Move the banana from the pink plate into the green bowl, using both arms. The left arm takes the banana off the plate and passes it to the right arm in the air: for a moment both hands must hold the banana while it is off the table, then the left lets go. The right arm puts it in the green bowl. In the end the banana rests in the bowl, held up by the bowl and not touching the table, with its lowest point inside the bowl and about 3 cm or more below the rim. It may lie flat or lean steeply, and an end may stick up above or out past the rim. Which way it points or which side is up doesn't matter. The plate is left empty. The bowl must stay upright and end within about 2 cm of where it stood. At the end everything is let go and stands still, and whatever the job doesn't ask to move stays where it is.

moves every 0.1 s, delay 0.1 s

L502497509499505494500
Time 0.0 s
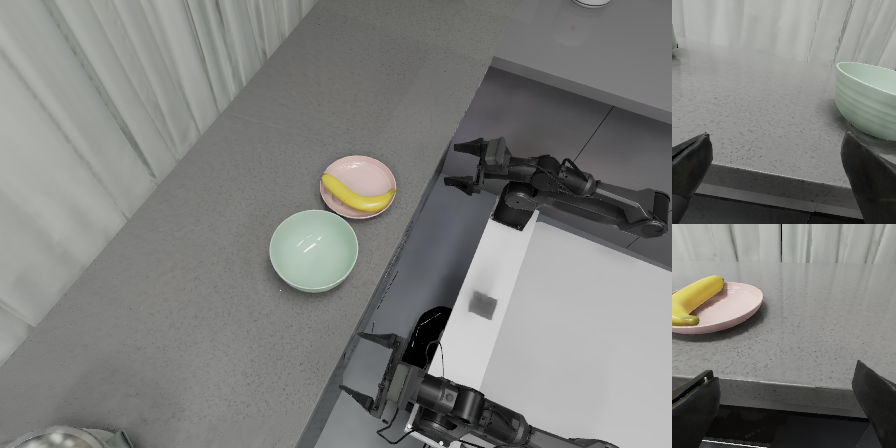C560 R570730427410527533534501594100 L506726305410517541539489591100

L504495519498510489500
L506490527496514485500
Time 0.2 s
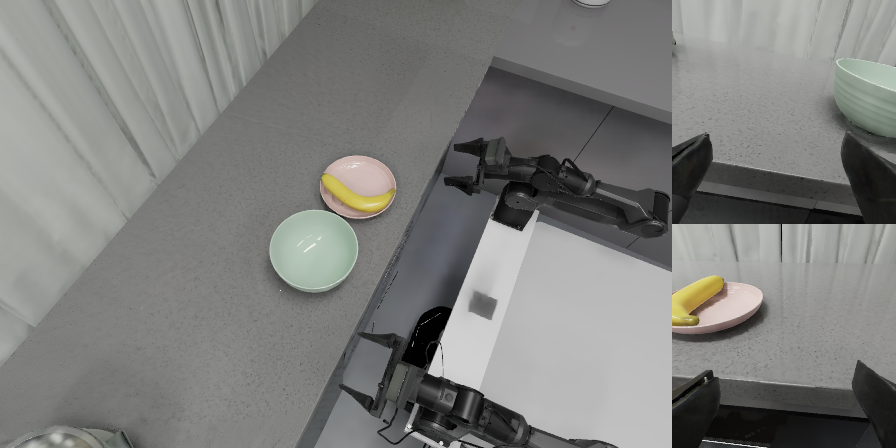C560 R570730427410527533534501594100 L507728306412521543541489591100

L506479531497516485500
L506474534496516484500
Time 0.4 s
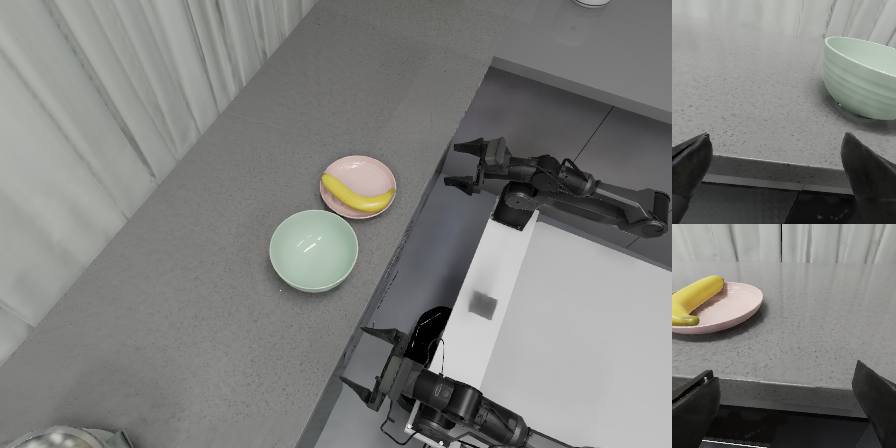C560 R570730427410527533534501594100 L508729309416529547546489588100

L506475536495515484500
L506475539493514484500
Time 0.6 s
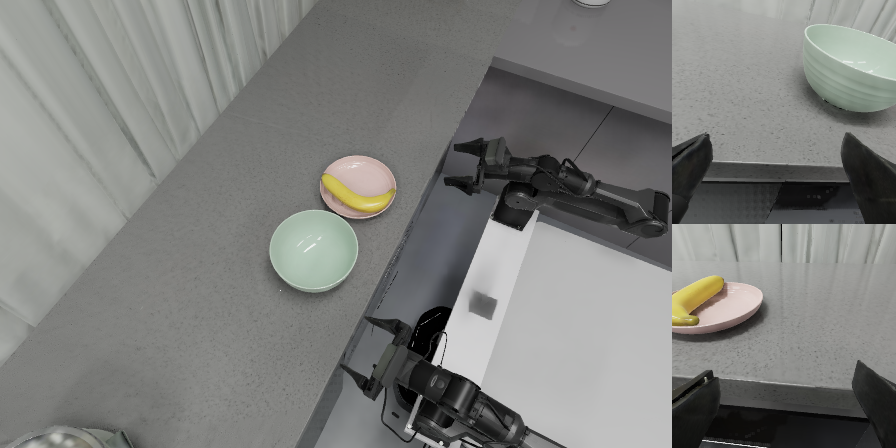C560 R570730427410527533534501594100 L509726315426540554554487583100

L506475542492512485500
L506474543491509488500
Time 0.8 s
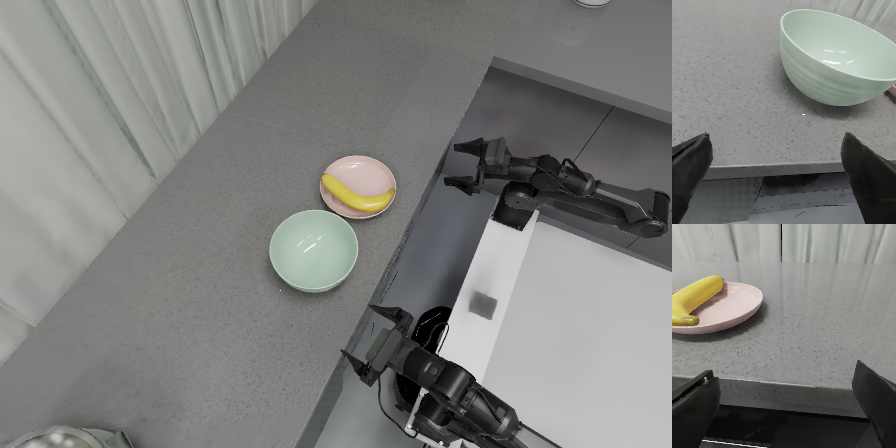C560 R570730427410527533534501594100 L511724319433547558558485580100

L504473541490505491500
L502472539490501495500
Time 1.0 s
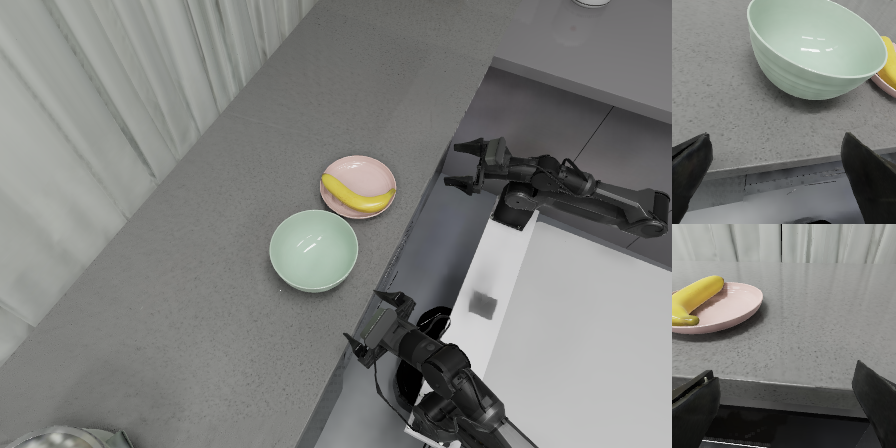C560 R570730427410527533534501594100 L513721328445559559564484575100

L501473538490500498500
L502474537491498500500
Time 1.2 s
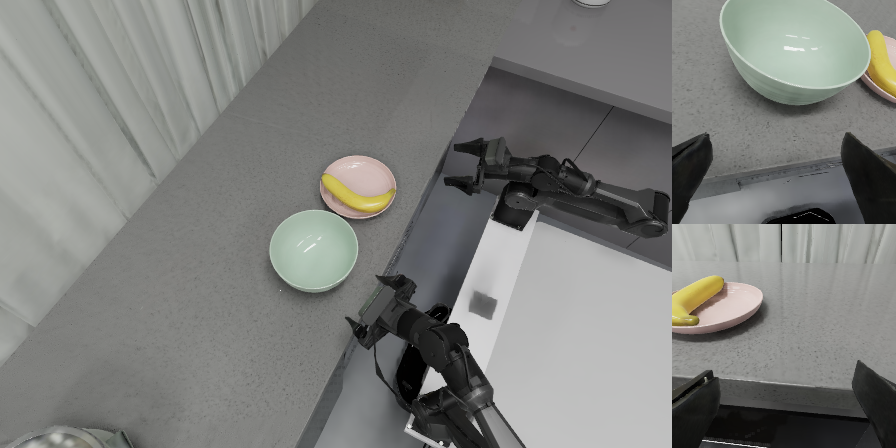C560 R570730427410527533534501594100 L514718335449564557565486575100

L501474536491497502500
L501474535492495504500
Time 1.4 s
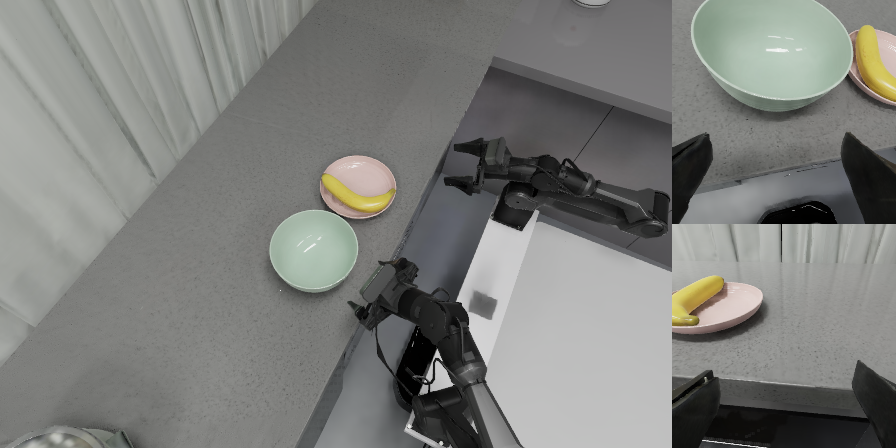C560 R570730427410527533534501594100 L515716340450567555566488574100

L500475534493494505500
L499476533494493506500
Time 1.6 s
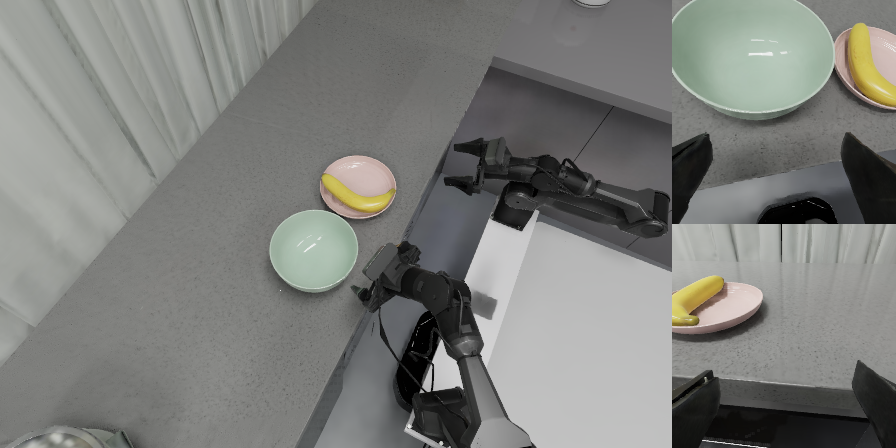C560 R570730427410527533534501594100 L517714349451571550565492575100

L498476533495493507500
L498477533496492508500
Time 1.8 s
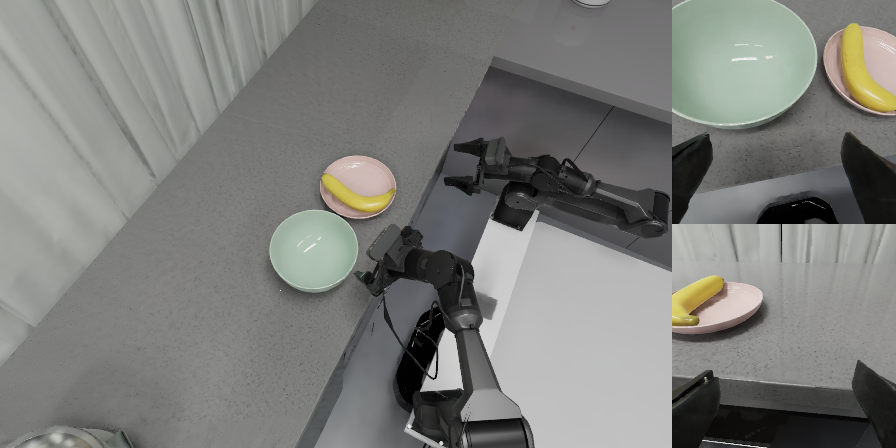C560 R570730427410527533534501594100 L519713356449573547564496577100

L497478533496492508500
L496480532498492507500
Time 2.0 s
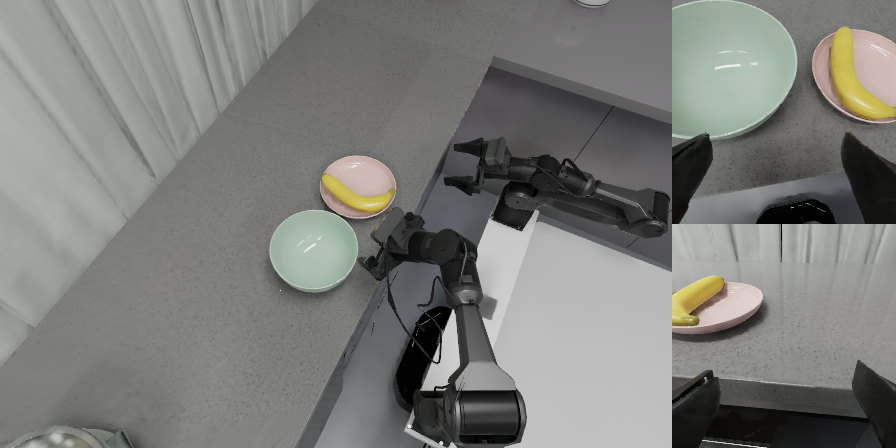C560 R570730427410527533534501594100 L520712361448573544563498577100

L495480531498492507500
L494481531499492506500
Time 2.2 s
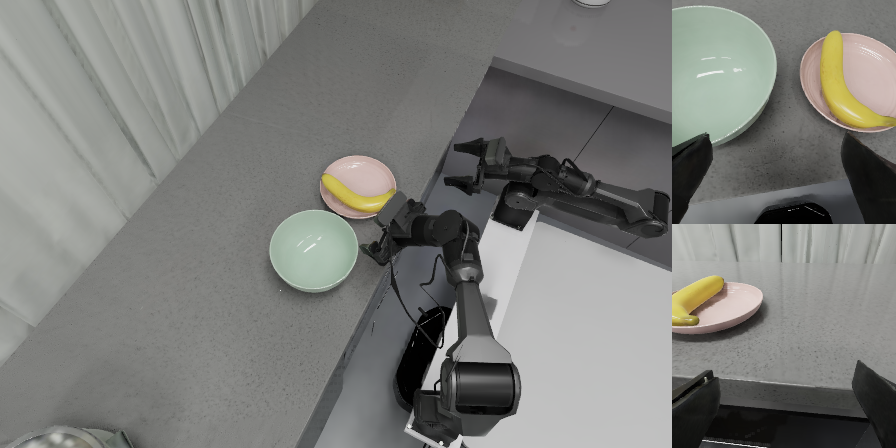C560 R570730427410527533534501594100 L522712370446574541562501579100

L493481531500492506500
L492482530501492505500
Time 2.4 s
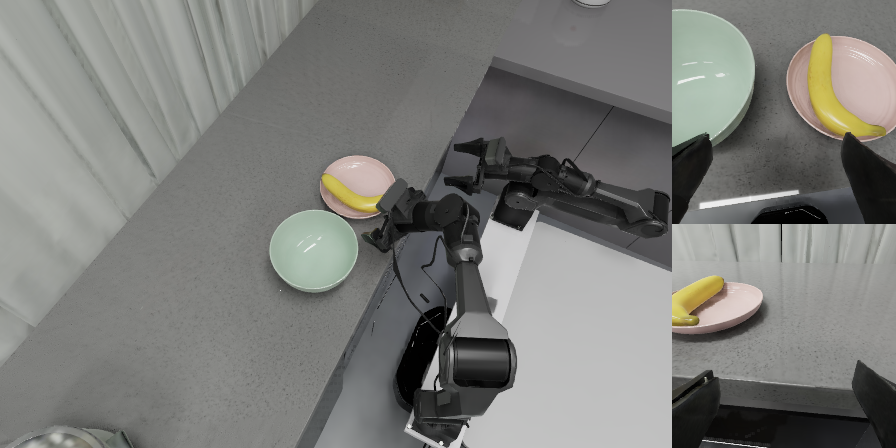C560 R570730427410527533534501594100 L522712376446574539561502580100

L491483530502492504500
L490484528503493502500
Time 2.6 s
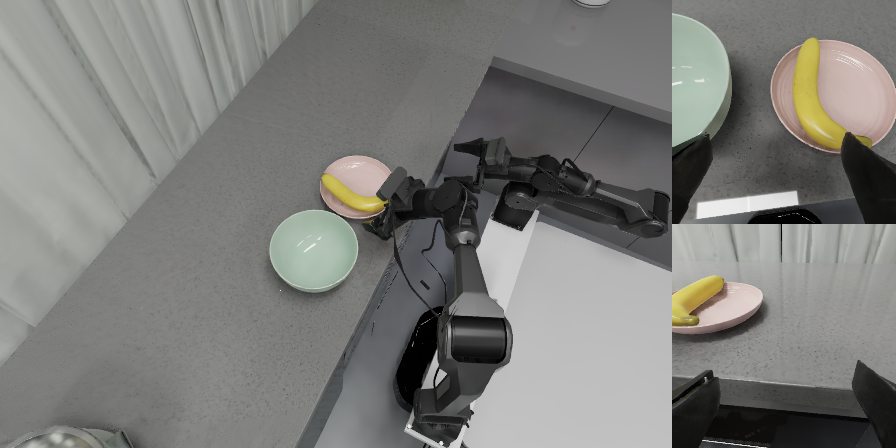C560 R570730427410527533534501594100 L523714385445574538559502580100

L489484523503493501500
L488482513503493501500
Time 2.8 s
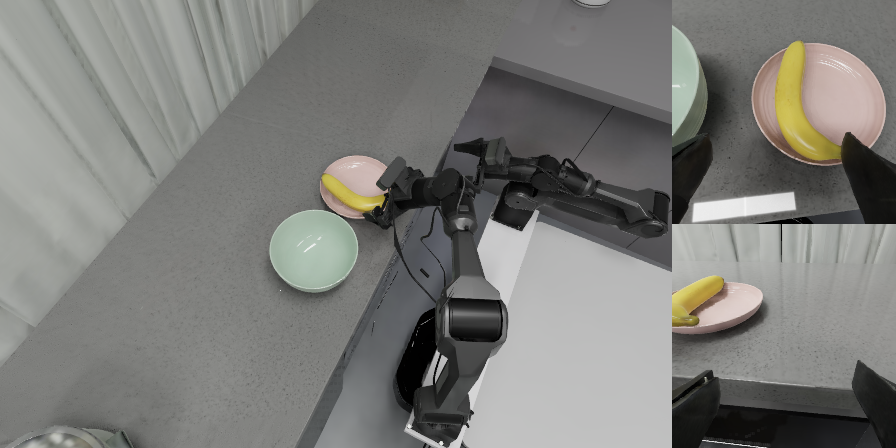C560 R570730427410527533534501594100 L523716392446575538559501581100

L486482507502493501500
L486481504502493502500
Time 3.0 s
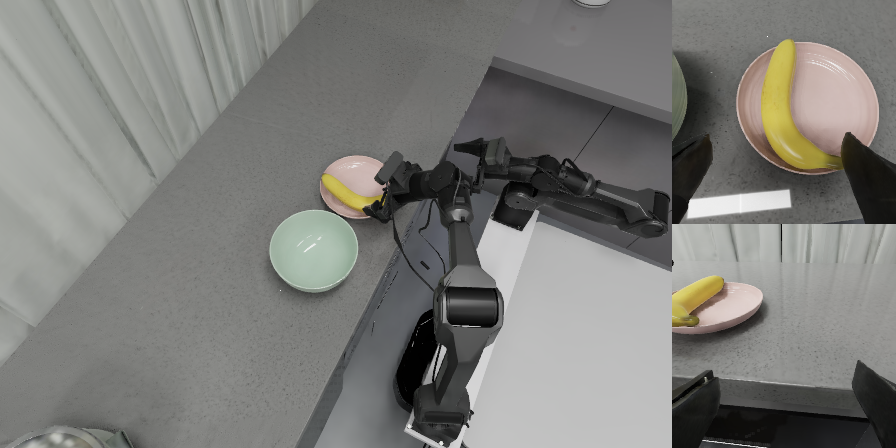C560 R570730427410527533534501594100 L523718396447576538558500582100

L486480502502494502500
L487479499502494503500
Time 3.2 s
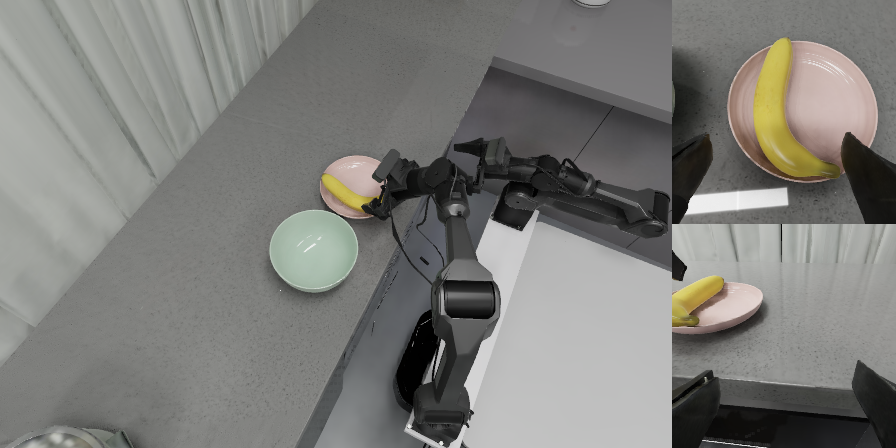C560 R570730427410527533534501594100 L523720398447577537556499583100

L487475496502495503500
L488474495502495503500
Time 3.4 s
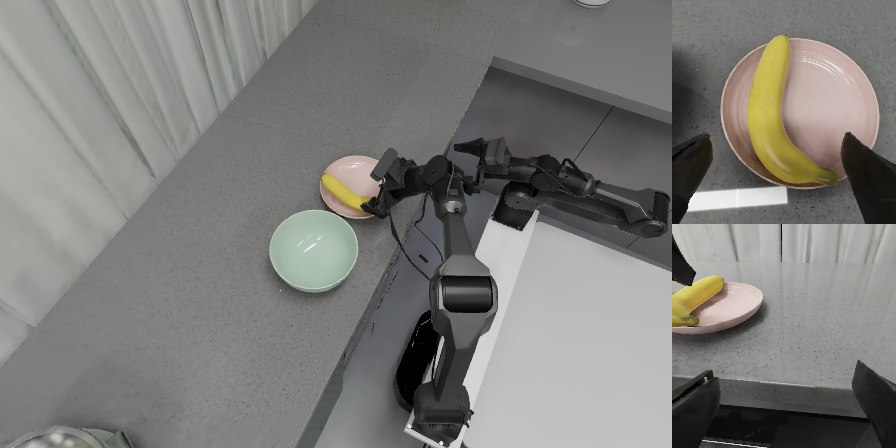C560 R570730427410527533534501594100 L522722400448578535555499583100

L487474494502495503500
L487474493502495503500
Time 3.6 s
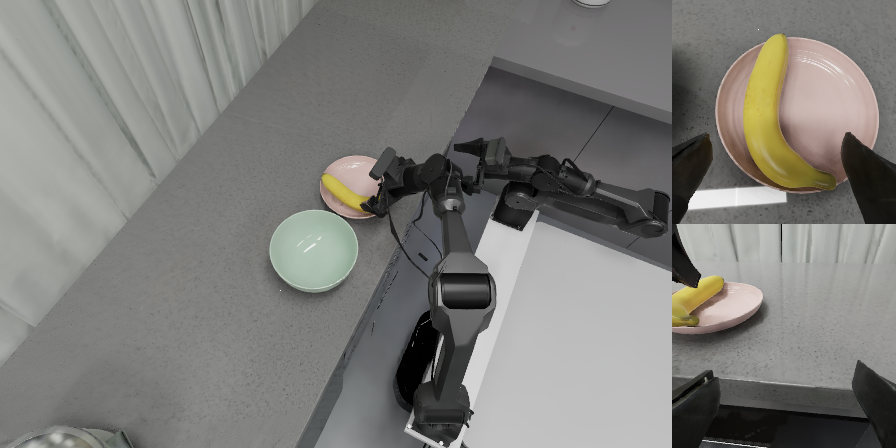C560 R570730427410527533534501594100 L522723402448578535555499584100

L487475493502495504500
L488473493502495504500
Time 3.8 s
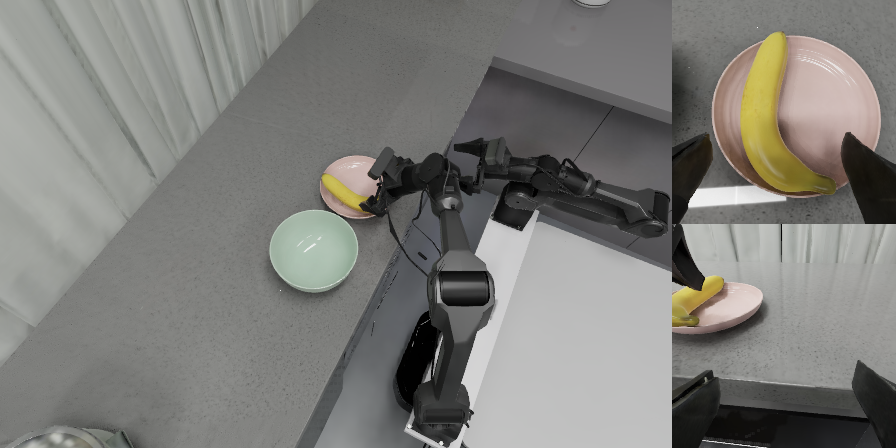C560 R570730427410527533534501594100 L522724402449579534555499584100

L489471492502495504500
L489468490503495504500
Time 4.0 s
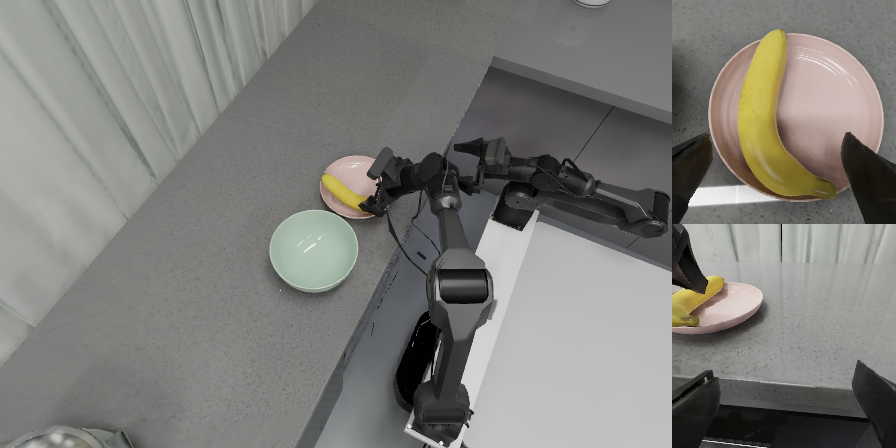C560 R570730427410527533534501594100 L521725403449579534554499584100

L489467488503496504500
L489467487503496504500
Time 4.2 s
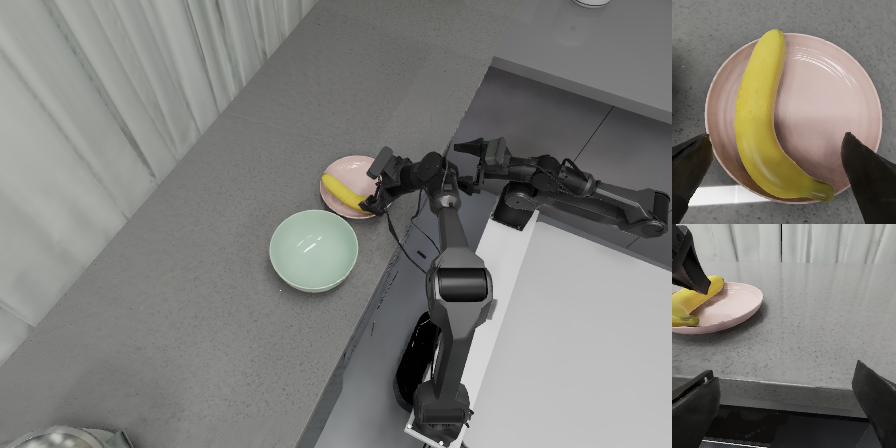C560 R570730427410527533534501594100 L521726404449579534554499584100

L490467488503496504500
L491470489502496504500
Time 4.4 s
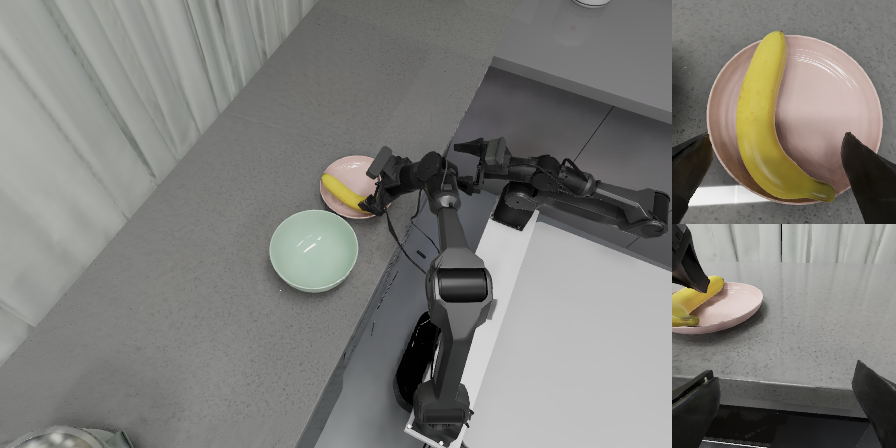C560 R570730427410527533534501594100 L521725404449579534554499584100

L493477491501497504500
L495487494500498503500
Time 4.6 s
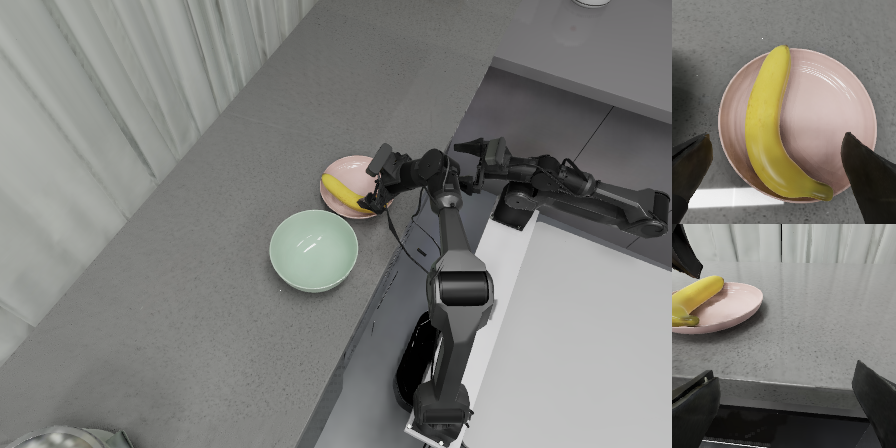C560 R570730427410527533534501594100 L520720402446577534552498586100

L498496498
hold
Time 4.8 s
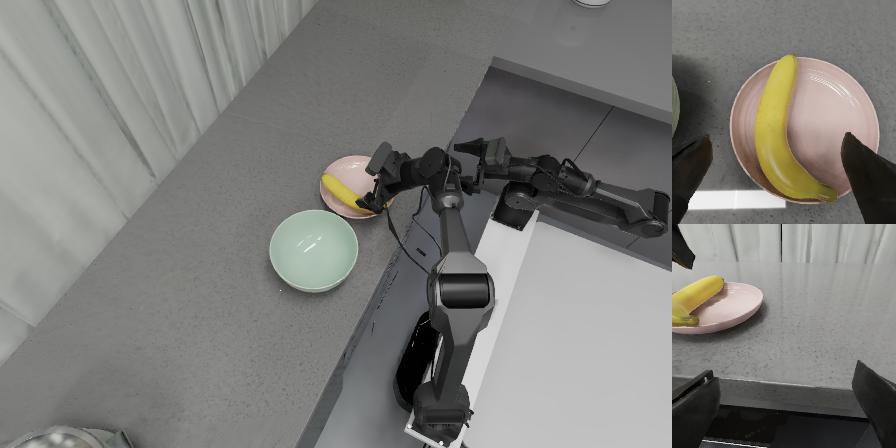C560 R570730427410527533534501594100 L519717401445577533551499586100

hold
hold
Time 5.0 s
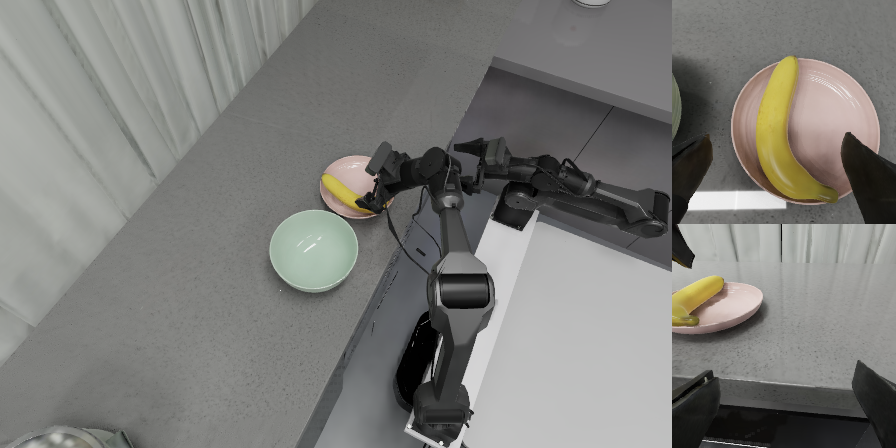C560 R570730427410527533534501594100 L518717401445576533551500586100

L496514502499499500479
L493527505498497500479
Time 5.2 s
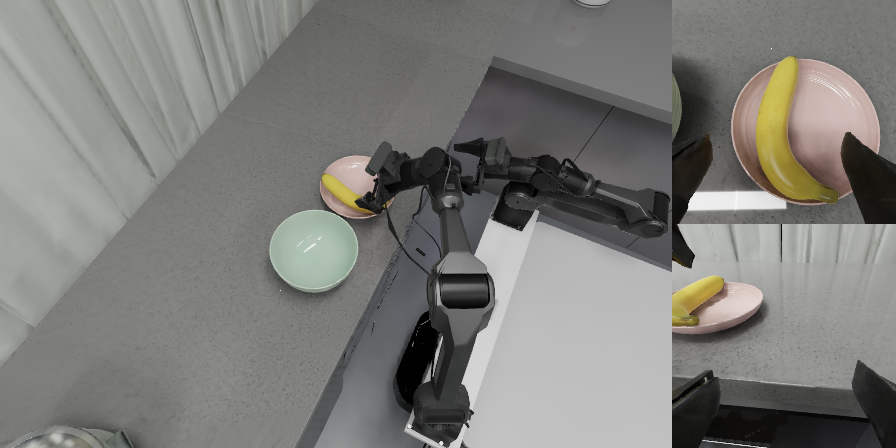C560 R570730427410527533534501594100 L518717401444576533551500586100

L491538506497496500468
L490547506495496499478
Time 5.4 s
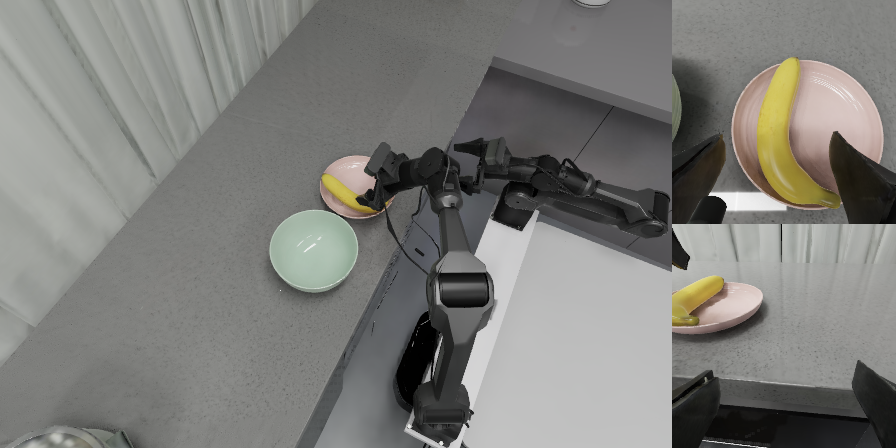C560 R570730427410527533534501594100 L517719401443576532549500587076

L491544504496496499489
L492538502497497499500
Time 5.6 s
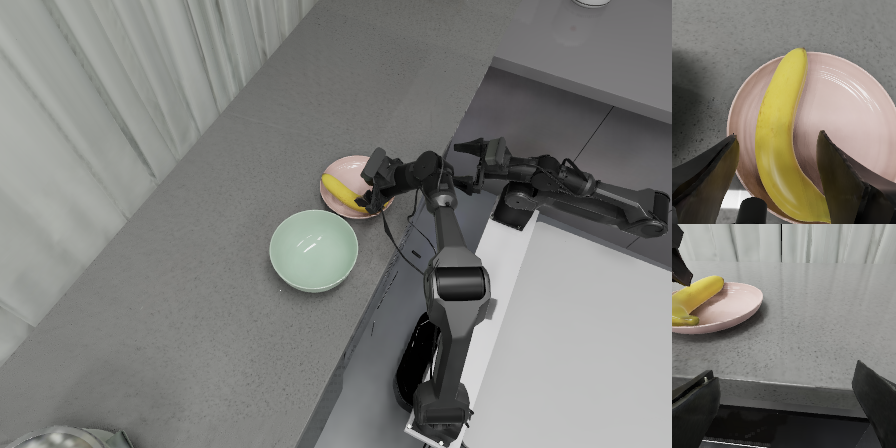C560 R570730427410527533534501594100 L515726402443577528547503588060

L494529502498498499500
L496524503
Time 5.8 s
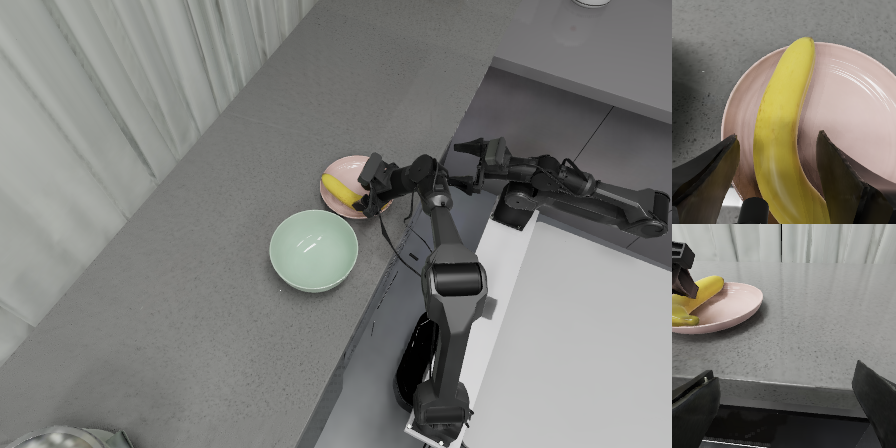C560 R570730427410527533534501594100 L514731402442577526545503589060

R494491495495497497500 L498518502
R488482490489495493500 L500514500
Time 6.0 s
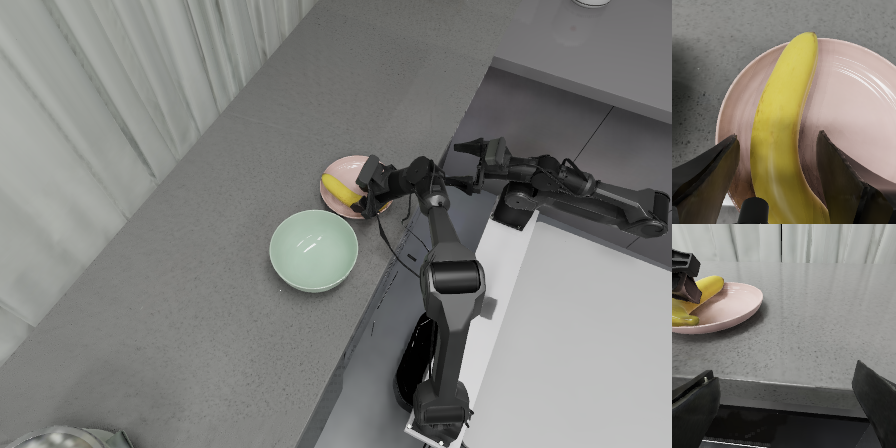C560 R570730427410528533534501594100 L513733403442577526545504589060

R481472487485494491500 L500511499499499500460
R477465486483494491500 L500510499499499500460
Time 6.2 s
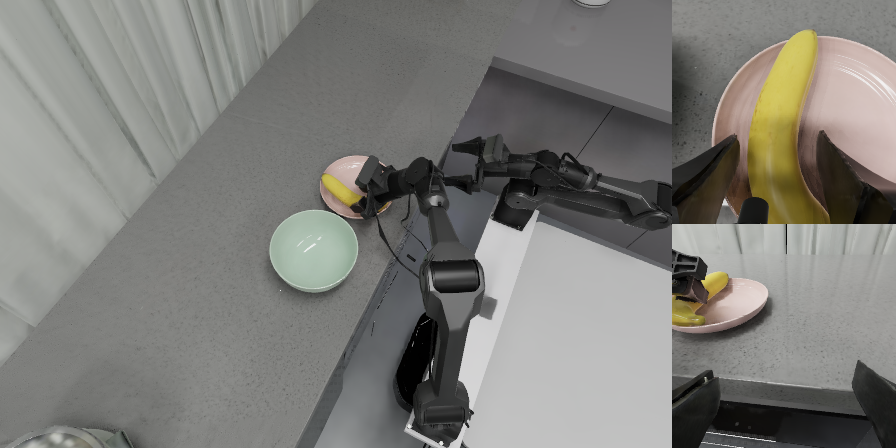C560 R568728426410534528532504595100 L513734403442577526545504589053

R474465487483495492500 L501510499498499500460
R472466487483495492500 L501510498498500499465
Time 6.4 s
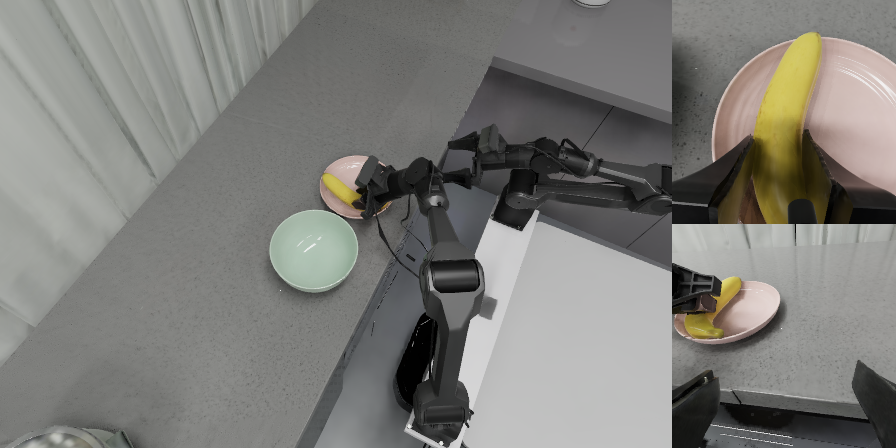C560 R564722424411541522529511595100 L513734403442577526545503589036

R471467488484496493495 L501500496499500499466
R471467489484497494495 L501490494501501499466
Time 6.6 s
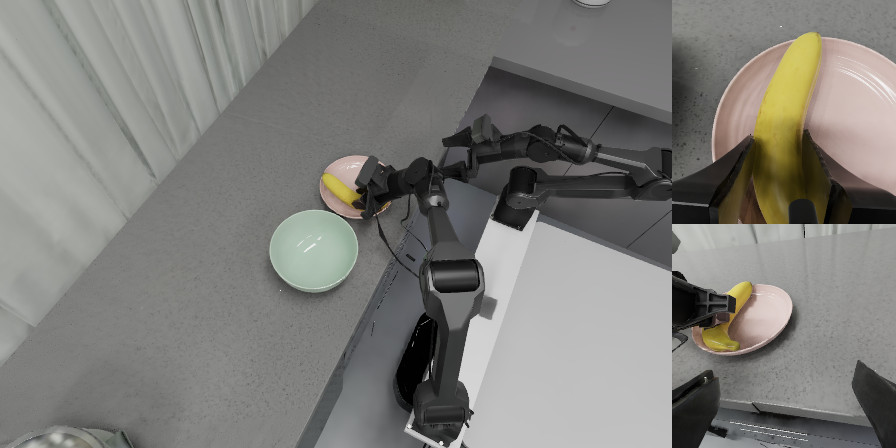C560 R560717422413546516527518594099 L513734403442577526544503589036

R472466490485498496500 L500478490504501498490
R472466491485498497500 L498467486507502498490
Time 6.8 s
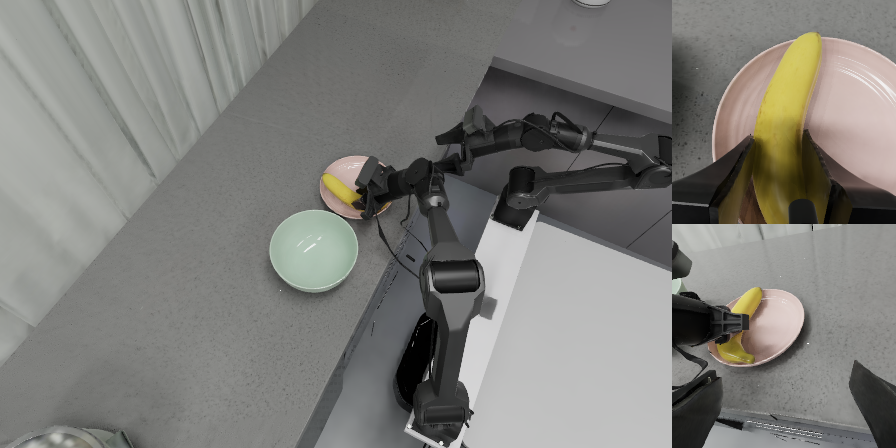C560 R555711420414550511527525593095 L513733402442577526545503589036

R472465491485499498500 L495457485511503497490
R472464492485499499500 L493454485514505496490
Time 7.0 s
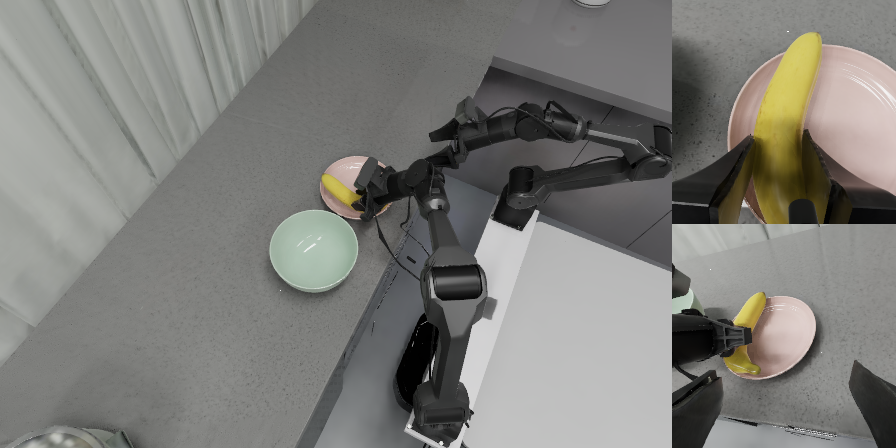C560 R552708420415552508527530592095 L512731400443577527545502589036

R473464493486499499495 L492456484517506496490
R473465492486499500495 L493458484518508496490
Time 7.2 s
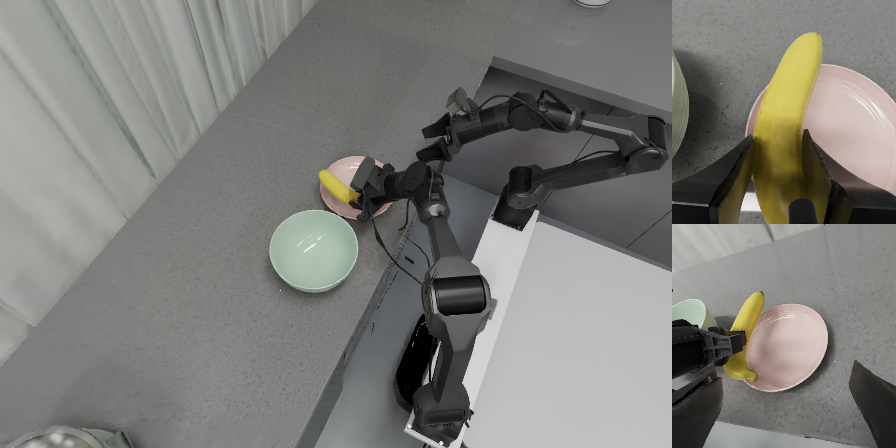C560 R545701419416554503527538589094 L510722397445576535546493588036

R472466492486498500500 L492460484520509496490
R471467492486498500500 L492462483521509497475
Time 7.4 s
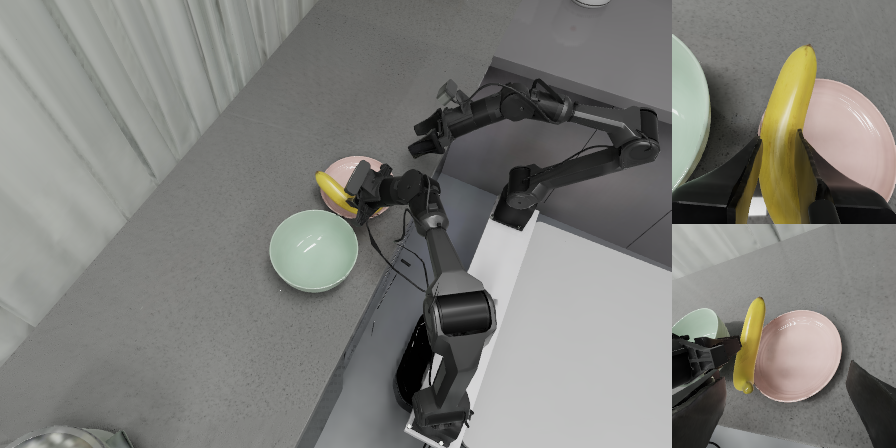C560 R540697418417555499527543586091 L508716393447573543549484586016

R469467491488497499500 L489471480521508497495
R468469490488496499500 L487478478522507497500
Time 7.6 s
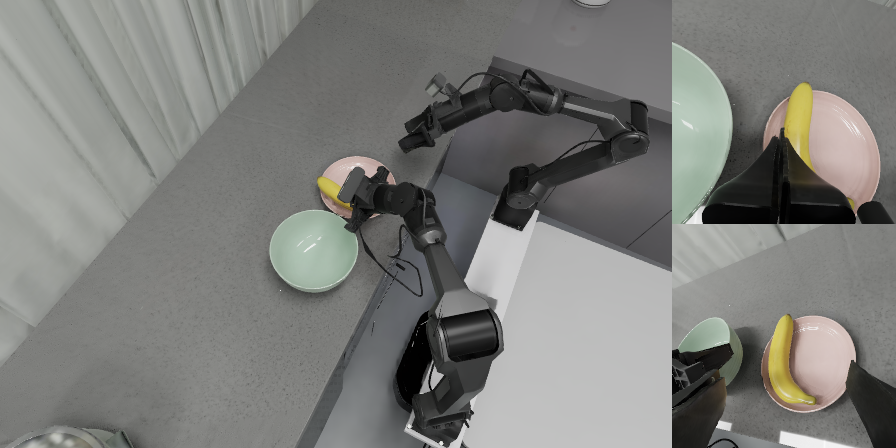C560 R536694418417556495527547584091 L506712390449570550551478583000

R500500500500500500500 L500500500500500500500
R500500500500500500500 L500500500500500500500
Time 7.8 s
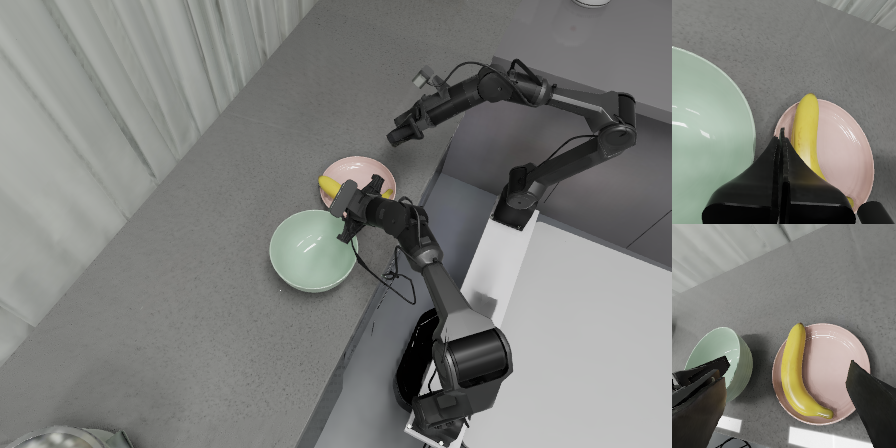C560 R529690418418557492528552581091 L502709384451566557552470580000

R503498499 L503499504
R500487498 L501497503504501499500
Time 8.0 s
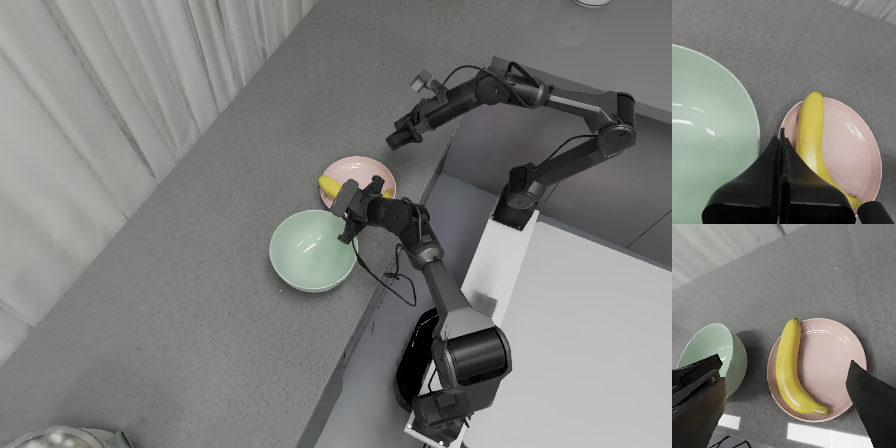C560 R529693418420559493530551581091 L503710383450568554551473581000

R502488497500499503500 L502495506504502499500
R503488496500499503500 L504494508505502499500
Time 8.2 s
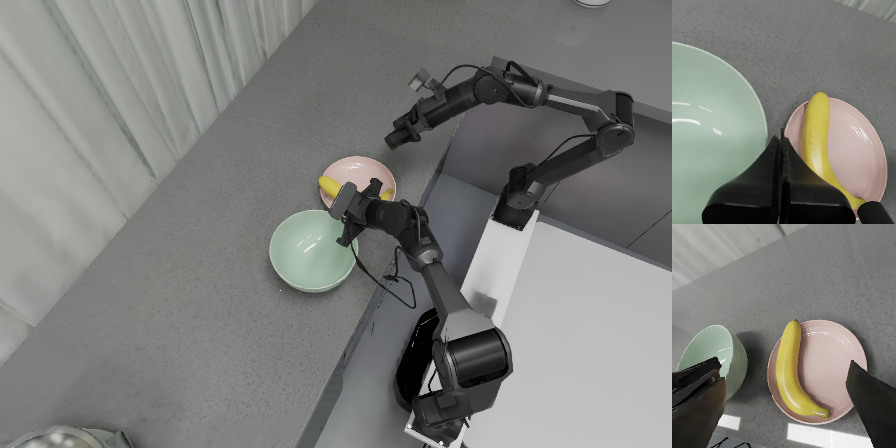C560 R529693418420559493530551581091 L502710382450568553551473582000

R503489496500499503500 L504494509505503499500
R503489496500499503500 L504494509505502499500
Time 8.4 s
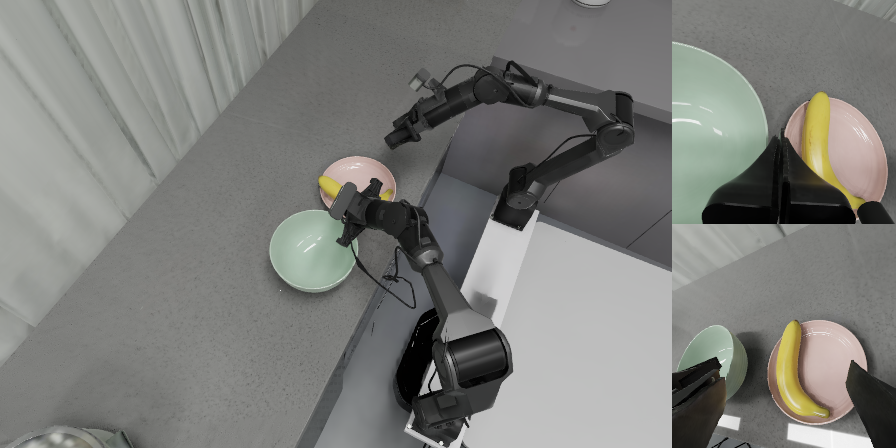C560 R529692418420559493530551581091 L502710382450568554551473582000

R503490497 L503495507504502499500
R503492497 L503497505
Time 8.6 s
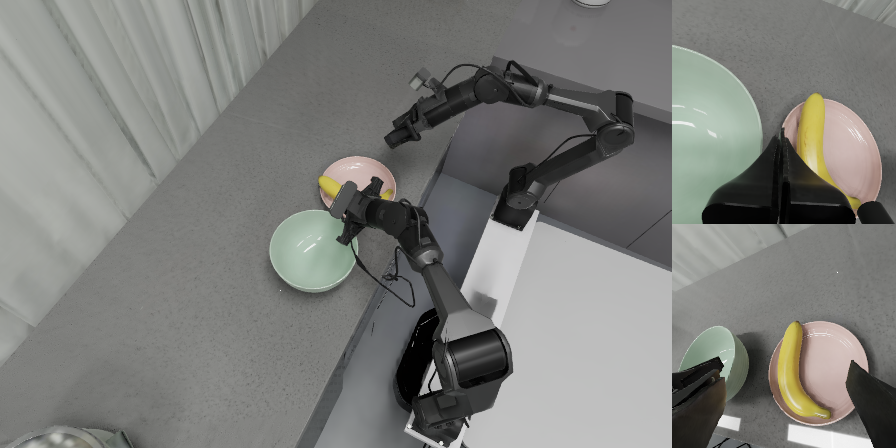C560 R529692418419559493529551581091 L502709383450567555552472581000

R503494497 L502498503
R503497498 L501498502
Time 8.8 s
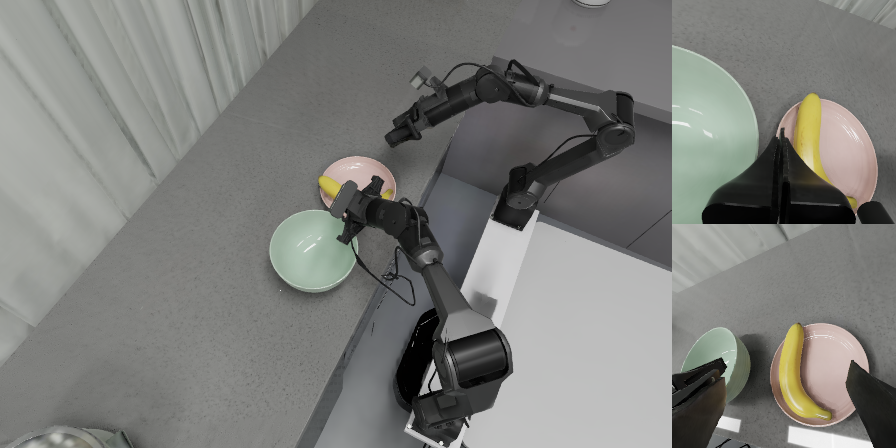C560 R529691418419558493529551581091 L503709384451566557552470580000

R501499498
hold
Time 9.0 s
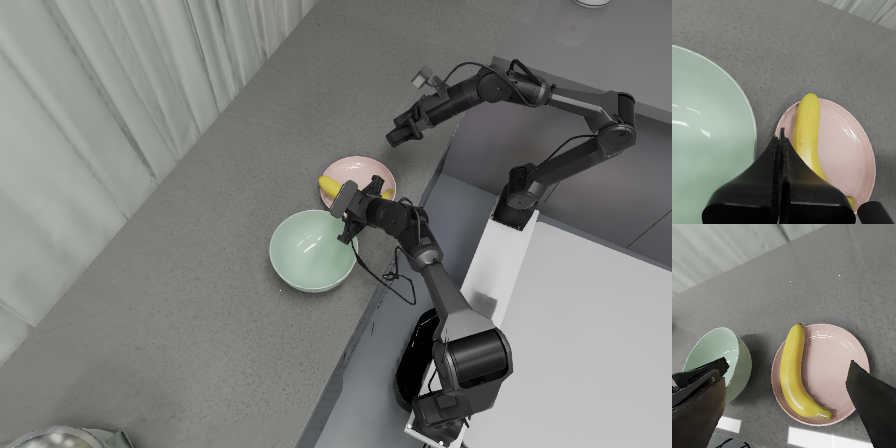C560 R529690418418557493528551581091 L503709384451566557552470580000

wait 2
L506501506499499499540
L512503513497497497540
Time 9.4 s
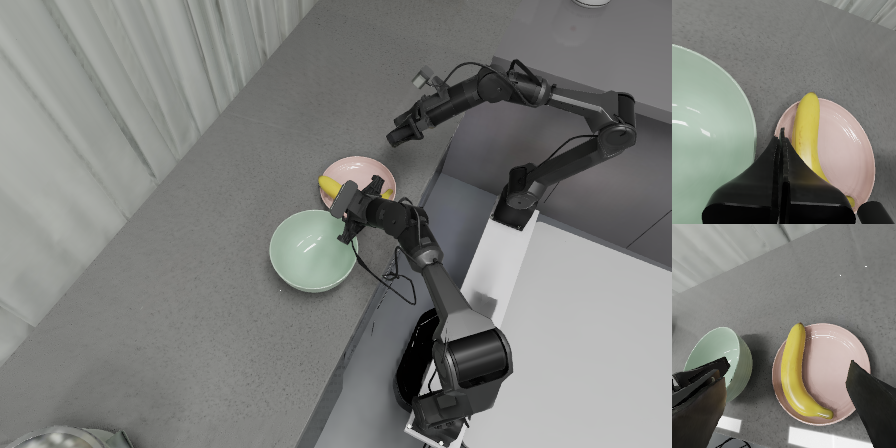C560 R529690418418557492528551581091 L503709384451566557552470580000

L518509517495495495540
L521517518492493495540
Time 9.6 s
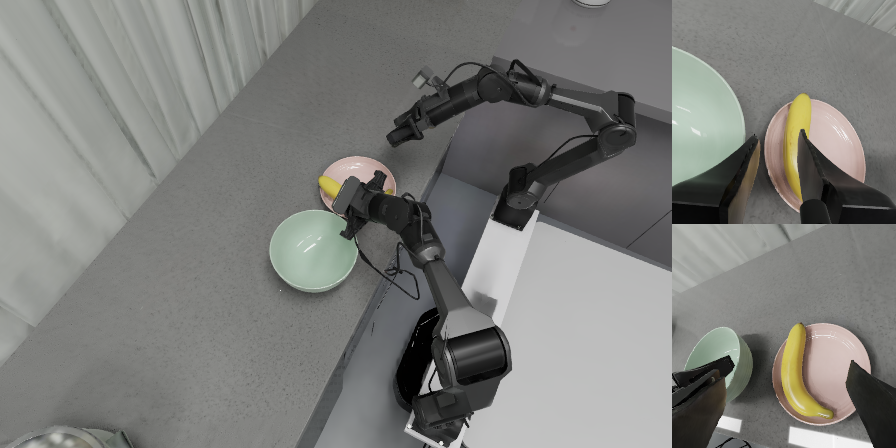C560 R529690418418557492528551581091 L505708387452567557550468580037

L520522515490493496540
L518521512490493497540
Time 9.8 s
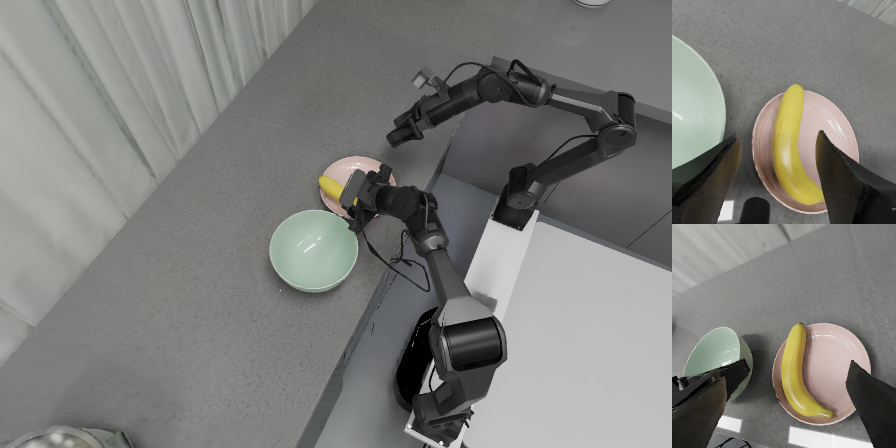C560 R529690417418557492528551581091 L508709390453569555548468582059

L513519507491494498525
L509516504492494497510
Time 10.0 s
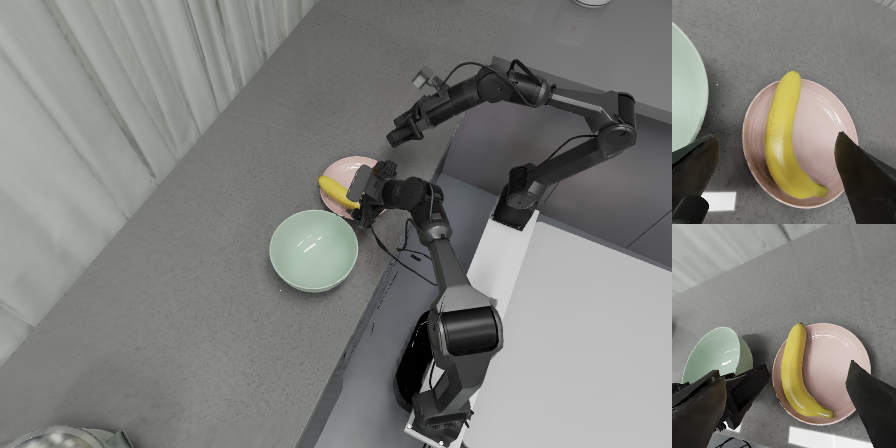C560 R529690417418557492528551581091 L513713393453573550544470585094

L506514502492493497500
L505513501493494497500
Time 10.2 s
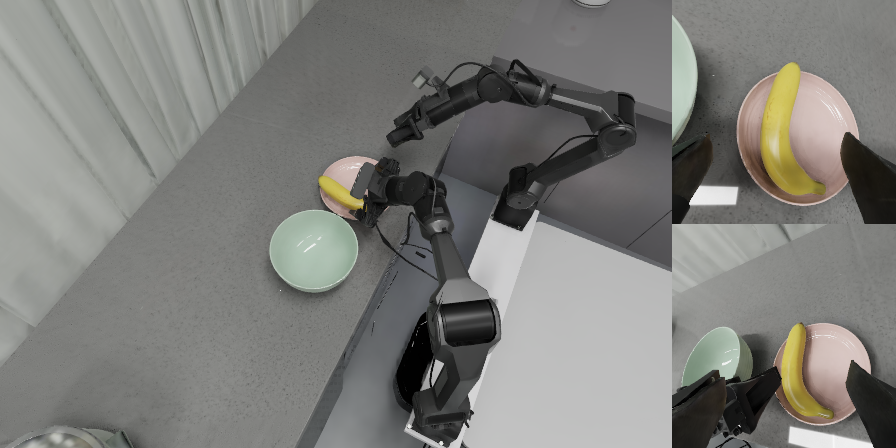C560 R529690417418557492528551581091 L514714395453574548542471586099

L506513499493494497500
L505511497494495498500
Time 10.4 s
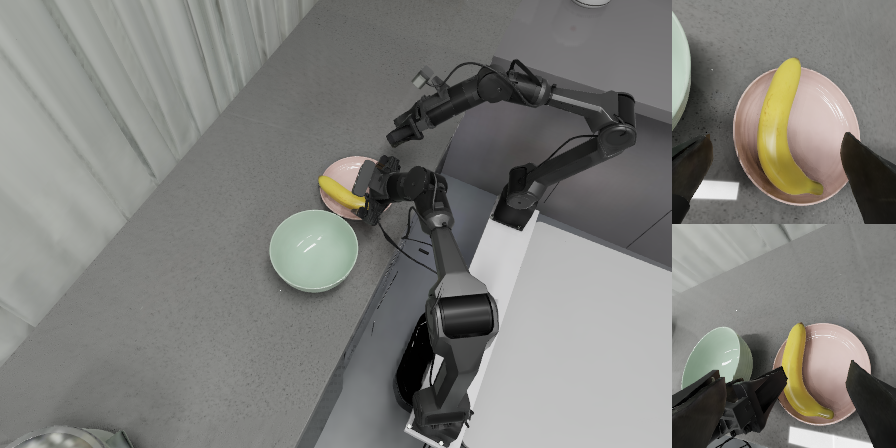C560 R529690417418557492528551581091 L515715396454576545540472588099

L502511497493494497500
L499511496491493496500
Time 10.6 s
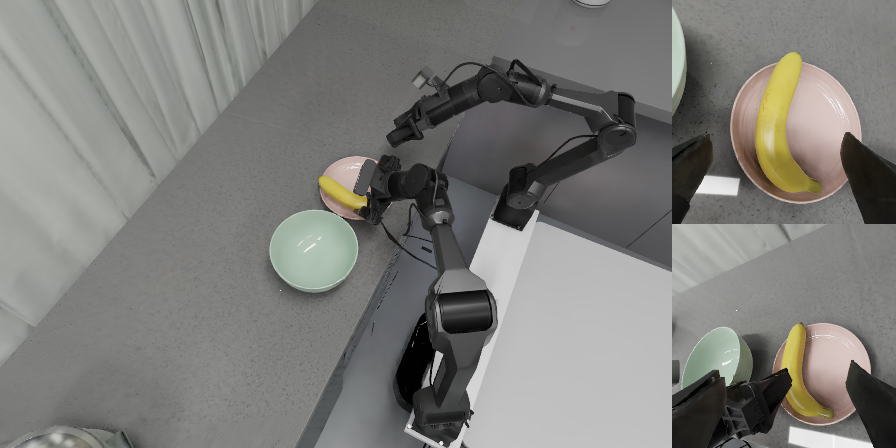C560 R529690417418557492528551581091 L516717397454578543537473589099

L497512496490492495500
L496511494491493497500
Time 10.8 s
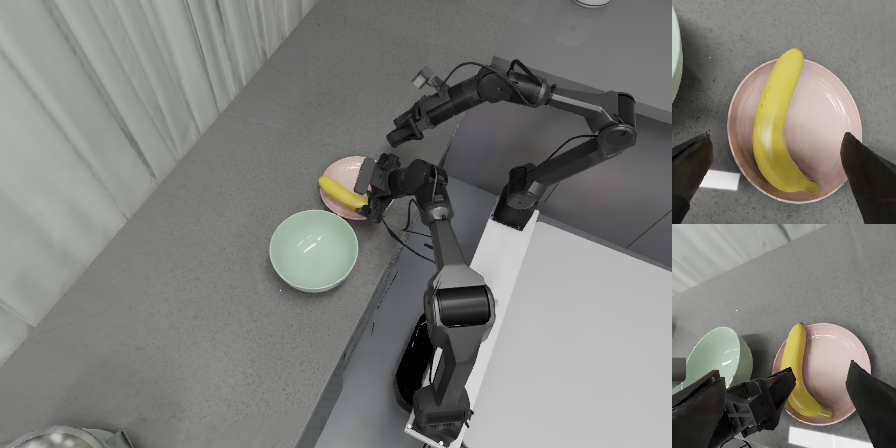C560 R529690417418557492528551581091 L517718398455580540533474590099

L497508492493496499500
L496506491494497500500
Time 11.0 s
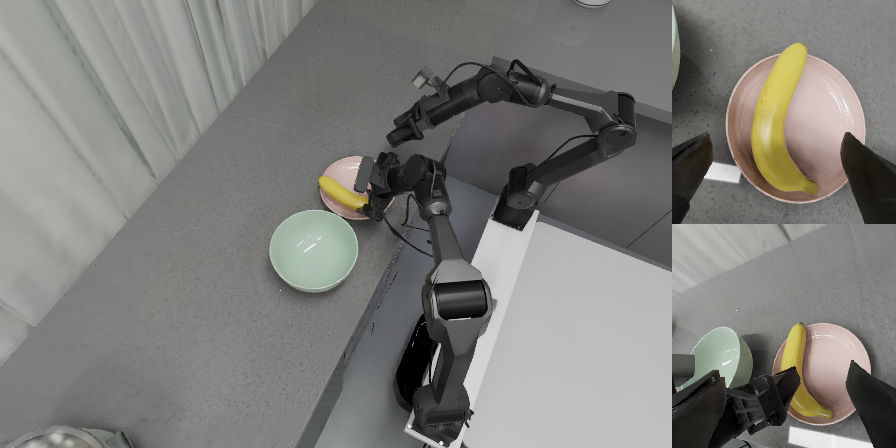C560 R529690417418557492528551581091 L517719399456582537531475592099

L496504491495498500500
L496504491495498501500
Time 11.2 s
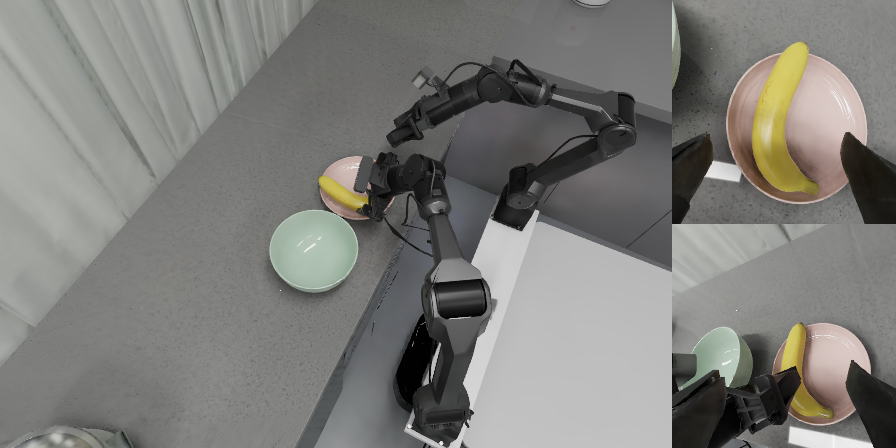C560 R529690417418557492528551581091 L517719399457582536530475592099

L497504490495498501500
L498504492496498501500
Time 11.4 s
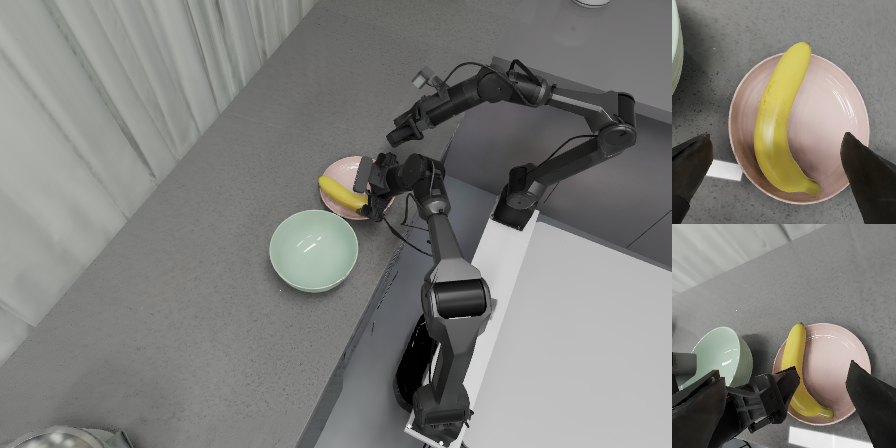C560 R529690417418557492528551581091 L516719398456583535529476593099

L498503495497499501500
L498502497
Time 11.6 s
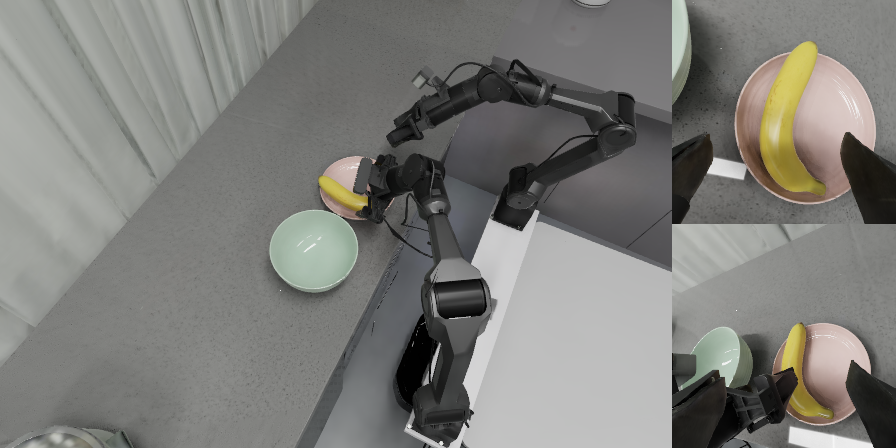C560 R529690417418557492528551581091 L516720397456584533528478593099

L498501498
hold
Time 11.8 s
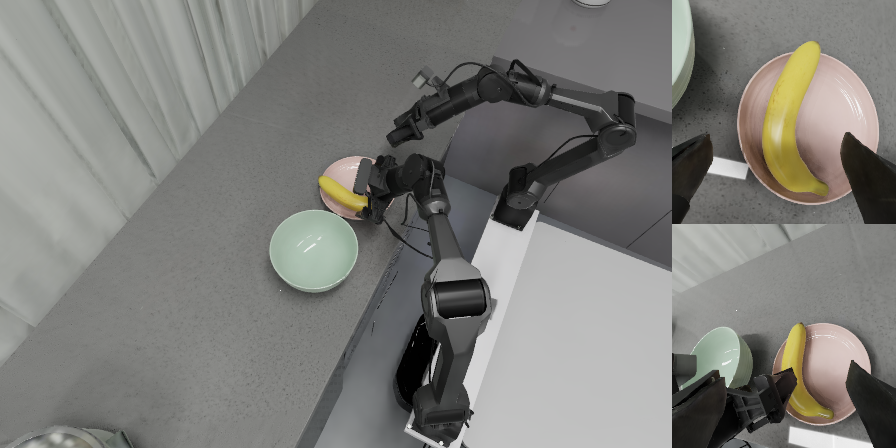C560 R529690417418557492528551581091 L516720397456584532528479594099

hold
hold
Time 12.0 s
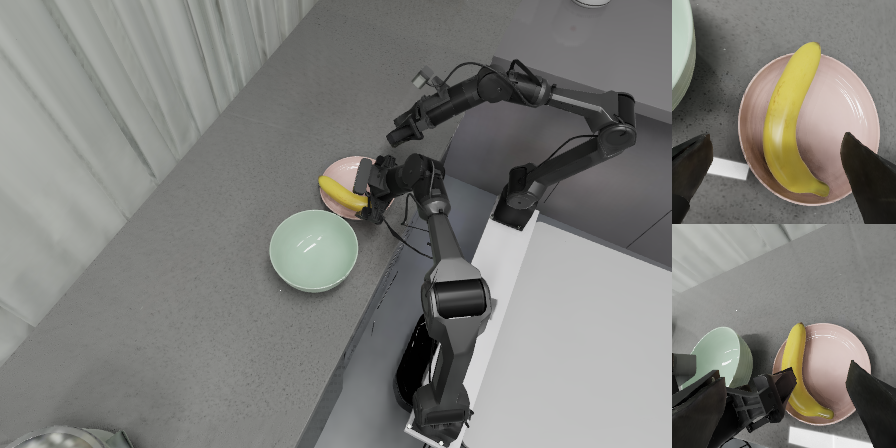C560 R529690417418557492528551581091 L516720397456584532528479594099

hold
L498512504497501502480
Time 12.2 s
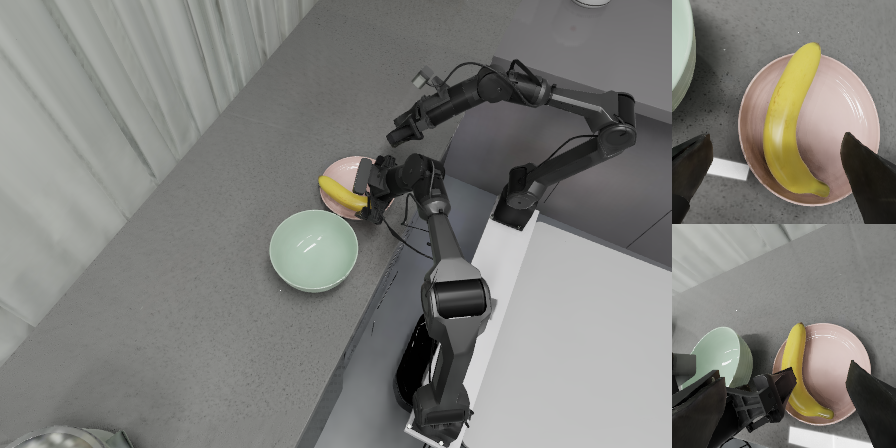C560 R529690417418557492528551581091 L516720397455584532528479594099

L496521508496501504480
L496520508496501504488
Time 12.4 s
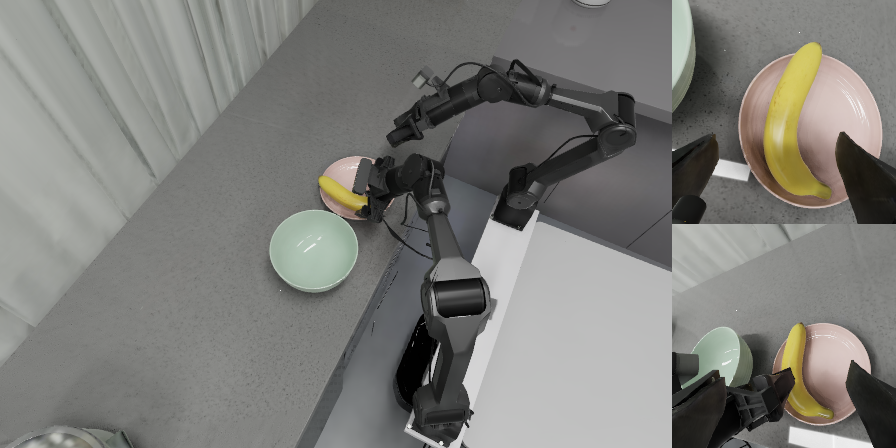C560 R529690417418557492528551581091 L515721397454584531529481594086

L497519509497501504478
L499516510498502504479
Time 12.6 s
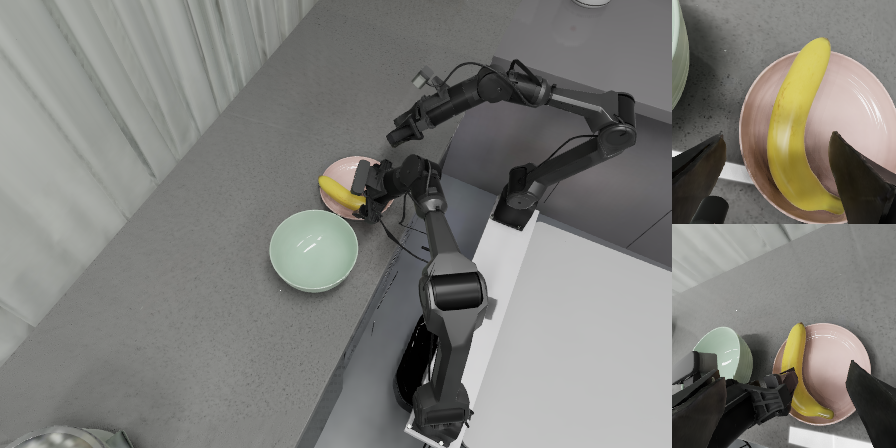C560 R529690417418557492528551581091 L514726397452584527530486594075

L500515511498502504489
L501510509
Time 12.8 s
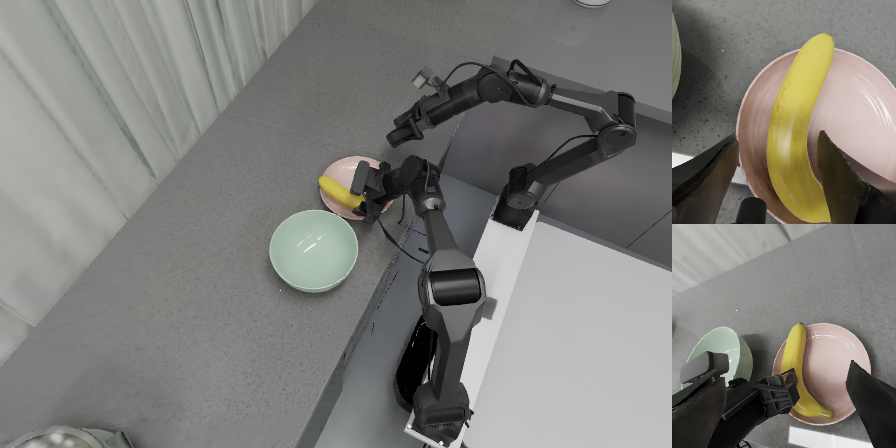C560 R529690417418557492528551581091 L513729398451583526531489595060

L501507507
L500504507501501501500
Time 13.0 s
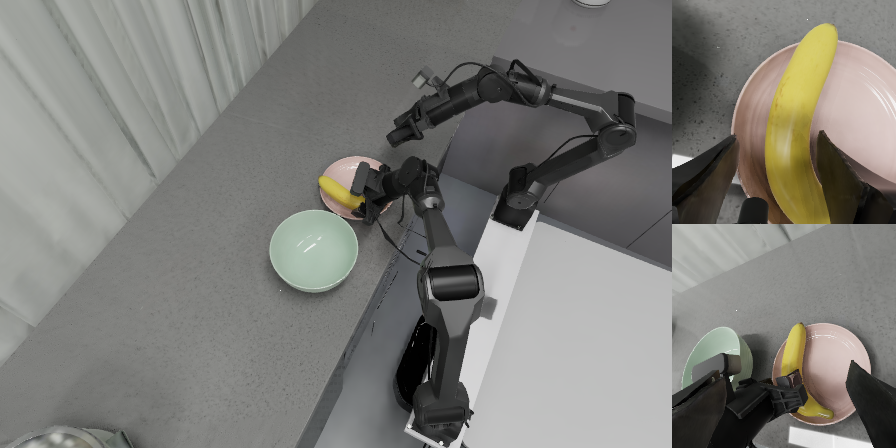C560 R529690417418557492528551581091 L513732399450583524532492594060

L500504506
L499505505500500502500
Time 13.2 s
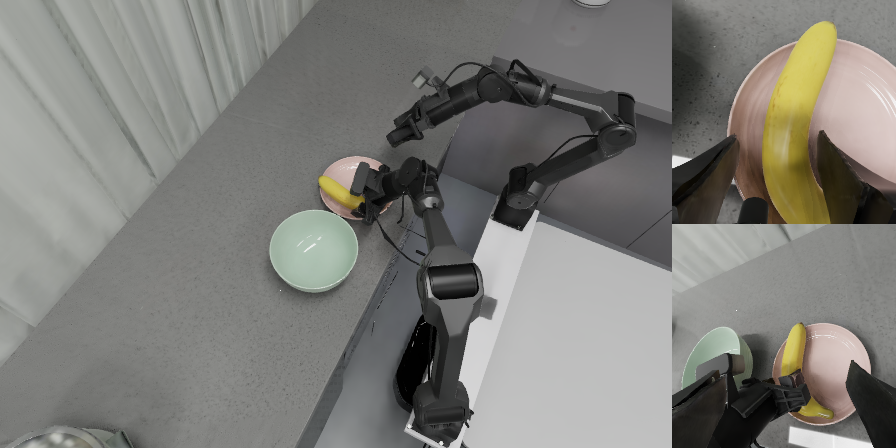C560 R529690417418557492528551581091 L513733399449583524532492594060

L499504505
L499504506
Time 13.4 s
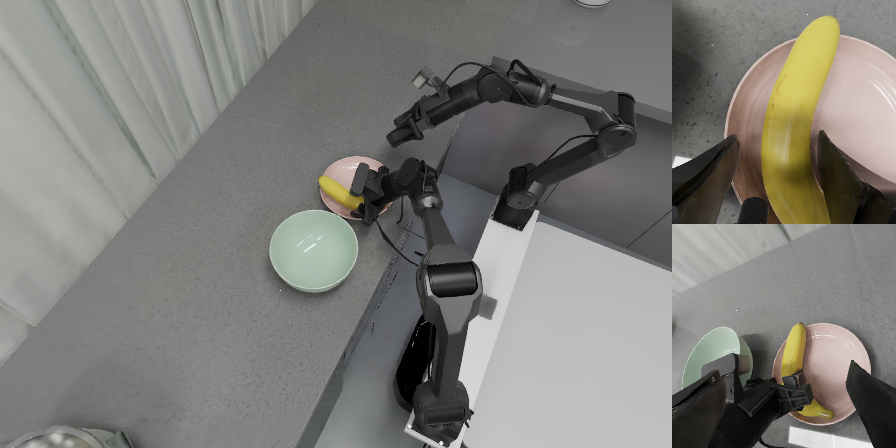C560 R529690417418557492528551581091 L512734400449583523532494594060

L500502506
L501499505
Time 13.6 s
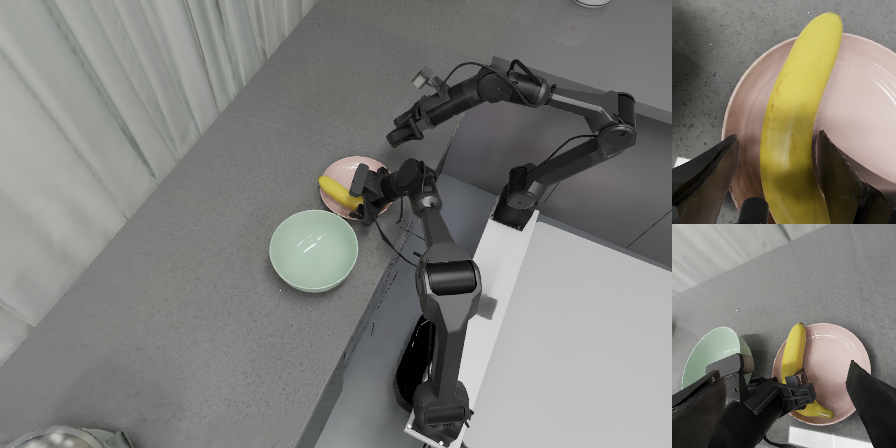C560 R529690417418557492528551581091 L512736400448582523532495594060

L501498503
L501497502502500500460
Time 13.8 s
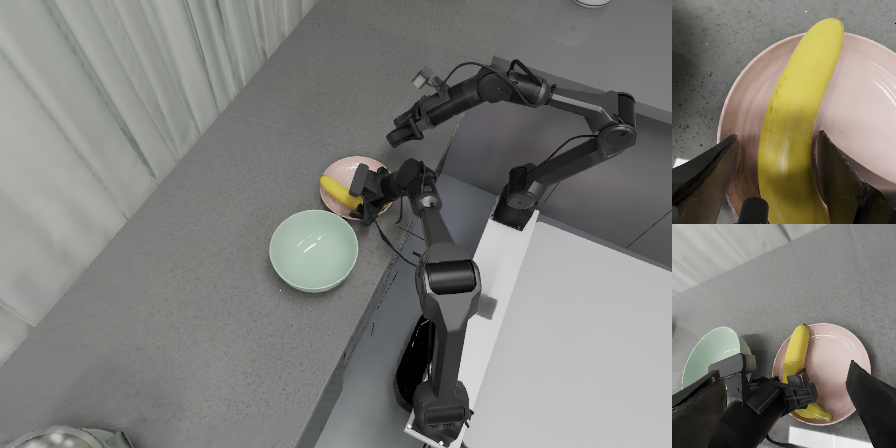C560 R529690417418557492528551581091 L512736401448582523533494594060

L501497503502500500460
L501497502501500500460
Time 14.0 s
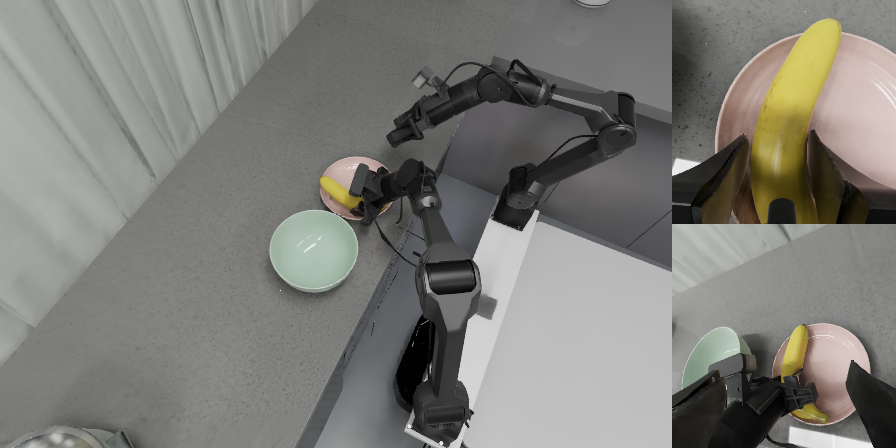C560 R529690417418557492528551581091 L512736401448582523533494594043

L501498502501500500461
L501498502501500500462
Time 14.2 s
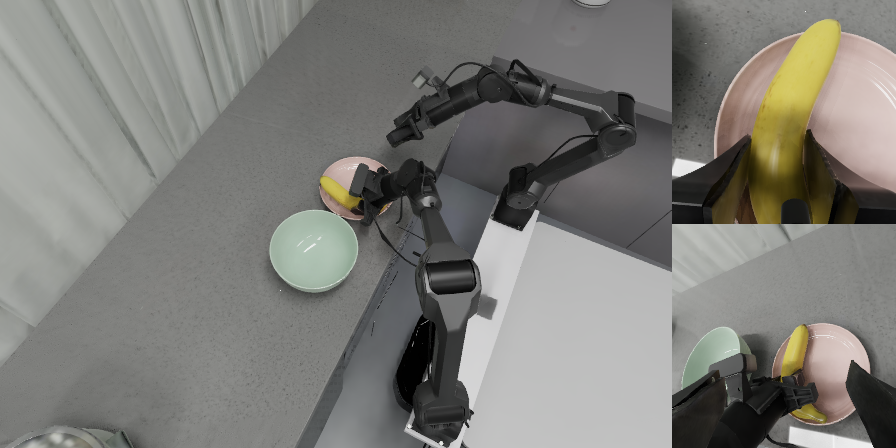C560 R529690417418557492528551581091 L512736401448582523533494594040

L501497501501500500462
L500498501
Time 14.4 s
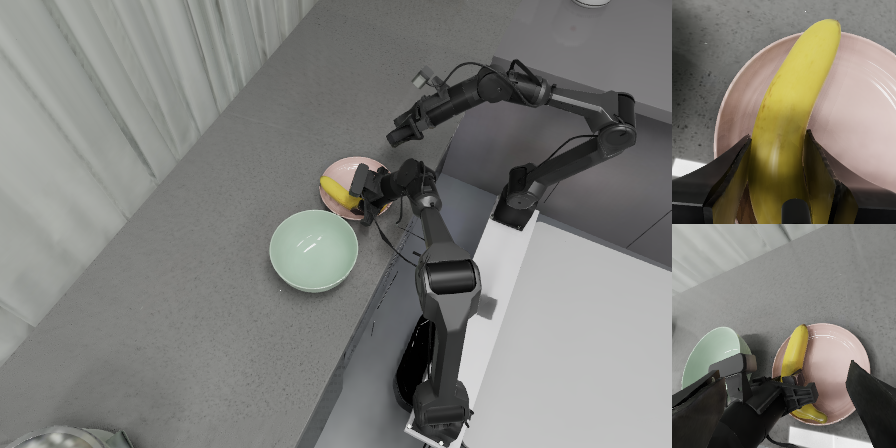C560 R529690417418557492528551581091 L512736401448582523533494594039

L500498501
L500498501
L500498501
L500498501
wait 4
L501496500
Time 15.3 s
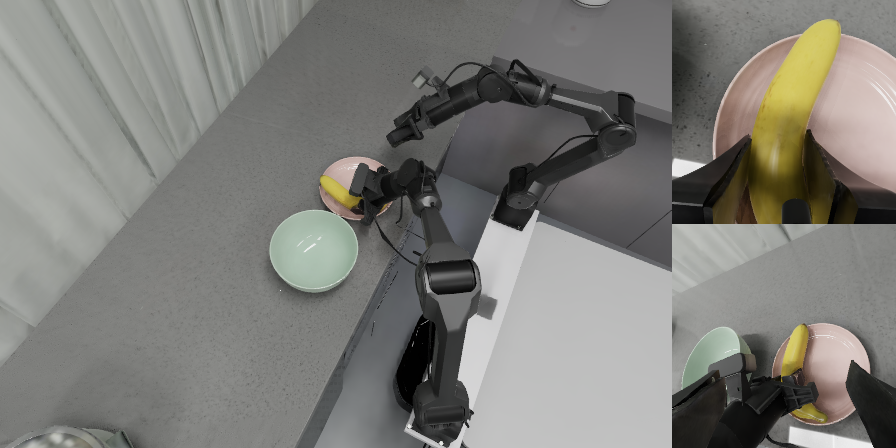C560 R529690417418557492528551581091 L512736401448582524532493594039

L502492499
L502484497502501501490
L502477494503501501490
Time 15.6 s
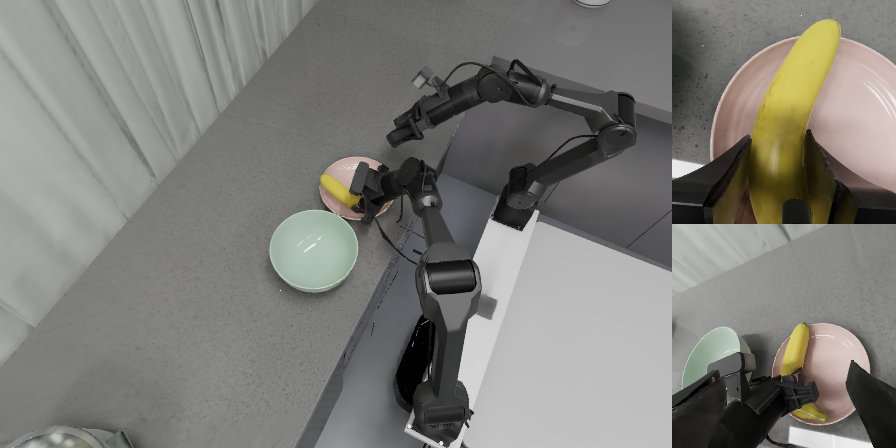C560 R529690417418557492528551581091 L512735402448582525533492594039

L500468488506502501490
L498464481508503501490
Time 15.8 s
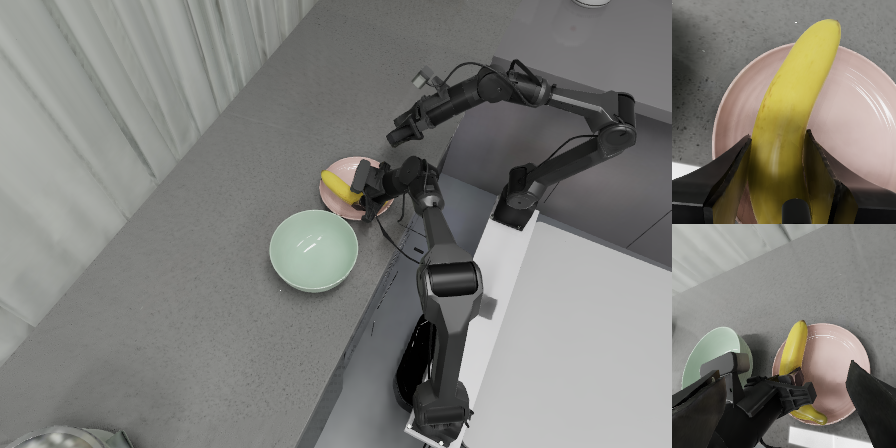C560 R529690417418557492528551581091 L513731402448581527533490594039

L497465477511506500490
L496466478514508499490
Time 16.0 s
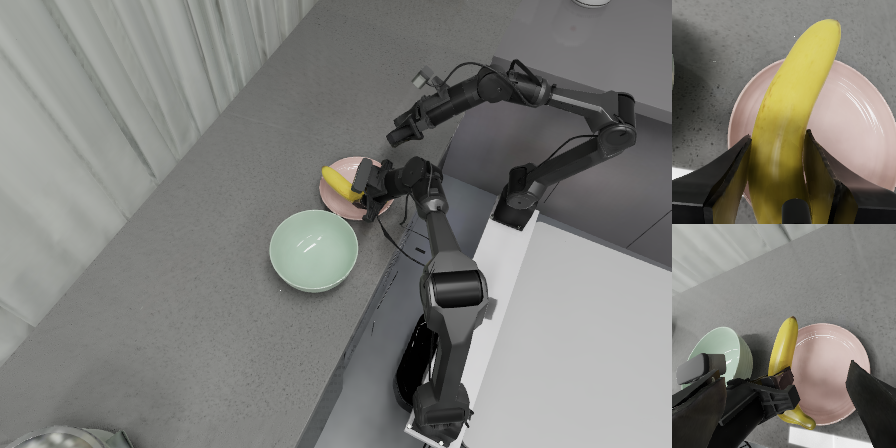C560 R529690417418557492528551581091 L513726400448580531534487593039

R495492495497498500500 L495467479517510498490
R490483489494497500500 L496467481519510497490
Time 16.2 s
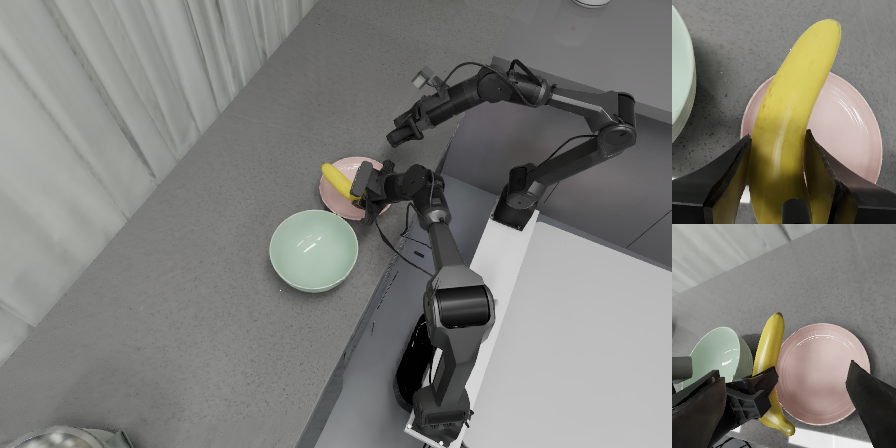C560 R529690417418557492528551581091 L512720396449577539538480590039

R481480482492494499500 L494470480520509497490
R475482479491493497500 L492473480520508497490
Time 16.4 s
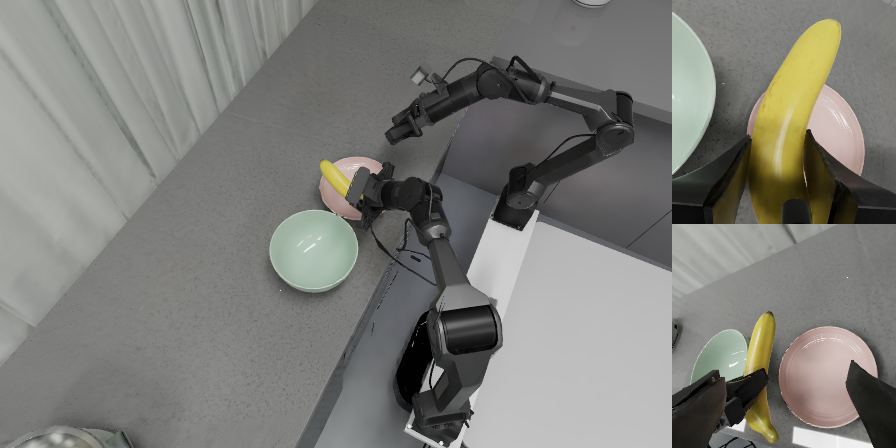C560 R527686416418556489526554580091 L511712391453572551543468585039

R469488477492491496500 L487482477519506498490
R467492478493490495500 L484489476518504499490
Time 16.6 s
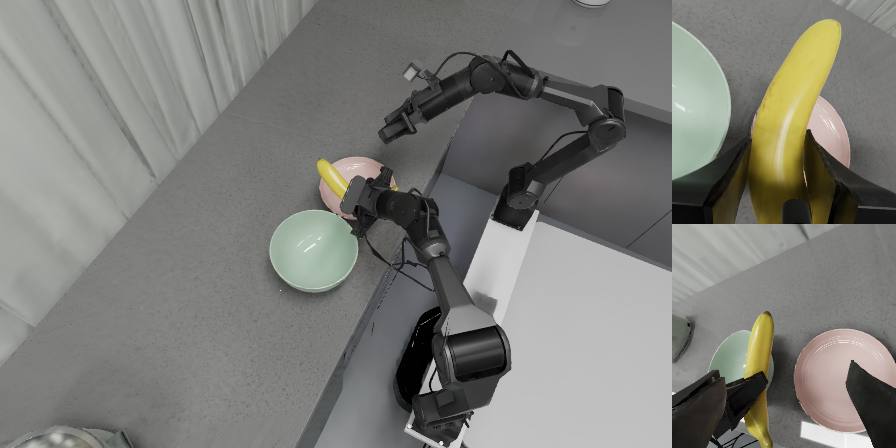C560 R522683413419556484523557579091 L509707386455567559545460580039

R466497479496490495494 L483494476516502500490
R466499479498489495494 L483496478516501500490
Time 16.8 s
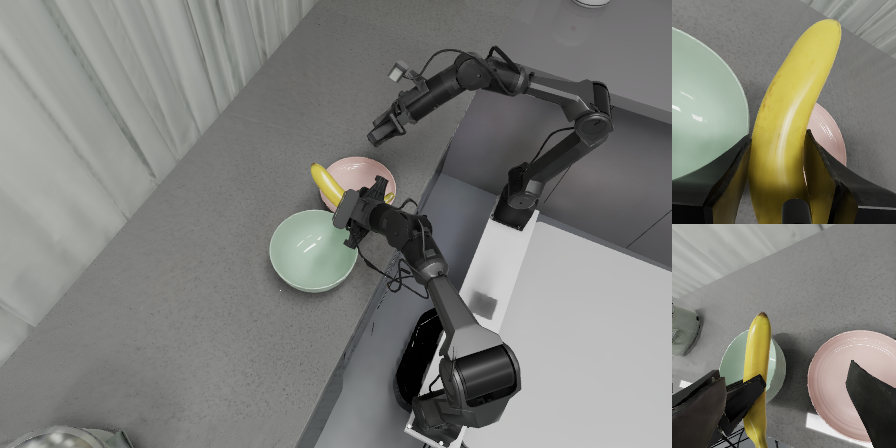C560 R516682409421557477520559578089 L505705381455562565546454576039

R467501478499489495494 L486496484515500501490
R469501475498488495500 L489495489514500501490
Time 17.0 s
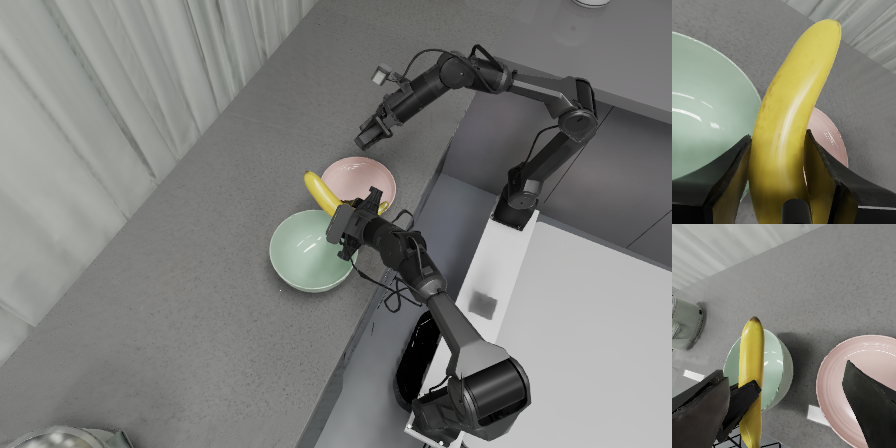C560 R510683406424559473518559579084 L502705375454557568546450573039

R476502470495489494500 L494495497511500500490
R483501468494490494500 L498496504508501499490
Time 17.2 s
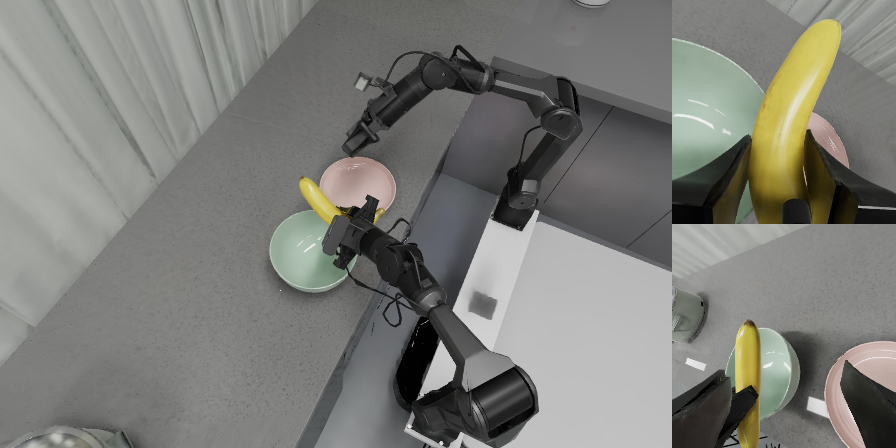C560 R503684403428562468515559579082 L500705372453554570547448571039

R492499474494492495500 L500497508507501498490
R499498476493494496500 L500498509506501498490
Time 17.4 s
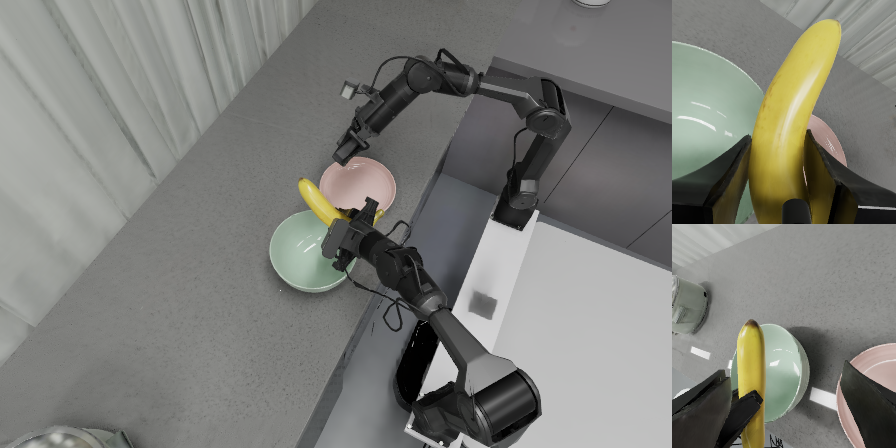C560 R499686398432563463513561578082 L500704371453553571547447571039

R503497478493495496500 L500499509506501498490
R504495479494495496500 L500499508506501498490
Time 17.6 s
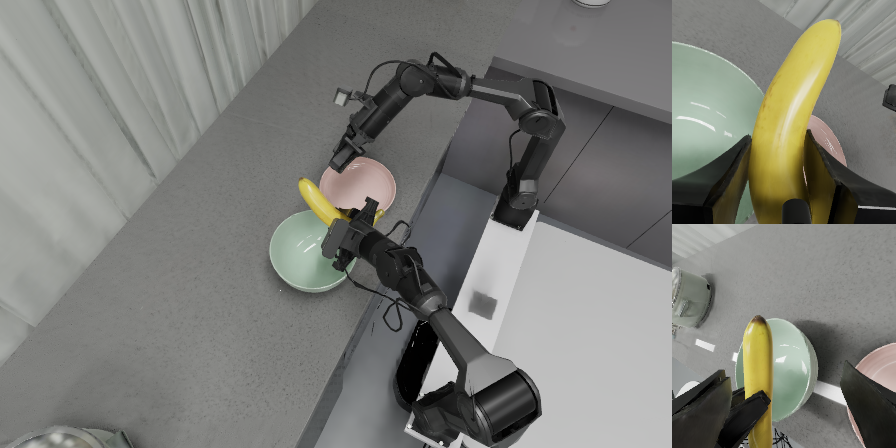C560 R498687395435564459513562577082 L500704372453552571547447570039

R505494481495496497500 L500499507505501498490
R506493485496497498500 L500500506503501499490
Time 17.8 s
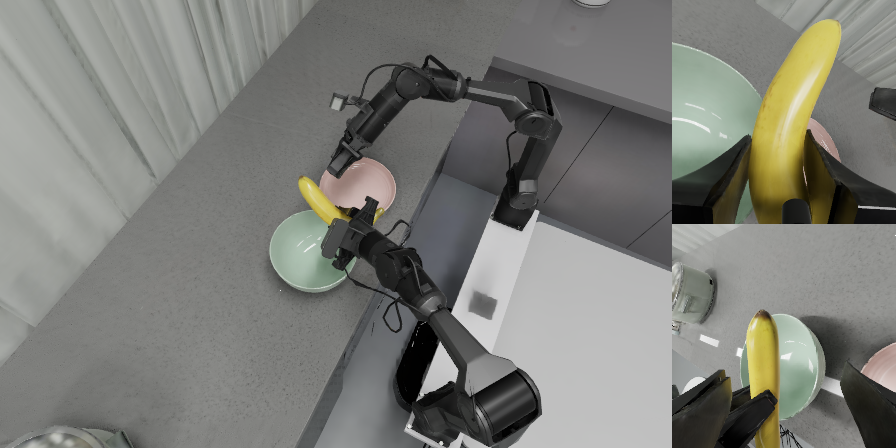C560 R497688393437564457513564576082 L500704372453551572547445569039

R507494488496497498493 L500502504
R507494489496497498493 L499503503
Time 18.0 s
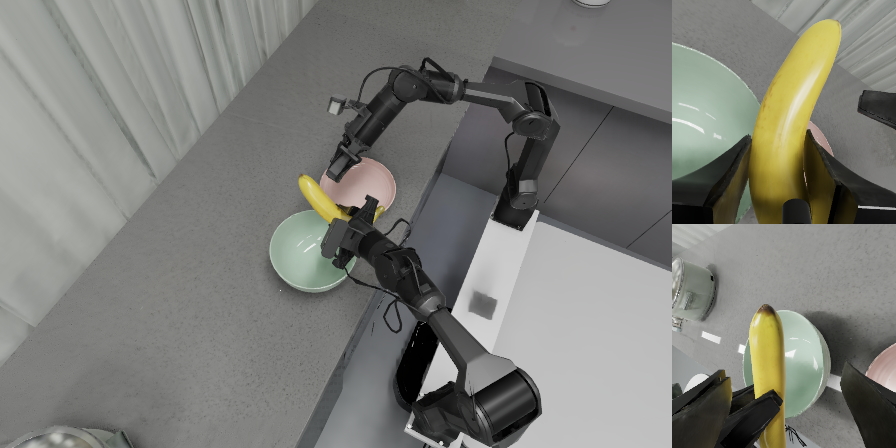C560 R497689390438565455513565575081 L500703373454549574547442567039

R507494488496498498500 L499502501
R508494488496498498500
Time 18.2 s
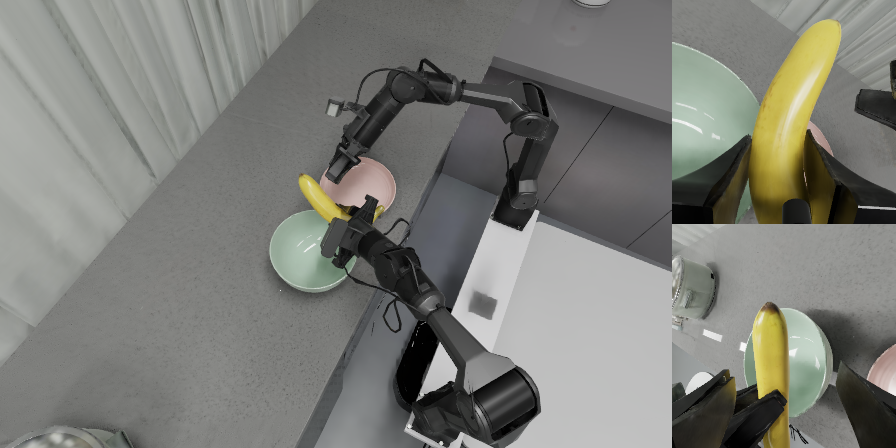C560 R496690389440565454513565575076 L500704374454549574547442567039

R508494489497498498500
R508492491498498499500
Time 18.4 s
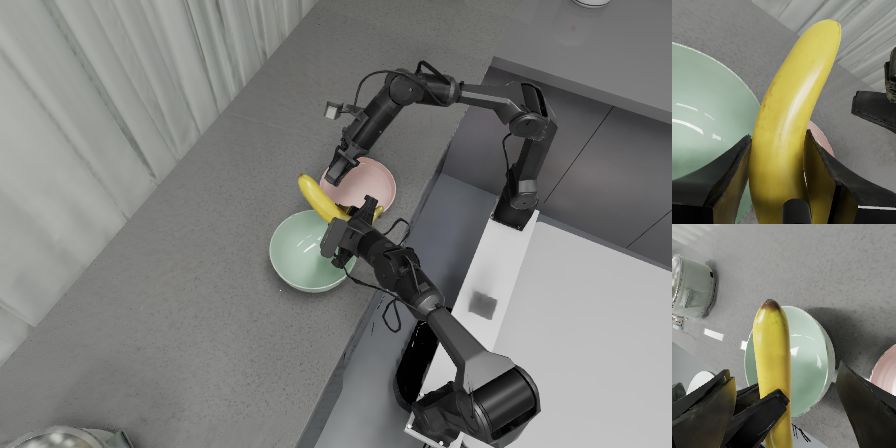C560 R496690388440565453514566574076 L500704374454549574547443567039

R509491493
R509490495
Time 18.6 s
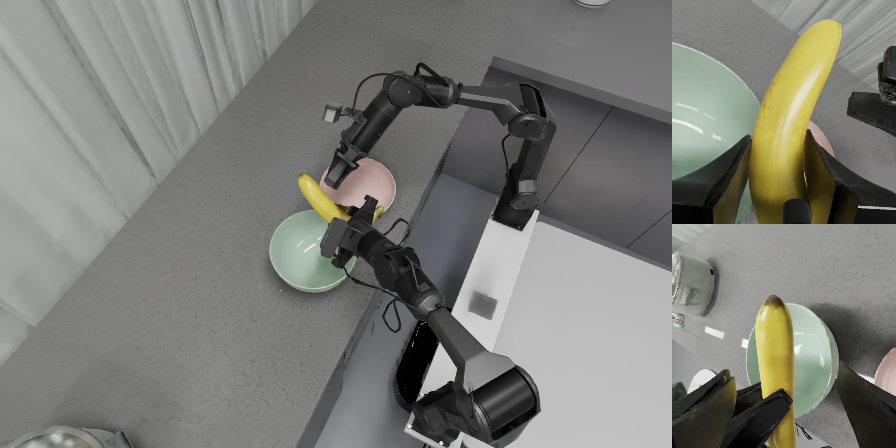C560 R496691387441566453514566574076 L500704374454549574547443567039

R509490497
R509489497
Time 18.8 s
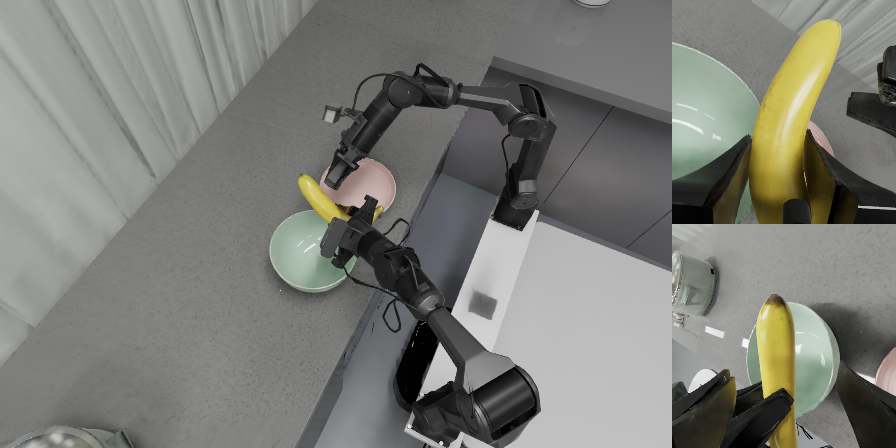C560 R496691387441566452514566573076 L500704374454549574547443567039

R509490497
R508490497
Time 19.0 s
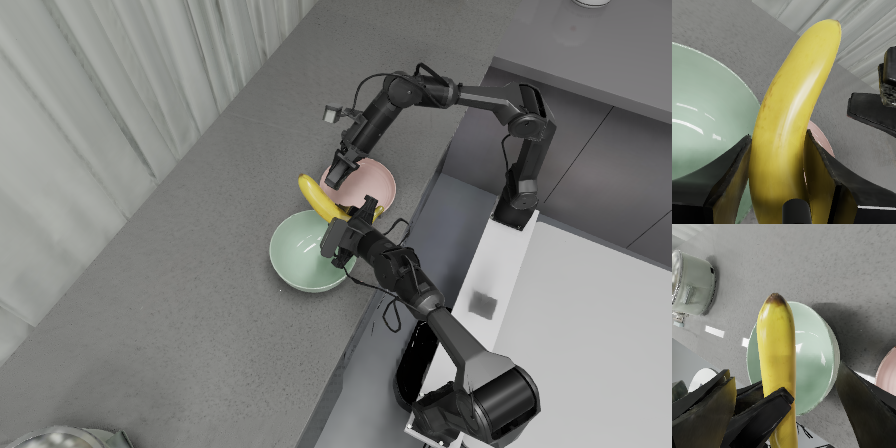C560 R496691387442566452515566573076 L500704374454549574547443567039

R506491498
R505492499
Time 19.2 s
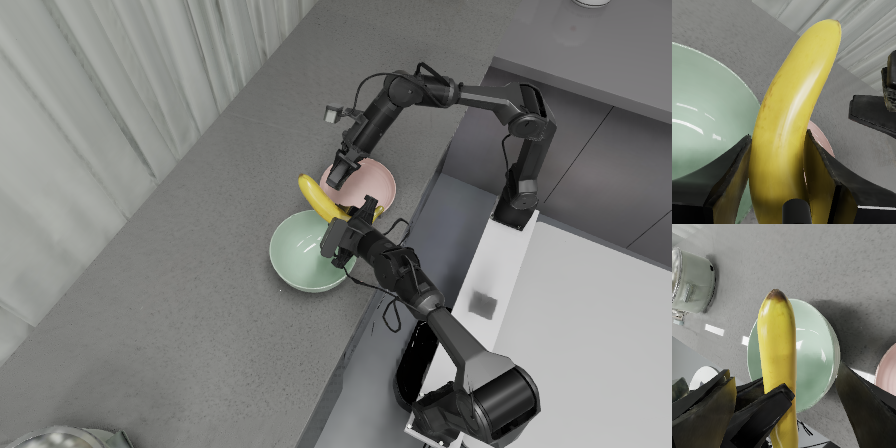C560 R497691386443566452515566573076 L500704374454549574547443567039

R503494499
R501498500
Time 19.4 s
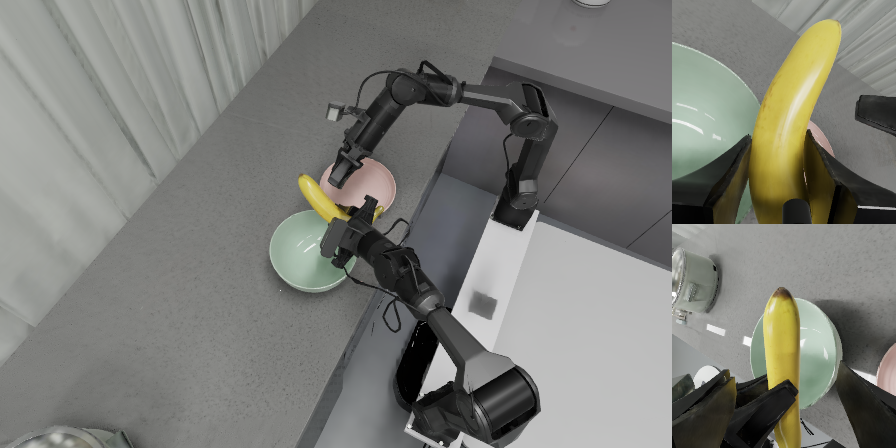C560 R498689386442565451514567573076 L500704374454549574547443567039

hold
hold
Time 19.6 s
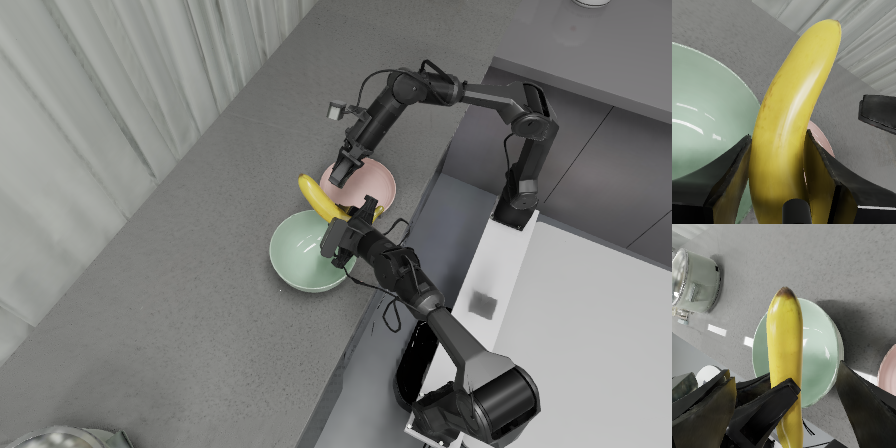C560 R498688386442565451513567573076 L500704374454549574547443567039

hold
R492508495
R485514490
R479520486500499499500
R474524484
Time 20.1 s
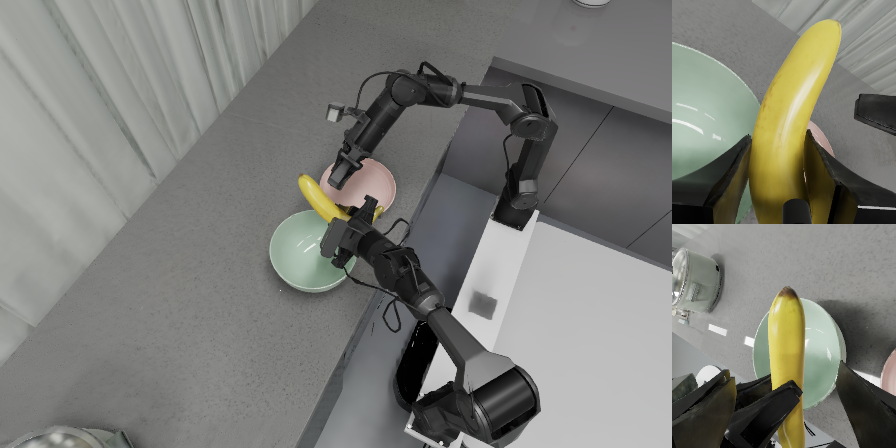C560 R497690384442565450513567573076 L500704374454549574547443567039

R476522487
R479519489
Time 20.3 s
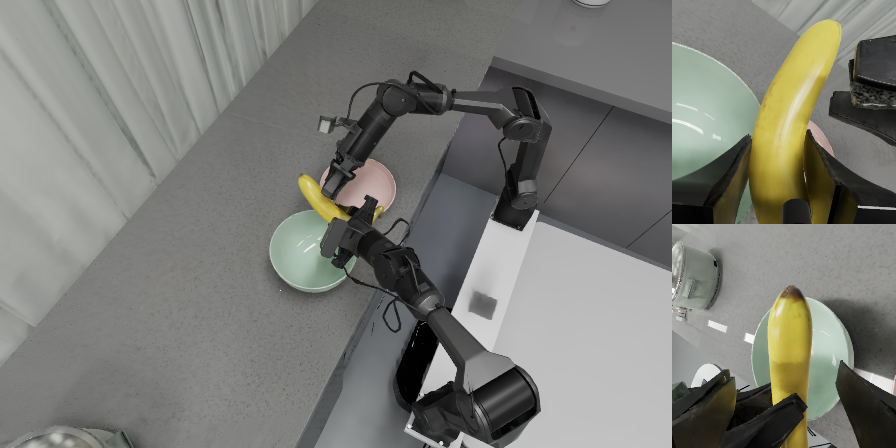C560 R494694381444566449513567573076 L500704374454549574547443567039

R483514492500501501486
R486511494500501501486
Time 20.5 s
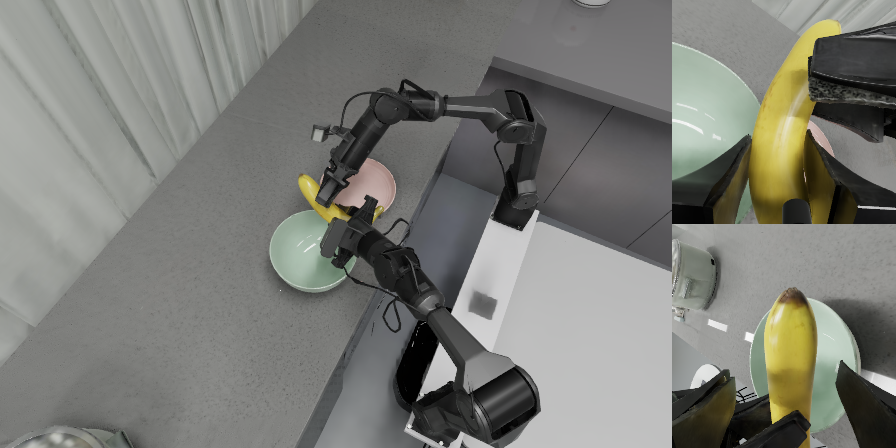C560 R491697379445566449513568573072 L500704374454549574547443567039

R490507497501501501460
R493503499501501501460
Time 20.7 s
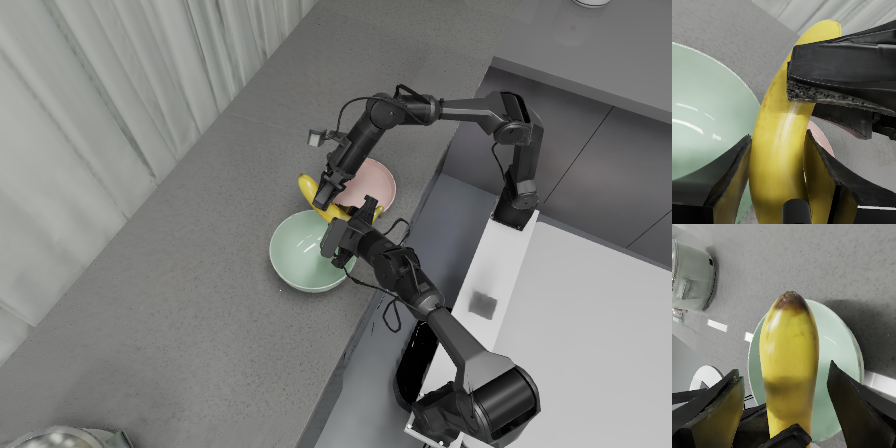C560 R490698378445566449513568572062 L500704374454549574547443567039

R495501500501501501460
R496498500500501502465
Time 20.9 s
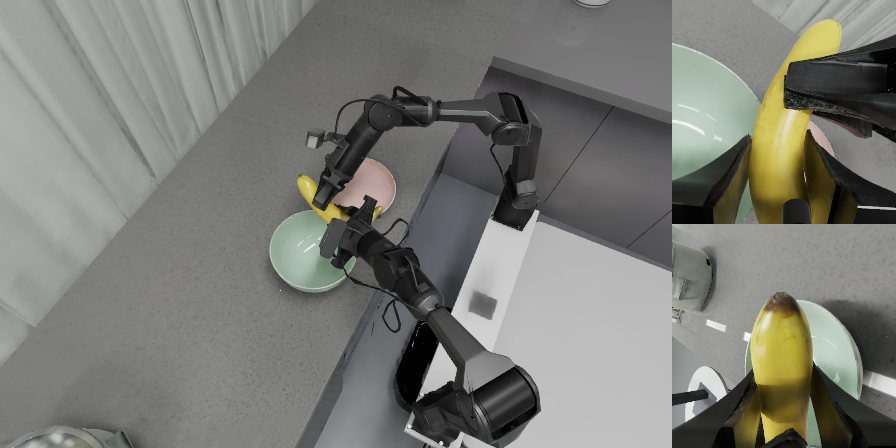C560 R489699378445566449514567573035 L500704373454549574547443567039

R496498500500501502466
R496499500501501502467
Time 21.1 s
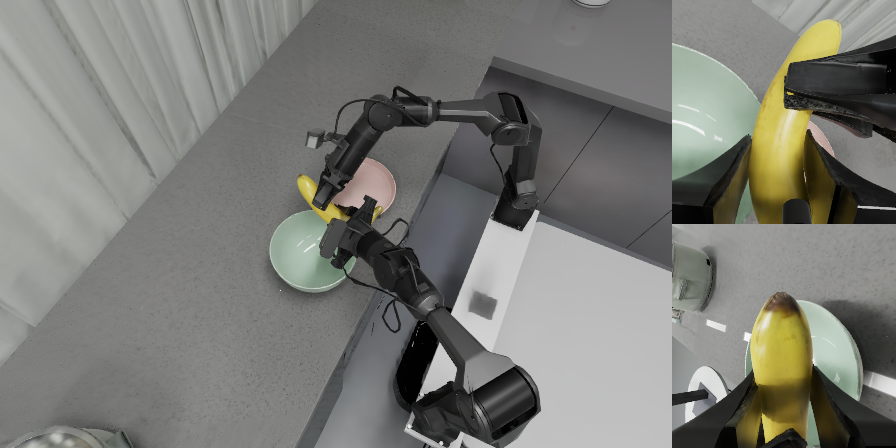C560 R489699378445566449514567573034 L500704373454549574547443567039

R496499500500501502467
R496499500
R496499501 L502500501500500500540
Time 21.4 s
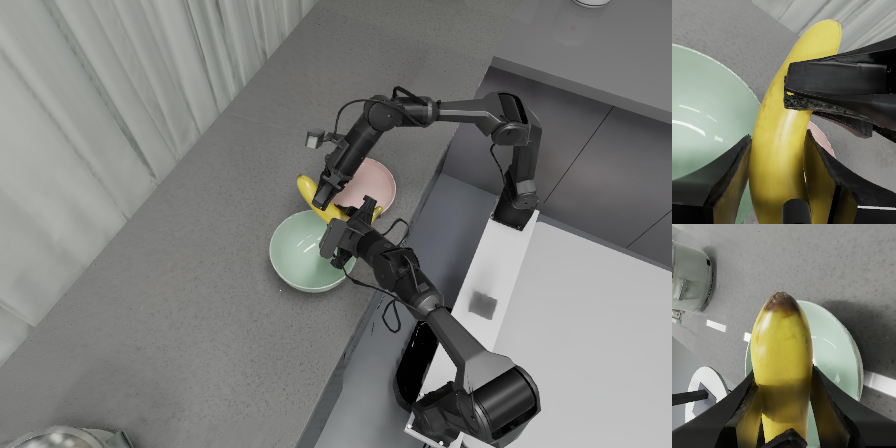C560 R489699378445566449514567573034 L499704373454549574547443567039

R497499501 L502500501500500500540
R497499501 L504495494501500499536
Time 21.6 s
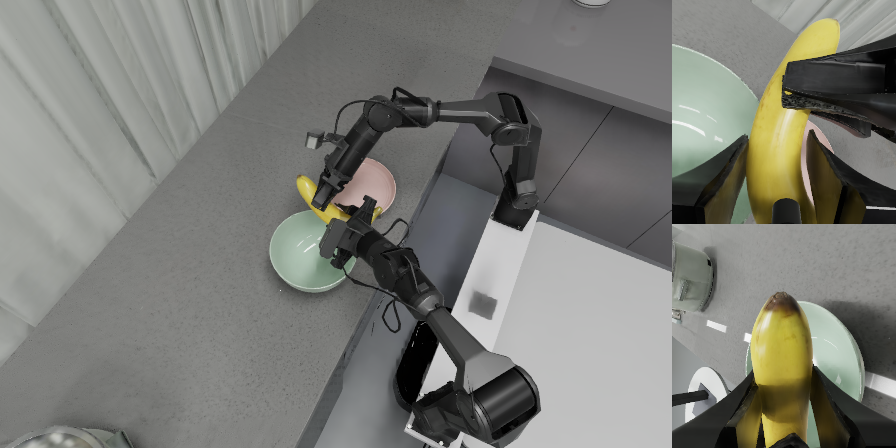C560 R488699378444565449513567573034 L500704373454549574547443567054

L505491487501500500517
R502501501 L508487476501500499500
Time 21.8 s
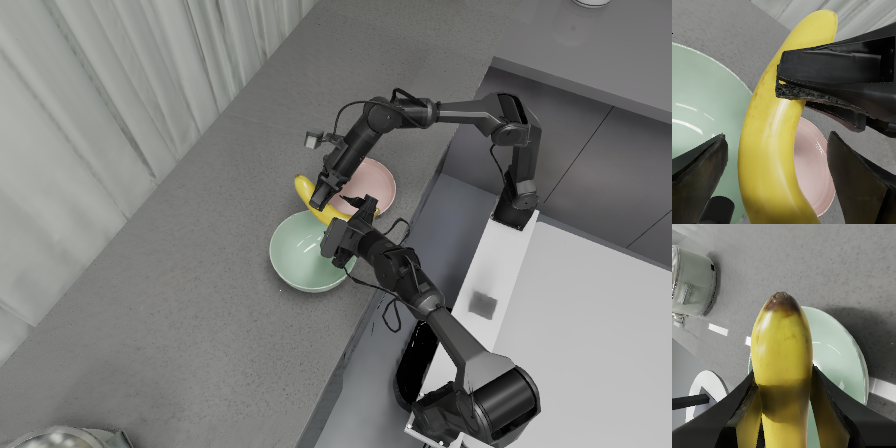C560 R487699377442564450513568572034 L500703373454548575547442566078

R502501501 L510487468
R498500495503498500490 L508492462499498498500
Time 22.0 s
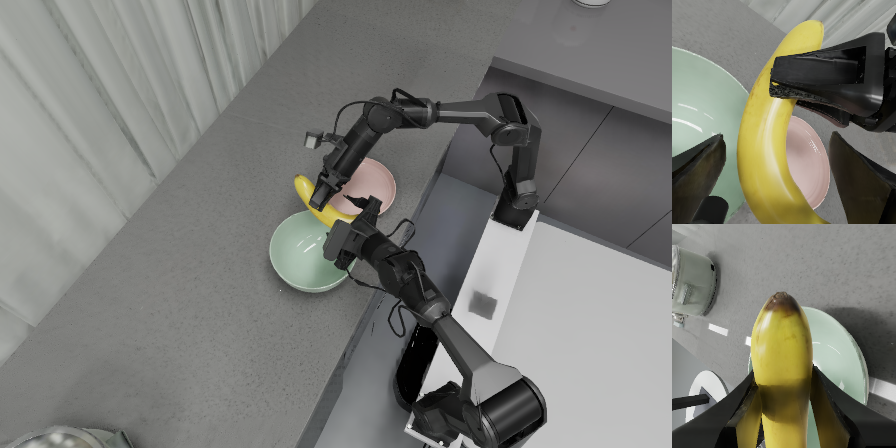C560 R487699377442564450513568572034 L502699370455547576547441565080

R493499490506496501490 L506496460498498497500
R487497482510494503490 L501501459496497497500
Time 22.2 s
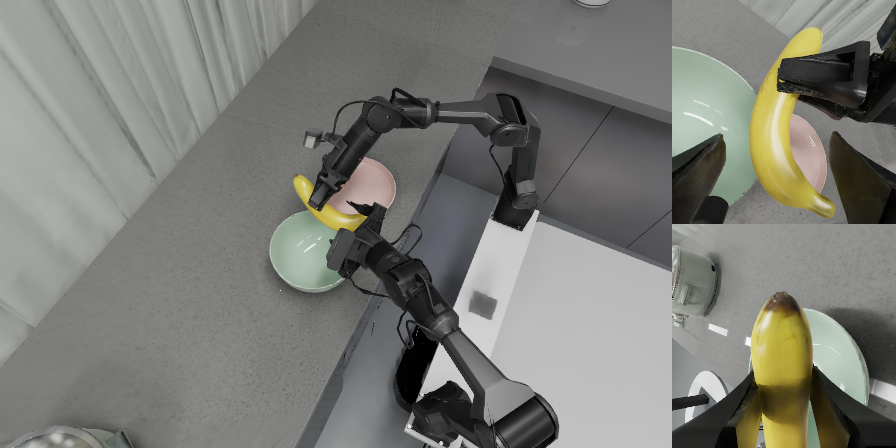C560 R486698377442565450512567573034 L503697364454547576546440565080

R484496476512493505490 L498505460494497497500
R484497474515493507490 L495508460493497497500
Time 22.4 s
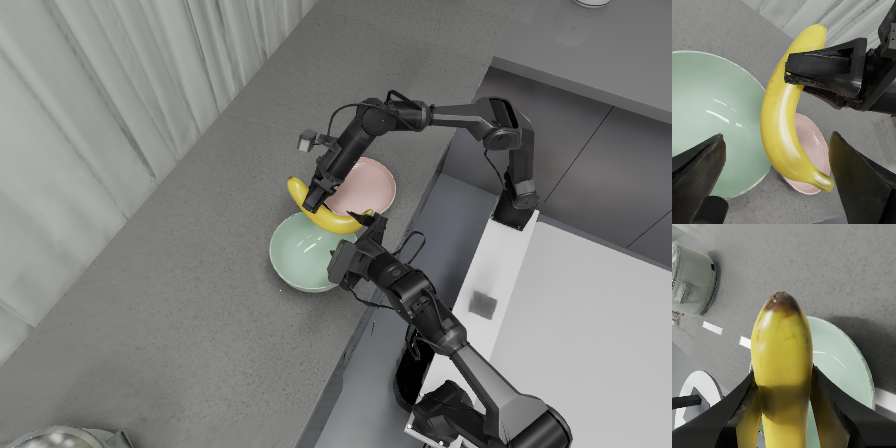C560 R483698375442566452508563577034 L503696357453548574545440567080

R483498476516493509490 L493509461492497497500
R483500480516494510490 L492509462492497498500
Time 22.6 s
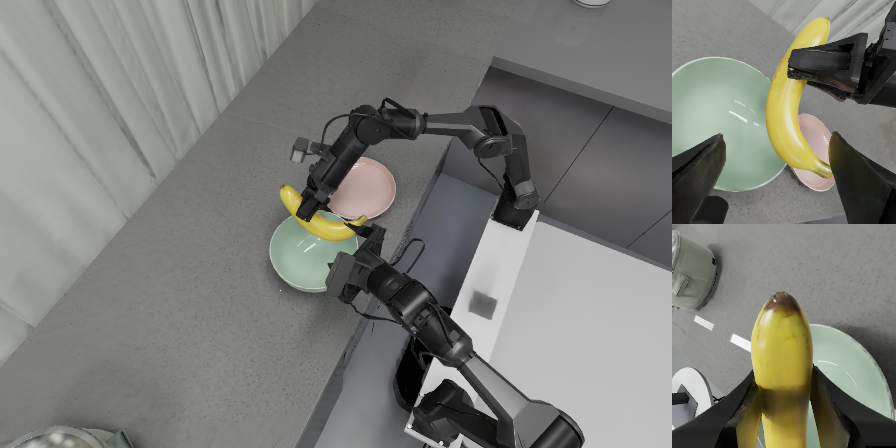C560 R481697371442567453503559581034 L502695352452550572543442569080

R483500483516495510490 L492508463493497498500
R486500488515496510490 L493507464494497498500
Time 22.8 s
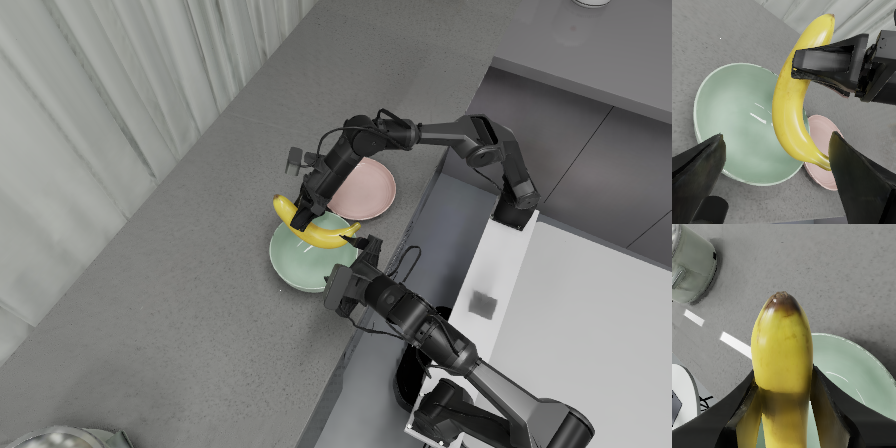C560 R477698365441568457495551586034 L500695344449553568541445573080

R490500492513497508490 L496507468495497497500
R494497496510498507490 L499507478497498497500
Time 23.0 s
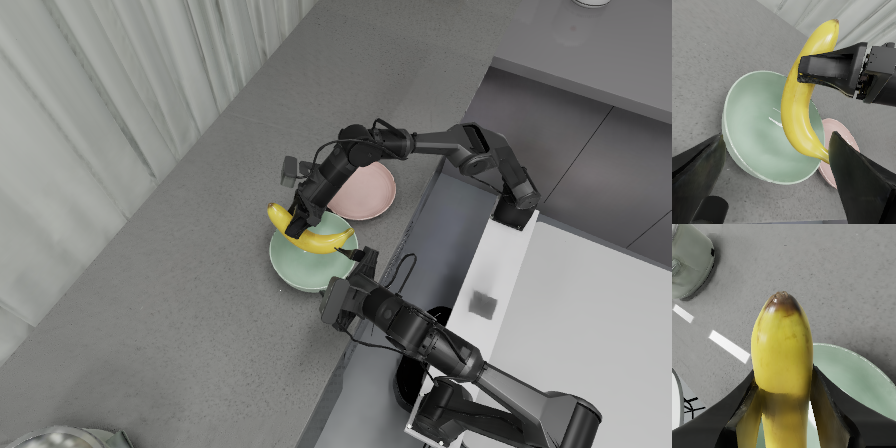C560 R474700363439569460491544589034 L498695337447554565540448576080

R497494500507500505490 L500507483498499496500
R499491502504500504490 L500507485499499496500
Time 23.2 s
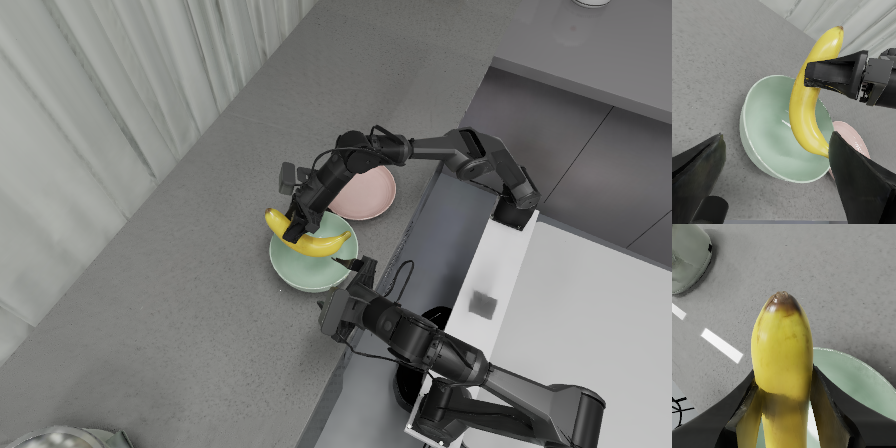C560 R473702361439569462489540591034 L497695332444555562539451578080

R501490503503501504490 L501507487500500496500
R501490503502501504490 L502507491501500496500
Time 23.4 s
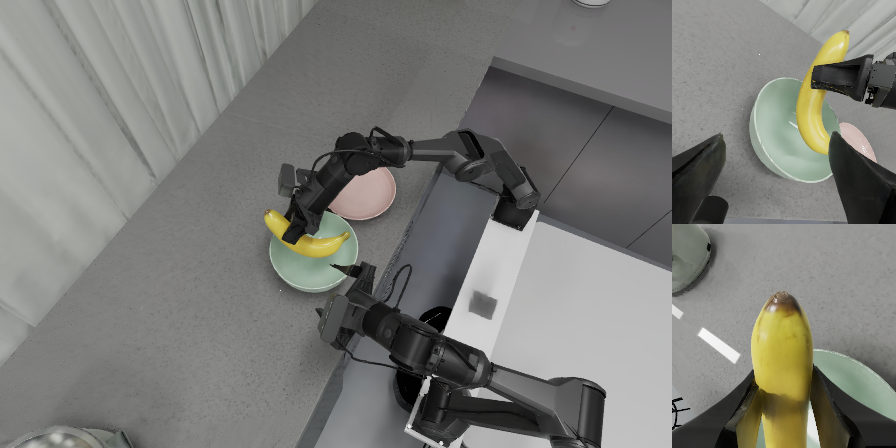C560 R473702361438569462488539591034 L496695329443555561538452579080

R501490503502501503490 L503508496501501495500
R501487504502501504490 L503508498502501495500
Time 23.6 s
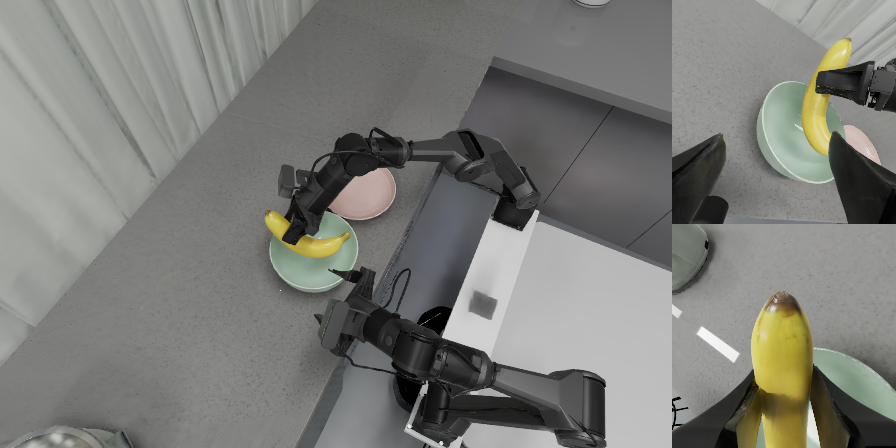C560 R473703361439570463489539591034 L495694327442555560537453580080

R501487503501501504490 L503508498502501495500
R501489502500500503490 L503508497502501495500
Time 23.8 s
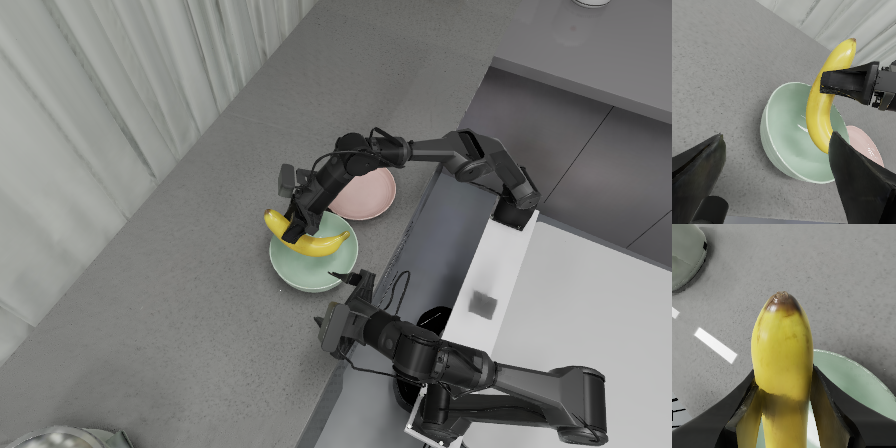C560 R473702362438570464489538592034 L495694326441555559537454580080

R501492501 L503508497502501495500
R500497500 L503508500502501494500
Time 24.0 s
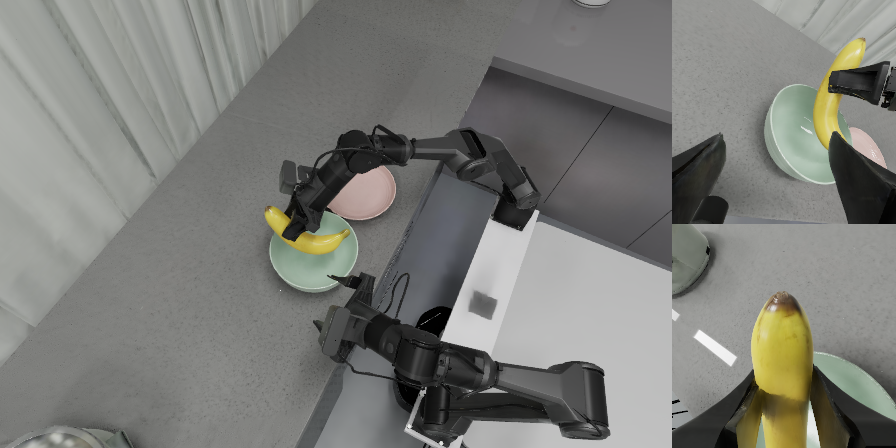C560 R473700362437569464488537592034 L495694324440555558537454581080

L504508503503502494500
L504508505503502494500
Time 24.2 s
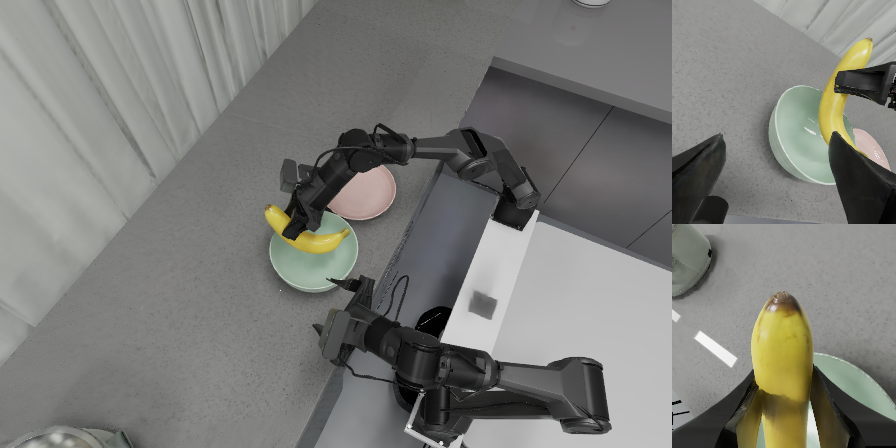C560 R473699362436568464488537592034 L495694323439555557536455582080

L504508506503503494500
L505508507504503493500
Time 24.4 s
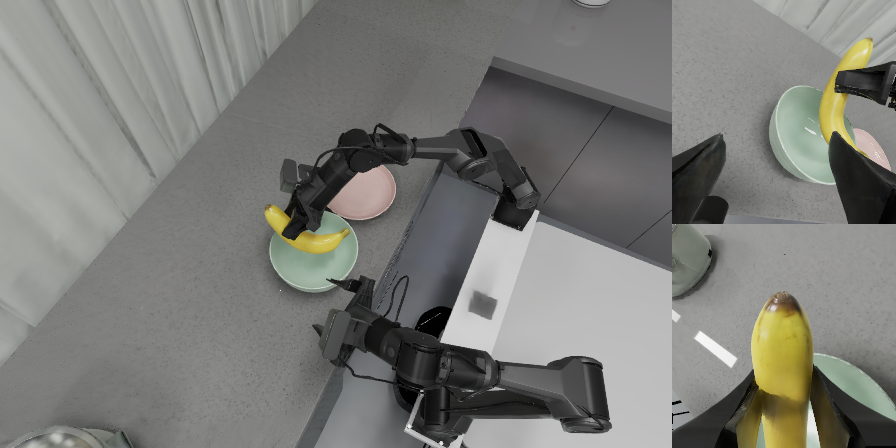C560 R473699362436568464488537592034 L495694322439555557536455582080

L504508507504503493500
L503507506503502494500
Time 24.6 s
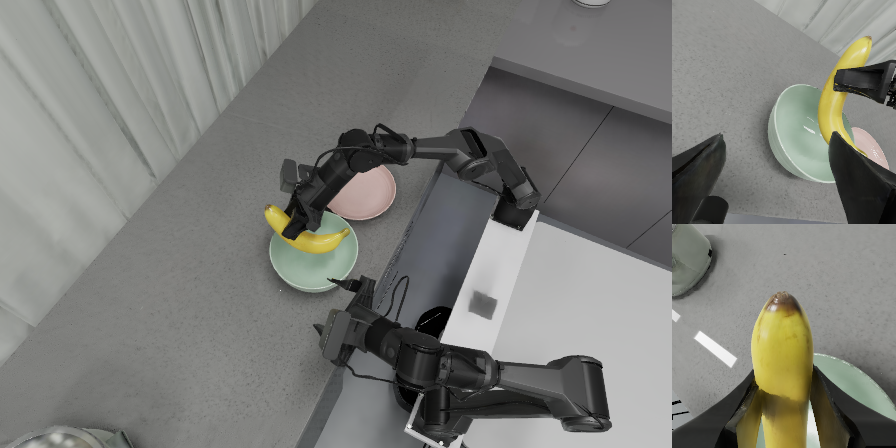C560 R473699362436568464488537592034 L495694323439555558536455581080

L501505504502501496500
L501503502
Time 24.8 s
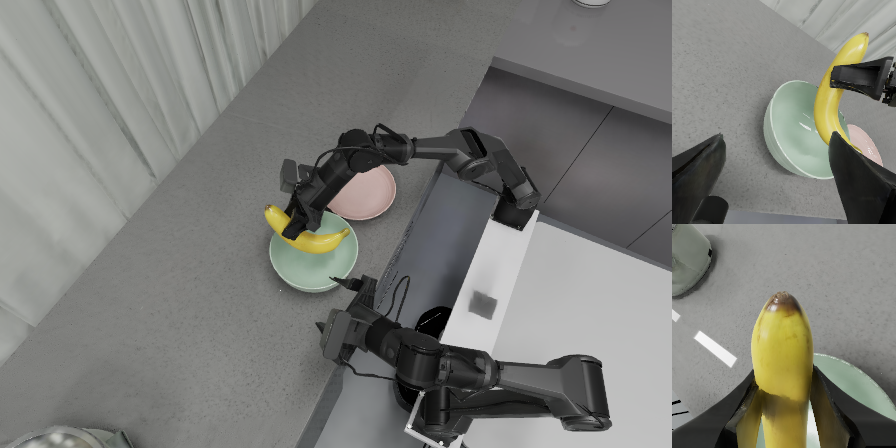C560 R473699362436568464488537592034 L496695323441555559536452580080

L501502501
hold
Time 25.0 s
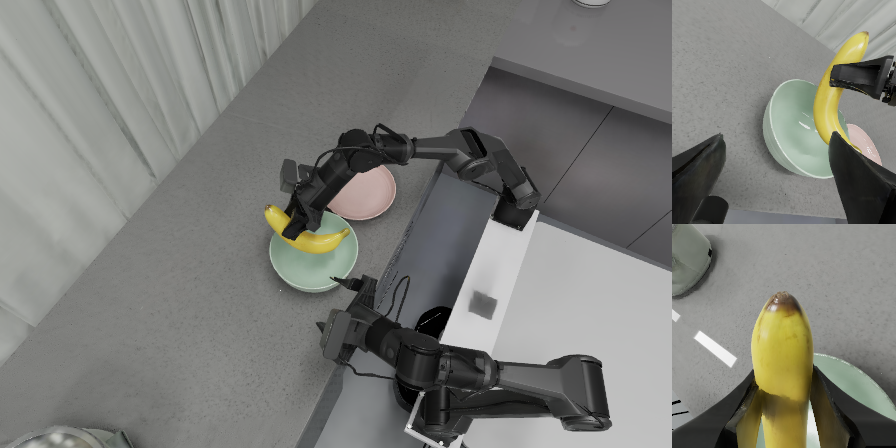C560 R473699362436568464488537592034 L496695324442555560536452580080

hold
hold
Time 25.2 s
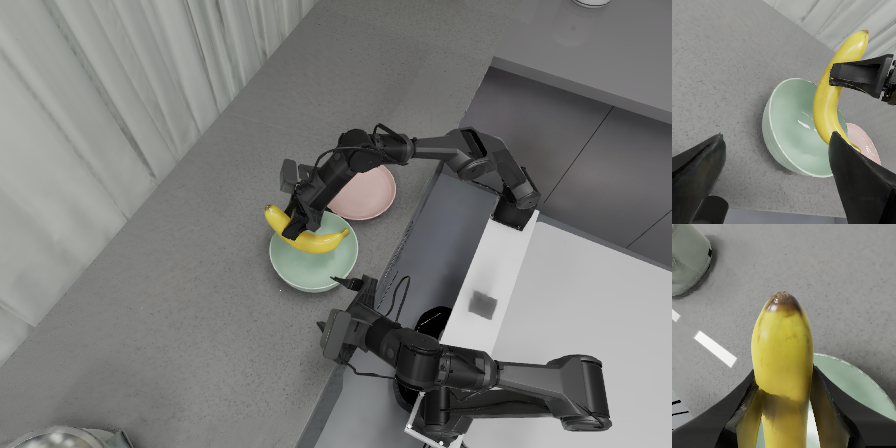C560 R473699362436568464488537592034 L496695324442555560536451579080

hold
R498512496507498500490
R497523492513496501490
R495533490519494501490
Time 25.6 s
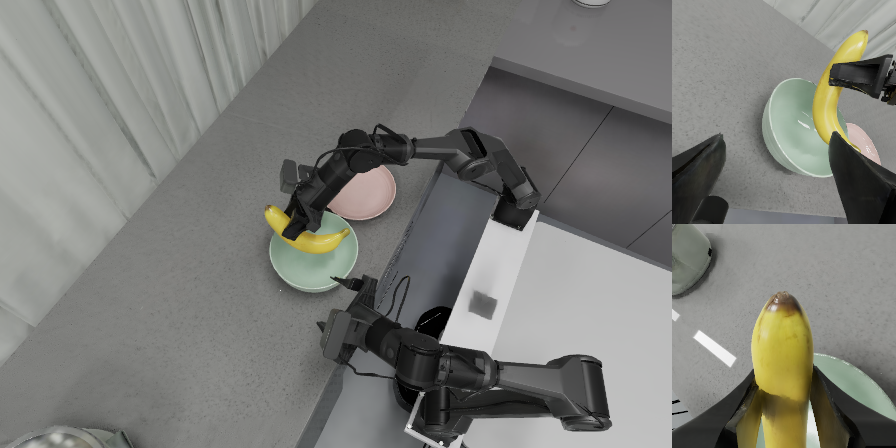C560 R473700362436569465486535593034 L496695324442555560536451579080

R494539489522493502490
R495541493523493501490
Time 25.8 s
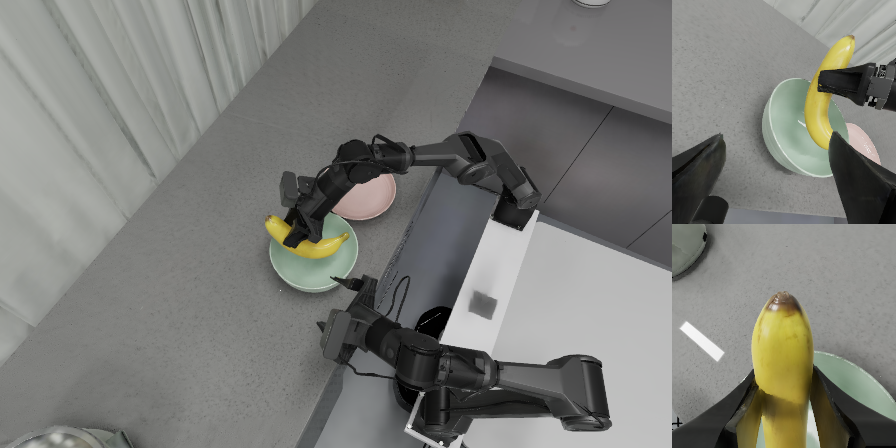C560 R473705359437571469482526595034 L496695324442555560536451579080

R497539497523493501490
R498534500519495500490
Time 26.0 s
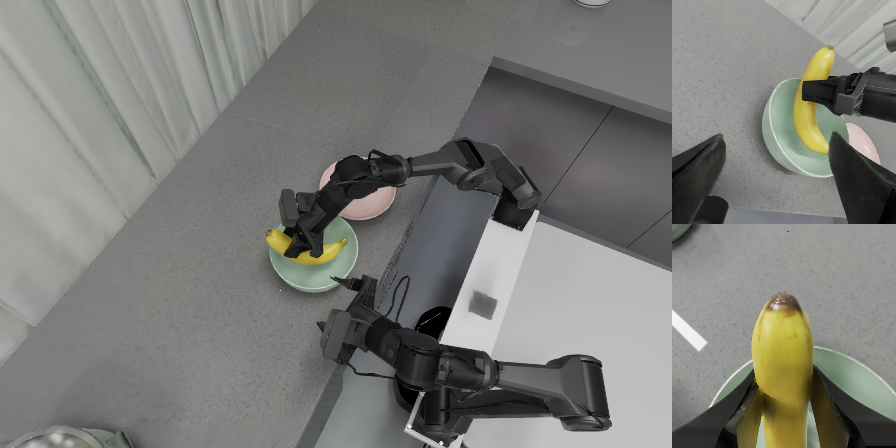C560 R473711357439574474477515596034 L496695324442555560536451579080

R498530502515496500490
R496524504510499500490
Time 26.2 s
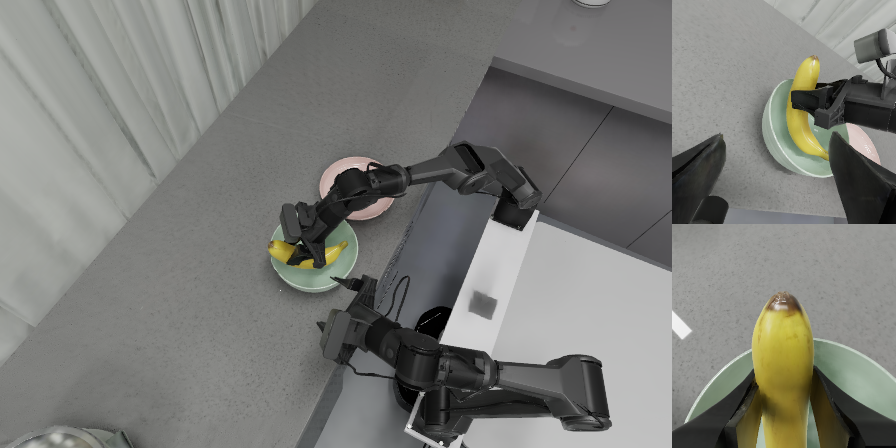C560 R473715355440576477473508596034 L496695324442555560536451579080

R496519505507500501490
R497513505505500501529
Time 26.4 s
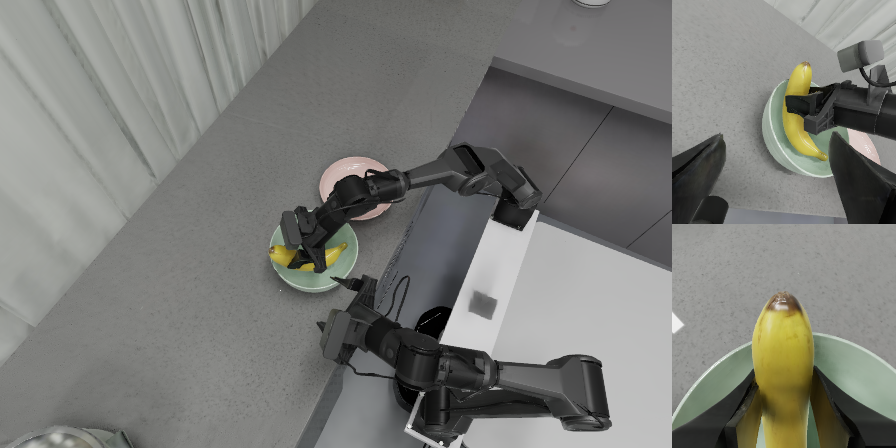C560 R473719355440577479471503596034 L496695324442555560536451579080

R497508506504501500529
R498502506503501501523
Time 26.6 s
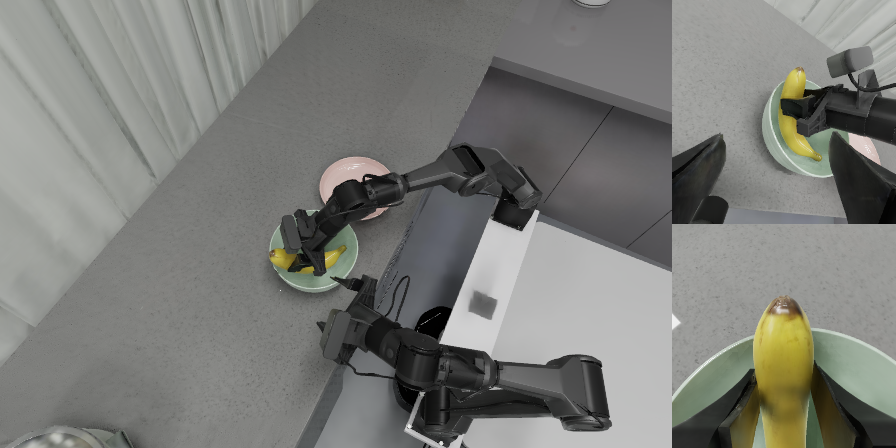C560 R473722355440578480471502596047 L496695324442555560536451579080

R499500506503501500505
R503493505
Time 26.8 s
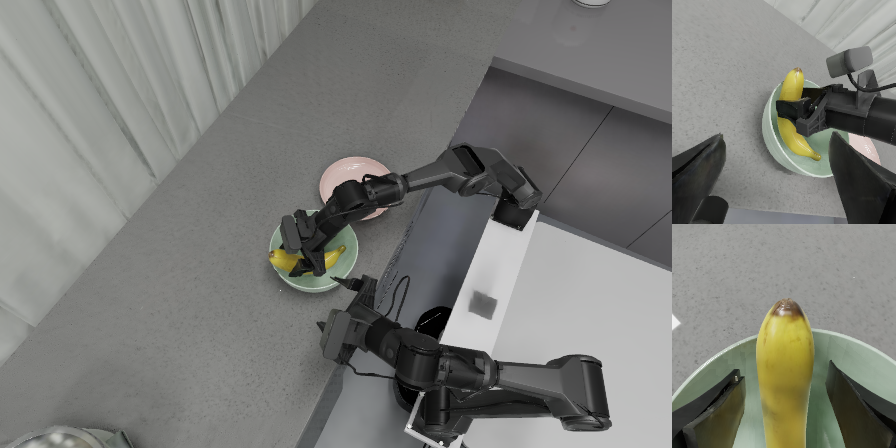C560 R473722355440578480471502596061 L496695324442555560536451579080

R508485505
R512477508
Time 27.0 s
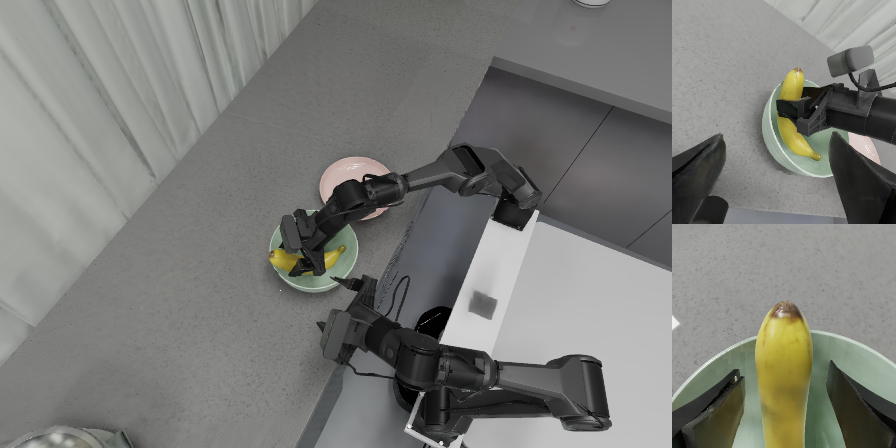C560 R473721356440578481471501596061 L496695324442555560536451579080

R515470512502501501500
R516465512
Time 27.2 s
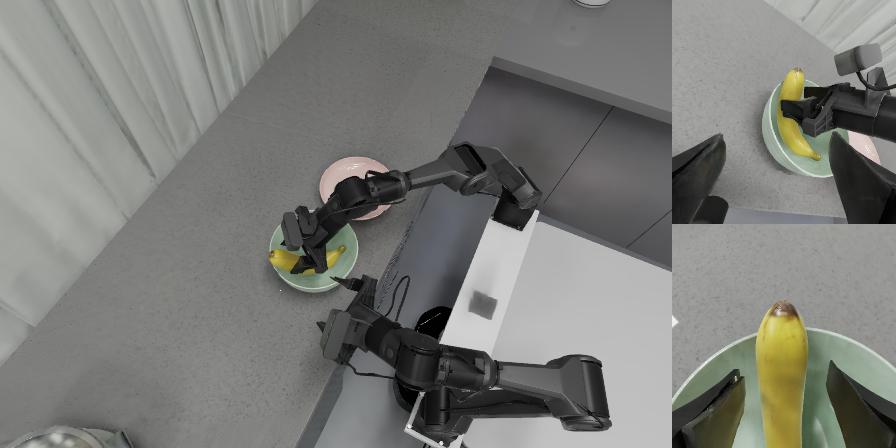C560 R474720356440578481471501596061 L496695324442555560536451579080

R517465512
R517472510
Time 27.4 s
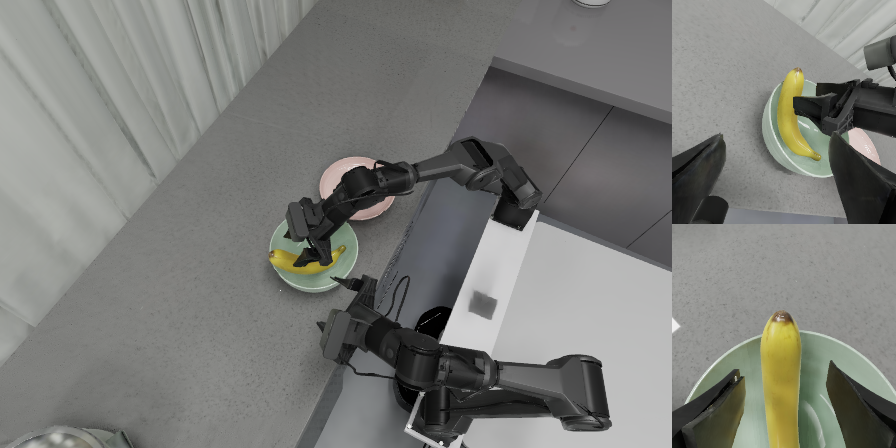C560 R476713357438576481471501596061 L496695324442555560536451579080

R516475509502501500500
R514479507
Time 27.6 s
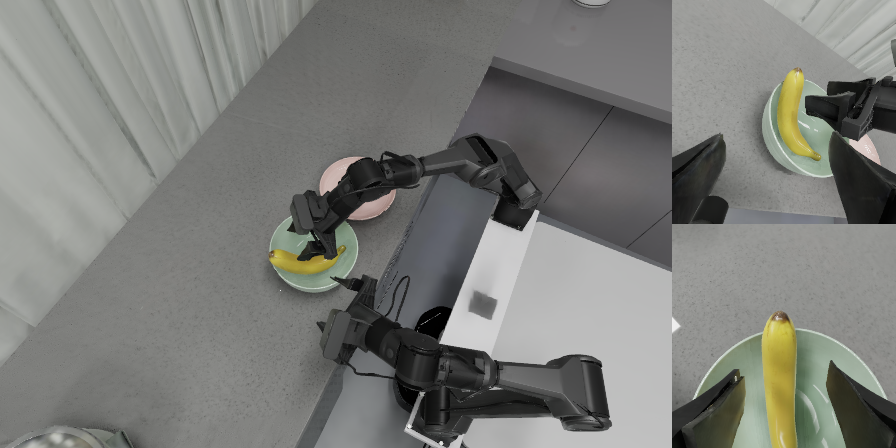C560 R478708358438576481471501596061 L496695324442555560536451579080

R512482506
R508492505
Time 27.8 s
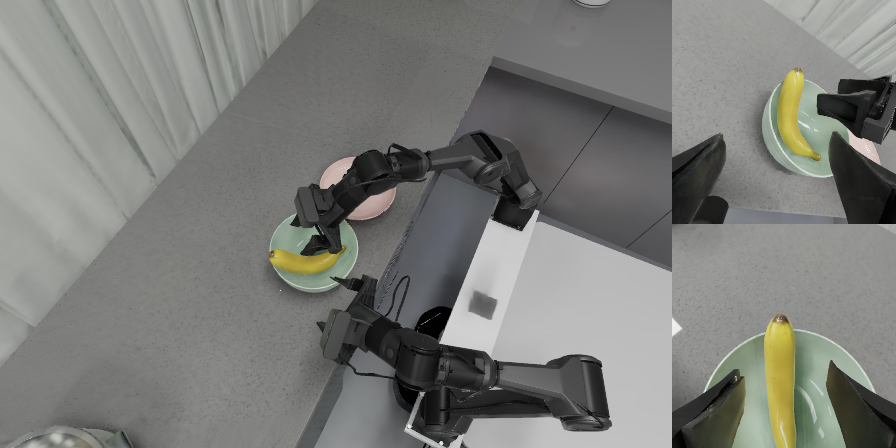C560 R481703359437575480471501596061 L496695324442555560536451579080

R504498505
R502500505
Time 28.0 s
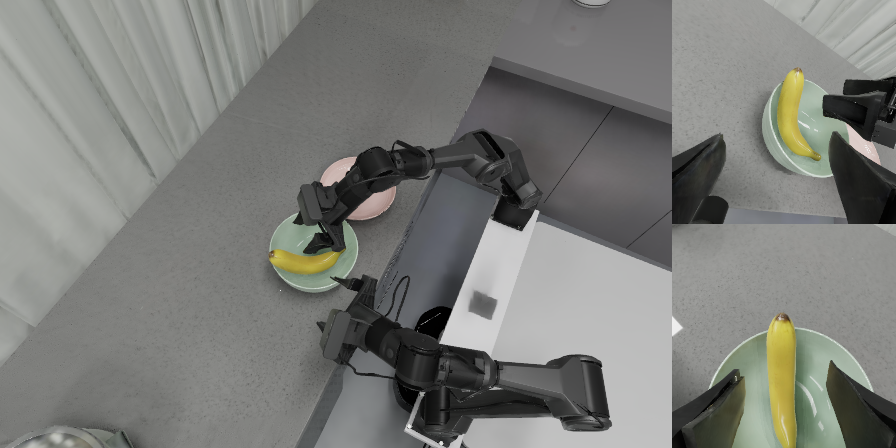C560 R482701359437576480471501596061 L496695324442555560536451579080

R501500505
R501500505
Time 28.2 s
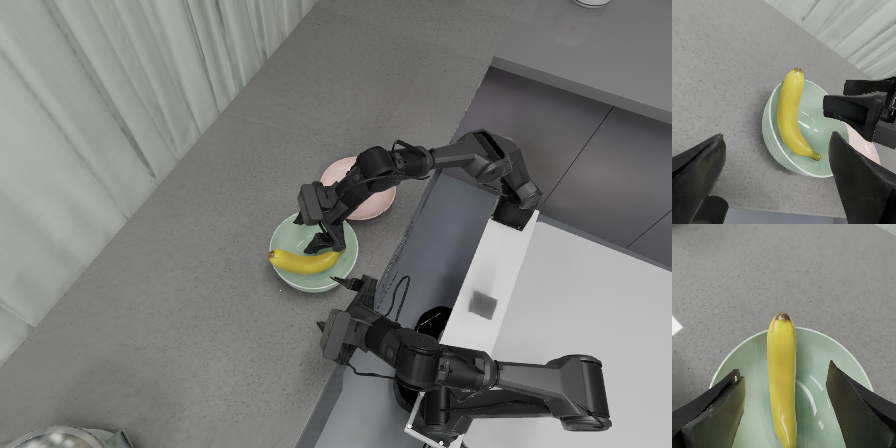C560 R482701359438576480471501596061 L496695324442555560536451579080

R501500505
R500501504
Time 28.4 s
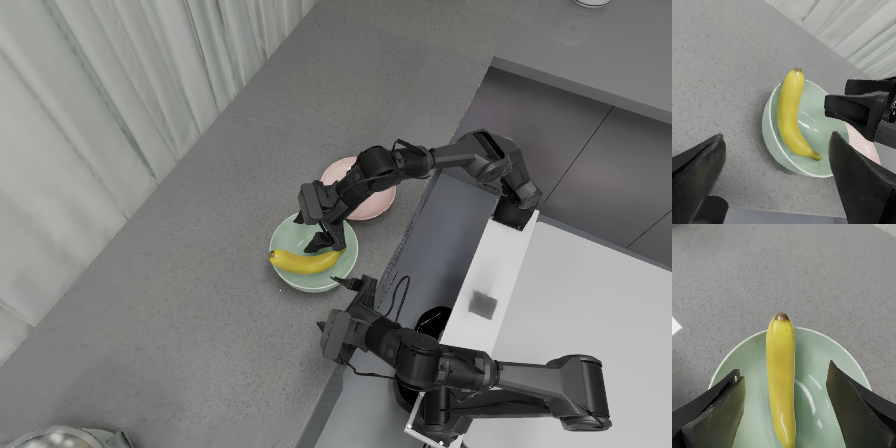C560 R482701359438576481471500596061 L496695324442555560536451579080

R500502503
R500502501
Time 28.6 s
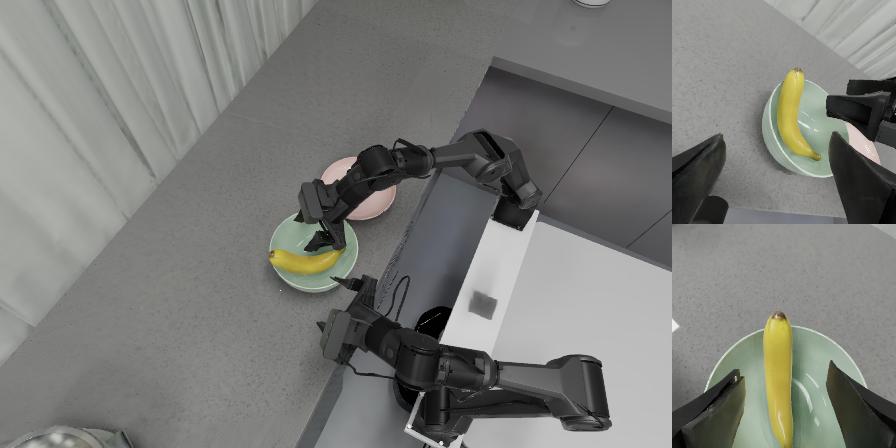C560 R482700360438576482472499596061 L496695324442555560536451579080

R500503500
R500503500
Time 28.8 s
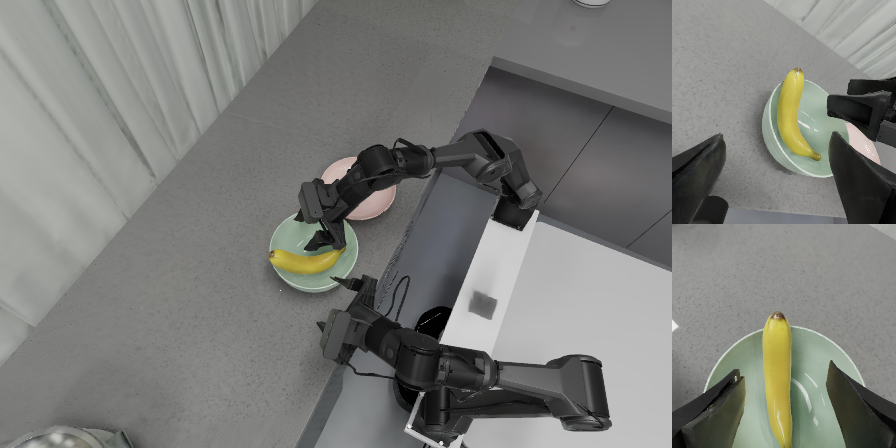C560 R482700360437576482472499596061 L496695324442555560536451579080

R500503500
R500502500
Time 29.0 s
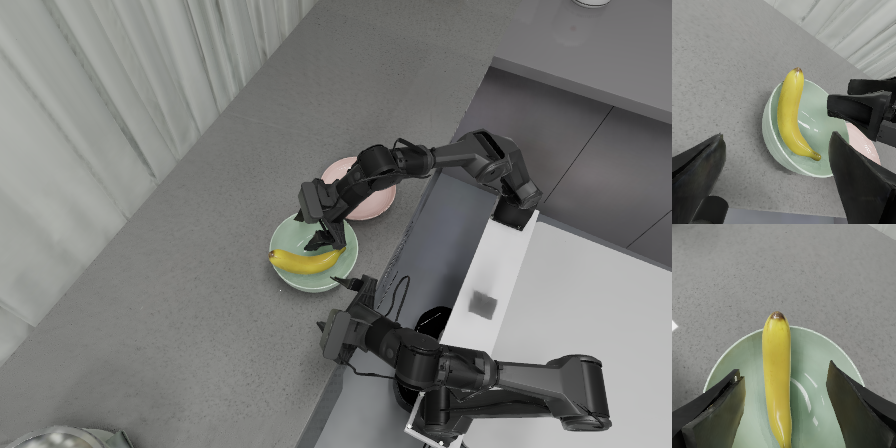C560 R482700360437576482472499596061 L496695324442555560536451579080

R500502500
hold
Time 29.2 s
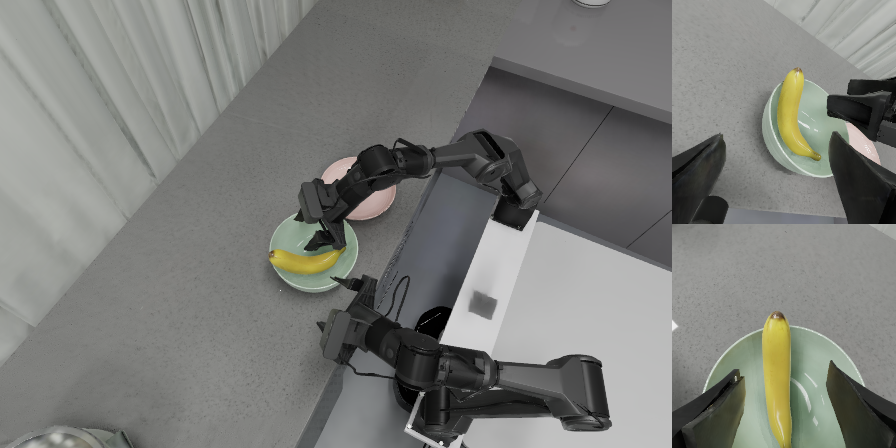C560 R482700360437576482472499596061 L496695324442555560536451579080

hold
hold
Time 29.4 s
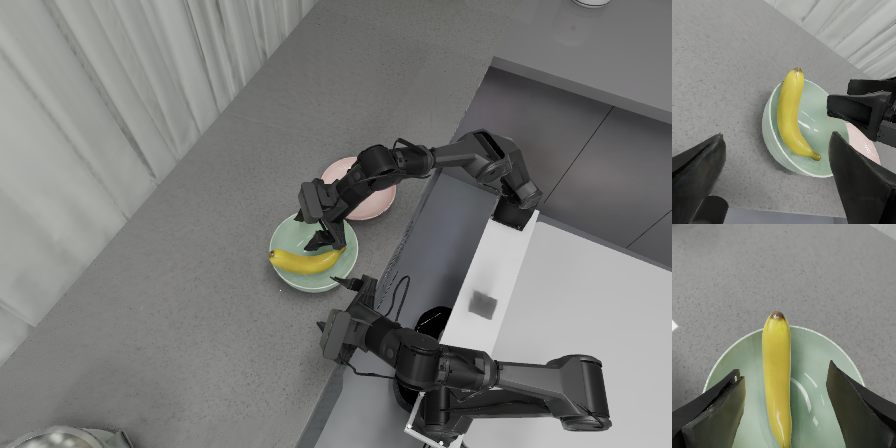C560 R482700360437576482472499596061 L496695324442555560536451579080

hold
hold
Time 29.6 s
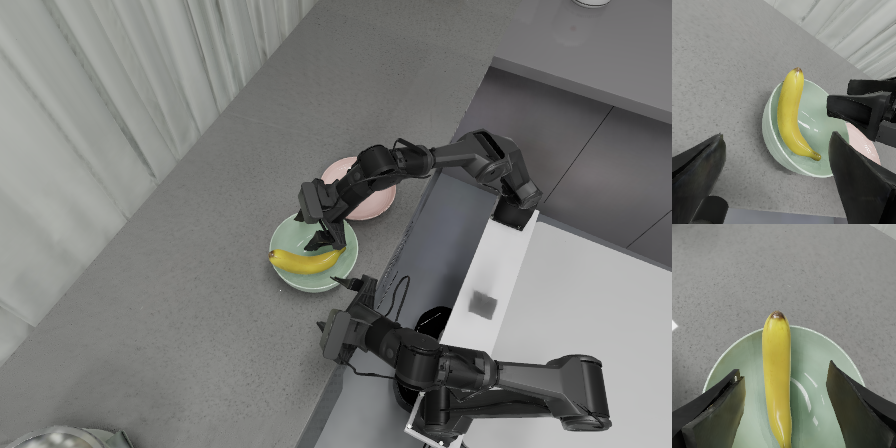C560 R482701360438576483472499596061 L496695324442555560536451579080

hold
hold
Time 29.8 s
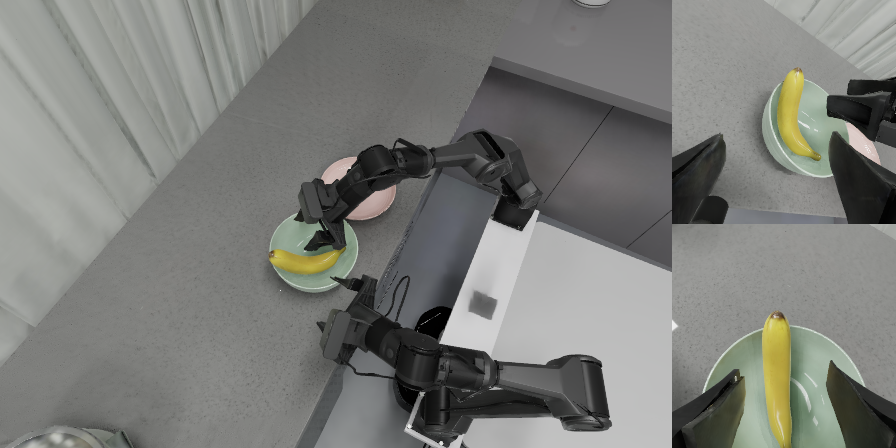C560 R482701360438576483472499596061 L496695324442555560536451579080

done
